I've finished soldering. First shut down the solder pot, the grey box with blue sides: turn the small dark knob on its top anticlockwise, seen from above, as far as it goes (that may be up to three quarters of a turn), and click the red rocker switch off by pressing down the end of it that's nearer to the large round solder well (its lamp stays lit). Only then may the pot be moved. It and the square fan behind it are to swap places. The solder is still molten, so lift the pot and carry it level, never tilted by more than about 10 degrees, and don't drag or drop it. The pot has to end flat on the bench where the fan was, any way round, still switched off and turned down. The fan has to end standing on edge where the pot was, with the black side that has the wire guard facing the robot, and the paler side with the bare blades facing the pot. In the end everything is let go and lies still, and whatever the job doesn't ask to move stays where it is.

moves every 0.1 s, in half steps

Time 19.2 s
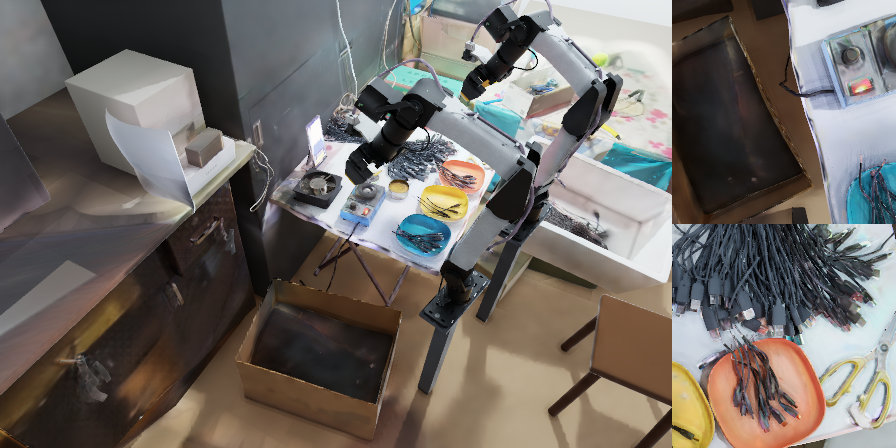C546 R597669542467589533568498573094 L517669454467589533569499572094

L500510507497514500460
L497520515493526503460
L497530522490540503466
L494532530489548505485
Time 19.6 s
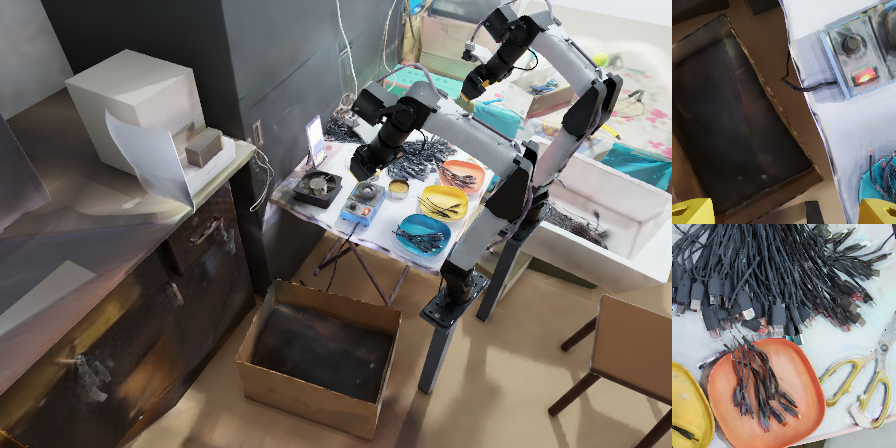C546 R597669542467589533568498573094 L517673455471590532577502564044

L498534535489554505493
L498532538489556505500
L499532536489558505500
L498532538489558505500
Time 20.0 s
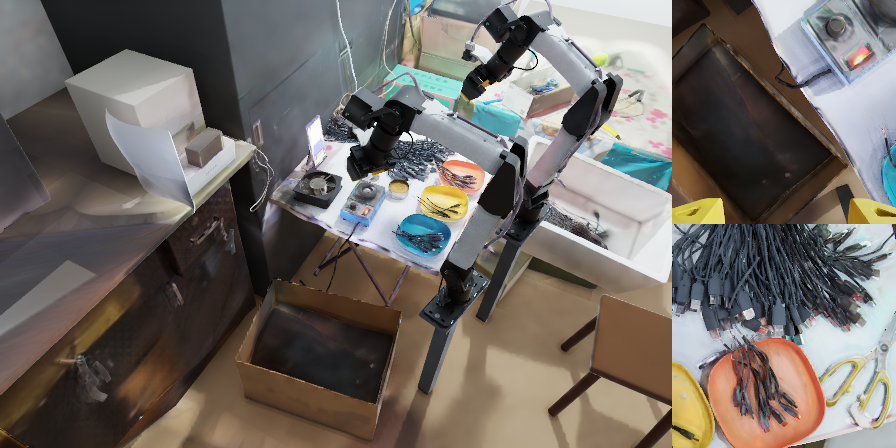C546 R597669542467589533568498573094 L517678460478592532590507542041

L498532538491558506500
L498532538491558506500
L499534536491558506500
L499534536491558506500
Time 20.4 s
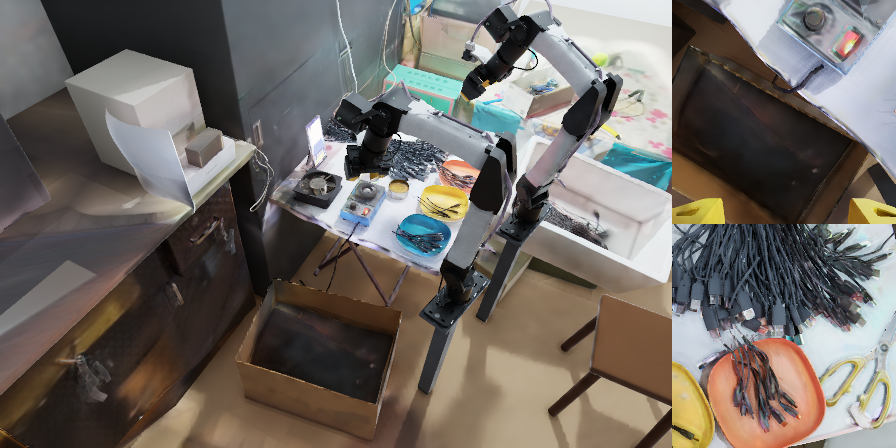C546 R597669542467589533568498573094 L516684464485594531598510516041

L499534536489558505500
L501534537489558505500
L499532536491558506500
L496530537491556506500
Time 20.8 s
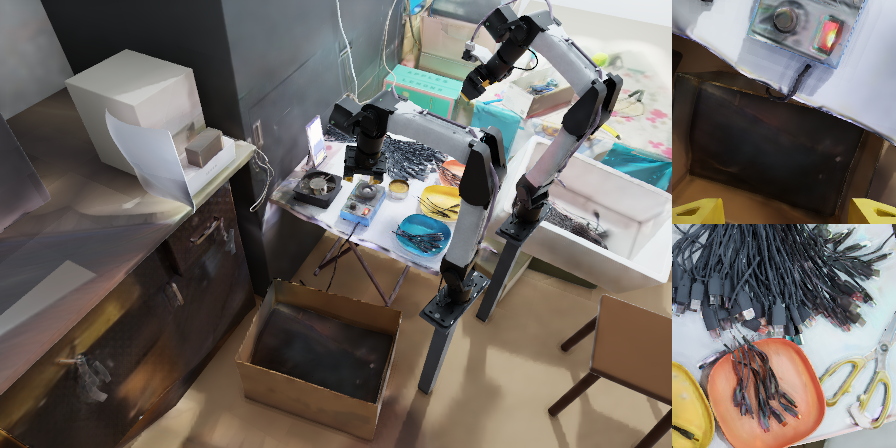C546 R597669542467589533568498573094 L517691468493596527599510488041

L495528535491556506500
L492528536491556506500
L490524535493556510500
L488520535494556513500
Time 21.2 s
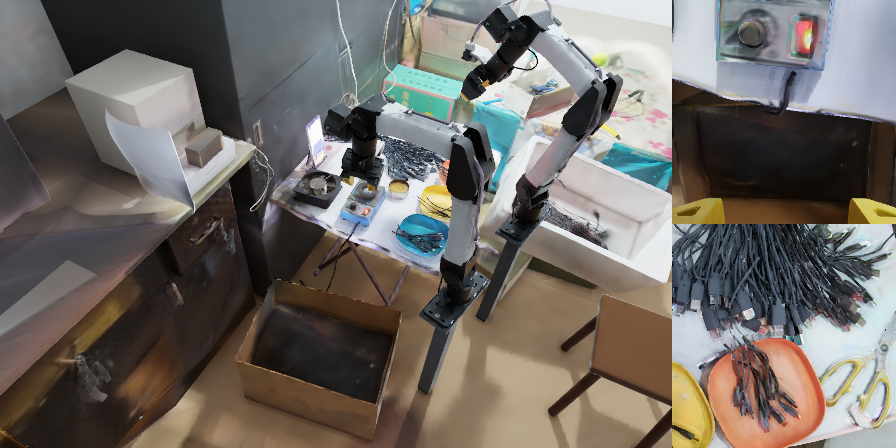C546 R597669542467589533568498573094 L518698472501598521592508462041

L486518537494556513500
L485522538492556511500
L482524539492556511500
L482526539492556511500
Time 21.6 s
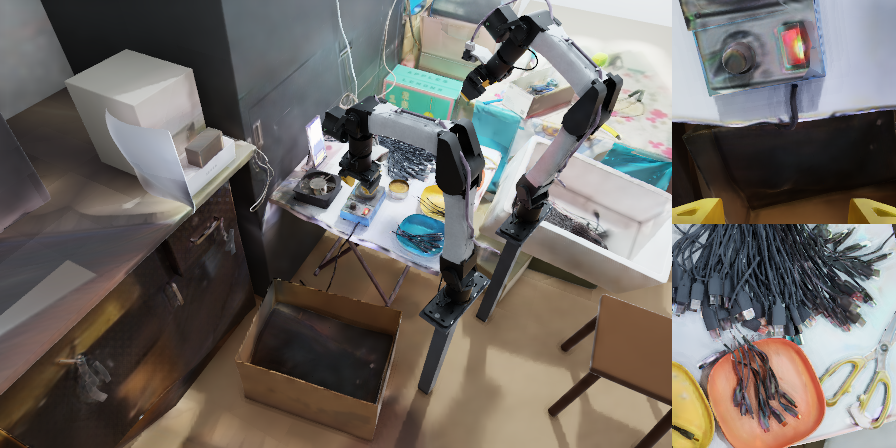C546 R597669542467589533568498573094 L518704476504599514579506438041

L482526539492556511500
L482528539493556510500
L484530540493556510500
L482532539493556510500
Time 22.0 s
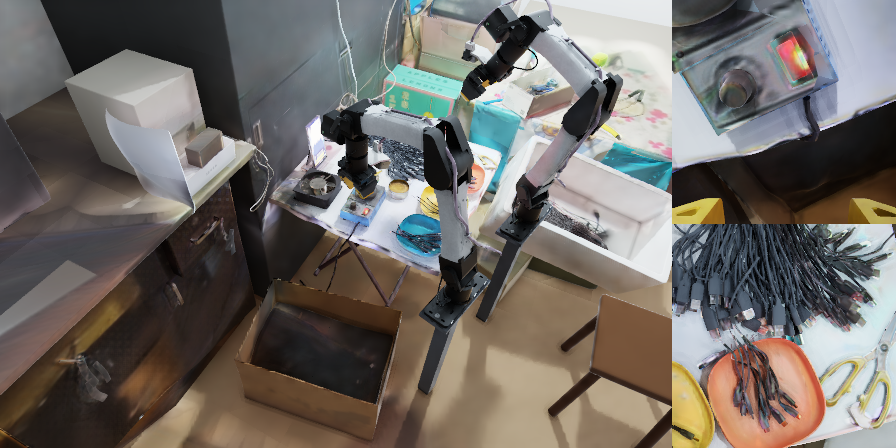C546 R597669542467589533568498573094 L517711480506600507559502420041

L485518531496542509500
L485516529499536509500
L484512530499534509500
L485516531497532508500
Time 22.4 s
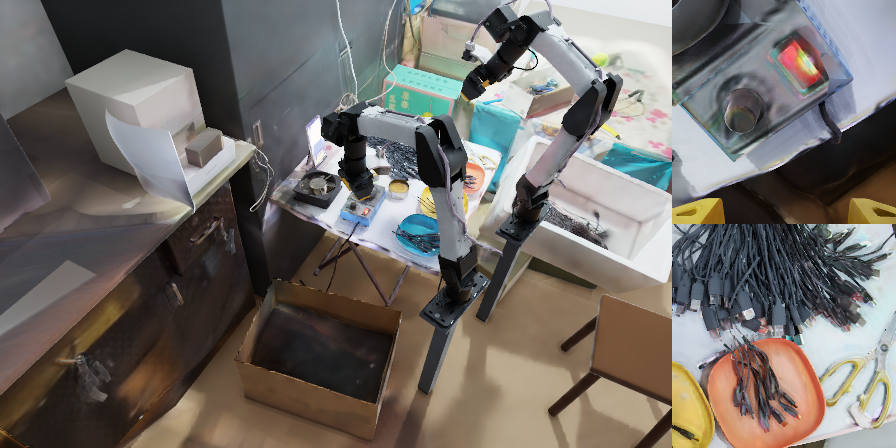C546 R597669542467589533568498573094 L517716482505600502544500410041

L488514528497528508500
L487510525500524507500
L487504525500520507500
L487506525501520506500
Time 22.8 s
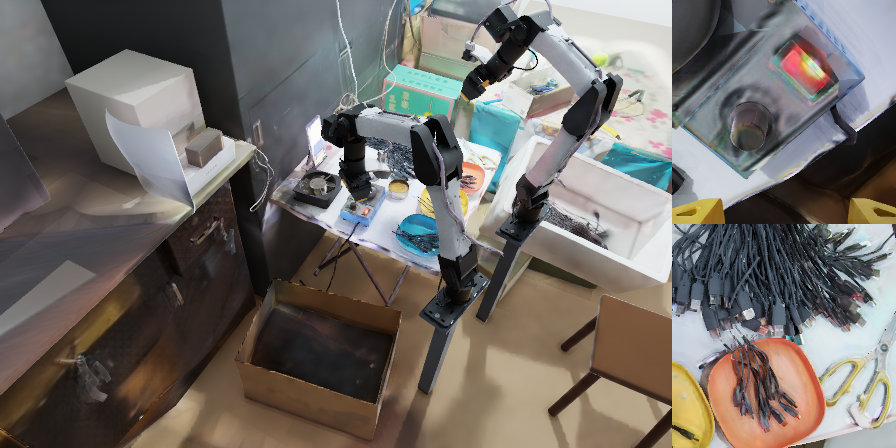C546 R597669542467589533568498573094 L517719483505600499534498406041

L489508526501520506500
L490508525501518506500
L490502522501514506500
L491498520503510507500
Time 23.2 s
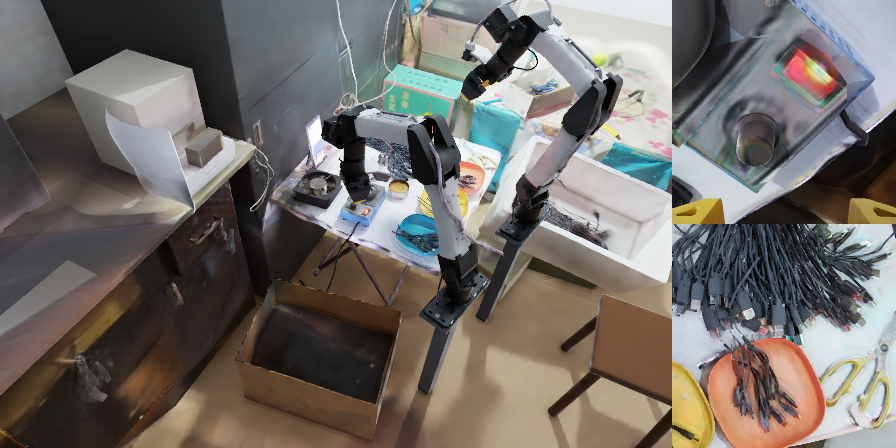C546 R597669542467589533568498573094 L516721484505600497527496404041

L489494519504506505500
L490494518504504505500
L491494516504504505500
L493494517504504505500
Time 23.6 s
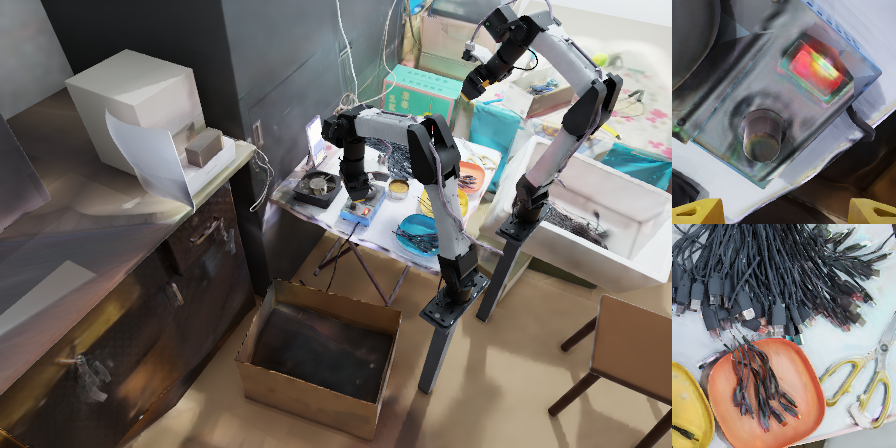C546 R597669542467589533568498573094 L516721485503600498526497403041

L494496513
L496496509
L498500503
hold
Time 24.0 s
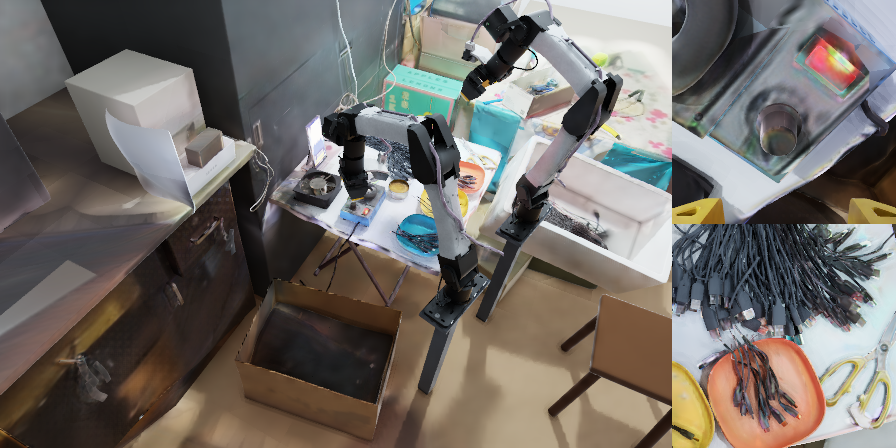C546 R597669542467589533568498573094 L515720486502600499525499403041

hold
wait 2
L502516501
L502530504
L507542500
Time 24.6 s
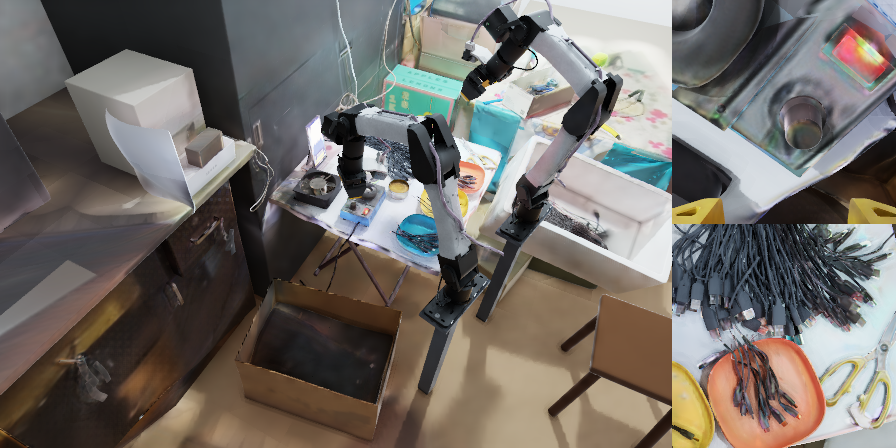C546 R597669542467589533568498573094 L514722489499600502524502403041

L514550490493500493500
L516548487493498493500
L514540488495498494500
L514532488495498494500
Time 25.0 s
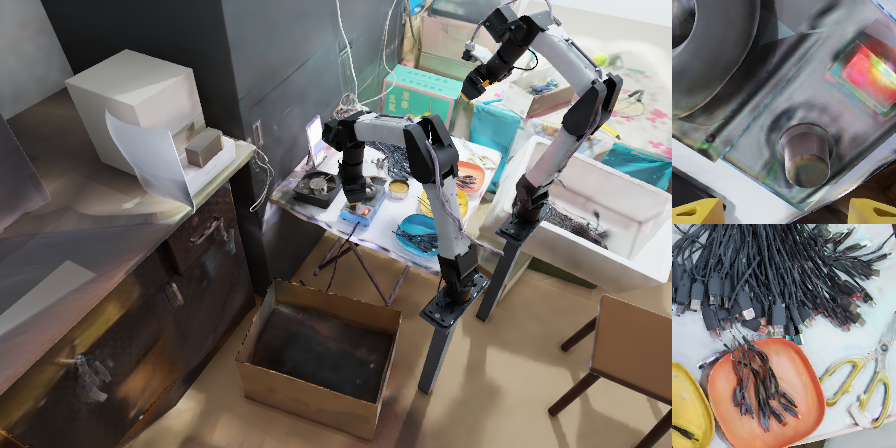C546 R597669542467589533568498573094 L514727489500600501524501403041

L512530489495498494500
L512530489496498495500
L514532488496498495500
L515532486495498494500
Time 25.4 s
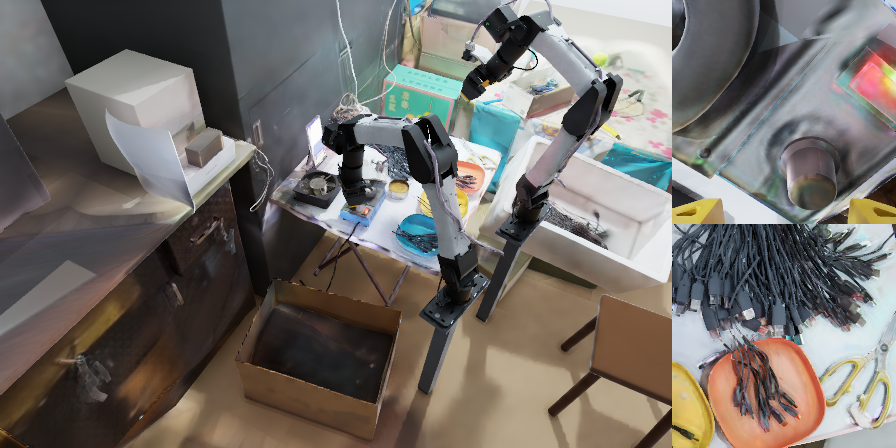C546 R597669542467589533568498573094 L514730489500600501524501403041

L514526488495498494500
L512520486495498494500
L512516486496498495500
L512514486496498495500
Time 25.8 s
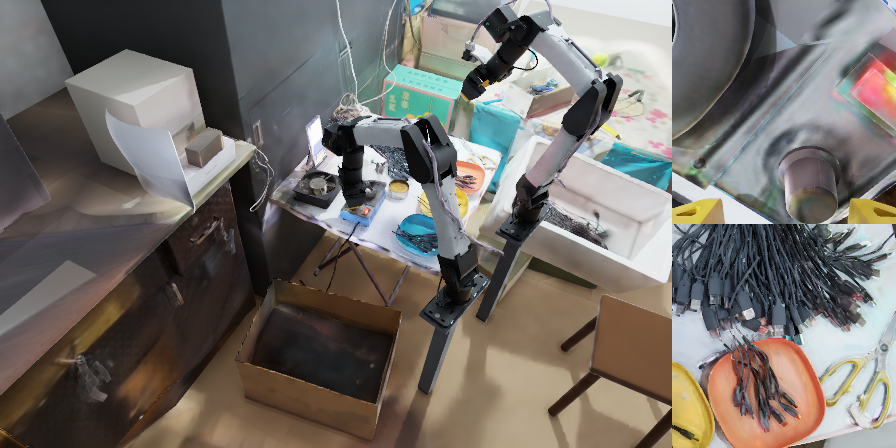C546 R597669542467589533568498573094 L514731489500600501524501403041

L512514486496498495500
L511512488496498495500
L509508491
L506504495
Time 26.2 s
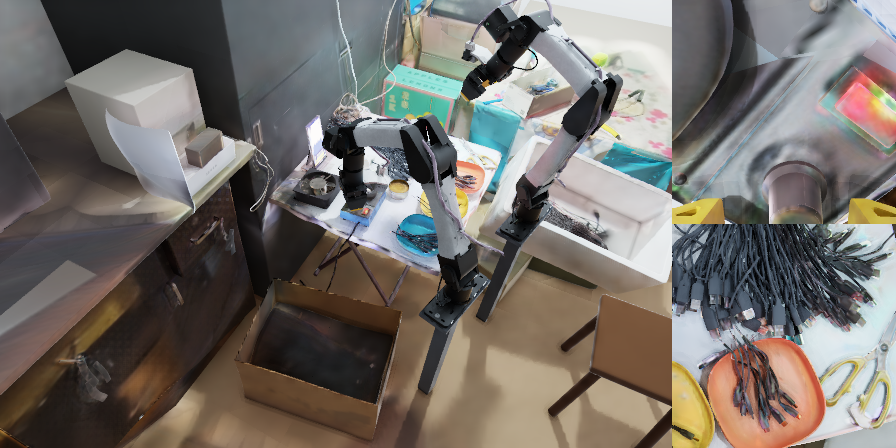C546 R597669542467589533568498573094 L515732488501600499524499403041

L505504496
hold
hold
hold
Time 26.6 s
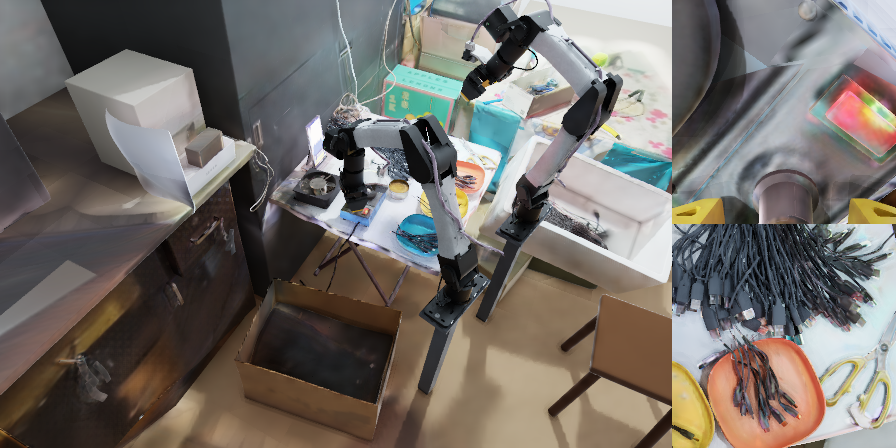C546 R597669542467589533568498573094 L516733487502600499524498403041

hold
L502498501500500500495
L502496501500500500495
L500496500500500500495
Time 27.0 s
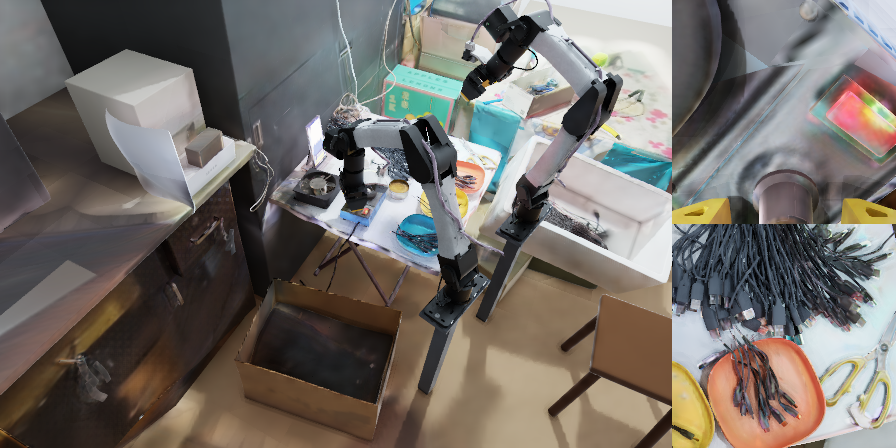C546 R597669542467589533568498573094 L516733487502600499525498403036

L502498501500500500495
L499498502502500501495
L500498500502500501495
L500498500500500500495
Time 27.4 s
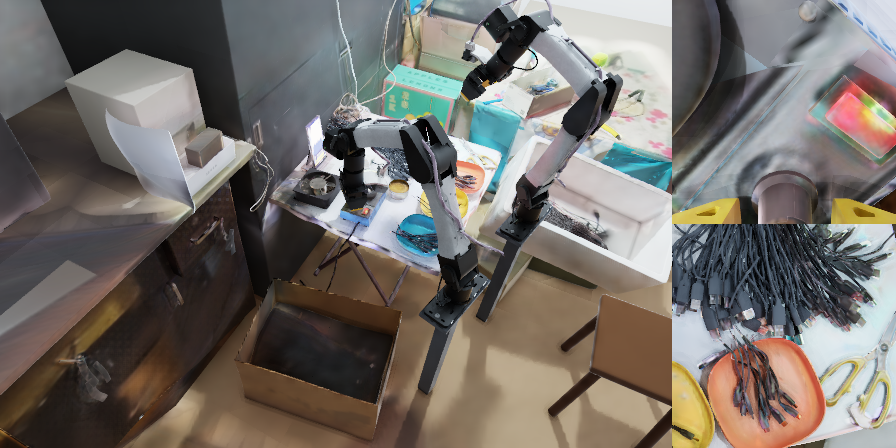C546 R597669542467589533568498573094 L516733487502600498525498403028

L500496500500500500495
L499496502502500501495
L498496503502500501495
L499496502502500501495
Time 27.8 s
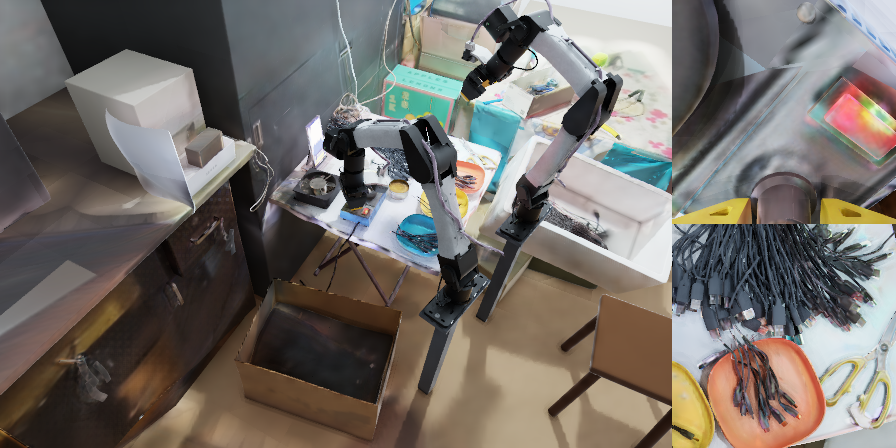C546 R597669542467589533568498573094 L516733487502600498525498403021

L499496502502500501495
L499496502500454500495
L500496500500408500495
L499496502502370501495
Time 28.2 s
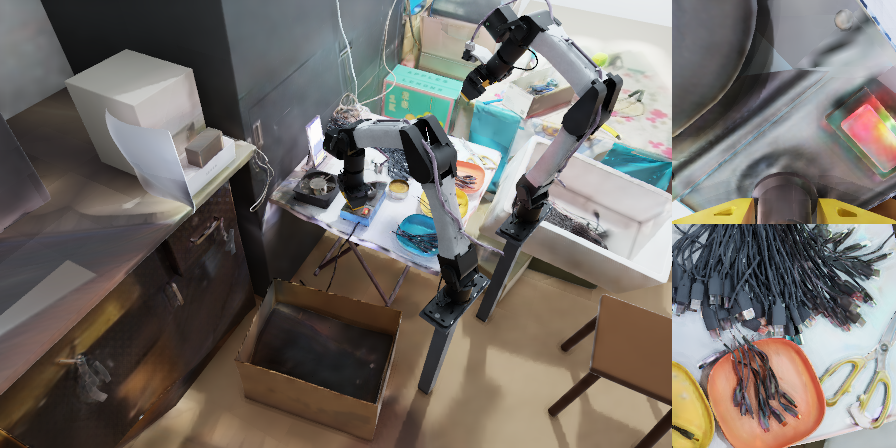C546 R597669542467589533568498573094 L516733487502600499547498412020

L498496503502350501509
L499496502500340500500
L499496502500336500500
L499496502500334500500
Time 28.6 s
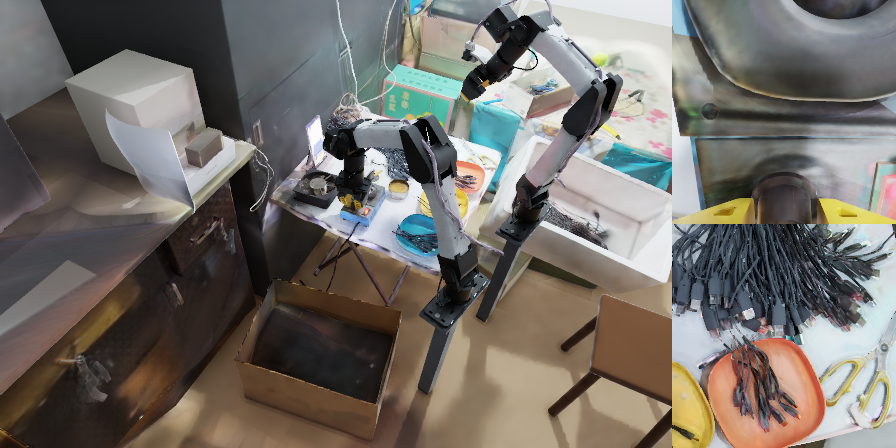C546 R597669542467589533568498573094 L514733488502600499595498468020

L498496503502332501500
L498496503502332501500
L499496502500332500500
L499496502500332500500
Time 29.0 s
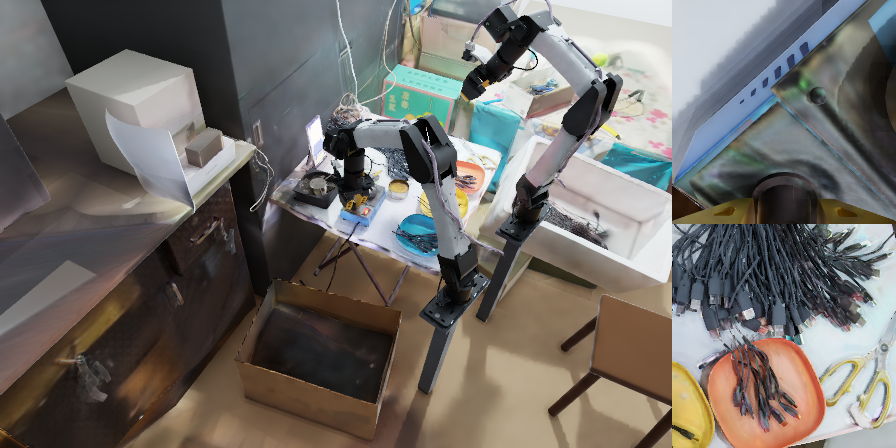C546 R597669542467589533568498573094 L513733488501600499589499546020

L499496502500330500500
L498496503502330501500
L498496503502330501500
L499496502500332500500
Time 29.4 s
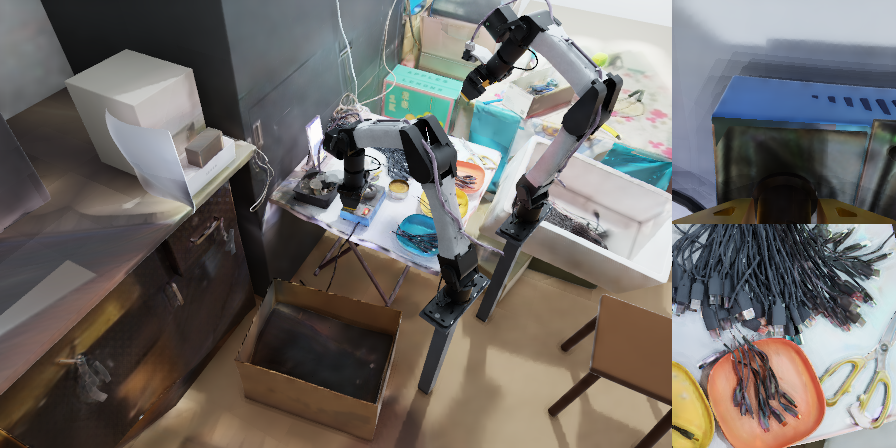C546 R597669542467589533568498573094 L512733487500600499527501596020

L499496502500332500500
L499496502500332500500
L496496502502332501500
L496496502502332501500
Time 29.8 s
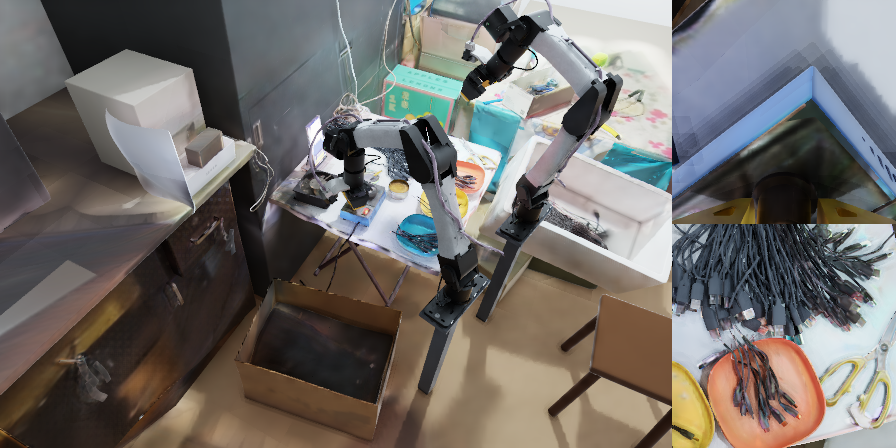C546 R597669542467589533568498573094 L512733485500600498449502586020

L497496500500330500500
L497496500500378500500
L497496500502424501500
L496496502502462501500
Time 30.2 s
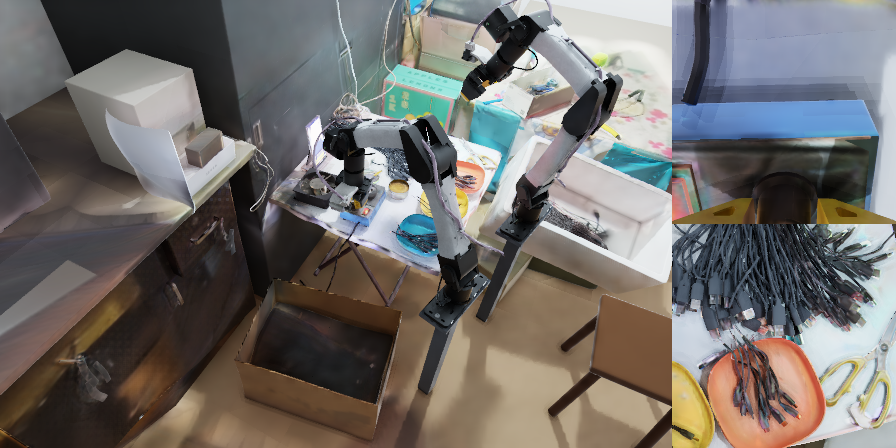C546 R597669542467589533568498573094 L513733484501600498410502545020

L497496500502480501500
L497496500500490500500
L498496499
L497496500
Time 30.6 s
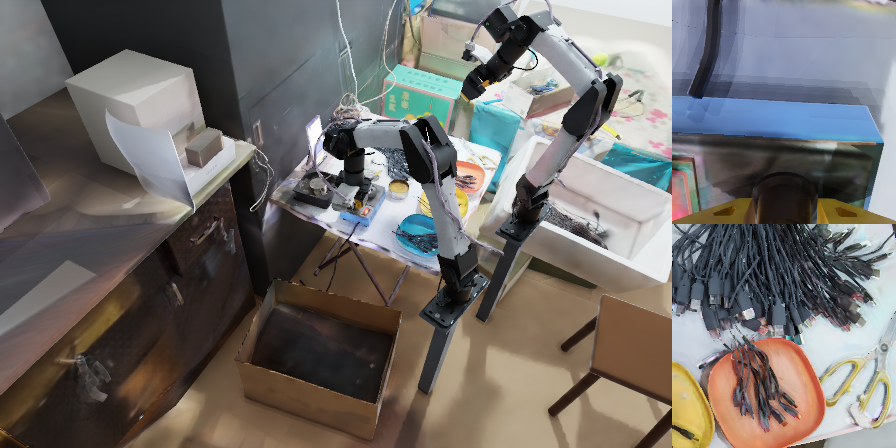C546 R597669542467589533568498573094 L513733484501600498408501539020

L496496502
L496496502
L496496502
L498496503
L498496503
L498496503
L498496503502502501514
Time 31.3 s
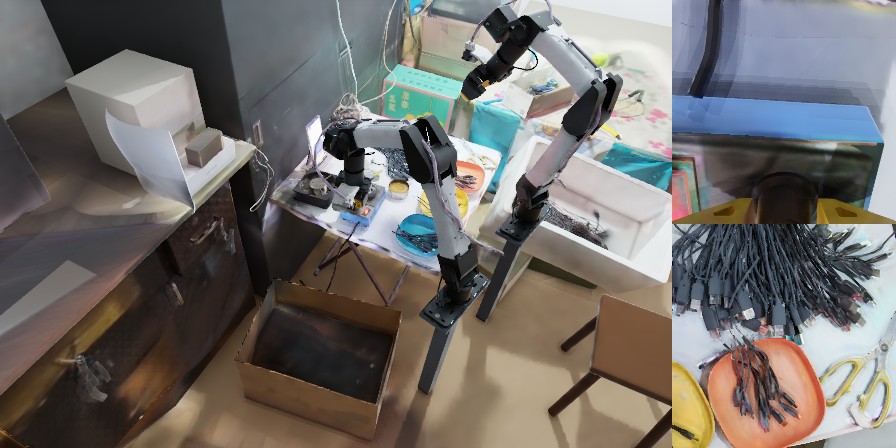C546 R597669542467589533568498573094 L513733485501600498408501538023

L498496503502502501513
L498500499500502500507
L498502496
hold
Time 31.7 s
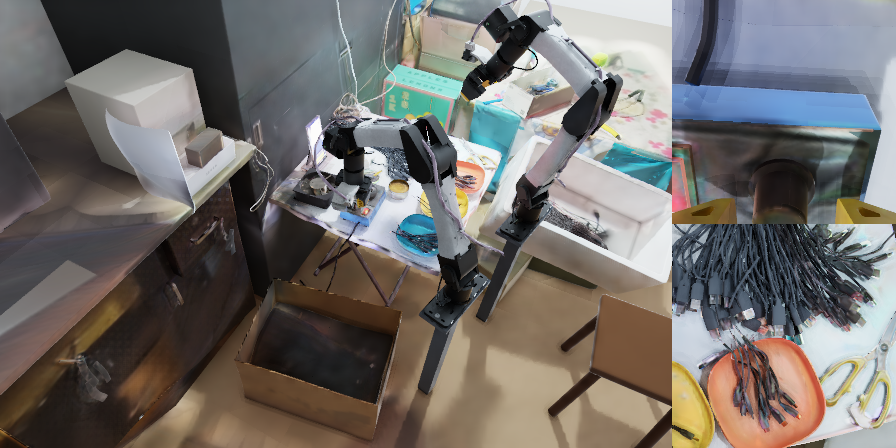C546 R597669542467589533568498573094 L513732485501600499408501539032

hold
L500500497499538502500
L500502497499576502500
L500502497499606502500
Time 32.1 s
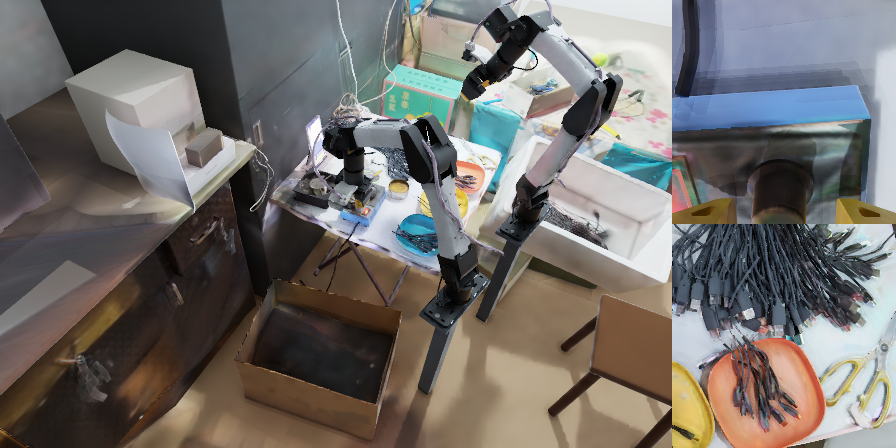C546 R597669542467589533568498573094 L513732485501600499417501556032

L500500497499622502500
L498502496499628502500
L497502498499632502500
L498502496499634502500
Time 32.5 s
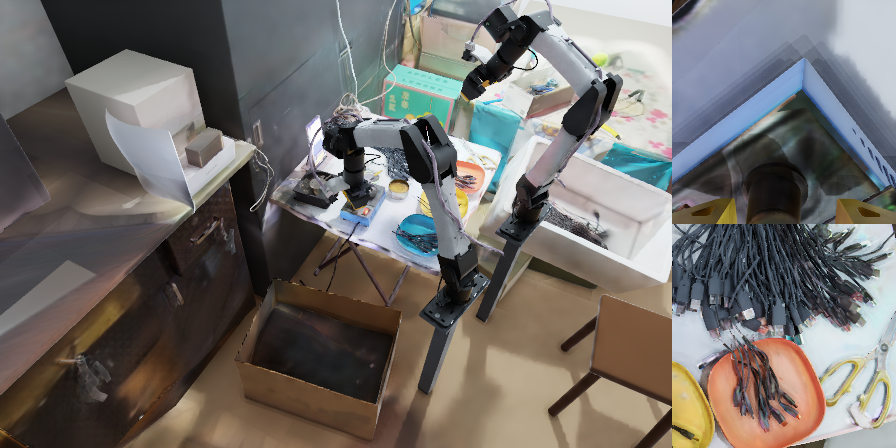C546 R597669542467589533568498573094 L512732486501600500464500593032

L498502496499636502500
L498500496499598502500
L500502497499560502500
L500502497499530502500
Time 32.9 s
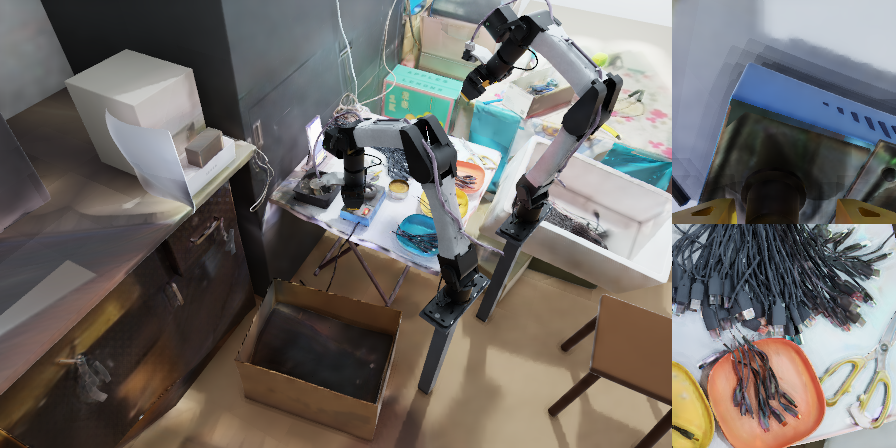C546 R597669542467589533568498573094 L512732487501600500510499600032

L498502496497514500500
L498502496497506500500
hold
hold
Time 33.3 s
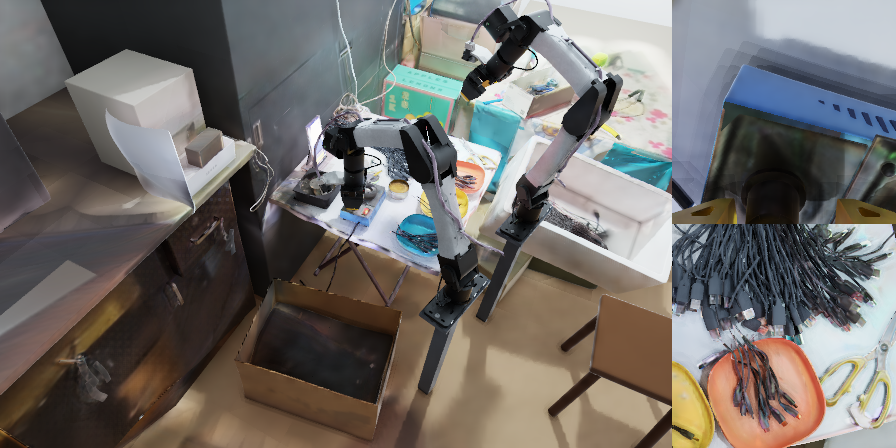C546 R597669542467589533568498573094 L512732488501600500514499599032

hold
hold
L498500499499500502495
L498502499500500500495
L500502497500500500495
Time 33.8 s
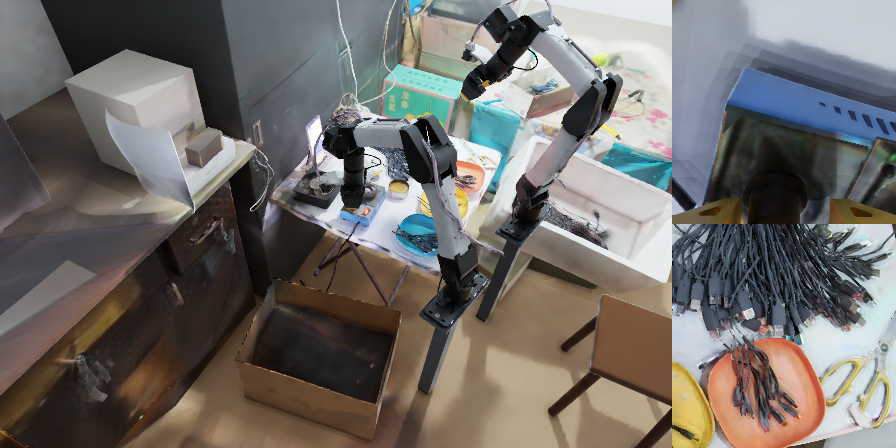C546 R597669542467589533568498573094 L511732487500600500515500599027

L501502498500500500495
L501502498498500499495
L502502497498500499495
L502502501500500500495
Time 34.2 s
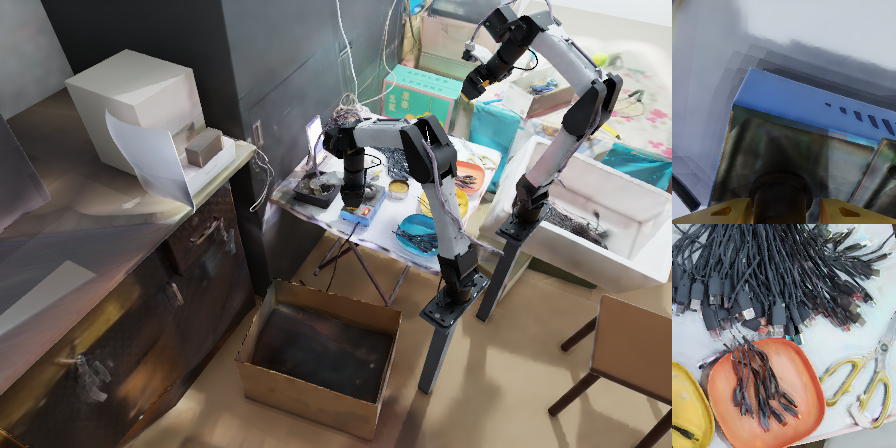C546 R597669542467589533568498573094 L511732487500600499515501599021

L502502501501500498495
L503502502501500498495
L503502502501500498495
L503502502501500498495
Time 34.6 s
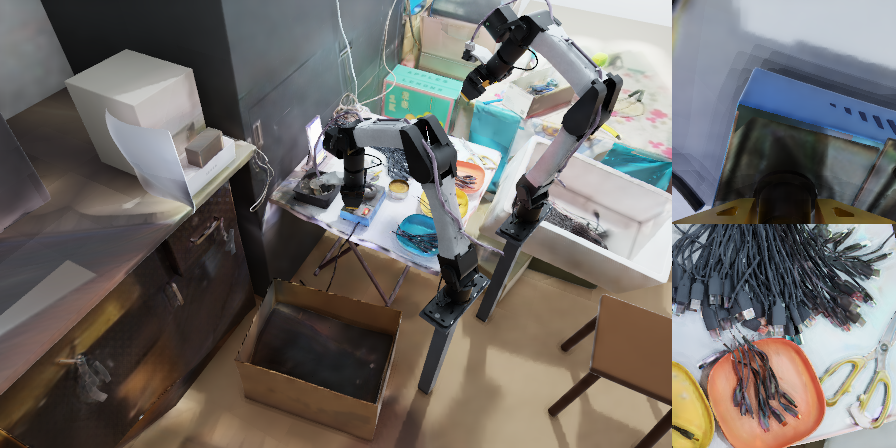C546 R597669542467589533568498573094 L511732487500600499515501599018

L502502501501500498495
L502502501501462498509
L502502501501424498500
L502502501501392498500
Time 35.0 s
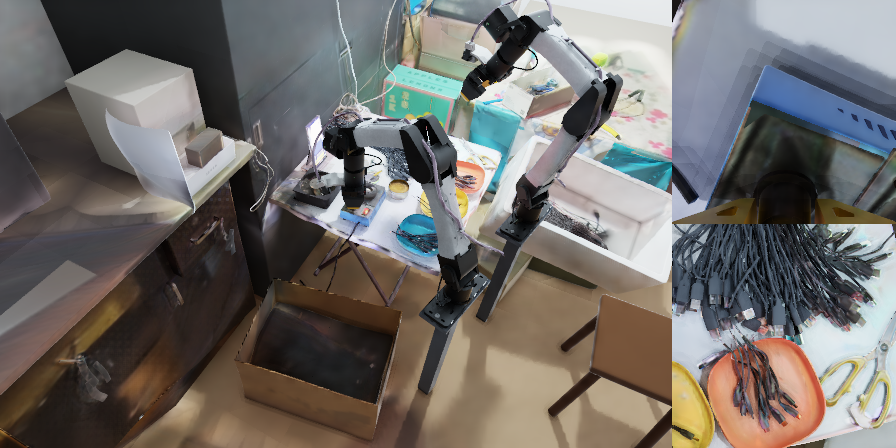C546 R597669542467589533568498573094 L511732486500600498497502600018

L503502502503376500500
L503502502503368500500
L503502502501364498500
L503502502501362498500
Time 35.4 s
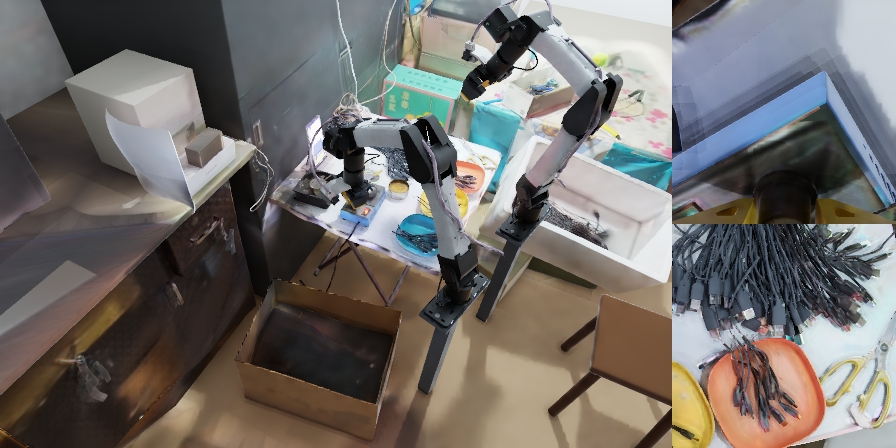C546 R597669542467589533568498573094 L512732485500600498441502580019

L503502502503360500500
L502502501503396500500
L502502501501432498500
L502502501501464498500
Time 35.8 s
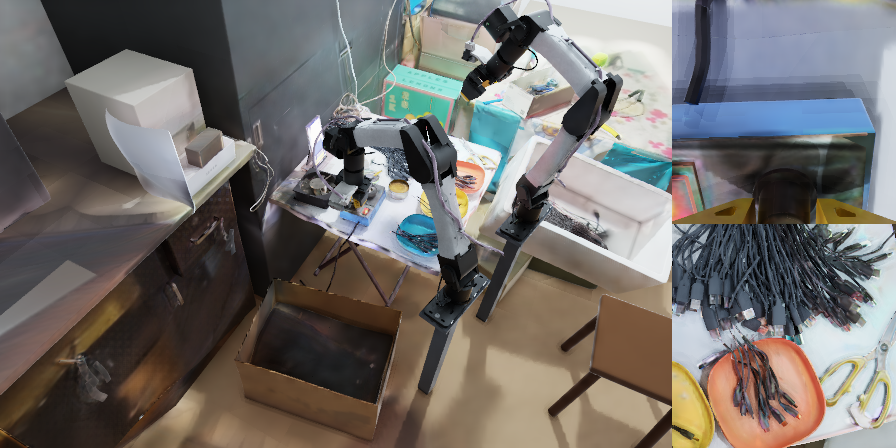C546 R597669542467589533568498573094 L513732484500600498411501546019

L502502501500478500500
L502502501500486500500
L502502501500490500500
L501502498500494500500
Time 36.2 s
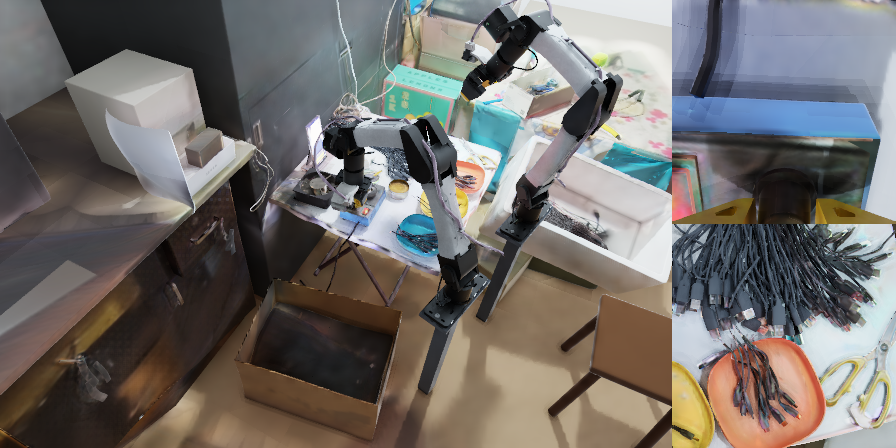C546 R597669542467589533568498573094 L513732484500600498408501539019

hold
L501502498500500500518
L503502500500502500518
L505502496498502499510
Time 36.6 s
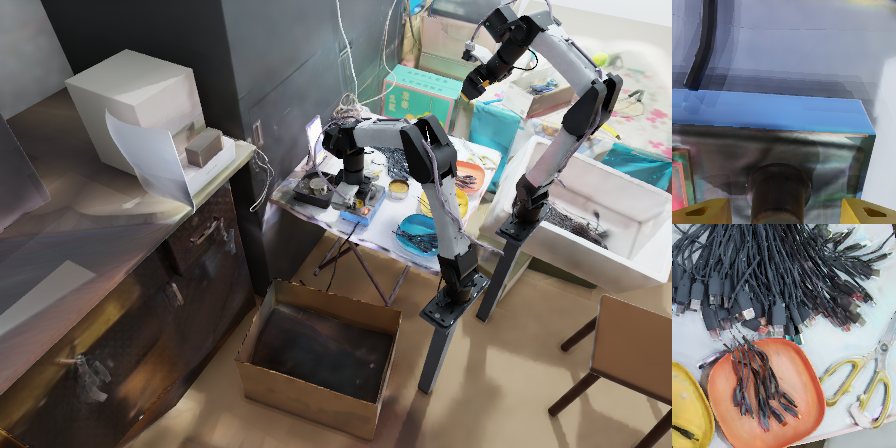C546 R597669542467589533568498573094 L513732485500600499407501538036

L503502495
L503502495
L503502495
L502482497
L501462498
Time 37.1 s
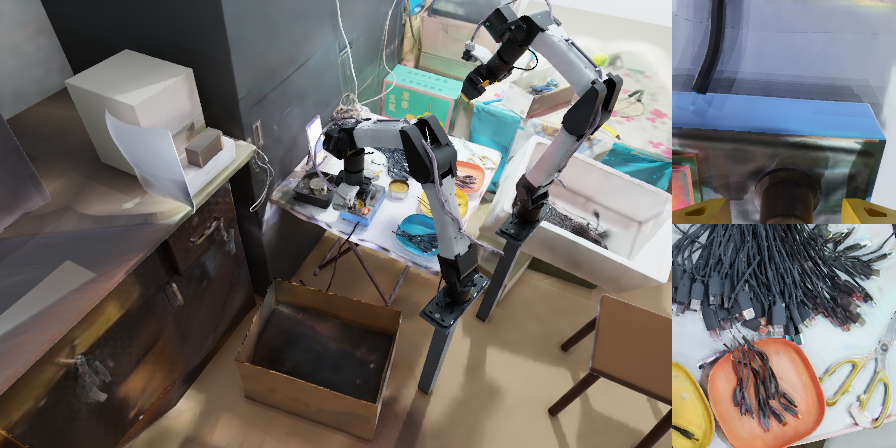C546 R597669542467589533568498573094 L514732484502600497407503538036

L504448501502510501500
L502436511507520507500
L510446510509532509500
L519456511510540510500
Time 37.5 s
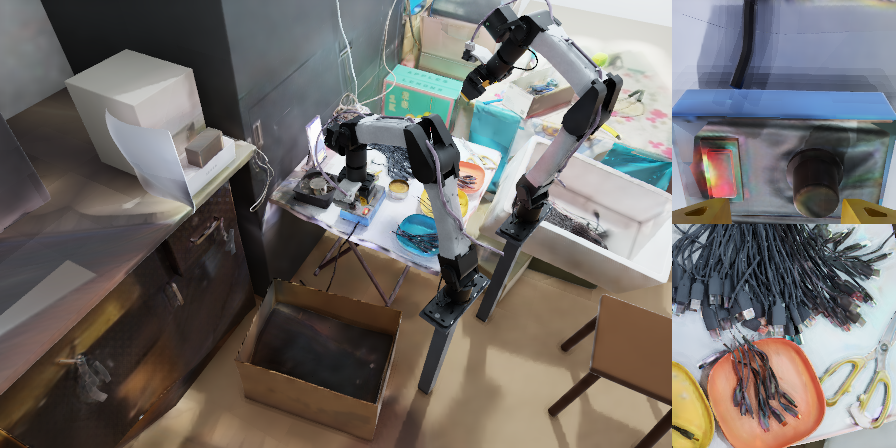C546 R597669542467589533568498573094 L515727483502600497411503545036

L519470508509534509500
L522484501504534505500
L516490501504532505500
L518490503504532505500
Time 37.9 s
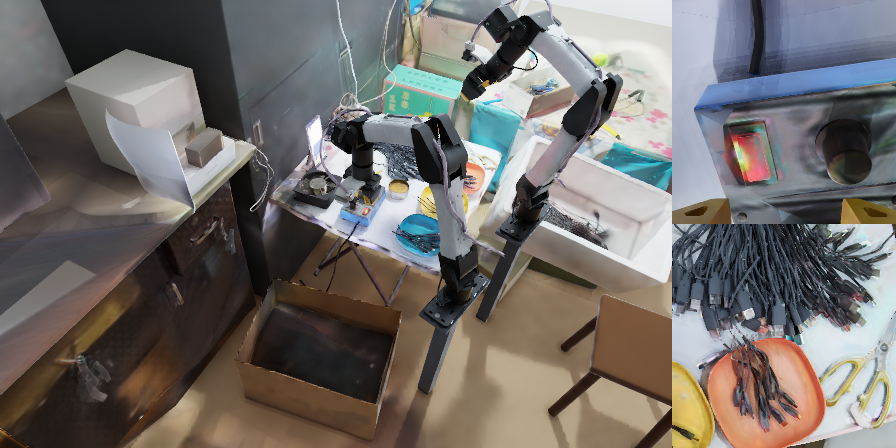C546 R597669542467589533568498573094 L519727483501600498419502558036

L515486503505528506500
L515484503505526506500
L515486503504526505500
L515486503504526505500
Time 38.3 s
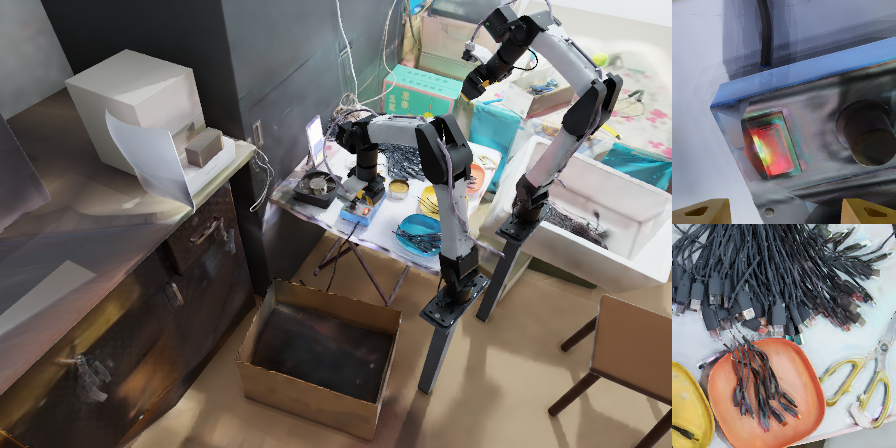C546 R597669542467589533568498573094 L521727483500600499426501567036

L509488504504520505500
L504486505504514505500
L501486506504508505500
L501486506504506505500
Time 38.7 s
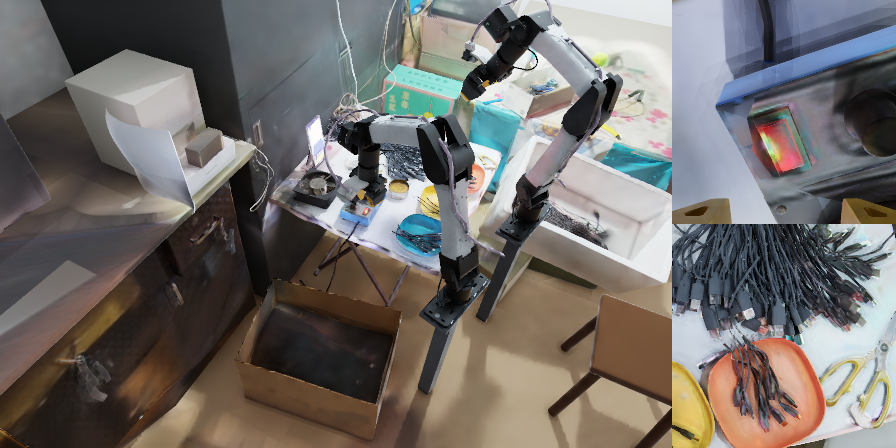C546 R597669542467589533568498573094 L522727482500600499429501571036

L501486506504506505500
L500486507504506505500
L499488504504504505500
L498494503
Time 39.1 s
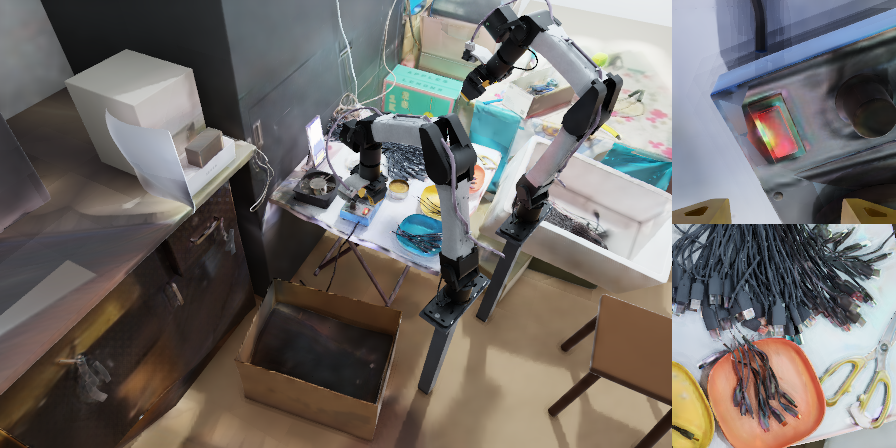C546 R597669542467589533568498573094 L522725483499600501431498572036

hold
hold
hold
L500514497499500502464
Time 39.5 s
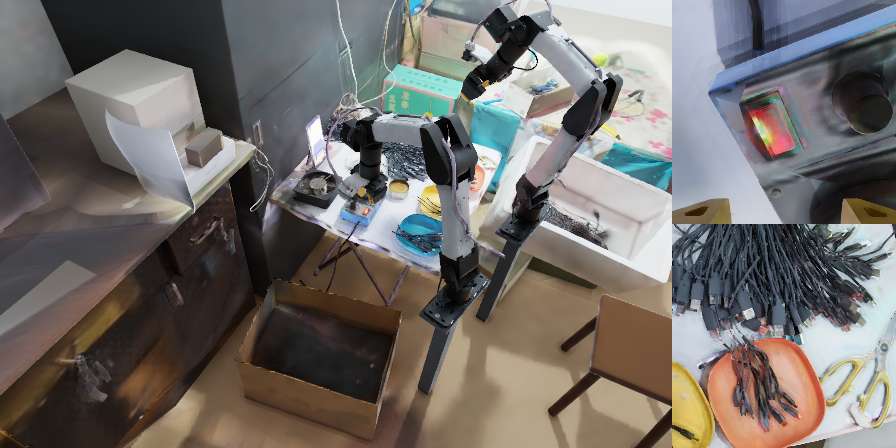C546 R597669542467589533568498573094 L522725484498600502431497572025

L500526497499500502464
L501538496498500499487
L501544496
L501544496
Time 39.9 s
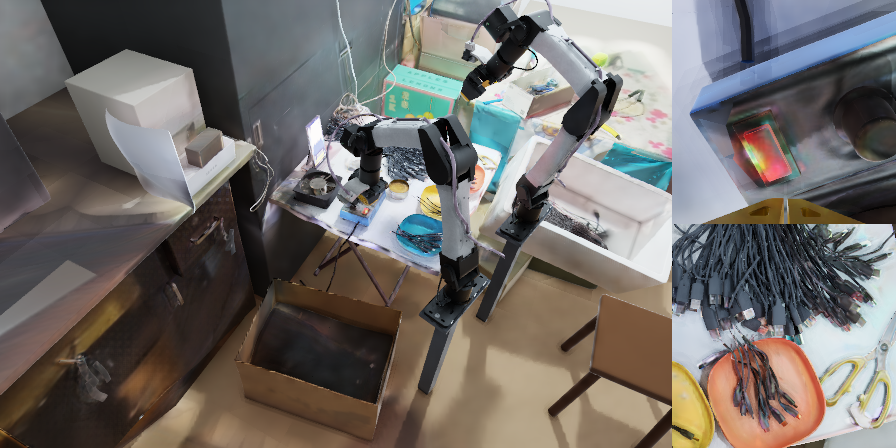C546 R597669542467589533568498573094 L522730484497600503431495573000

L502542494
L502538494495498497500
L502536494493498495500
L502532494493498495500
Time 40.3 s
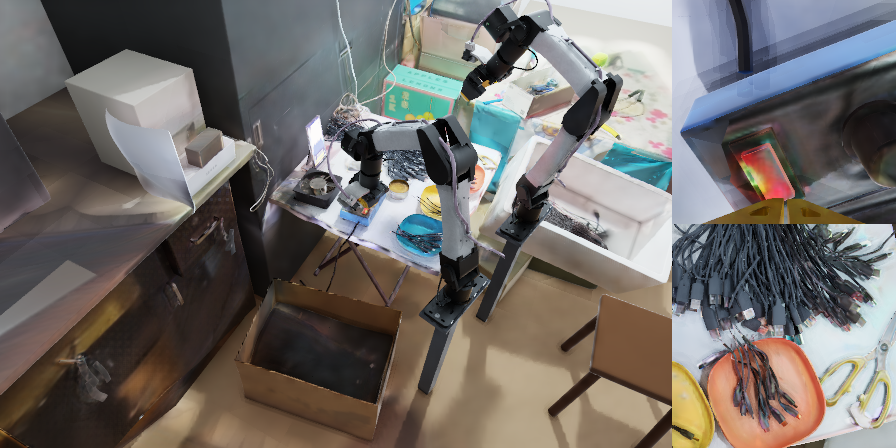C546 R597669542467589533568498573094 L522732484496600504431494573000

L502528494493498495500
L502526494493498495500
L502524494493498495500
L502524494493498495500
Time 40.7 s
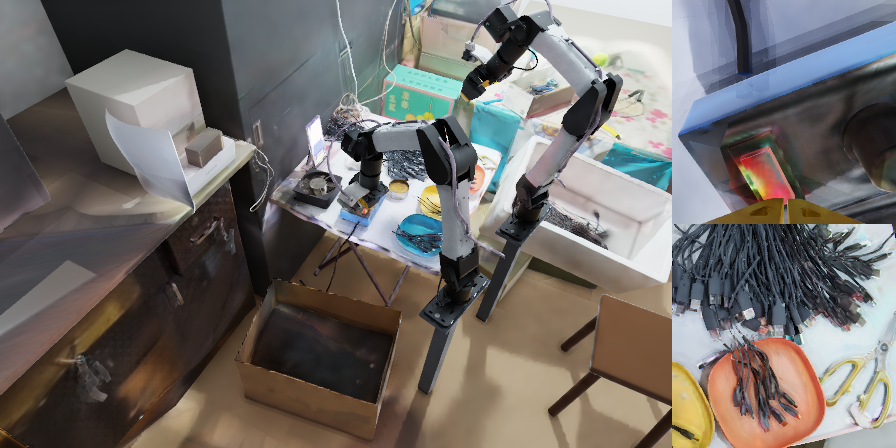C546 R597669542467589533568498573094 L522733484496600504431495573000

L502524494493498495500
L501520496495498497500
L501518496495498497500
L502492494495498497500
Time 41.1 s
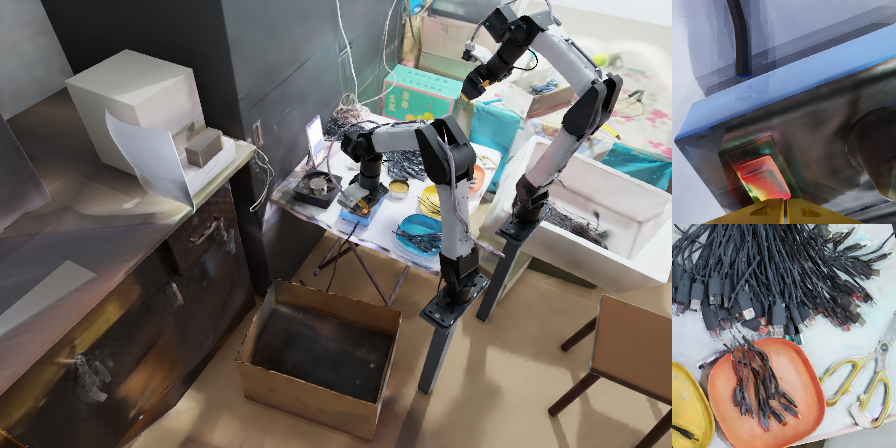C546 R597669542467589533568498573094 L522734484497600503432495573000

L501468496495498497500
L498450499
L491432506
L485432514508500506500
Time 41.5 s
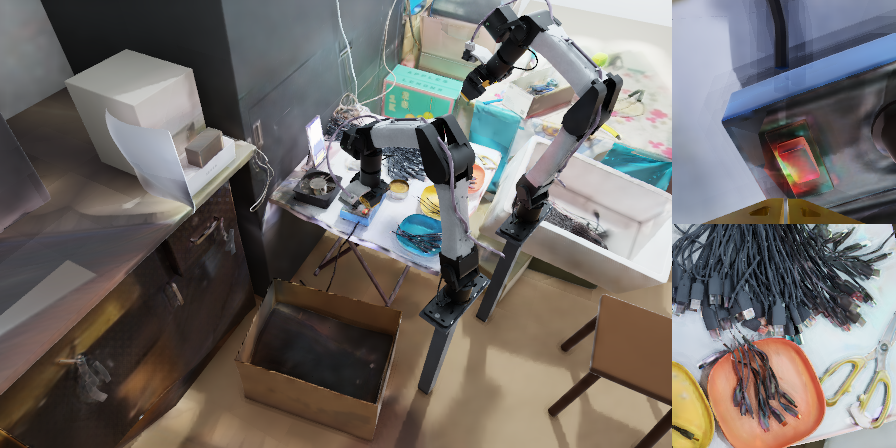C546 R597669542467589533568498573094 L523730482500600498431502573000

L487440515508500506500
L489452512508498506500
L488458511510498507500
L489464509508498506500
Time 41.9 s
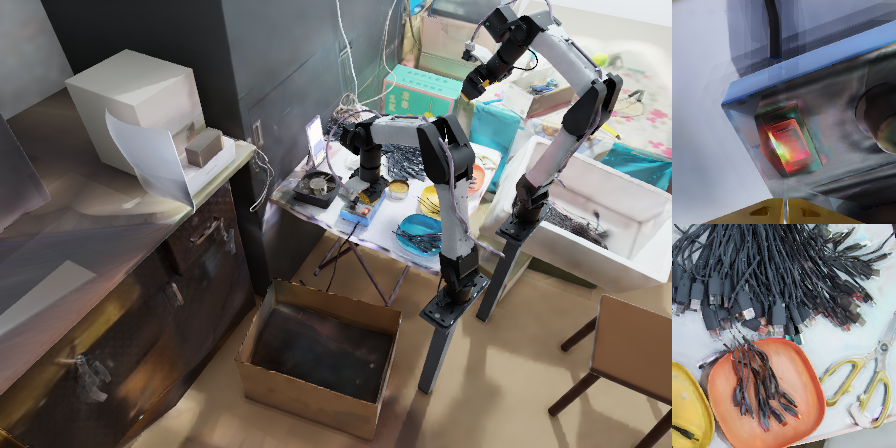C546 R597669542467589533568498573094 L523727482501600498431502573000

L489464509508500506500
L490464510508500506500
L490466510508500506500
L491470509508498506500
L495476504507498505500
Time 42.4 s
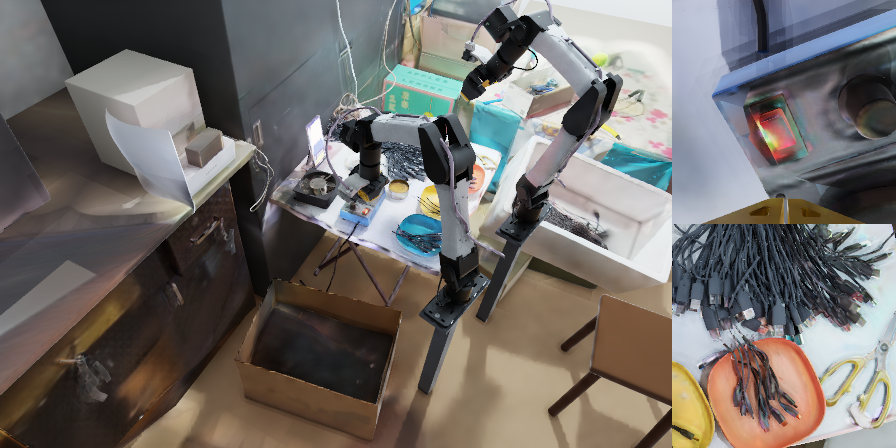C546 R597669542467589533568498573094 L522725483499600500431499573000

L498482503505500503500
L499490502
hold
hold
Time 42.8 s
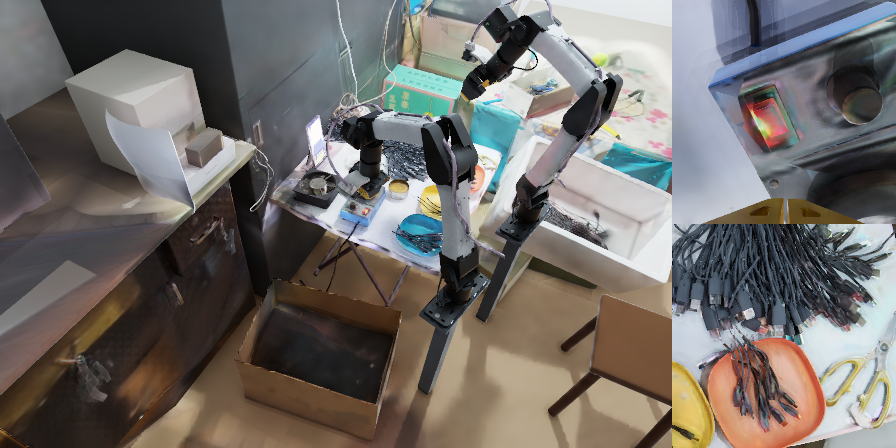C546 R597669542467589533568498573094 L522723484498600502431497573000

hold
L492496519503500502538
L485494536507500505538
L473494559510500507523
L469506571511500505500
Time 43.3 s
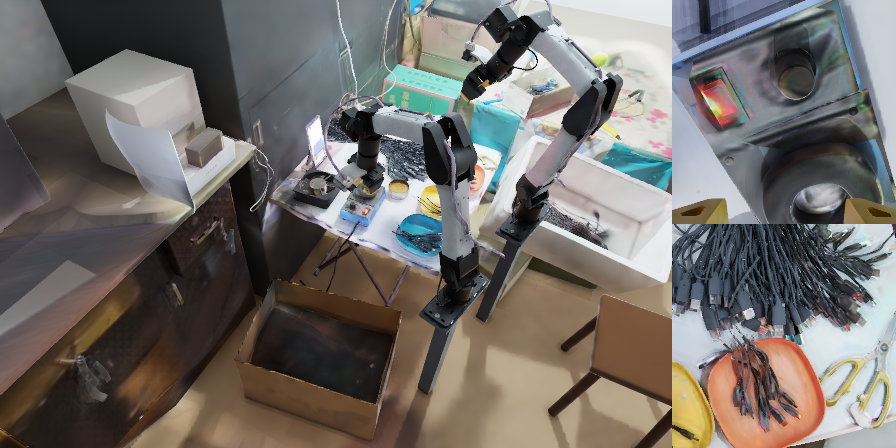C546 R597669542467589533568498573094 L518718490493599508432489572038

L476520566506500502500
L477526572506498502500
L474526579508498503500
L470528584509500504500
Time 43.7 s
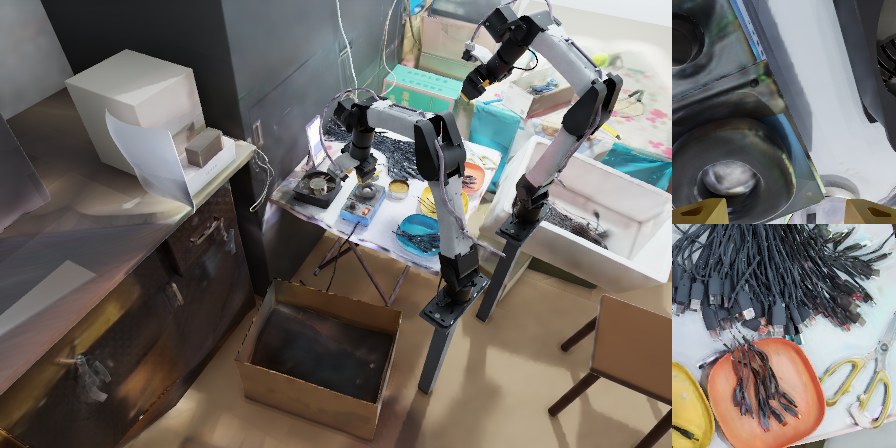C546 R597669542467589533568498573094 L513718501489598514432482571038

L470534584508500503500
L470540584506500502500
L471542583506498502500
L485542556
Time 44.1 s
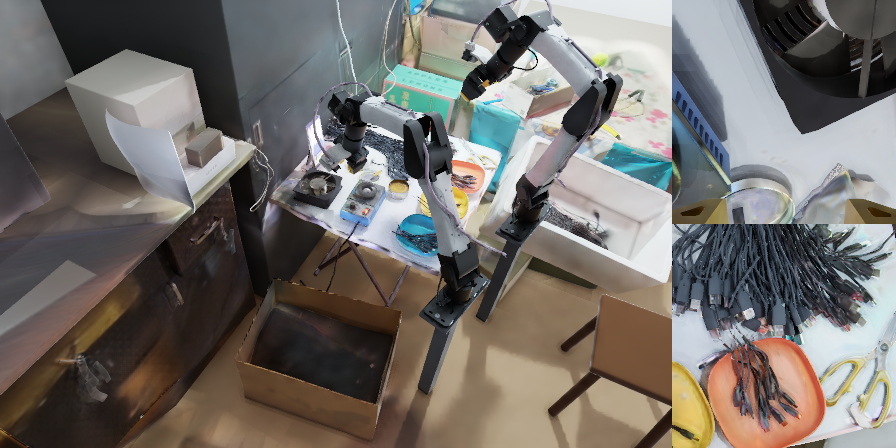C546 R597669542467589533568498573094 L507719513486597520433476570038

L488542548503498500500
L487538547
L486540551503500500500
L492544543
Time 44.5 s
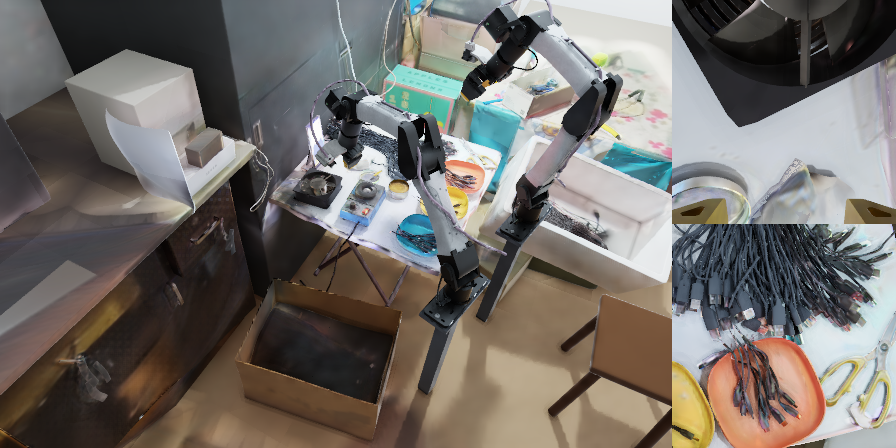C546 R597669542467589533568498573094 L503720521483596524433471569038

L496546534498500496500
L500542524
L502542518498500496500
L503542519
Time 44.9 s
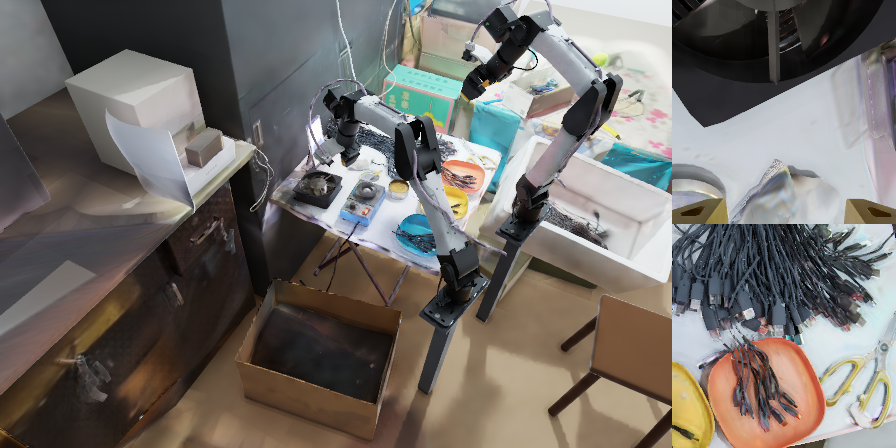C546 R597669542467589533568498573094 L502720524482595525434470568038

L502542521
L502544526
L504546522495500497500
L503546519
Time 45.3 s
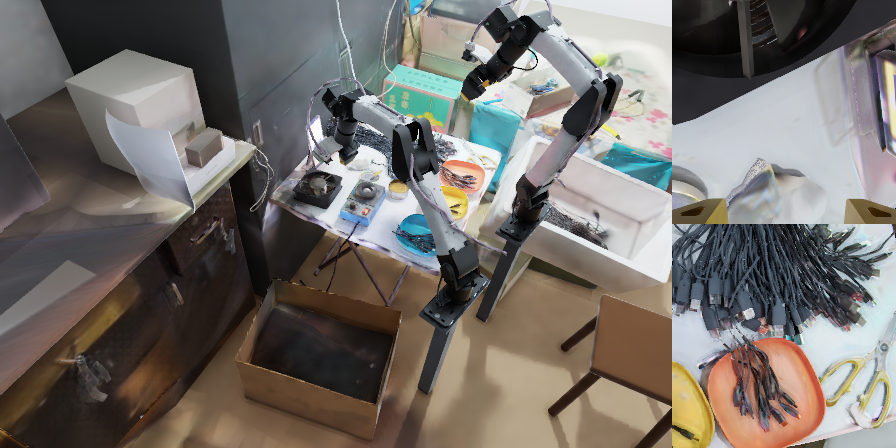C546 R597669542467589533568498573094 L501721527482595526434469568038

L506544512495500497500
L506542509495500497500
L505540506495500497500
L505540506495500497500
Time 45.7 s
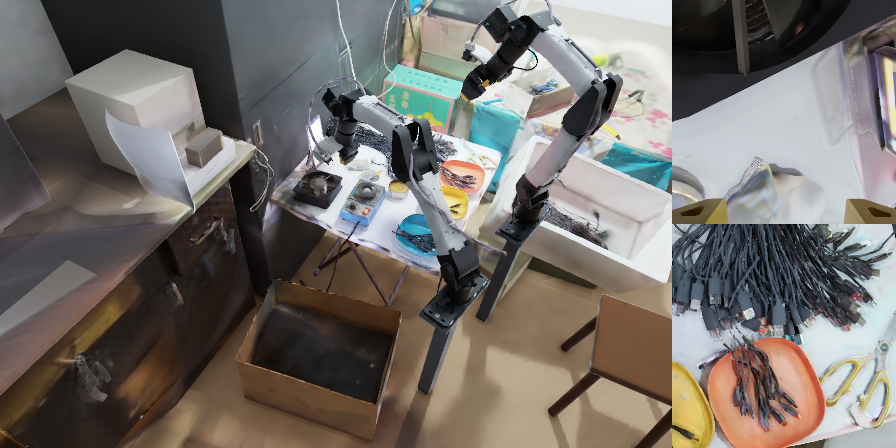C546 R597669542467589533568498573094 L501721527482595526434468568038

L505542506493500495500
L507538505495500497500
L503526502
L502508501
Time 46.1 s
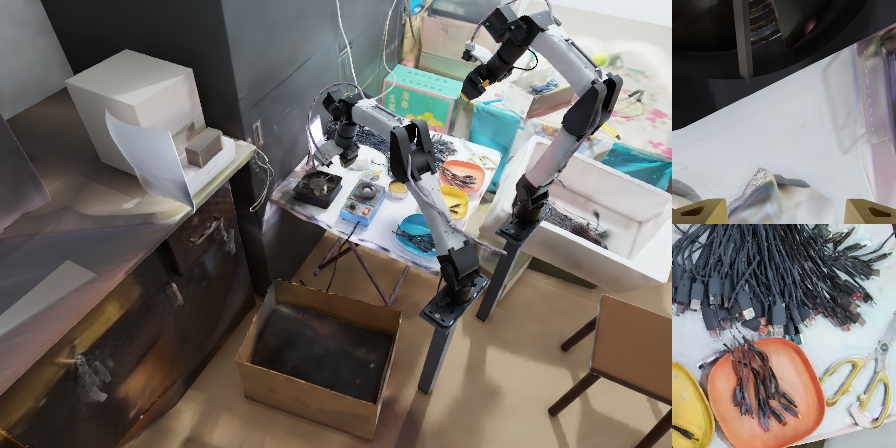C546 R597669542467589533568498573094 L501725528483595525434470568038

L503506495
L502506494
L501504496
hold
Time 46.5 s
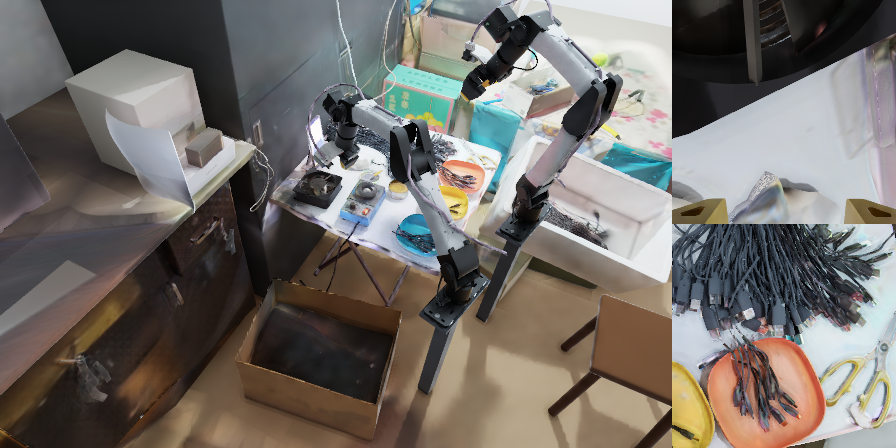C546 R597669542467589533568498573094 L502726528483596524433471569038

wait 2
L500518507
L500538514
L500564514
L504588512
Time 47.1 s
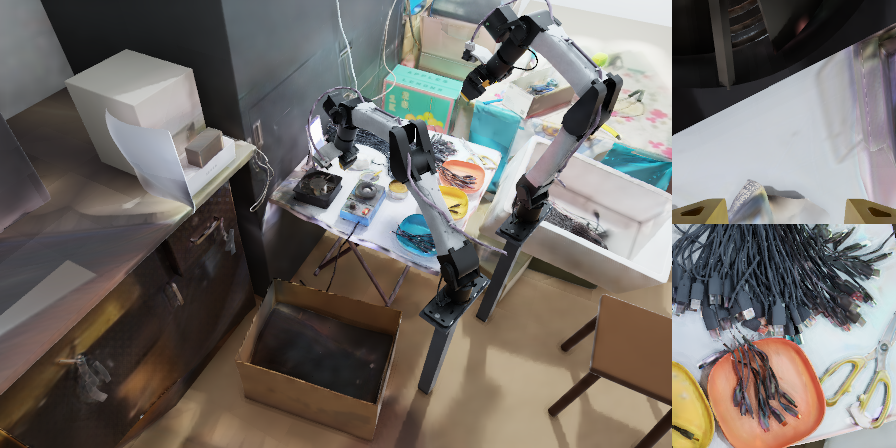C546 R597669542467589533568498573094 L500730531481594527434468568038

L502588494495500494500
L497574481495500494500
L487542469496500495500
L478522458
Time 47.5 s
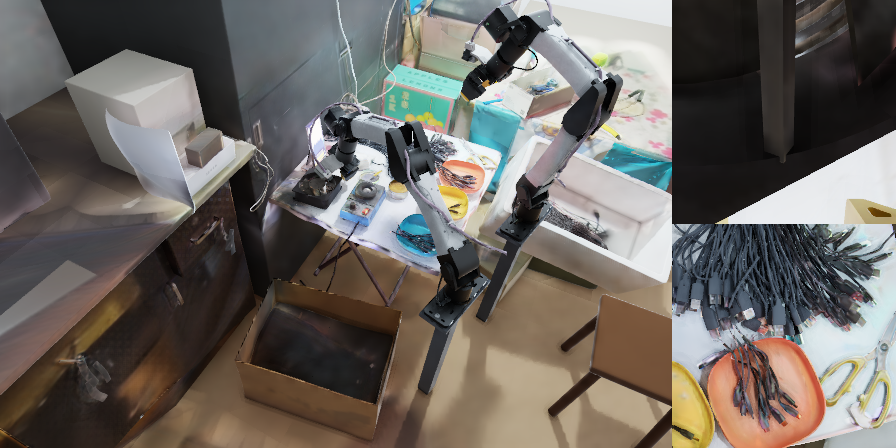C546 R597669542467589533568498573094 L503741531485595526434471569038

L465508446
L450496438
L439490430497496505500
L434488430497496505500
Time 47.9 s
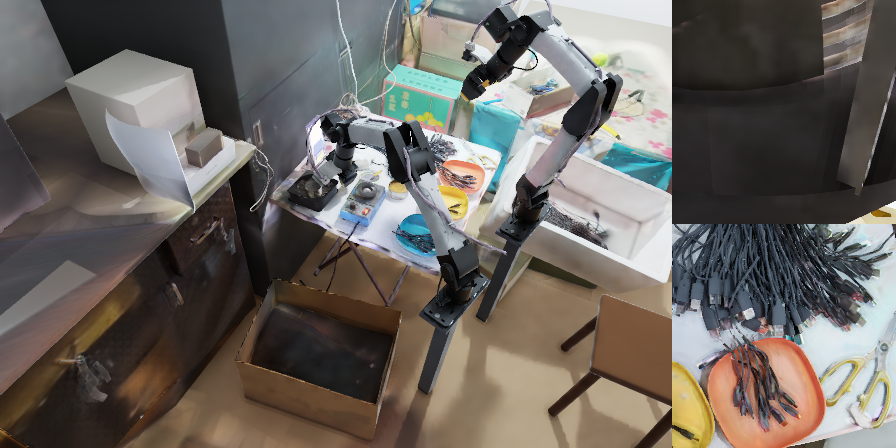C546 R597669542467589533568498573094 L501743525487596526433472569038

L439490430497496505500
L441486434498498506500
L443486435498498506500
L443486435498498506500
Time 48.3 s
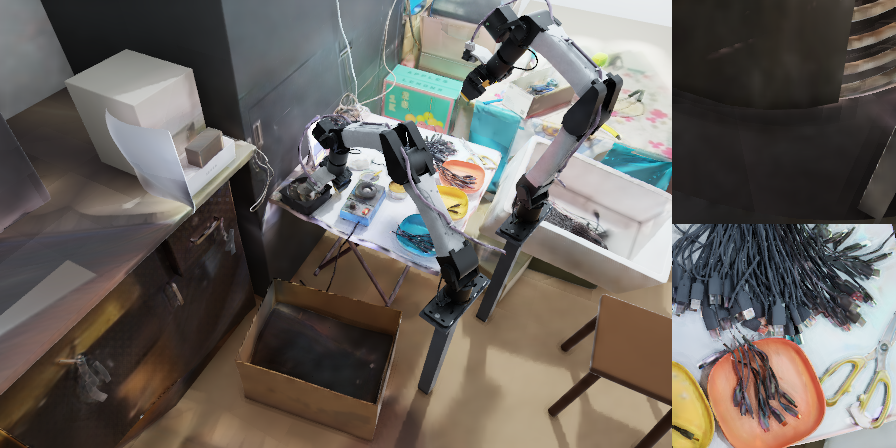C546 R597669542467589533568498573094 L496743519487596526433473569038

L444488437498498506500
L446490438497498508500
L456486452497500508500
L463486462497500508500
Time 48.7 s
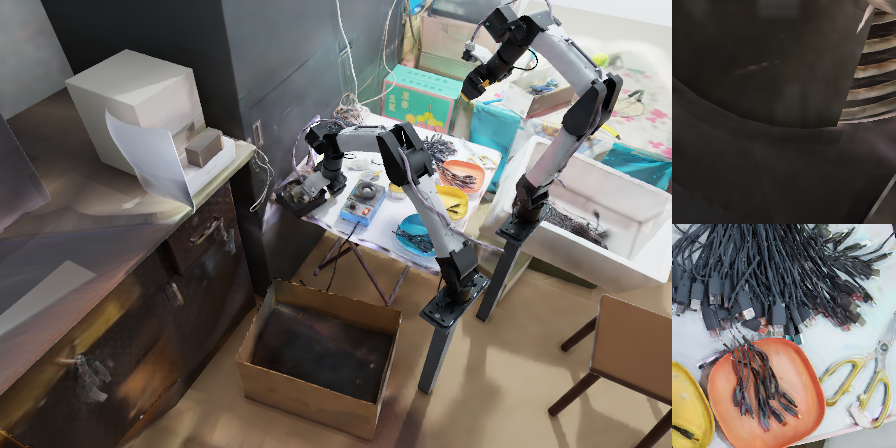C546 R597669542467589533568498573094 L492743514487596526433473569038

L479468478498498506500
L489452488498498506500
L489410485498498506500
L485366487503498510500
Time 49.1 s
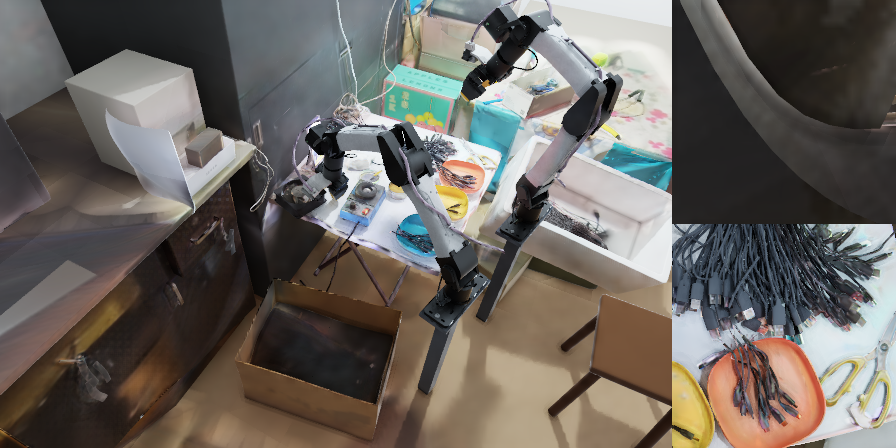C546 R597669542467589533568498573094 L495742510490598519432480570038

L477338498511498512500
L473360508516498516500
L473370503514498515500
L481412496509498509500
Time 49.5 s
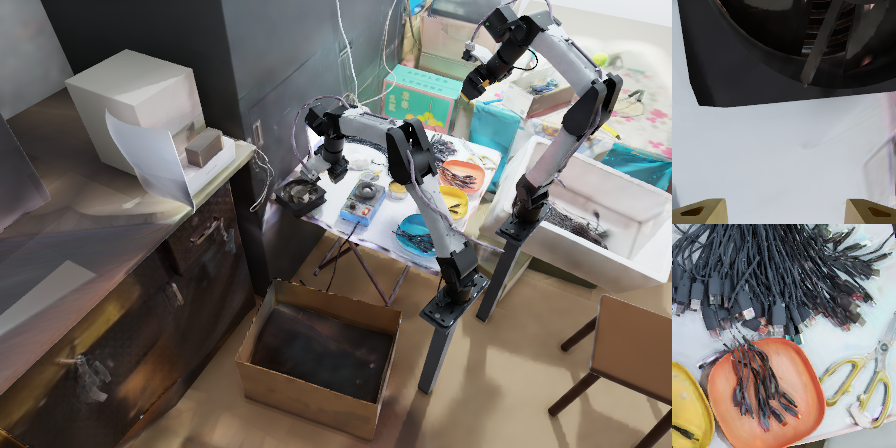C546 R597669542467589533568498573094 L494725511487597521433476570038

L481434496509500509500
L480452498509500509500
L483456496507500507500
L483456496507500507500
L483456496507498507500
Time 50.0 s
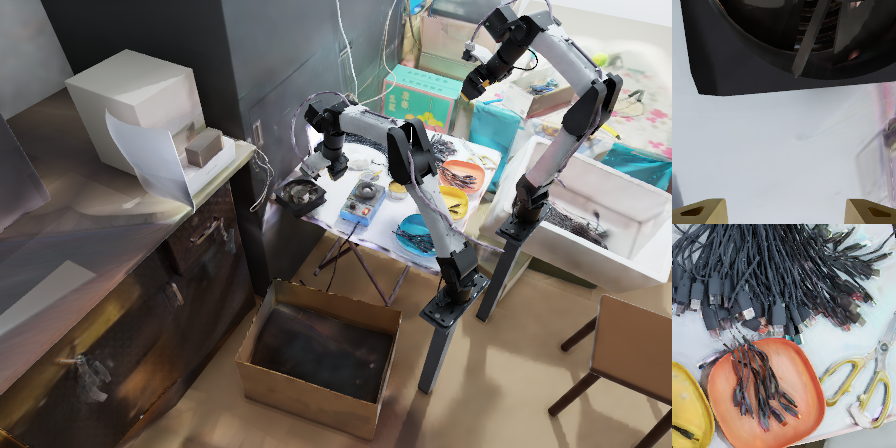C546 R597669542467589533568498573094 L493723511487597522433475570038

L485458497507500507500
L488464499507500505500
L496478499
L500496500
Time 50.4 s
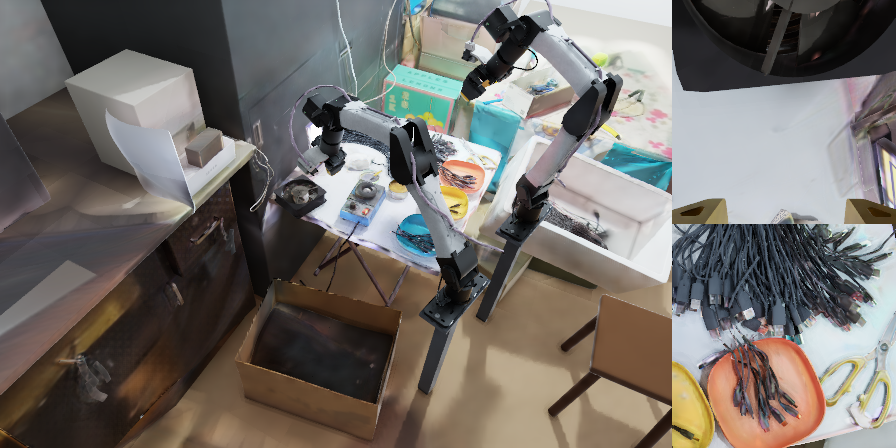C546 R597669542467589533568498573094 L491718510483595525433470568038

L503506500
L503508500
L503508500
L503506500
L503508500
L503506500
L503506500
L503506500
L502506501
L494504481511496498540
L485502465524494497540
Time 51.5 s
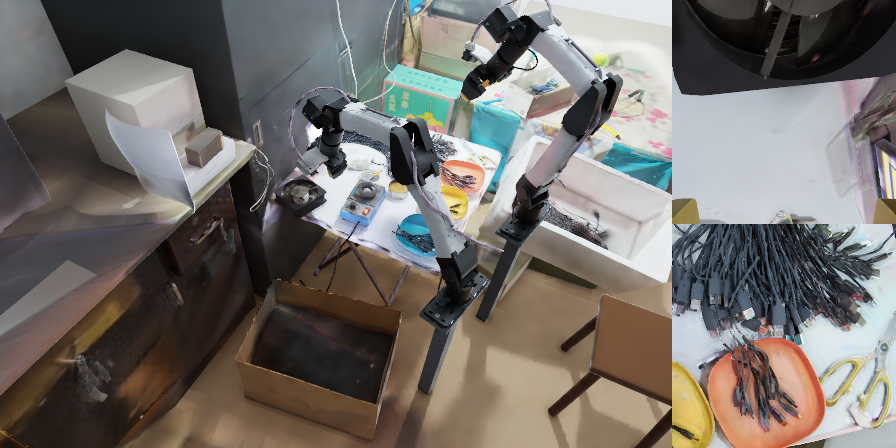C546 R597669542467589533568498573094 L490719509483595528433469567068

L482496446536492498536
L481482440543492501517
L490482444547496503508
L495488448547500503500
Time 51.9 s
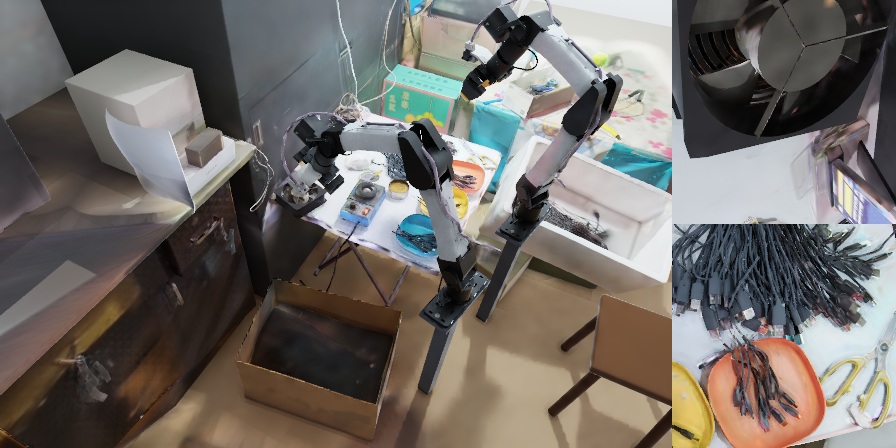C546 R597669542467589533568498573094 L484717499476584548430451552093

L500498448544504504500
L500504448544506507500
L500504451545508509500
L502506452544510511500
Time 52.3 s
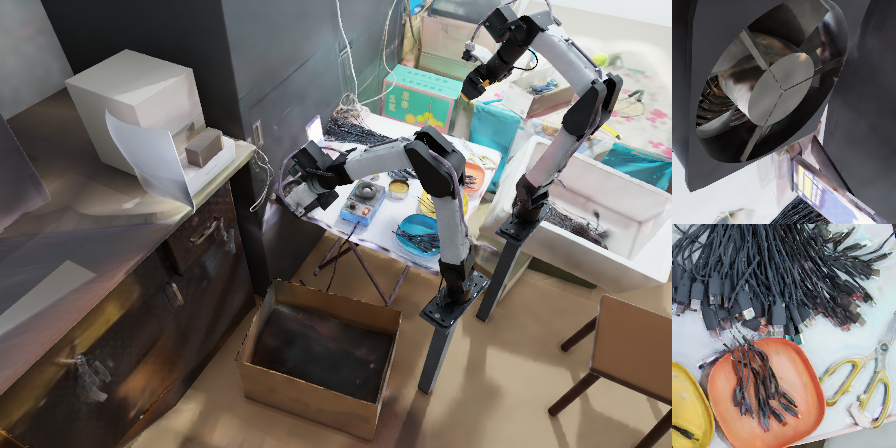C546 R597669542467589533568498573094 L479718489468568566435434536093

L503508453541512514500
L503512453540514516500
L505516455538518519500
L505522457537520521500
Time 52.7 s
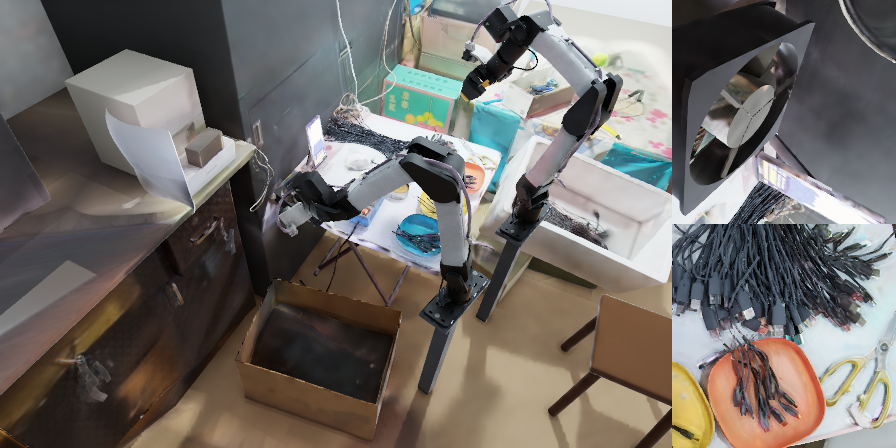C546 R597669542467589533568498573094 L474717479460545580448417521093

L509538462532526520500
L514564466529528515500
L518580471524532514500
L522578476523534516500
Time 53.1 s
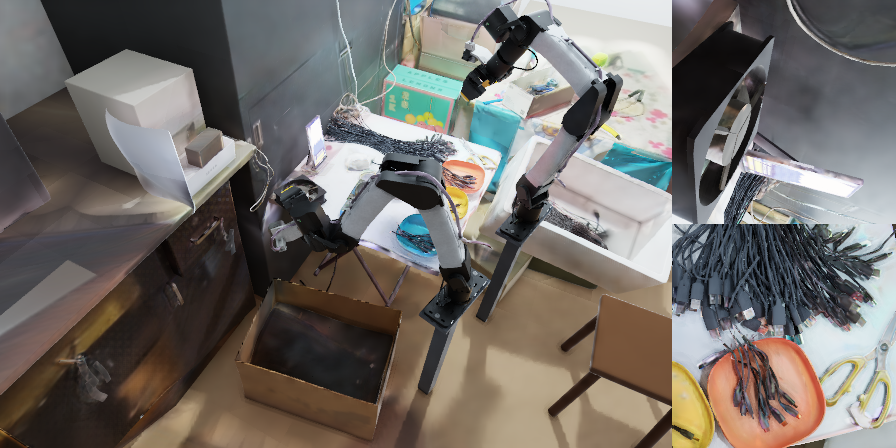C546 R597669542467589533568498573094 L470721473462523590467406510093

L524578483519536521500
L527576490515536520500
L527560497509528511500
L518544503508526513500
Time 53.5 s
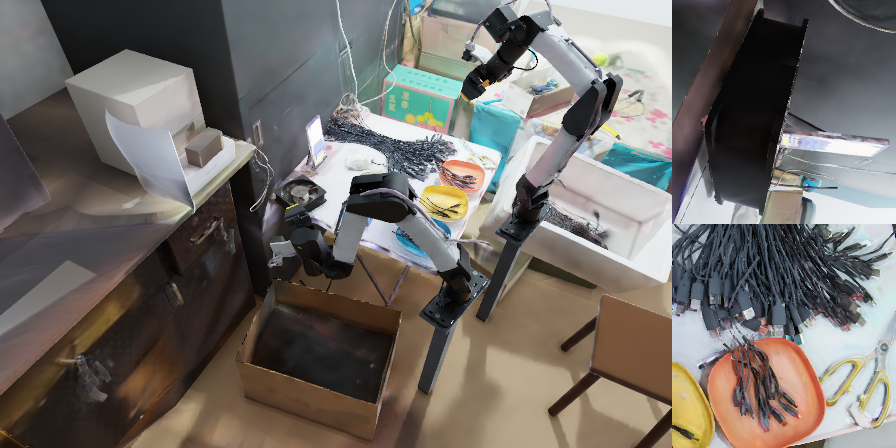C546 R597669542467589533568498573094 L472731470472512595478403506093

L509530504508524520500
L506536502506520519500
L510540500505518513500
L509534501504516512500
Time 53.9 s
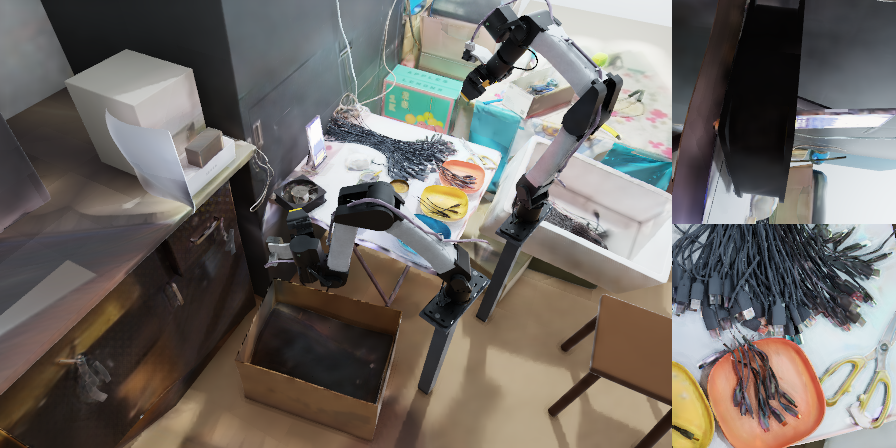C546 R597669542467589533568498573094 L472734470479506598490401504093

L508532503504514512500
L508530503504514512500
L508534503503512510500
L507532500501510506500
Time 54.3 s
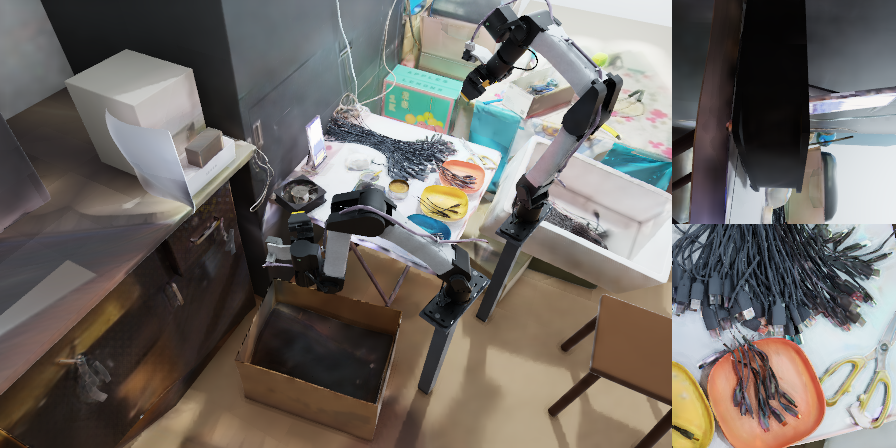C546 R597669542468589533568498573094 L472736471484502599499400502093

L507526500500508500500
L504518501
L503518502
L503518502
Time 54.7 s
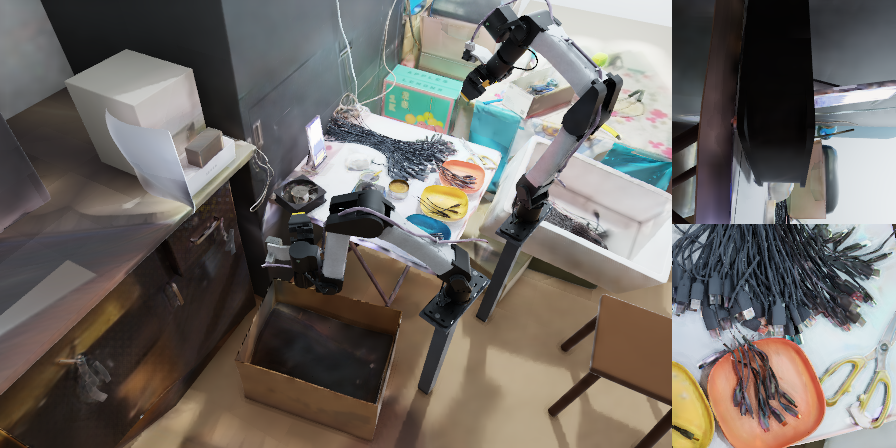C546 R597669542468589533568498573094 L473736471486502599500400502093

L504520501
L504516501
L502510501
hold
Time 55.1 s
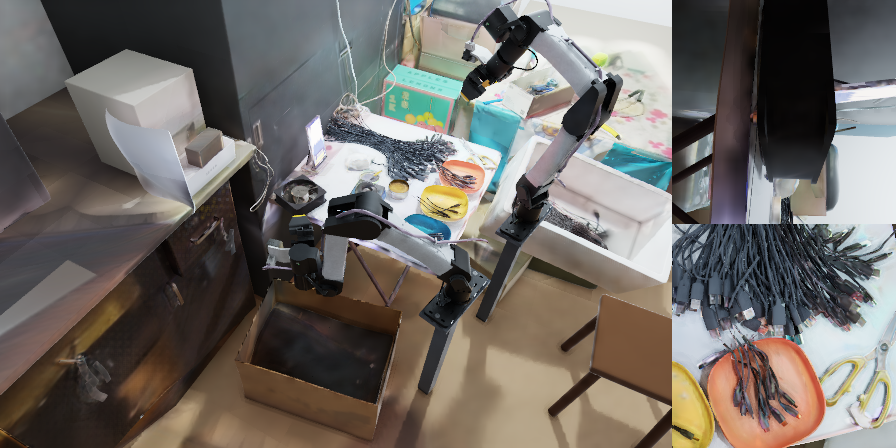C546 R597669542468589533568498573094 L473739471487502599498400502093

hold
hold
hold
L496500524
L489498546503500502500
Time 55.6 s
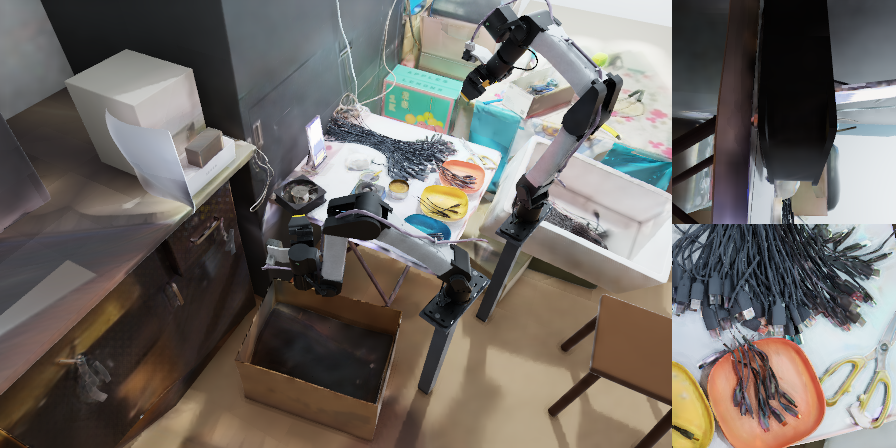C546 R597669542468589533568498573094 L472738471488502599500400502094

L488498560
L492502568
L491502558503496492500
L488500545502494494500
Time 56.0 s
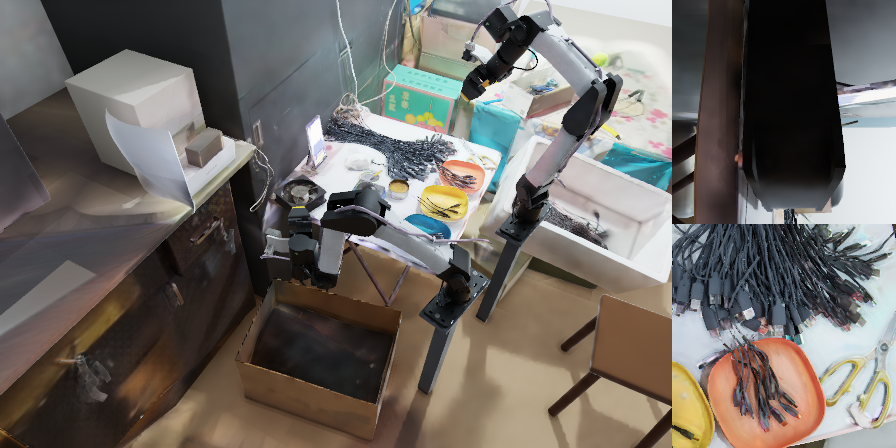C546 R597669542468589533568498573094 L472738480490500599503400501094

L488502535500494493500
L490500532500494493500
L492502529502496494500
L495502528502496494500
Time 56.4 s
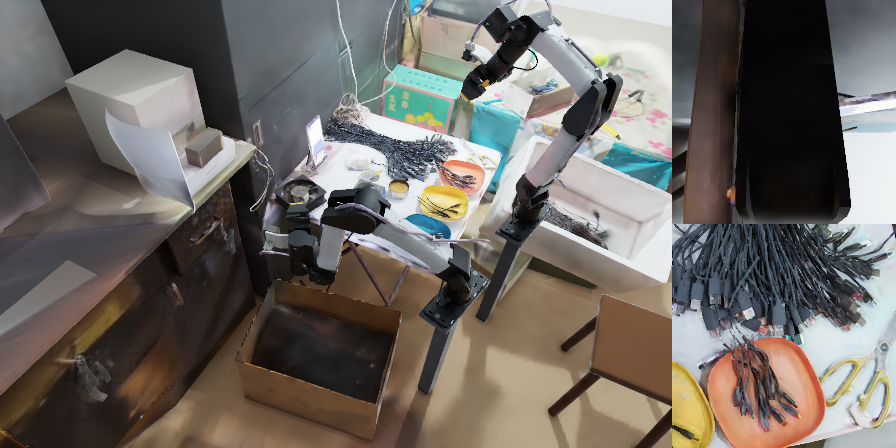C546 R597669542468589533568498573094 L470738484489500599502400500094

L497504529500496493500
L497500529499496494500
L497498529
L497498522
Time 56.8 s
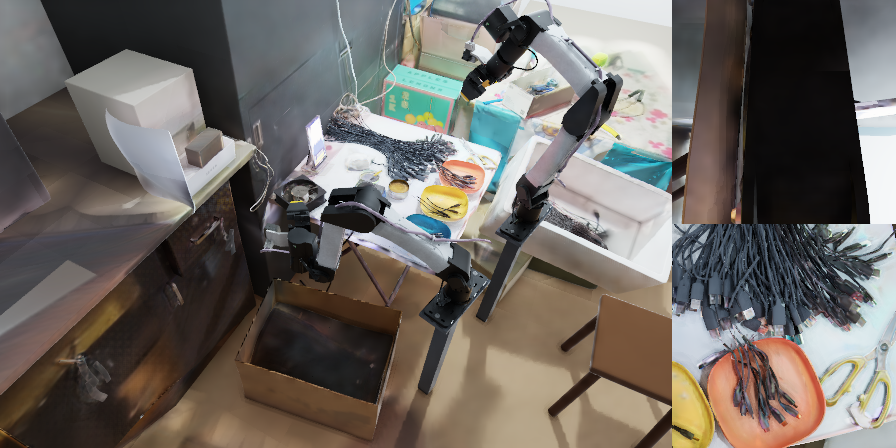C546 R597669542468589533568498573094 L470739486488501599500400501094

L496496517
L495496514
L496498512
L498498513
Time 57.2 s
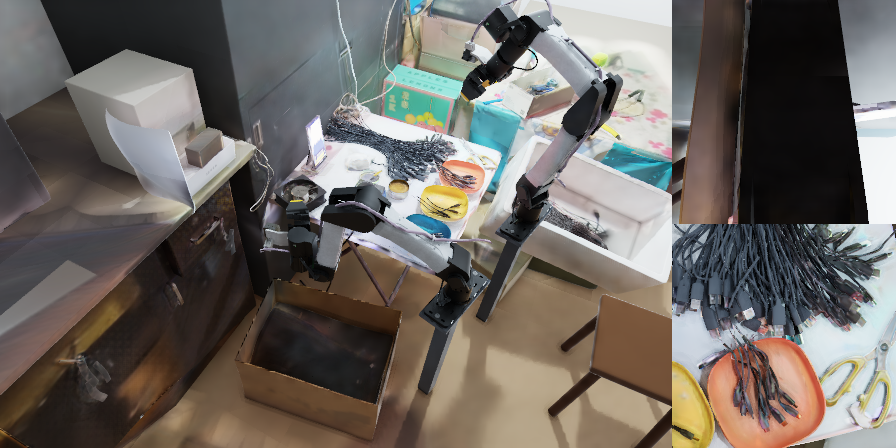C546 R597669542468589533568498573094 L470739487488501599500400501094

L499498512
L499498512
L498496506
L498496503
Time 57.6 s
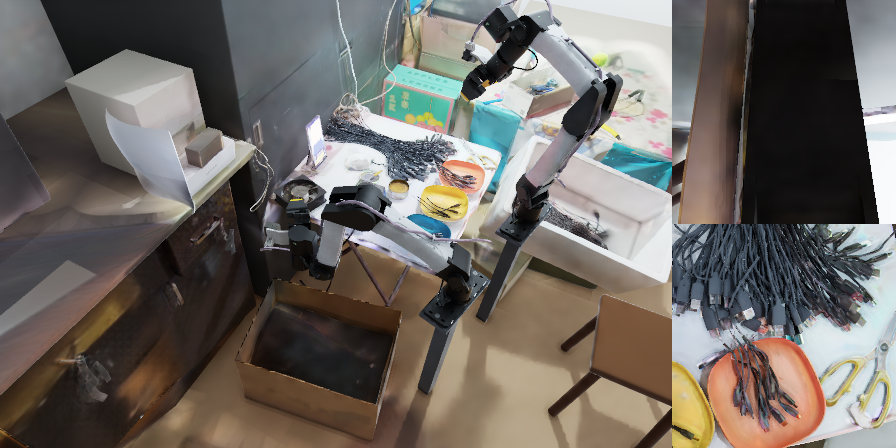C546 R597669542468589533568498573094 L470739488487501599499400501094

L497494500
L500494500
L500496500
L500494500
L500496500
L500496500
L500496500
L500496500
L500496500
L504494505502502501469
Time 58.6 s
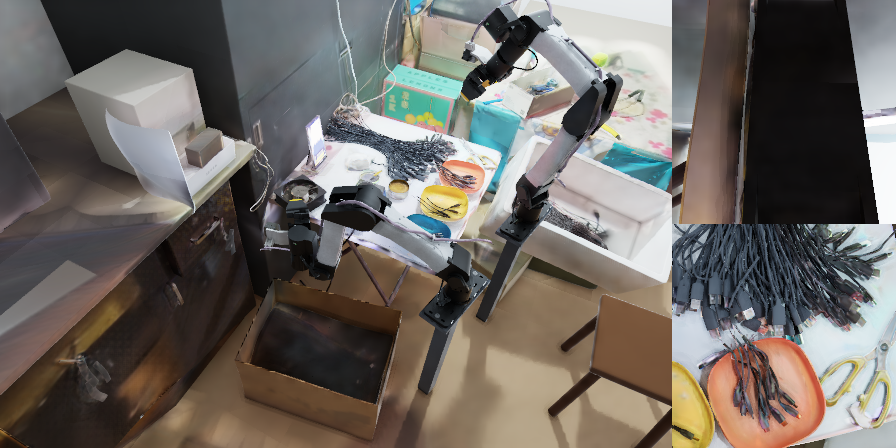C546 R597669542468589533568498573094 L470740488487501599499400501086

L506492509502502501469
L508490513502502501484
L506490509
L502490504
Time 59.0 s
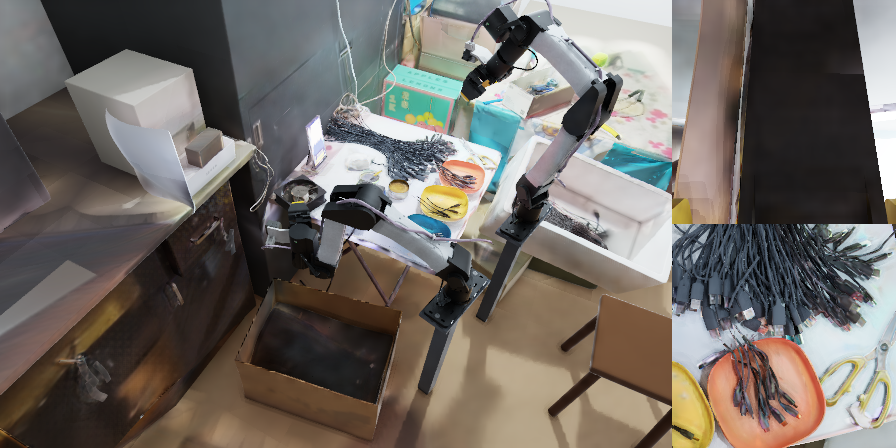C546 R597669542468589533568498573094 L471739490488501599499400501063

L498490499
L498490499
L498490499
L498492499
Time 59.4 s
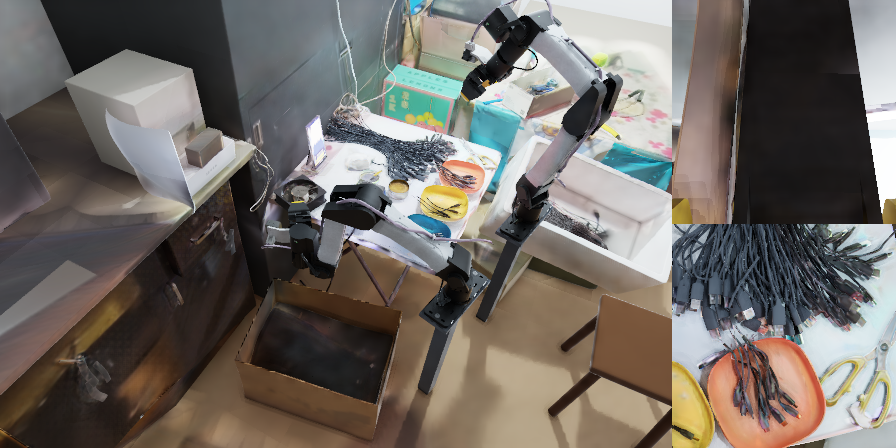C546 R597669542468589533568498573094 L471739490488501599499400501063

L498494499
L500494500
L500496500
L500496500
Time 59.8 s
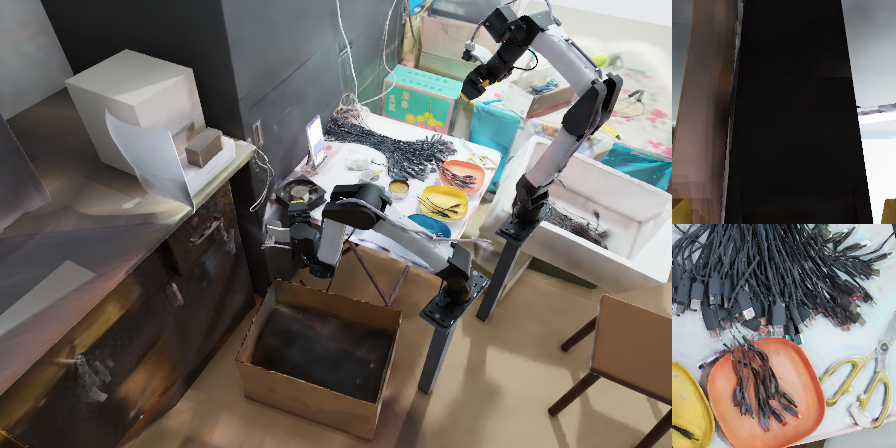C546 R597669542468589533568498573094 L470738490488500599500400500063

hold
hold
hold
hold
L501502498498500499460
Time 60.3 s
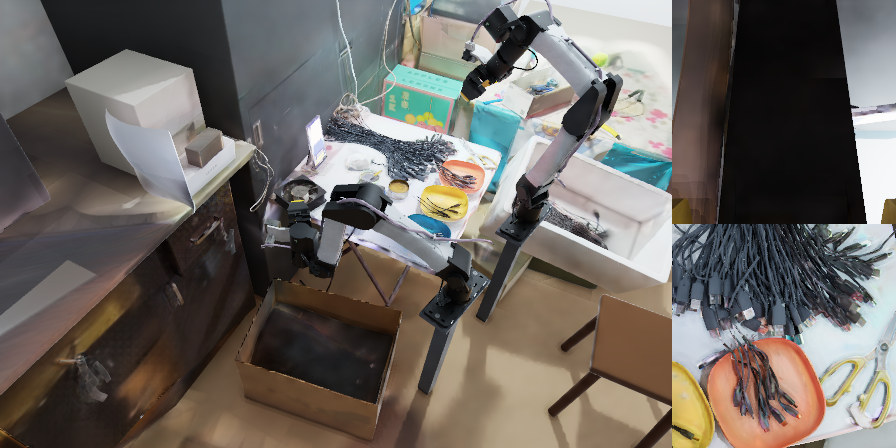C546 R597669542468589533568498573094 L470738490488500599500400500054

L501502498498500499460
L503502500500500500460
L503502500500500500460
L501502498498500499460
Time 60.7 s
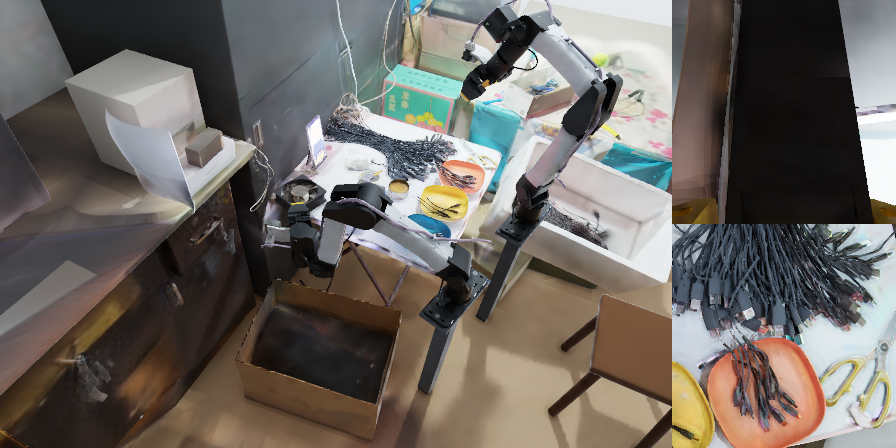C546 R597669542468589533568498573094 L470738490487500599499400500045

hold
hold
hold
hold
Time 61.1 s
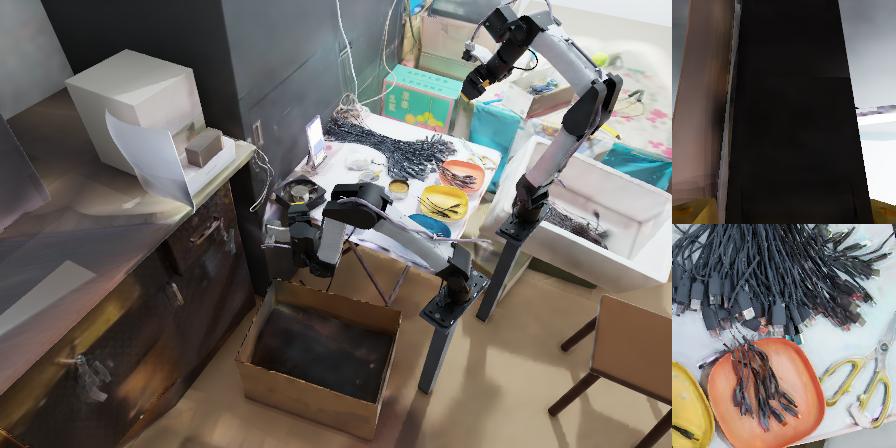C546 R597669542468589533568498573094 L471738490487501599499400501045

L500480493497496493490
L498460486496492485490
L496440475493486475490
L494426467492482470490
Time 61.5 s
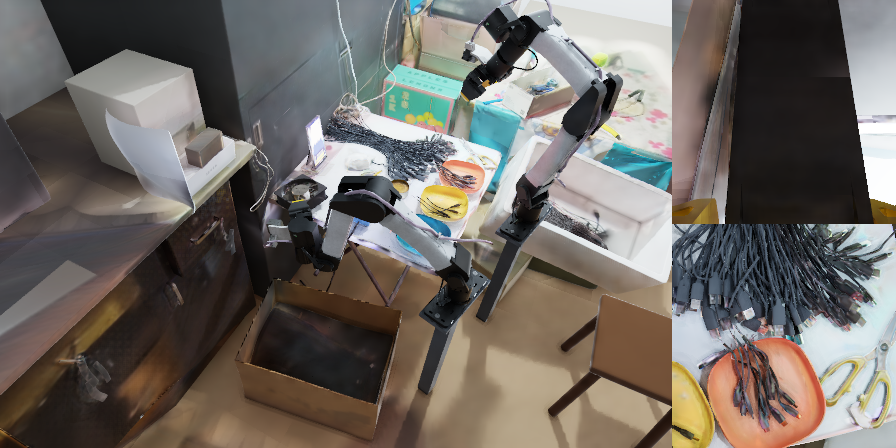C546 R597669542468589533568498573094 L472735488484508598486401506045

L492420455491478467490
L488416448493476471490
L486414444493474475490
L489412443493476475490
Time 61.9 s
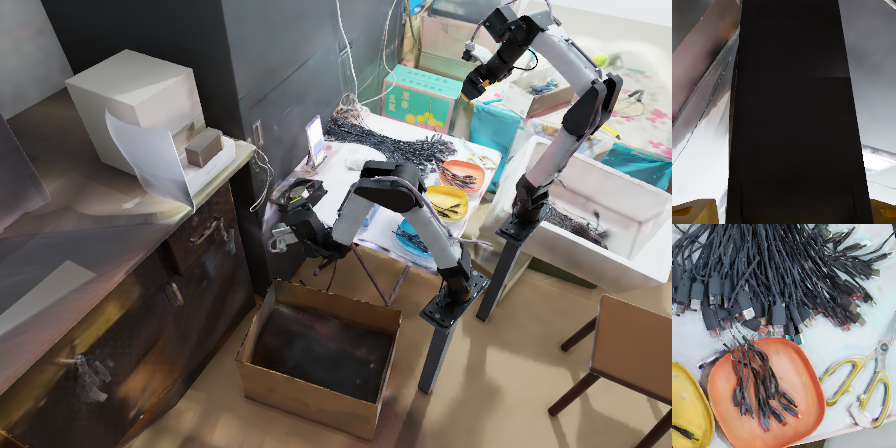C546 R597669542468589533568498573094 L474729480475524594460409512045

R484512489500498500500 L496412443493476475490
R469524478502494501500 L500414441494476477490
R454540465502494501500 L501422447497480481490
R451544456500494503500 L499430453499482484490
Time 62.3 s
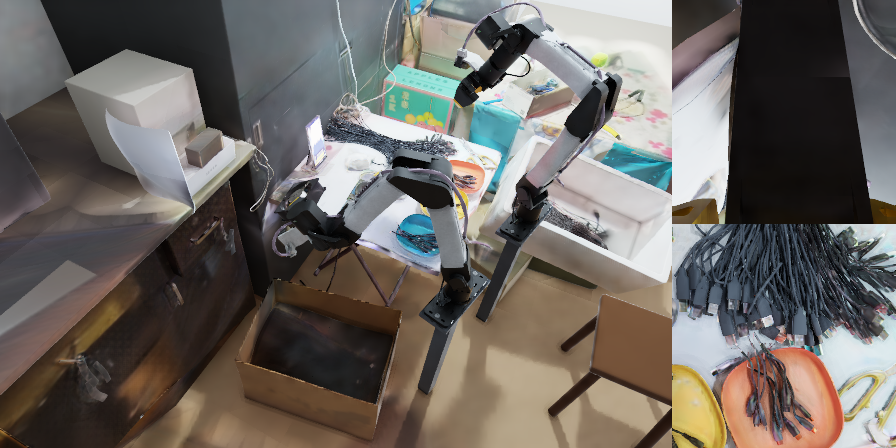C546 R590673538464588531564499577094 L476722470468538587442420513045

R452542457500496503500 L499438460500484486490
R454544458500498500500 L499442463500486486490
R451546458500498500500 L501440464500488486490
R451546458502500501500 L498436464502488487490
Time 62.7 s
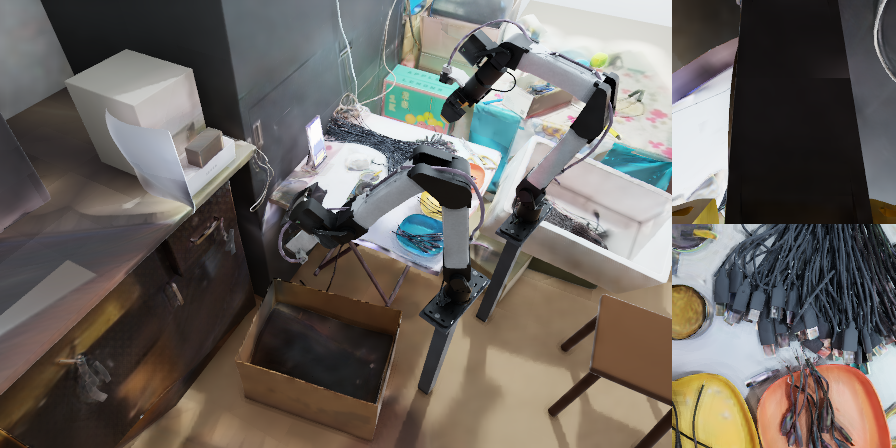C546 R580681531461587529559500581094 L481721462467550580428432512045

R471532472 L486432478506492499490
R472532470503502500500 L479422481506492502490
R463534469504500501500 L482420480505492496490
R453544460503496502500 L487418474506490492490
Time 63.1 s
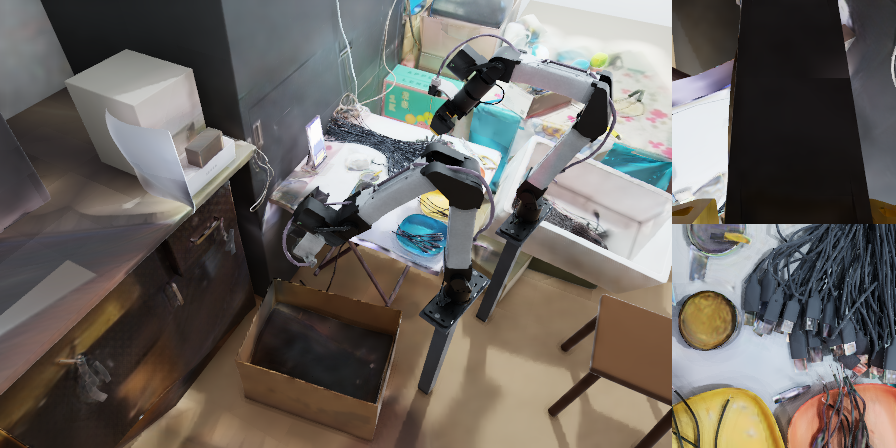C546 R572686525458586528555499583094 L484720457469558575419442511045

R468536473 L478420482509492501490
R468540473501502498500 L475420483508492503490
R459546471502500497500 L481424482506490495490
R448558463501496496500 L487424476505488489490
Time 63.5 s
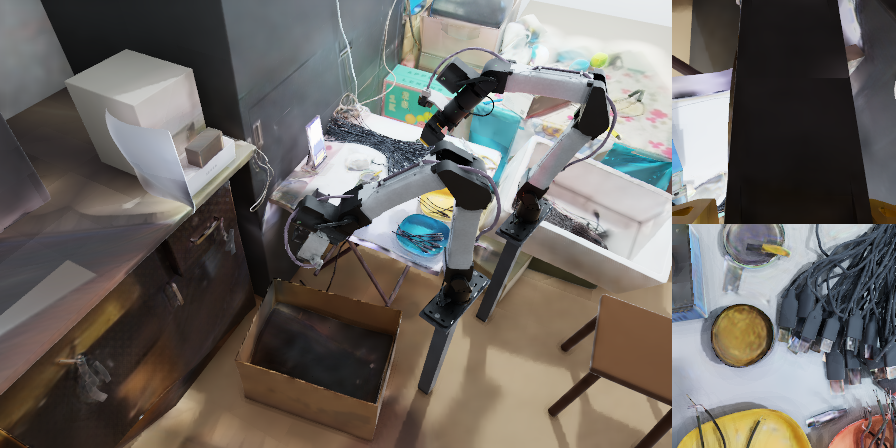C546 R564691519455585527552500586094 L487717452471565570413451509045

R467550474 L479426485508492499490
R464548478501500496500 L478426487509492501490
R456546476503500500500 L481428485508490496490
R444556468504496498500 L489430480505488489490
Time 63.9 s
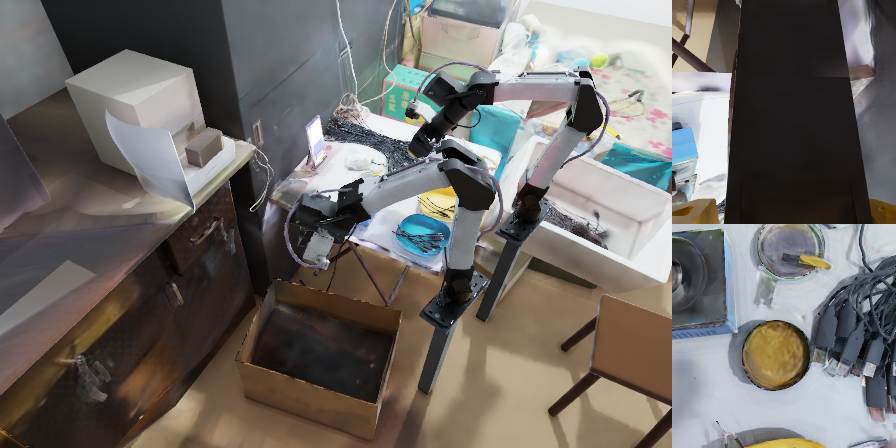C546 R555697514453584526548500587094 L489715448475571566408462507045

R466550476502498494500 L480432486510490497490
R463550479502500494500 L478432487508492499490
R453548479502500497500 L483434486507490493490
R441556473502496497500 L489438485506490487490
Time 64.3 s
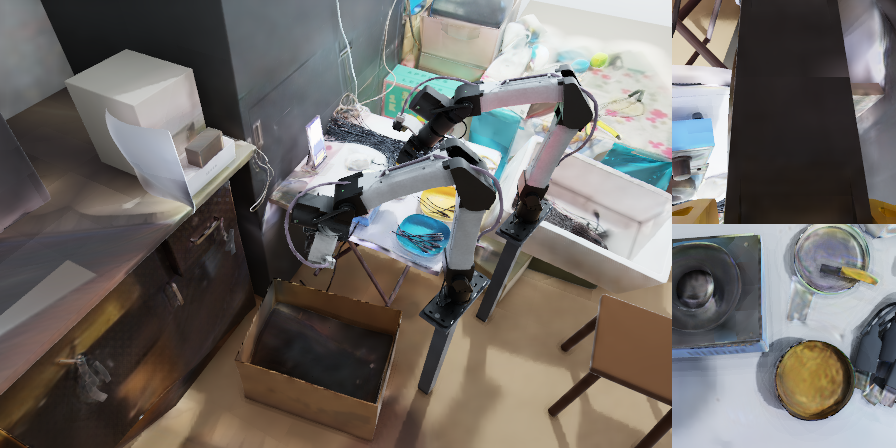C546 R546704509452584524545500589094 L492712444480576561404472504045

R459544481 L480446491509492494490
R460532487504500498500 L479452492509490494490
R457522492503500502500 L481458492510490490490
R451522490503498502500 L484464491509490487490
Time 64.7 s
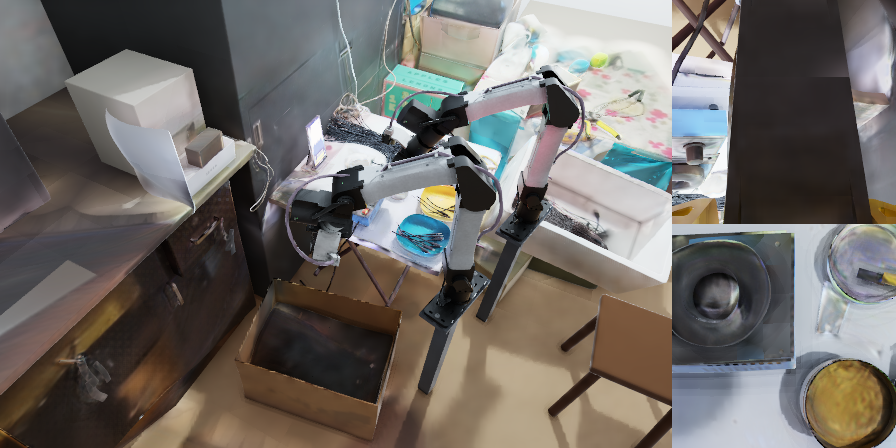C546 R540712506454586523543499590094 L494708441484580558402479502045

R455514491 L479468492509490487490
R457504492504500505500 L476472496510492490490
R466496496505500506500 L474476502511492495490
R470496498504500505500 L474476502511492495490
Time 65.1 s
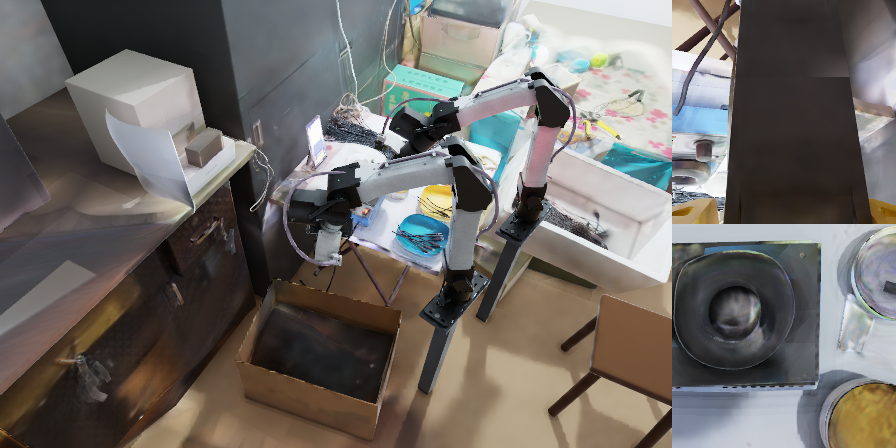C546 R536715505453586522541499591094 L495707439488582556401485500045

R471496499504502505500 L480476501510492492490
R470496498504500505500 L480474501511492491490
R471496497 L478476499511490491490
R470496498 L478476499511490491490
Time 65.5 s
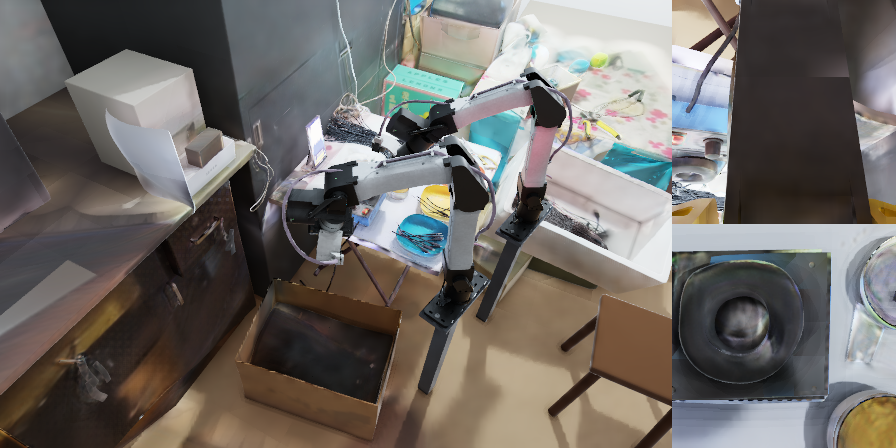C546 R534716504453585522541499591094 L496706437492583554400491499045

R468498497 L478478499511490491490
R474496499 L477480501512492494490
R481492499 L475482504512492496490
R484488501504502505500 L474482506513492499490
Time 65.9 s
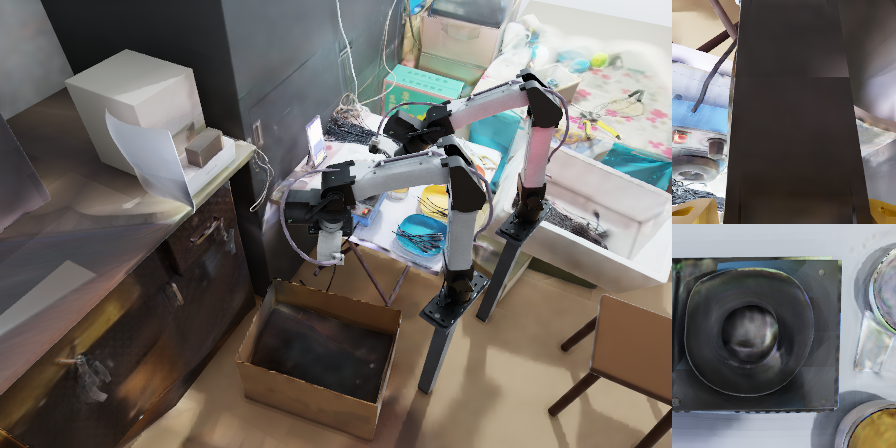C546 R532717504453585522540499592094 L497706436494584553400494498045

R484488501504502505500 L474480509514492500490
R484488501504502505500 L474480509514492500490
R484488501 L477480508514494500490
R487492501 L481484509513494499490
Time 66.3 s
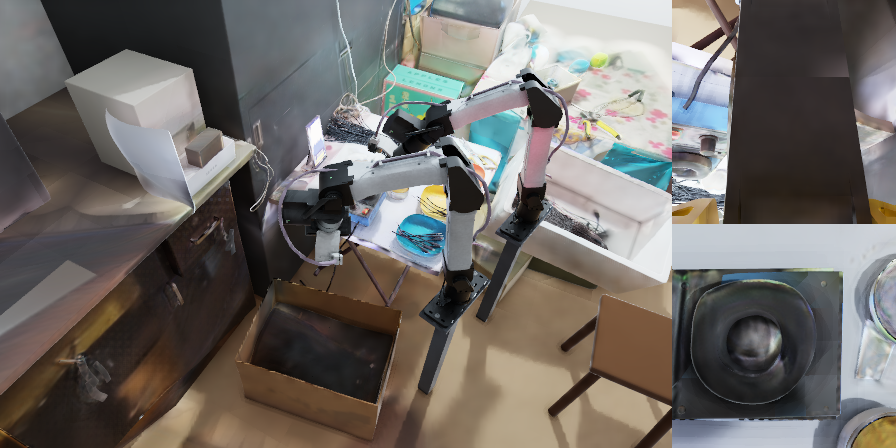C546 R531716504451584523540499591094 L495705436493584554400494496045

R492496501 L489488512513498499490
L495490511510498500490
L497494508506500499490
L499496504
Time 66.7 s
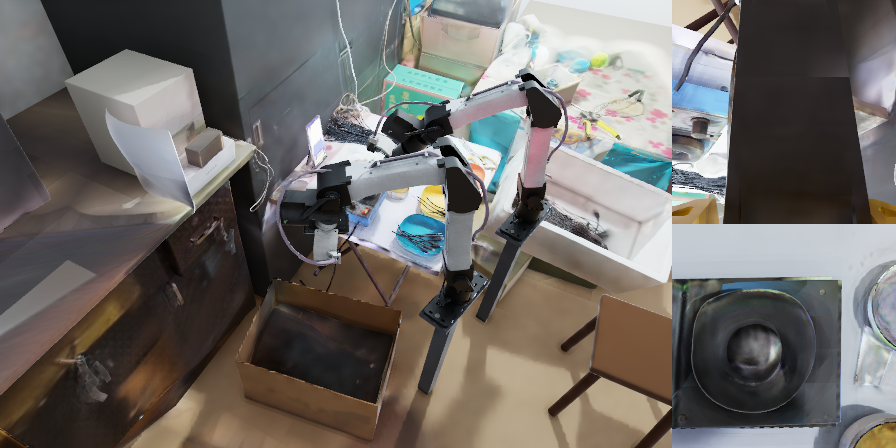C546 R530716504451584524541498591094 L494703438492581558400495495045

hold
hold
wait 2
R491514499
R481526499
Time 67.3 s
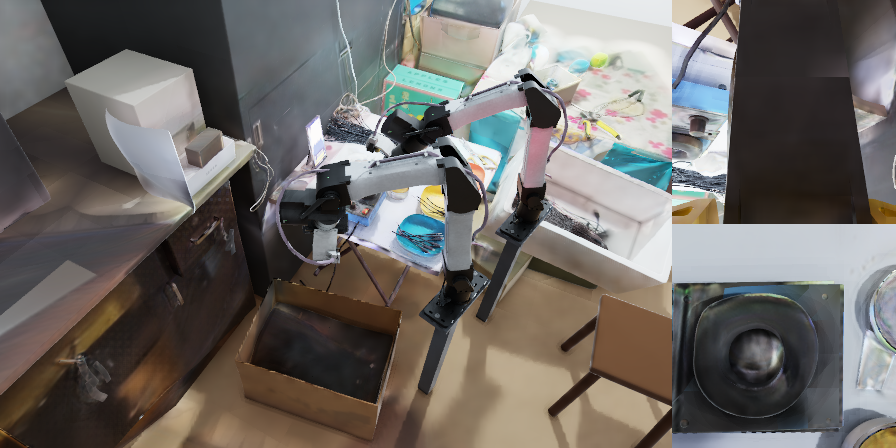C546 R529716504450584524541498591094 L493703438492581558400495495045

R471542497
R470548498
R472542498
R480536501
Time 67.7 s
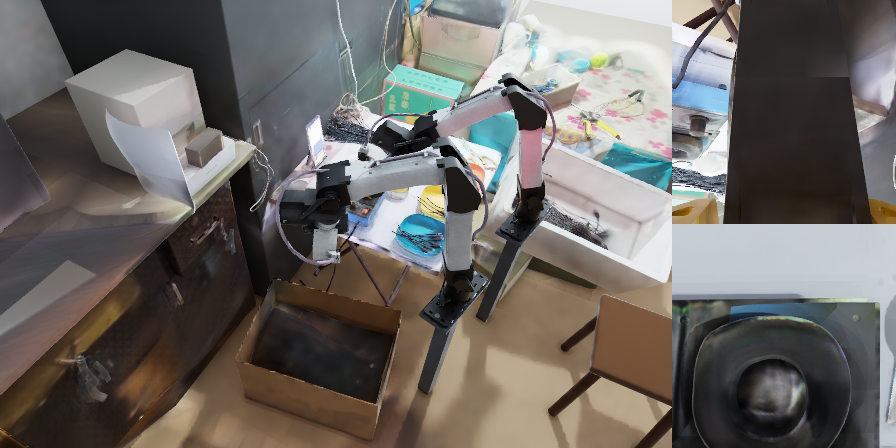C546 R524724504451584523541498591094 L493703438492581558400495495045

R483528500
R487524501
R490522500
R494516501
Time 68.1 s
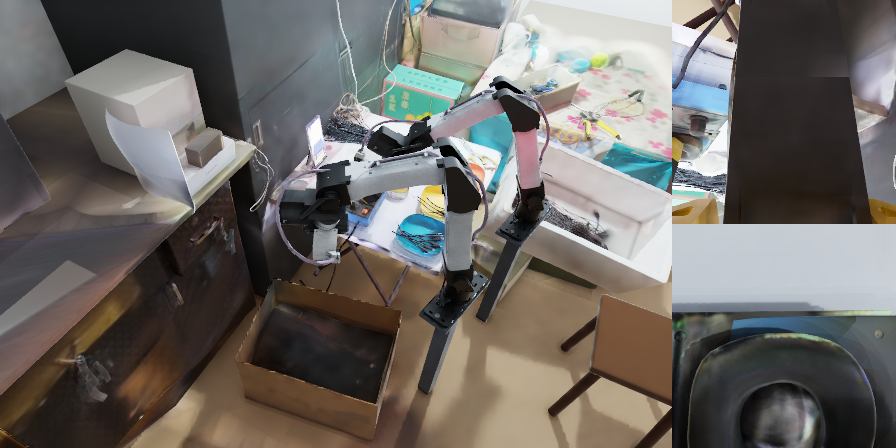C546 R521728504451584523541498591094 L493703438492581558400495495045

R494514501
R494514501
R496518499
R497518500
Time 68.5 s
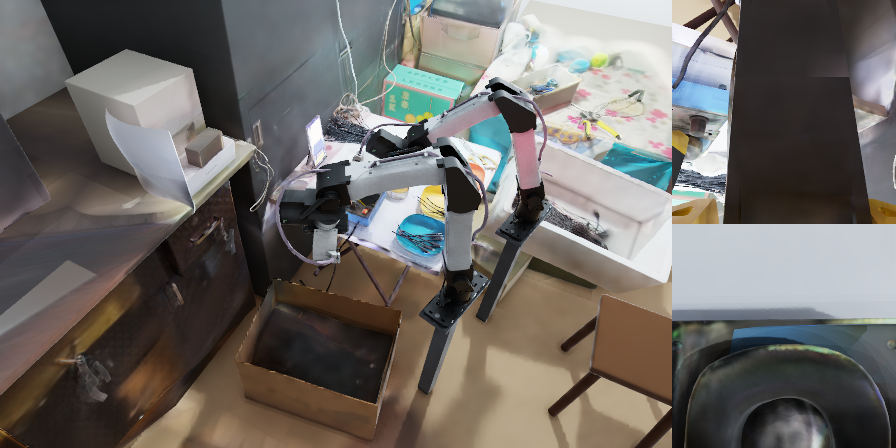C546 R520730504451584523541499591094 L493703438492581558400495495045

R500514500
R503510502
R504506501
R504506501
R504506501
R504506501
R504506501
R504506501
R504506501
R504506501
R504506501
R504506501
R504504501
R504504501
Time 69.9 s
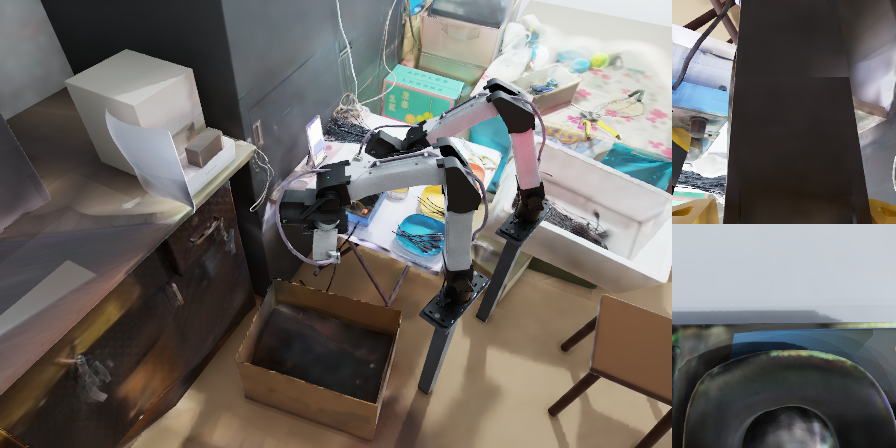C546 R520731504450584524541499591094 L493703437492581558400495494045

R504504501500502497460
R504504501500502497460
R504504501500502497460
R504504498498500499460
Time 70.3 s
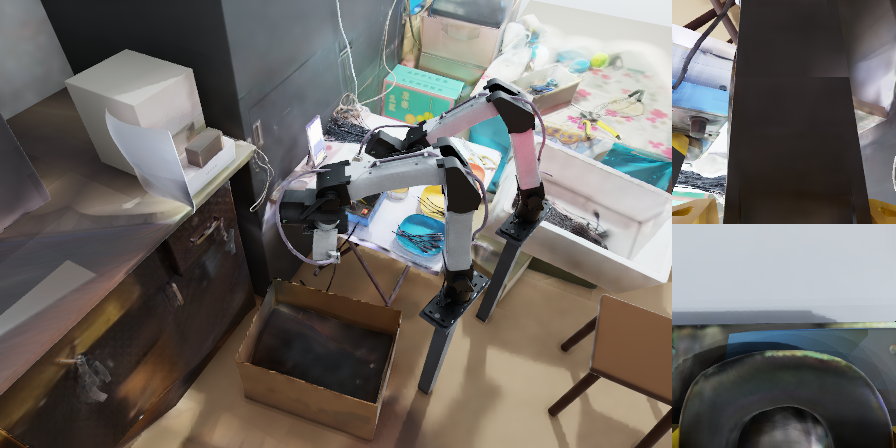C546 R520731504451584524541498591066 L493703437492581558400495494045

R504504498498500499460
R504504498498500499460
R504504498
R504504498
R498490499
R491476499
R483456500
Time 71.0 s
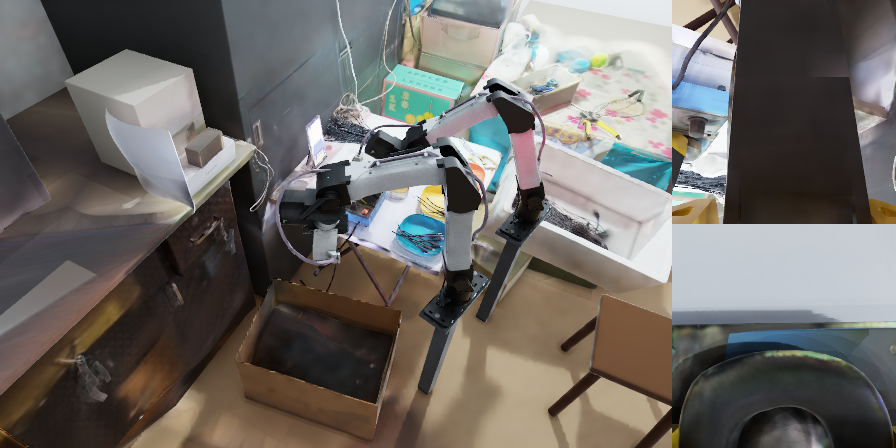C546 R521731504453585524543498590066 L493703437492581558400495494045

R472438502
R469428503503496507490
R463418504505496511490
R461420504506494516490
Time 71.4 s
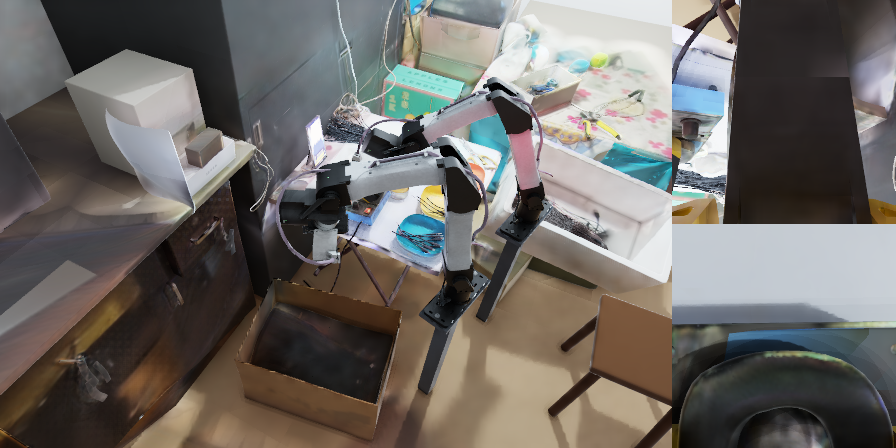C546 R522731503460589523544497590066 L493703437492581558400495494045

R455424505506494519490
R455424505507494522490
R455424505507494522490
R455426505507494522490
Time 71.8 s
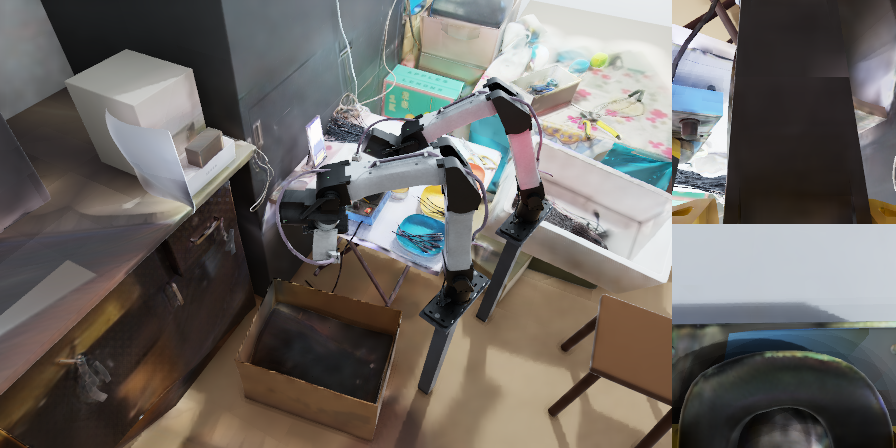C546 R522730503461589523543496590066 L493703437492581558400495494045

R455424505506494523490
R455426505506496523490
R461432504504498522490
R471442504503500519490
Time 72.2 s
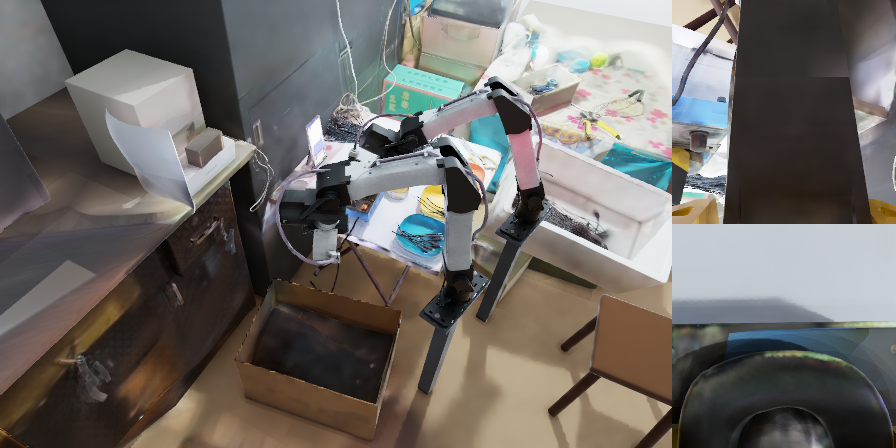C546 R518726504456587523541497591066 L493703437492581558400495494045

R483458503502500514490
R494468501501502508490
R497472500500502507490
R497472500500502507490
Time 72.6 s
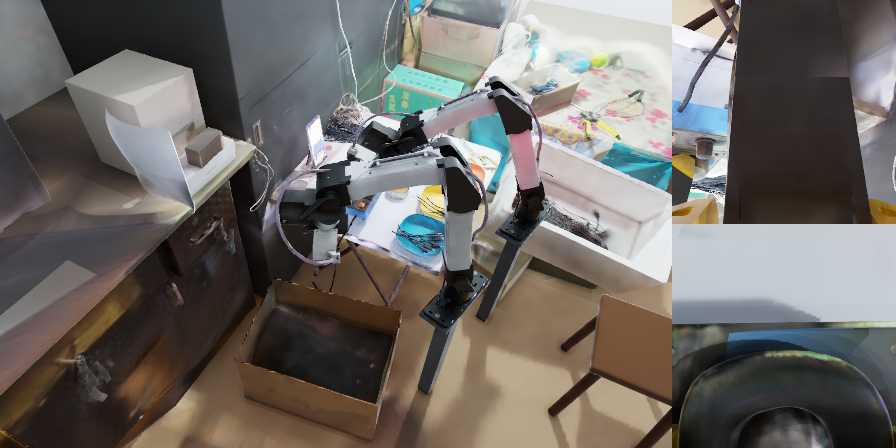C546 R517724504454586523541497591066 L493703437492581558400495494045

R497474500501502506490
R497482500
R497494500
hold
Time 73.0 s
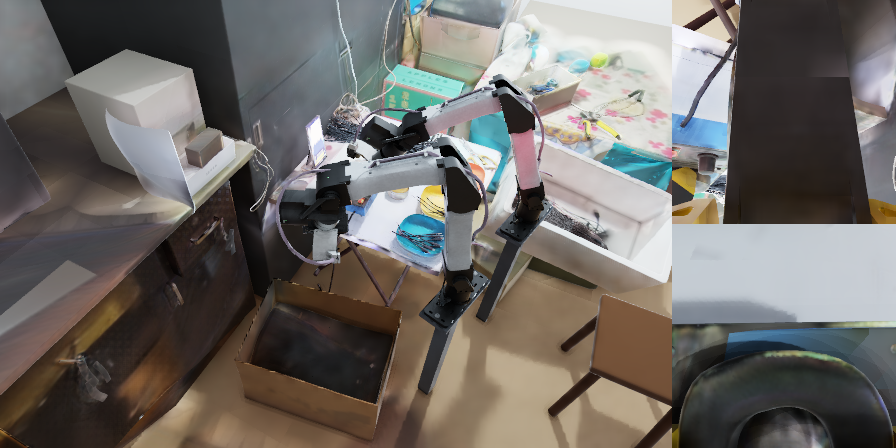C546 R517721504452584524541497591066 L493703437492581558400495494045

R503506500
R503506500
R500506500
R500504500
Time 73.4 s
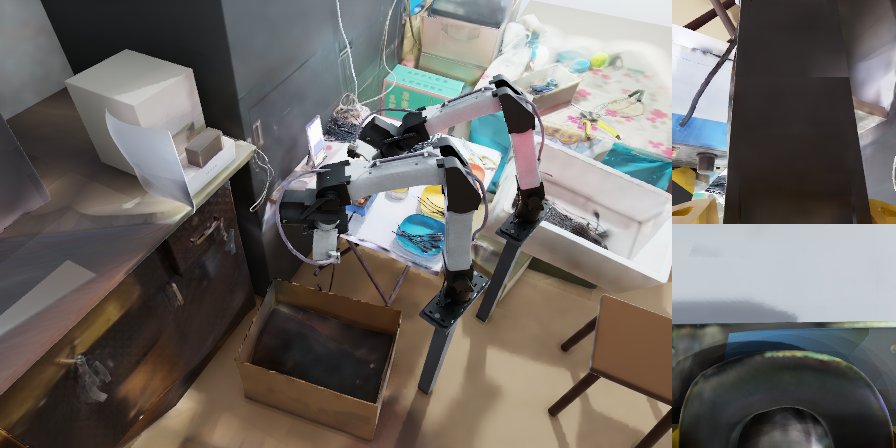C546 R517721504452584524542498591066 L493703437492581558400495494045

R500504500
R500504500
R500504500
R500504500
R500504500
R484504509
R468504514500502500490
R442508528500506500490
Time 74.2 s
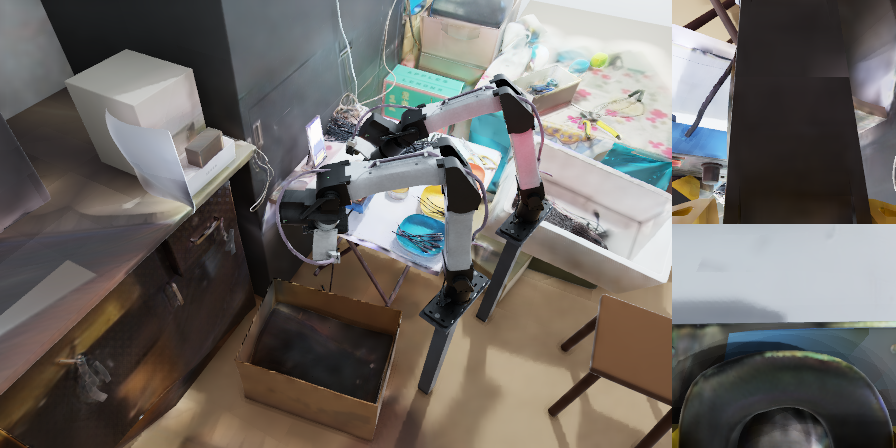C546 R514717504450583525542498591066 L493703437492581558400495495045

R426524539500508497490
R453544533499508492490
R458554539498510489490
R451550549498512489490
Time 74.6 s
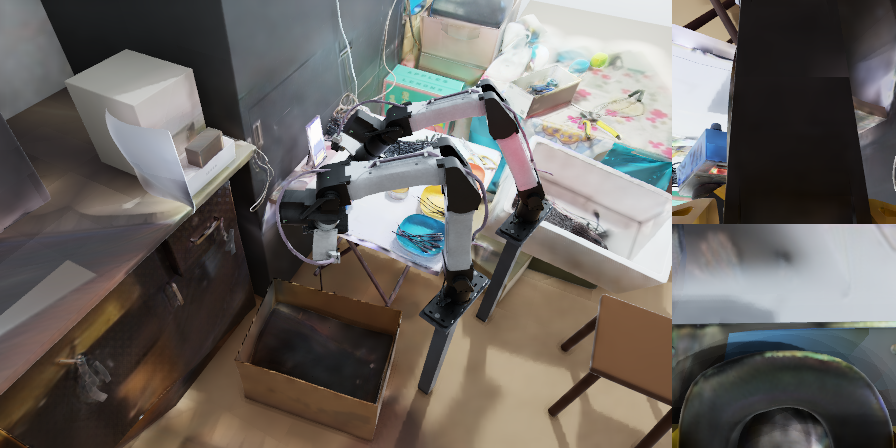C546 R504717506451583525543499590066 L493703437492581558400495495045

R448542549499512494490
R443536553500512497490
R444534551499512494490
R448536547499512494490
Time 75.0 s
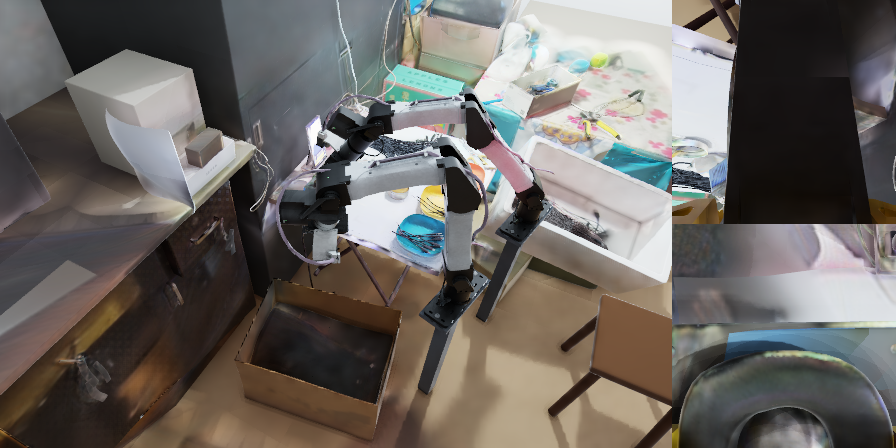C546 R493717512452583527547499588066 L493703437492581558400495495045

R457552543499510494490
R470564540500510493490
R480564535499508494490
R494570530500506493490
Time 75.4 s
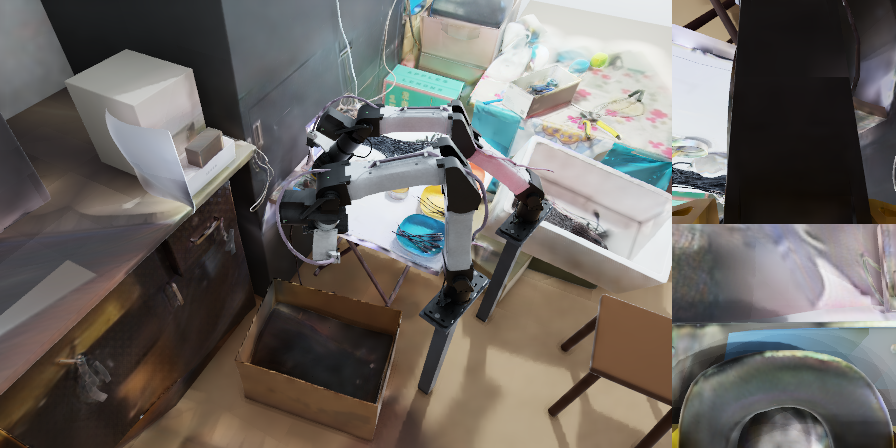C546 R487720514452583528550499587066 L493703437492581558400495495045

R503570527499506492490
R503566524500504493490
R508568523500504490490
R517578521499504487490
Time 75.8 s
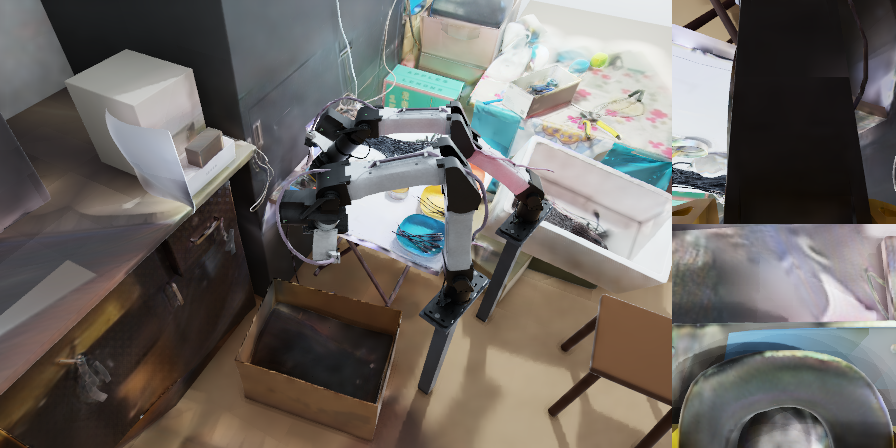C546 R485720515449581529550500587066 L493703437492581558400495495045

R519586521499504484490
R522588520497504483490
R522582520499504484490
R519584521498504486490
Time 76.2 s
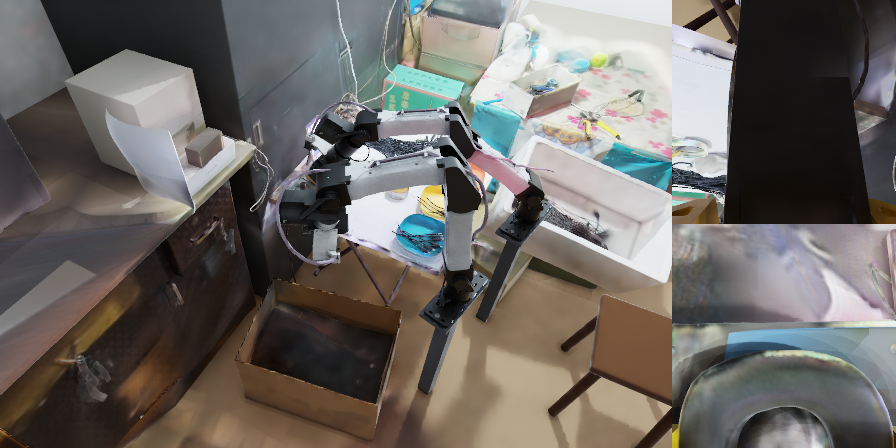C546 R485723515449581529550500587066 L493703437492581558400495495045

R522582520499504484490
R522574520499504484490
R522570520498504486490
R521568522498504486490
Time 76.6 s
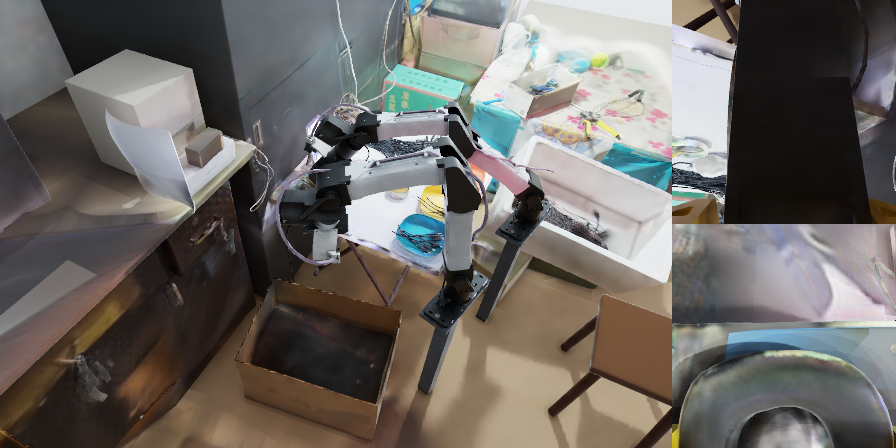C546 R485724515450581529550500587066 L493703437492581558400495495045

R522568520498504486490
R522566520498504486490
R522566520498504486490
R520558517498504486490
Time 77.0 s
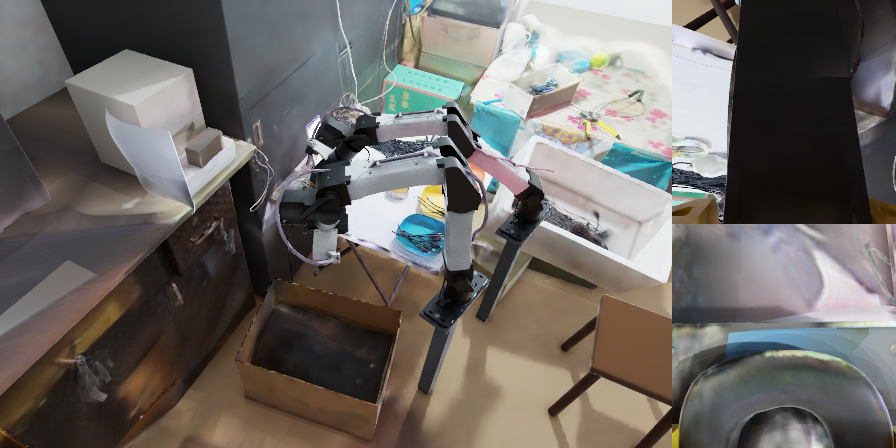C546 R486728517452583529551499586066 L493703437492581558400495495045

R514542512500502490490
R506526502
R503510495
R503510495
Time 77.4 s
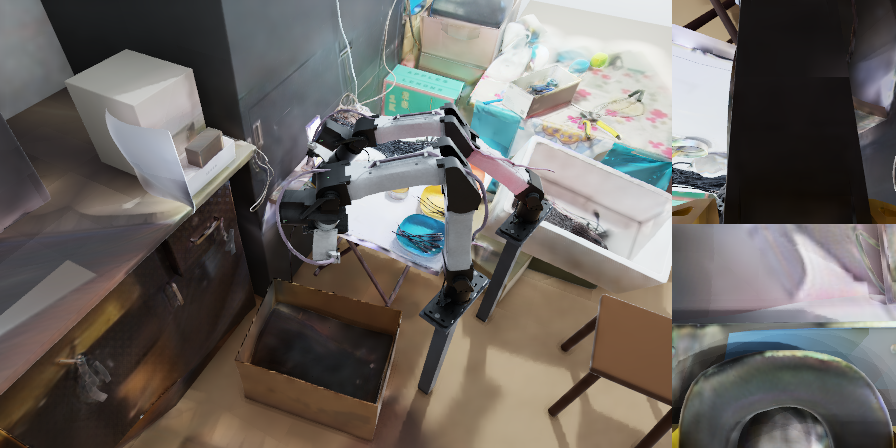C546 R487731518454584529552498585066 L493703437492581558400495495045

R503510495
R503510495
R503510495
R504510498
R504510498
R503510500
R504510501
R504510501
R504510501500500497521
R504508501500500497521
R504508501500500497518
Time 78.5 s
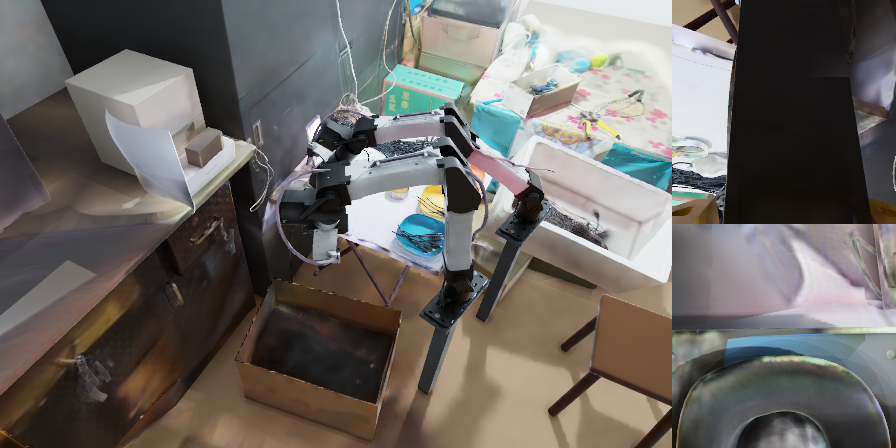C546 R487731519454583531552498585085 L493703437492581558400495495045

R505510496
R506510495
R505510496
R511490491
R516466487
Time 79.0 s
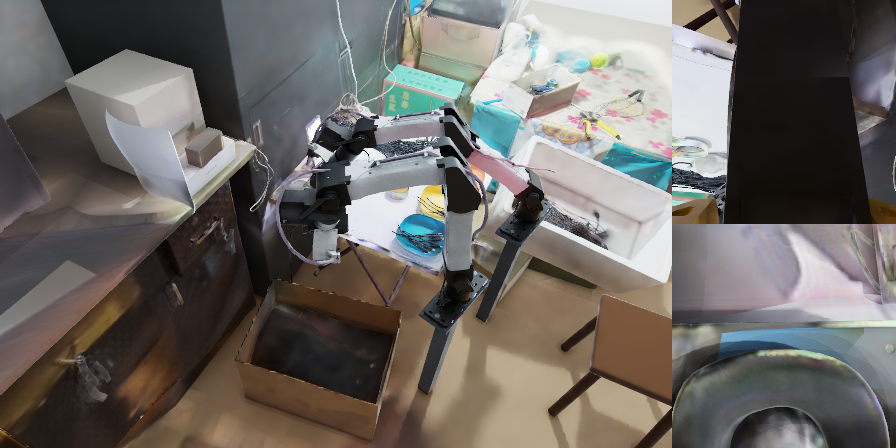C546 R488732519455584530552497585086 L493703437492581558400495495045

R535444488
R549424490
R542416493500500507500
R548418504500500510500 L507502515500506500490
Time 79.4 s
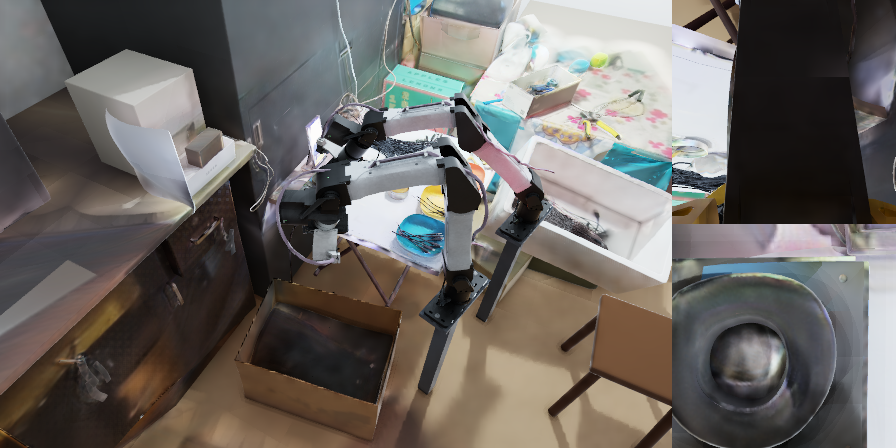C546 R496725517458586530552496585086 L493703437492581558400495495045

R558434511500500510500 L514504529500510500490
R571450513 L520504541500514500490
R574452523 L532508559500522497490
R574452527 L541510570500526497490
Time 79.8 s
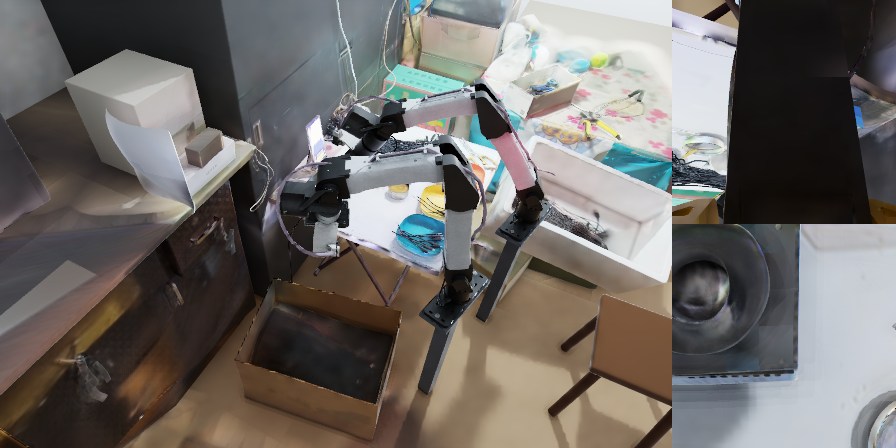C546 R509720519457585531553496585086 L496703444497581558400495503045

R573450524498496506500 L545514578501528496490
R544460514498496506500 L535514554499520494490
R542462510498494506500 L537516552499520494490
R549466510497494505500 L539518559499522494490
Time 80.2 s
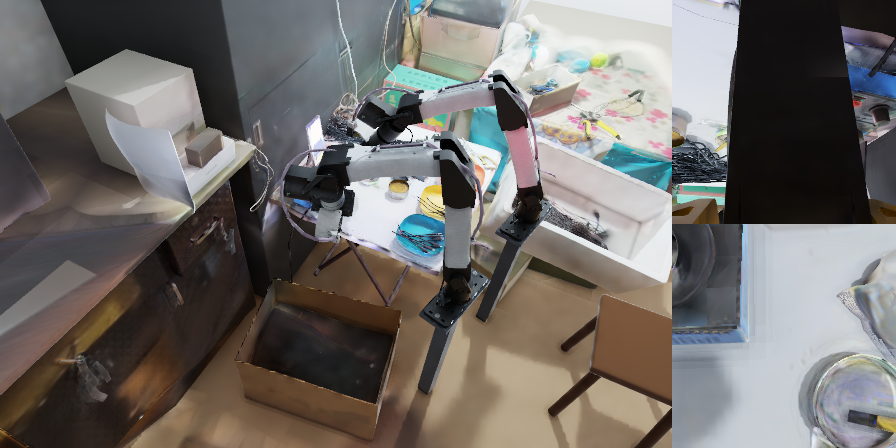C546 R518715522457585531553496585086 L500703455505581558401495516045

R567466515497496505500 L545520575497528493490
R547462516498496506500 L538520561497522493490
R547460513498496506500 L534518560499522494490
R554466511498494506500 L531514563498522496490
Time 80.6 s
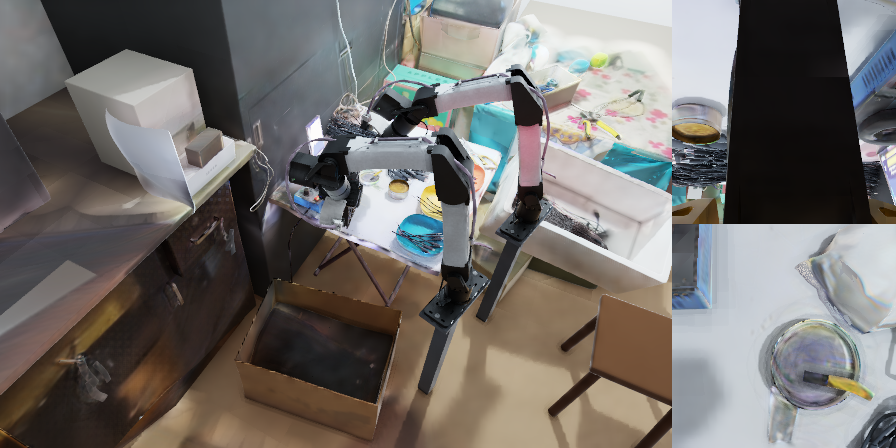C546 R528711525457585531553496585086 L507706466516582556405498530045

R568468514497496505500 L537512577500528497490
R550468513497496505500 L527506563501522498490
R546466511498496506500 L526508560501520498490
R553474508498494503500 L527510566501522498490
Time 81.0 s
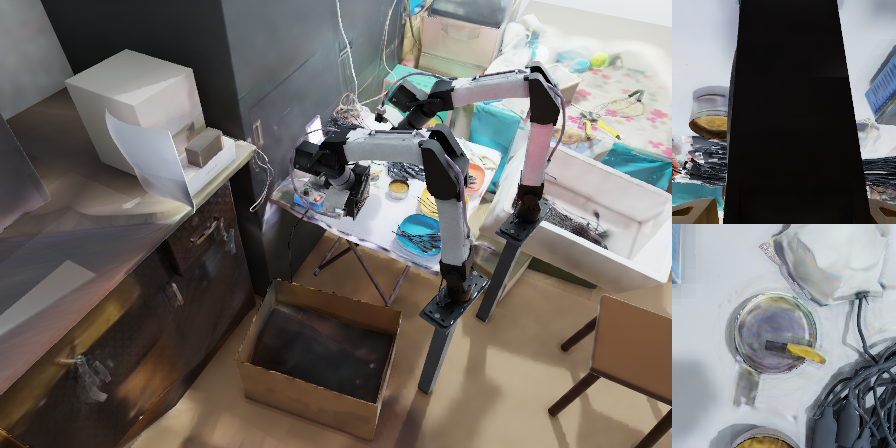C546 R538707527456584532554496584086 L512708476524582552409500543045

R559476510496494502500 L533514575501526498490
R539476508498494503500 L525512554501518498490
R528480502498494503500 L514524532501510498490
R526488498496494502500 L503532517
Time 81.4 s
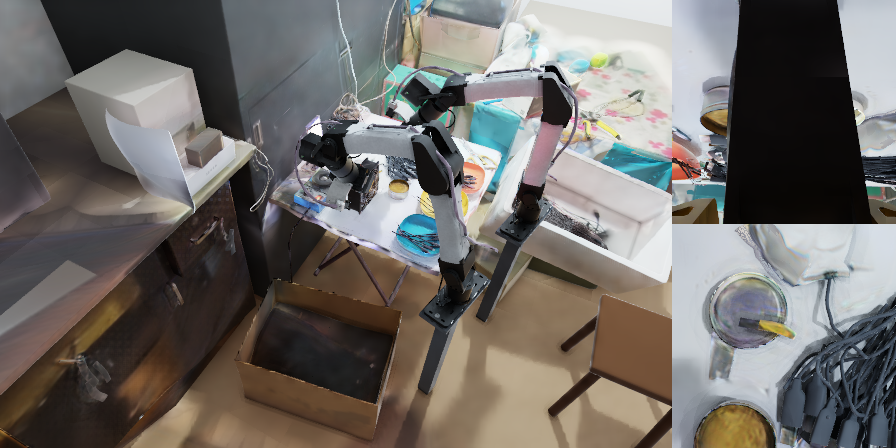C546 R545704529456584532554496584086 L515711484529582550414500551045

R526490501496496502500 L501542513502504501490
R519488501496496502500 L513544506
R510488497498496503500 L519546501496504492490
R503492495496496502500 L517540500497502493490
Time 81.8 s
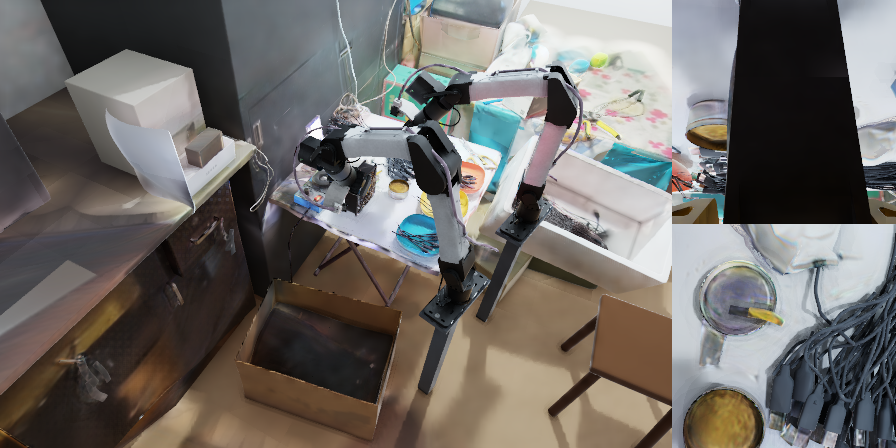C546 R548703530456584532554496584086 L514715486529582550414498552045

R502494497496496502500 L514536498
R501494498498496503500 L516534499
R500494497498496503500 L516528499
R500494497498496503500 L514528498
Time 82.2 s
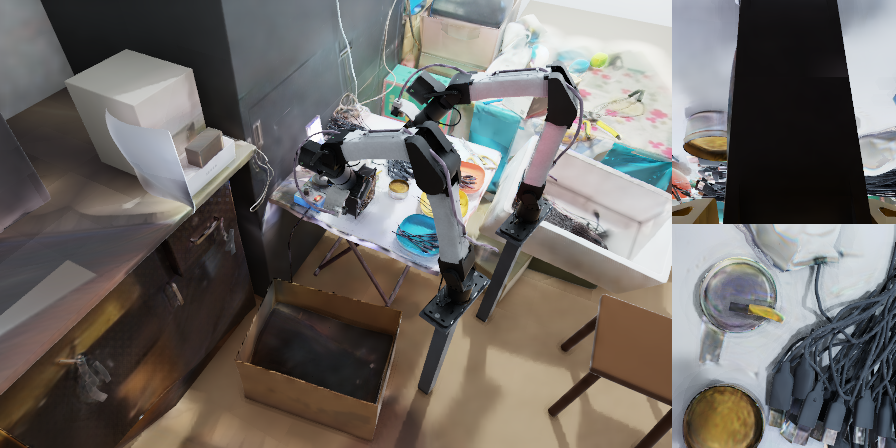C546 R549703530456584531553496585086 L514718486529582550414498552045

R500494497 L516532499
R498496499 L514534498
L516530499497502493490
L516522499497502493490
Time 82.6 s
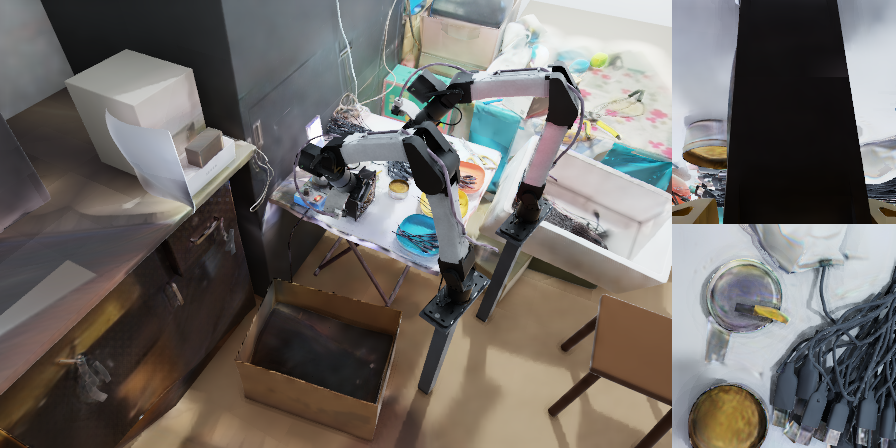C546 R549703529455584530552498586086 L514720486529582550414499552045

L514518498
L516516499
L514516498
L514516498
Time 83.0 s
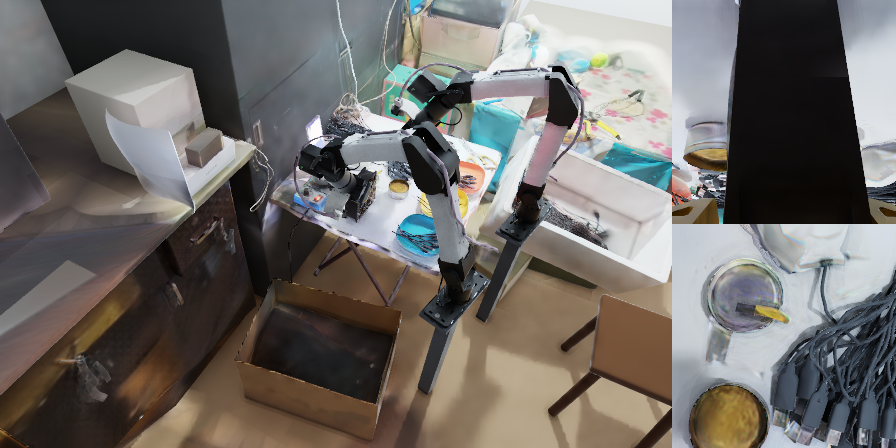C546 R548703529455584530552498586086 L514721485529582550414499552045

L513512499
L510510500
L510510500
L510510500
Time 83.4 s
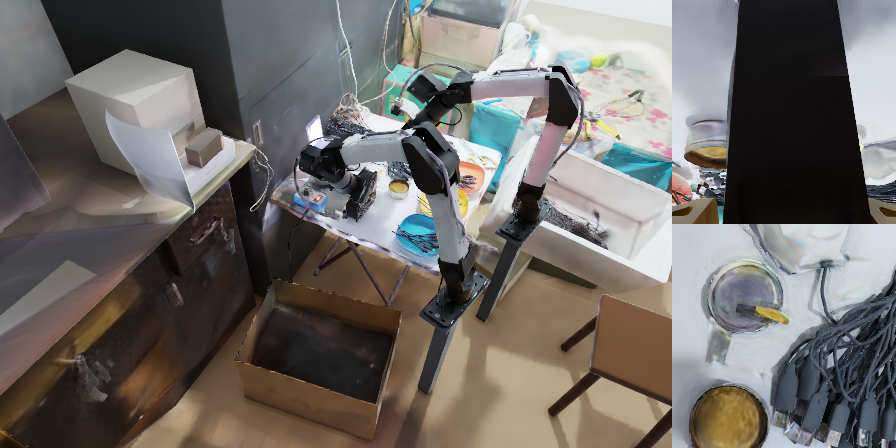C546 R548703529455584530552498586086 L515721486530581551415499552045

L508510499
L508510496
L507510497
L507510497
L507510497
L507508497
L507508497
L507510497
L507508497
L507508497
L507508497497500498537
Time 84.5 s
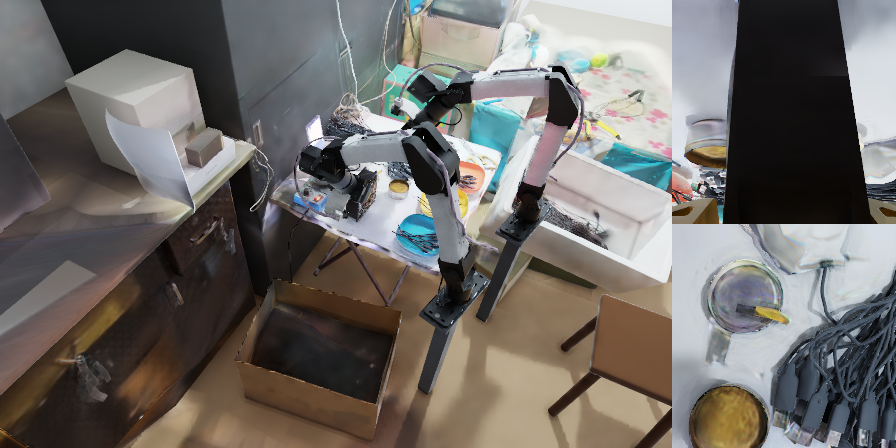C546 R548703529455584530552498586086 L515721486530581551415499552047

L507508497497500498537
L502508497497500500530
L486502492497498505500
L482502490495496507500
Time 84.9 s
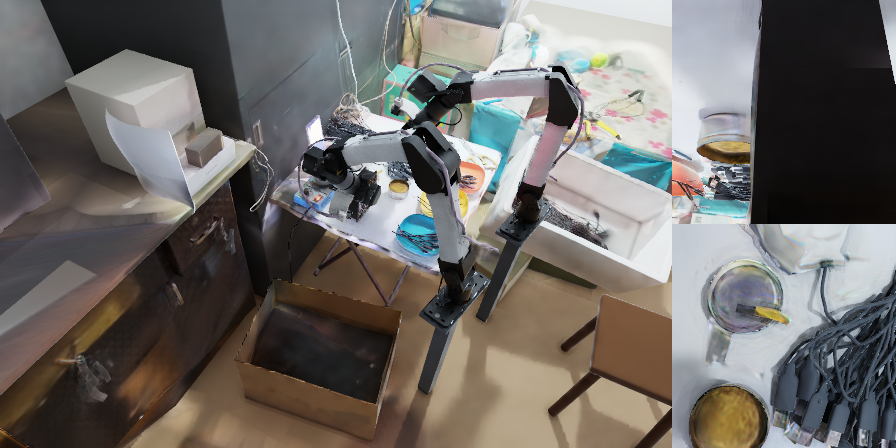C546 R548703529455584530552498586086 L518722487534579551416502554080

L482502490495496507500
L484502491495498507500
L480486486497498505500
L479470481
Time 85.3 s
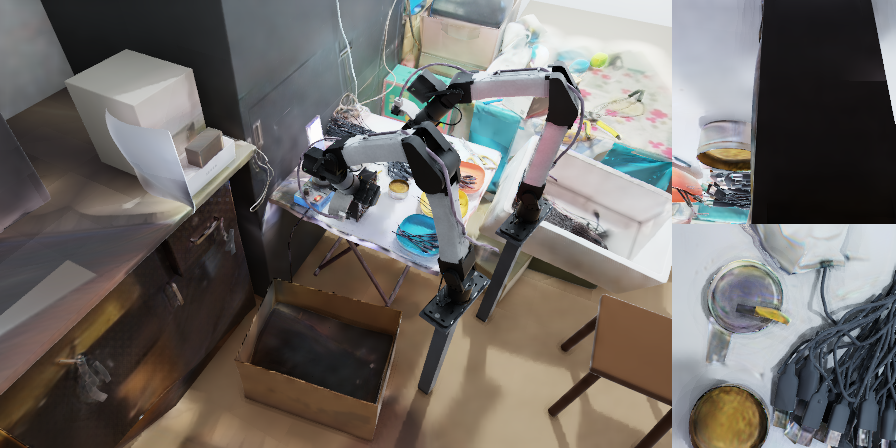C546 R548703529455584530552498586086 L517722485533581549415502553080

L471442472501498506500
L465422466504500508500
L459408464506502512500
L459404464508504513500
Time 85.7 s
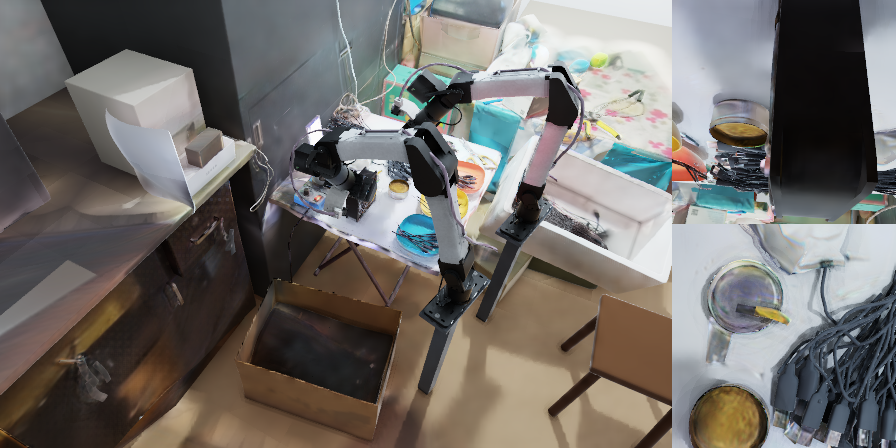C546 R548703529455584530552498586086 L514712479533581549414505551080

L465416470510504514500
L471432475508504513500
L483458486506506509500
L487474494504504508500
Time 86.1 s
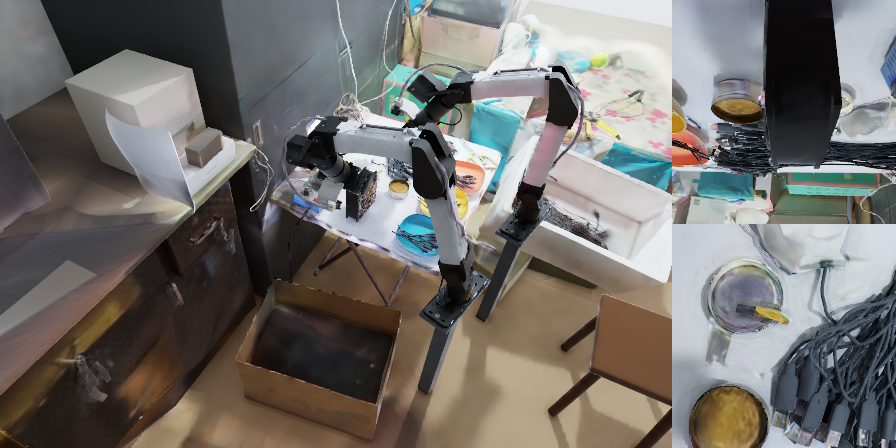C546 R548703529455584530552498586086 L510703476531581550414501552080

L492488497503504507500
L494492498
L494492498
L494492498
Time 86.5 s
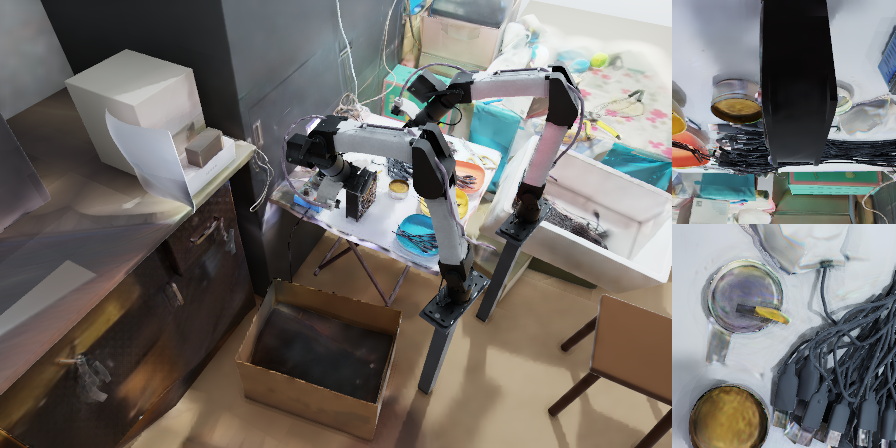C546 R548703529455584530552498586086 L510702476530581550415499553080

L495492497
L497494498
hold
hold
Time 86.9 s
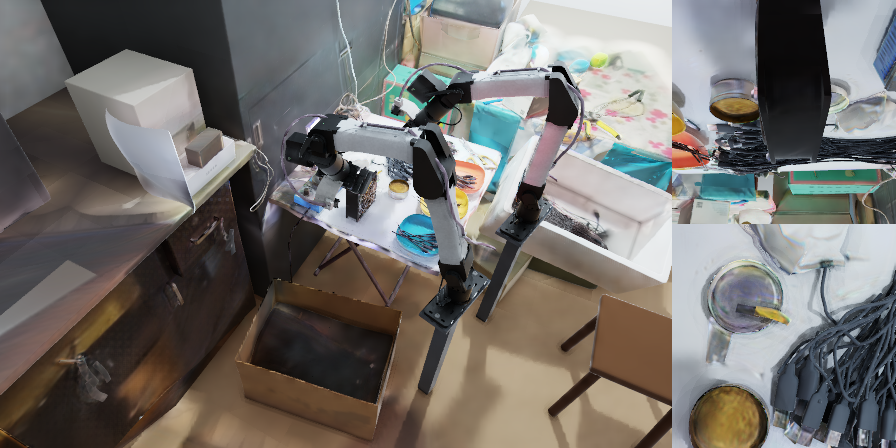C546 R548703529455584530552498586086 L509701476529581551415498553080

hold
hold
hold
hold
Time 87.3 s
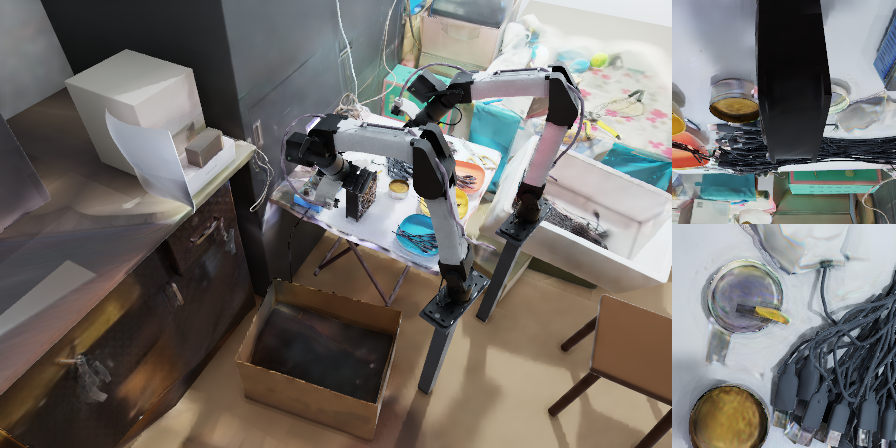C546 R548703529455584530552498586086 L509701476529581551415498553080

hold
hold
hold
hold
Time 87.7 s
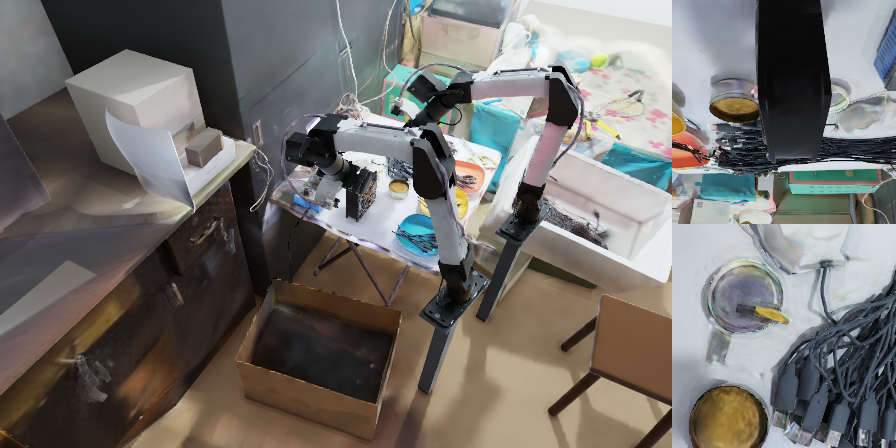C546 R548703529455584530552498586086 L509701476529581551415498553080

hold
hold
hold
hold
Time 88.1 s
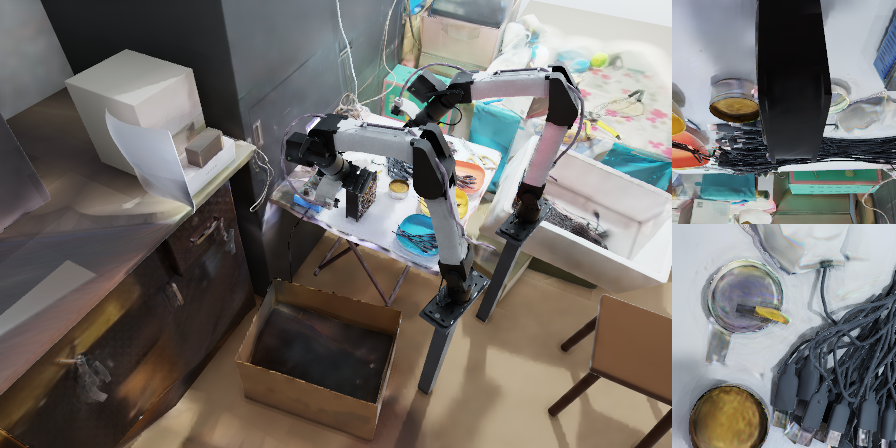C546 R548703529455584530552498586086 L509701476529581551415498553080

done
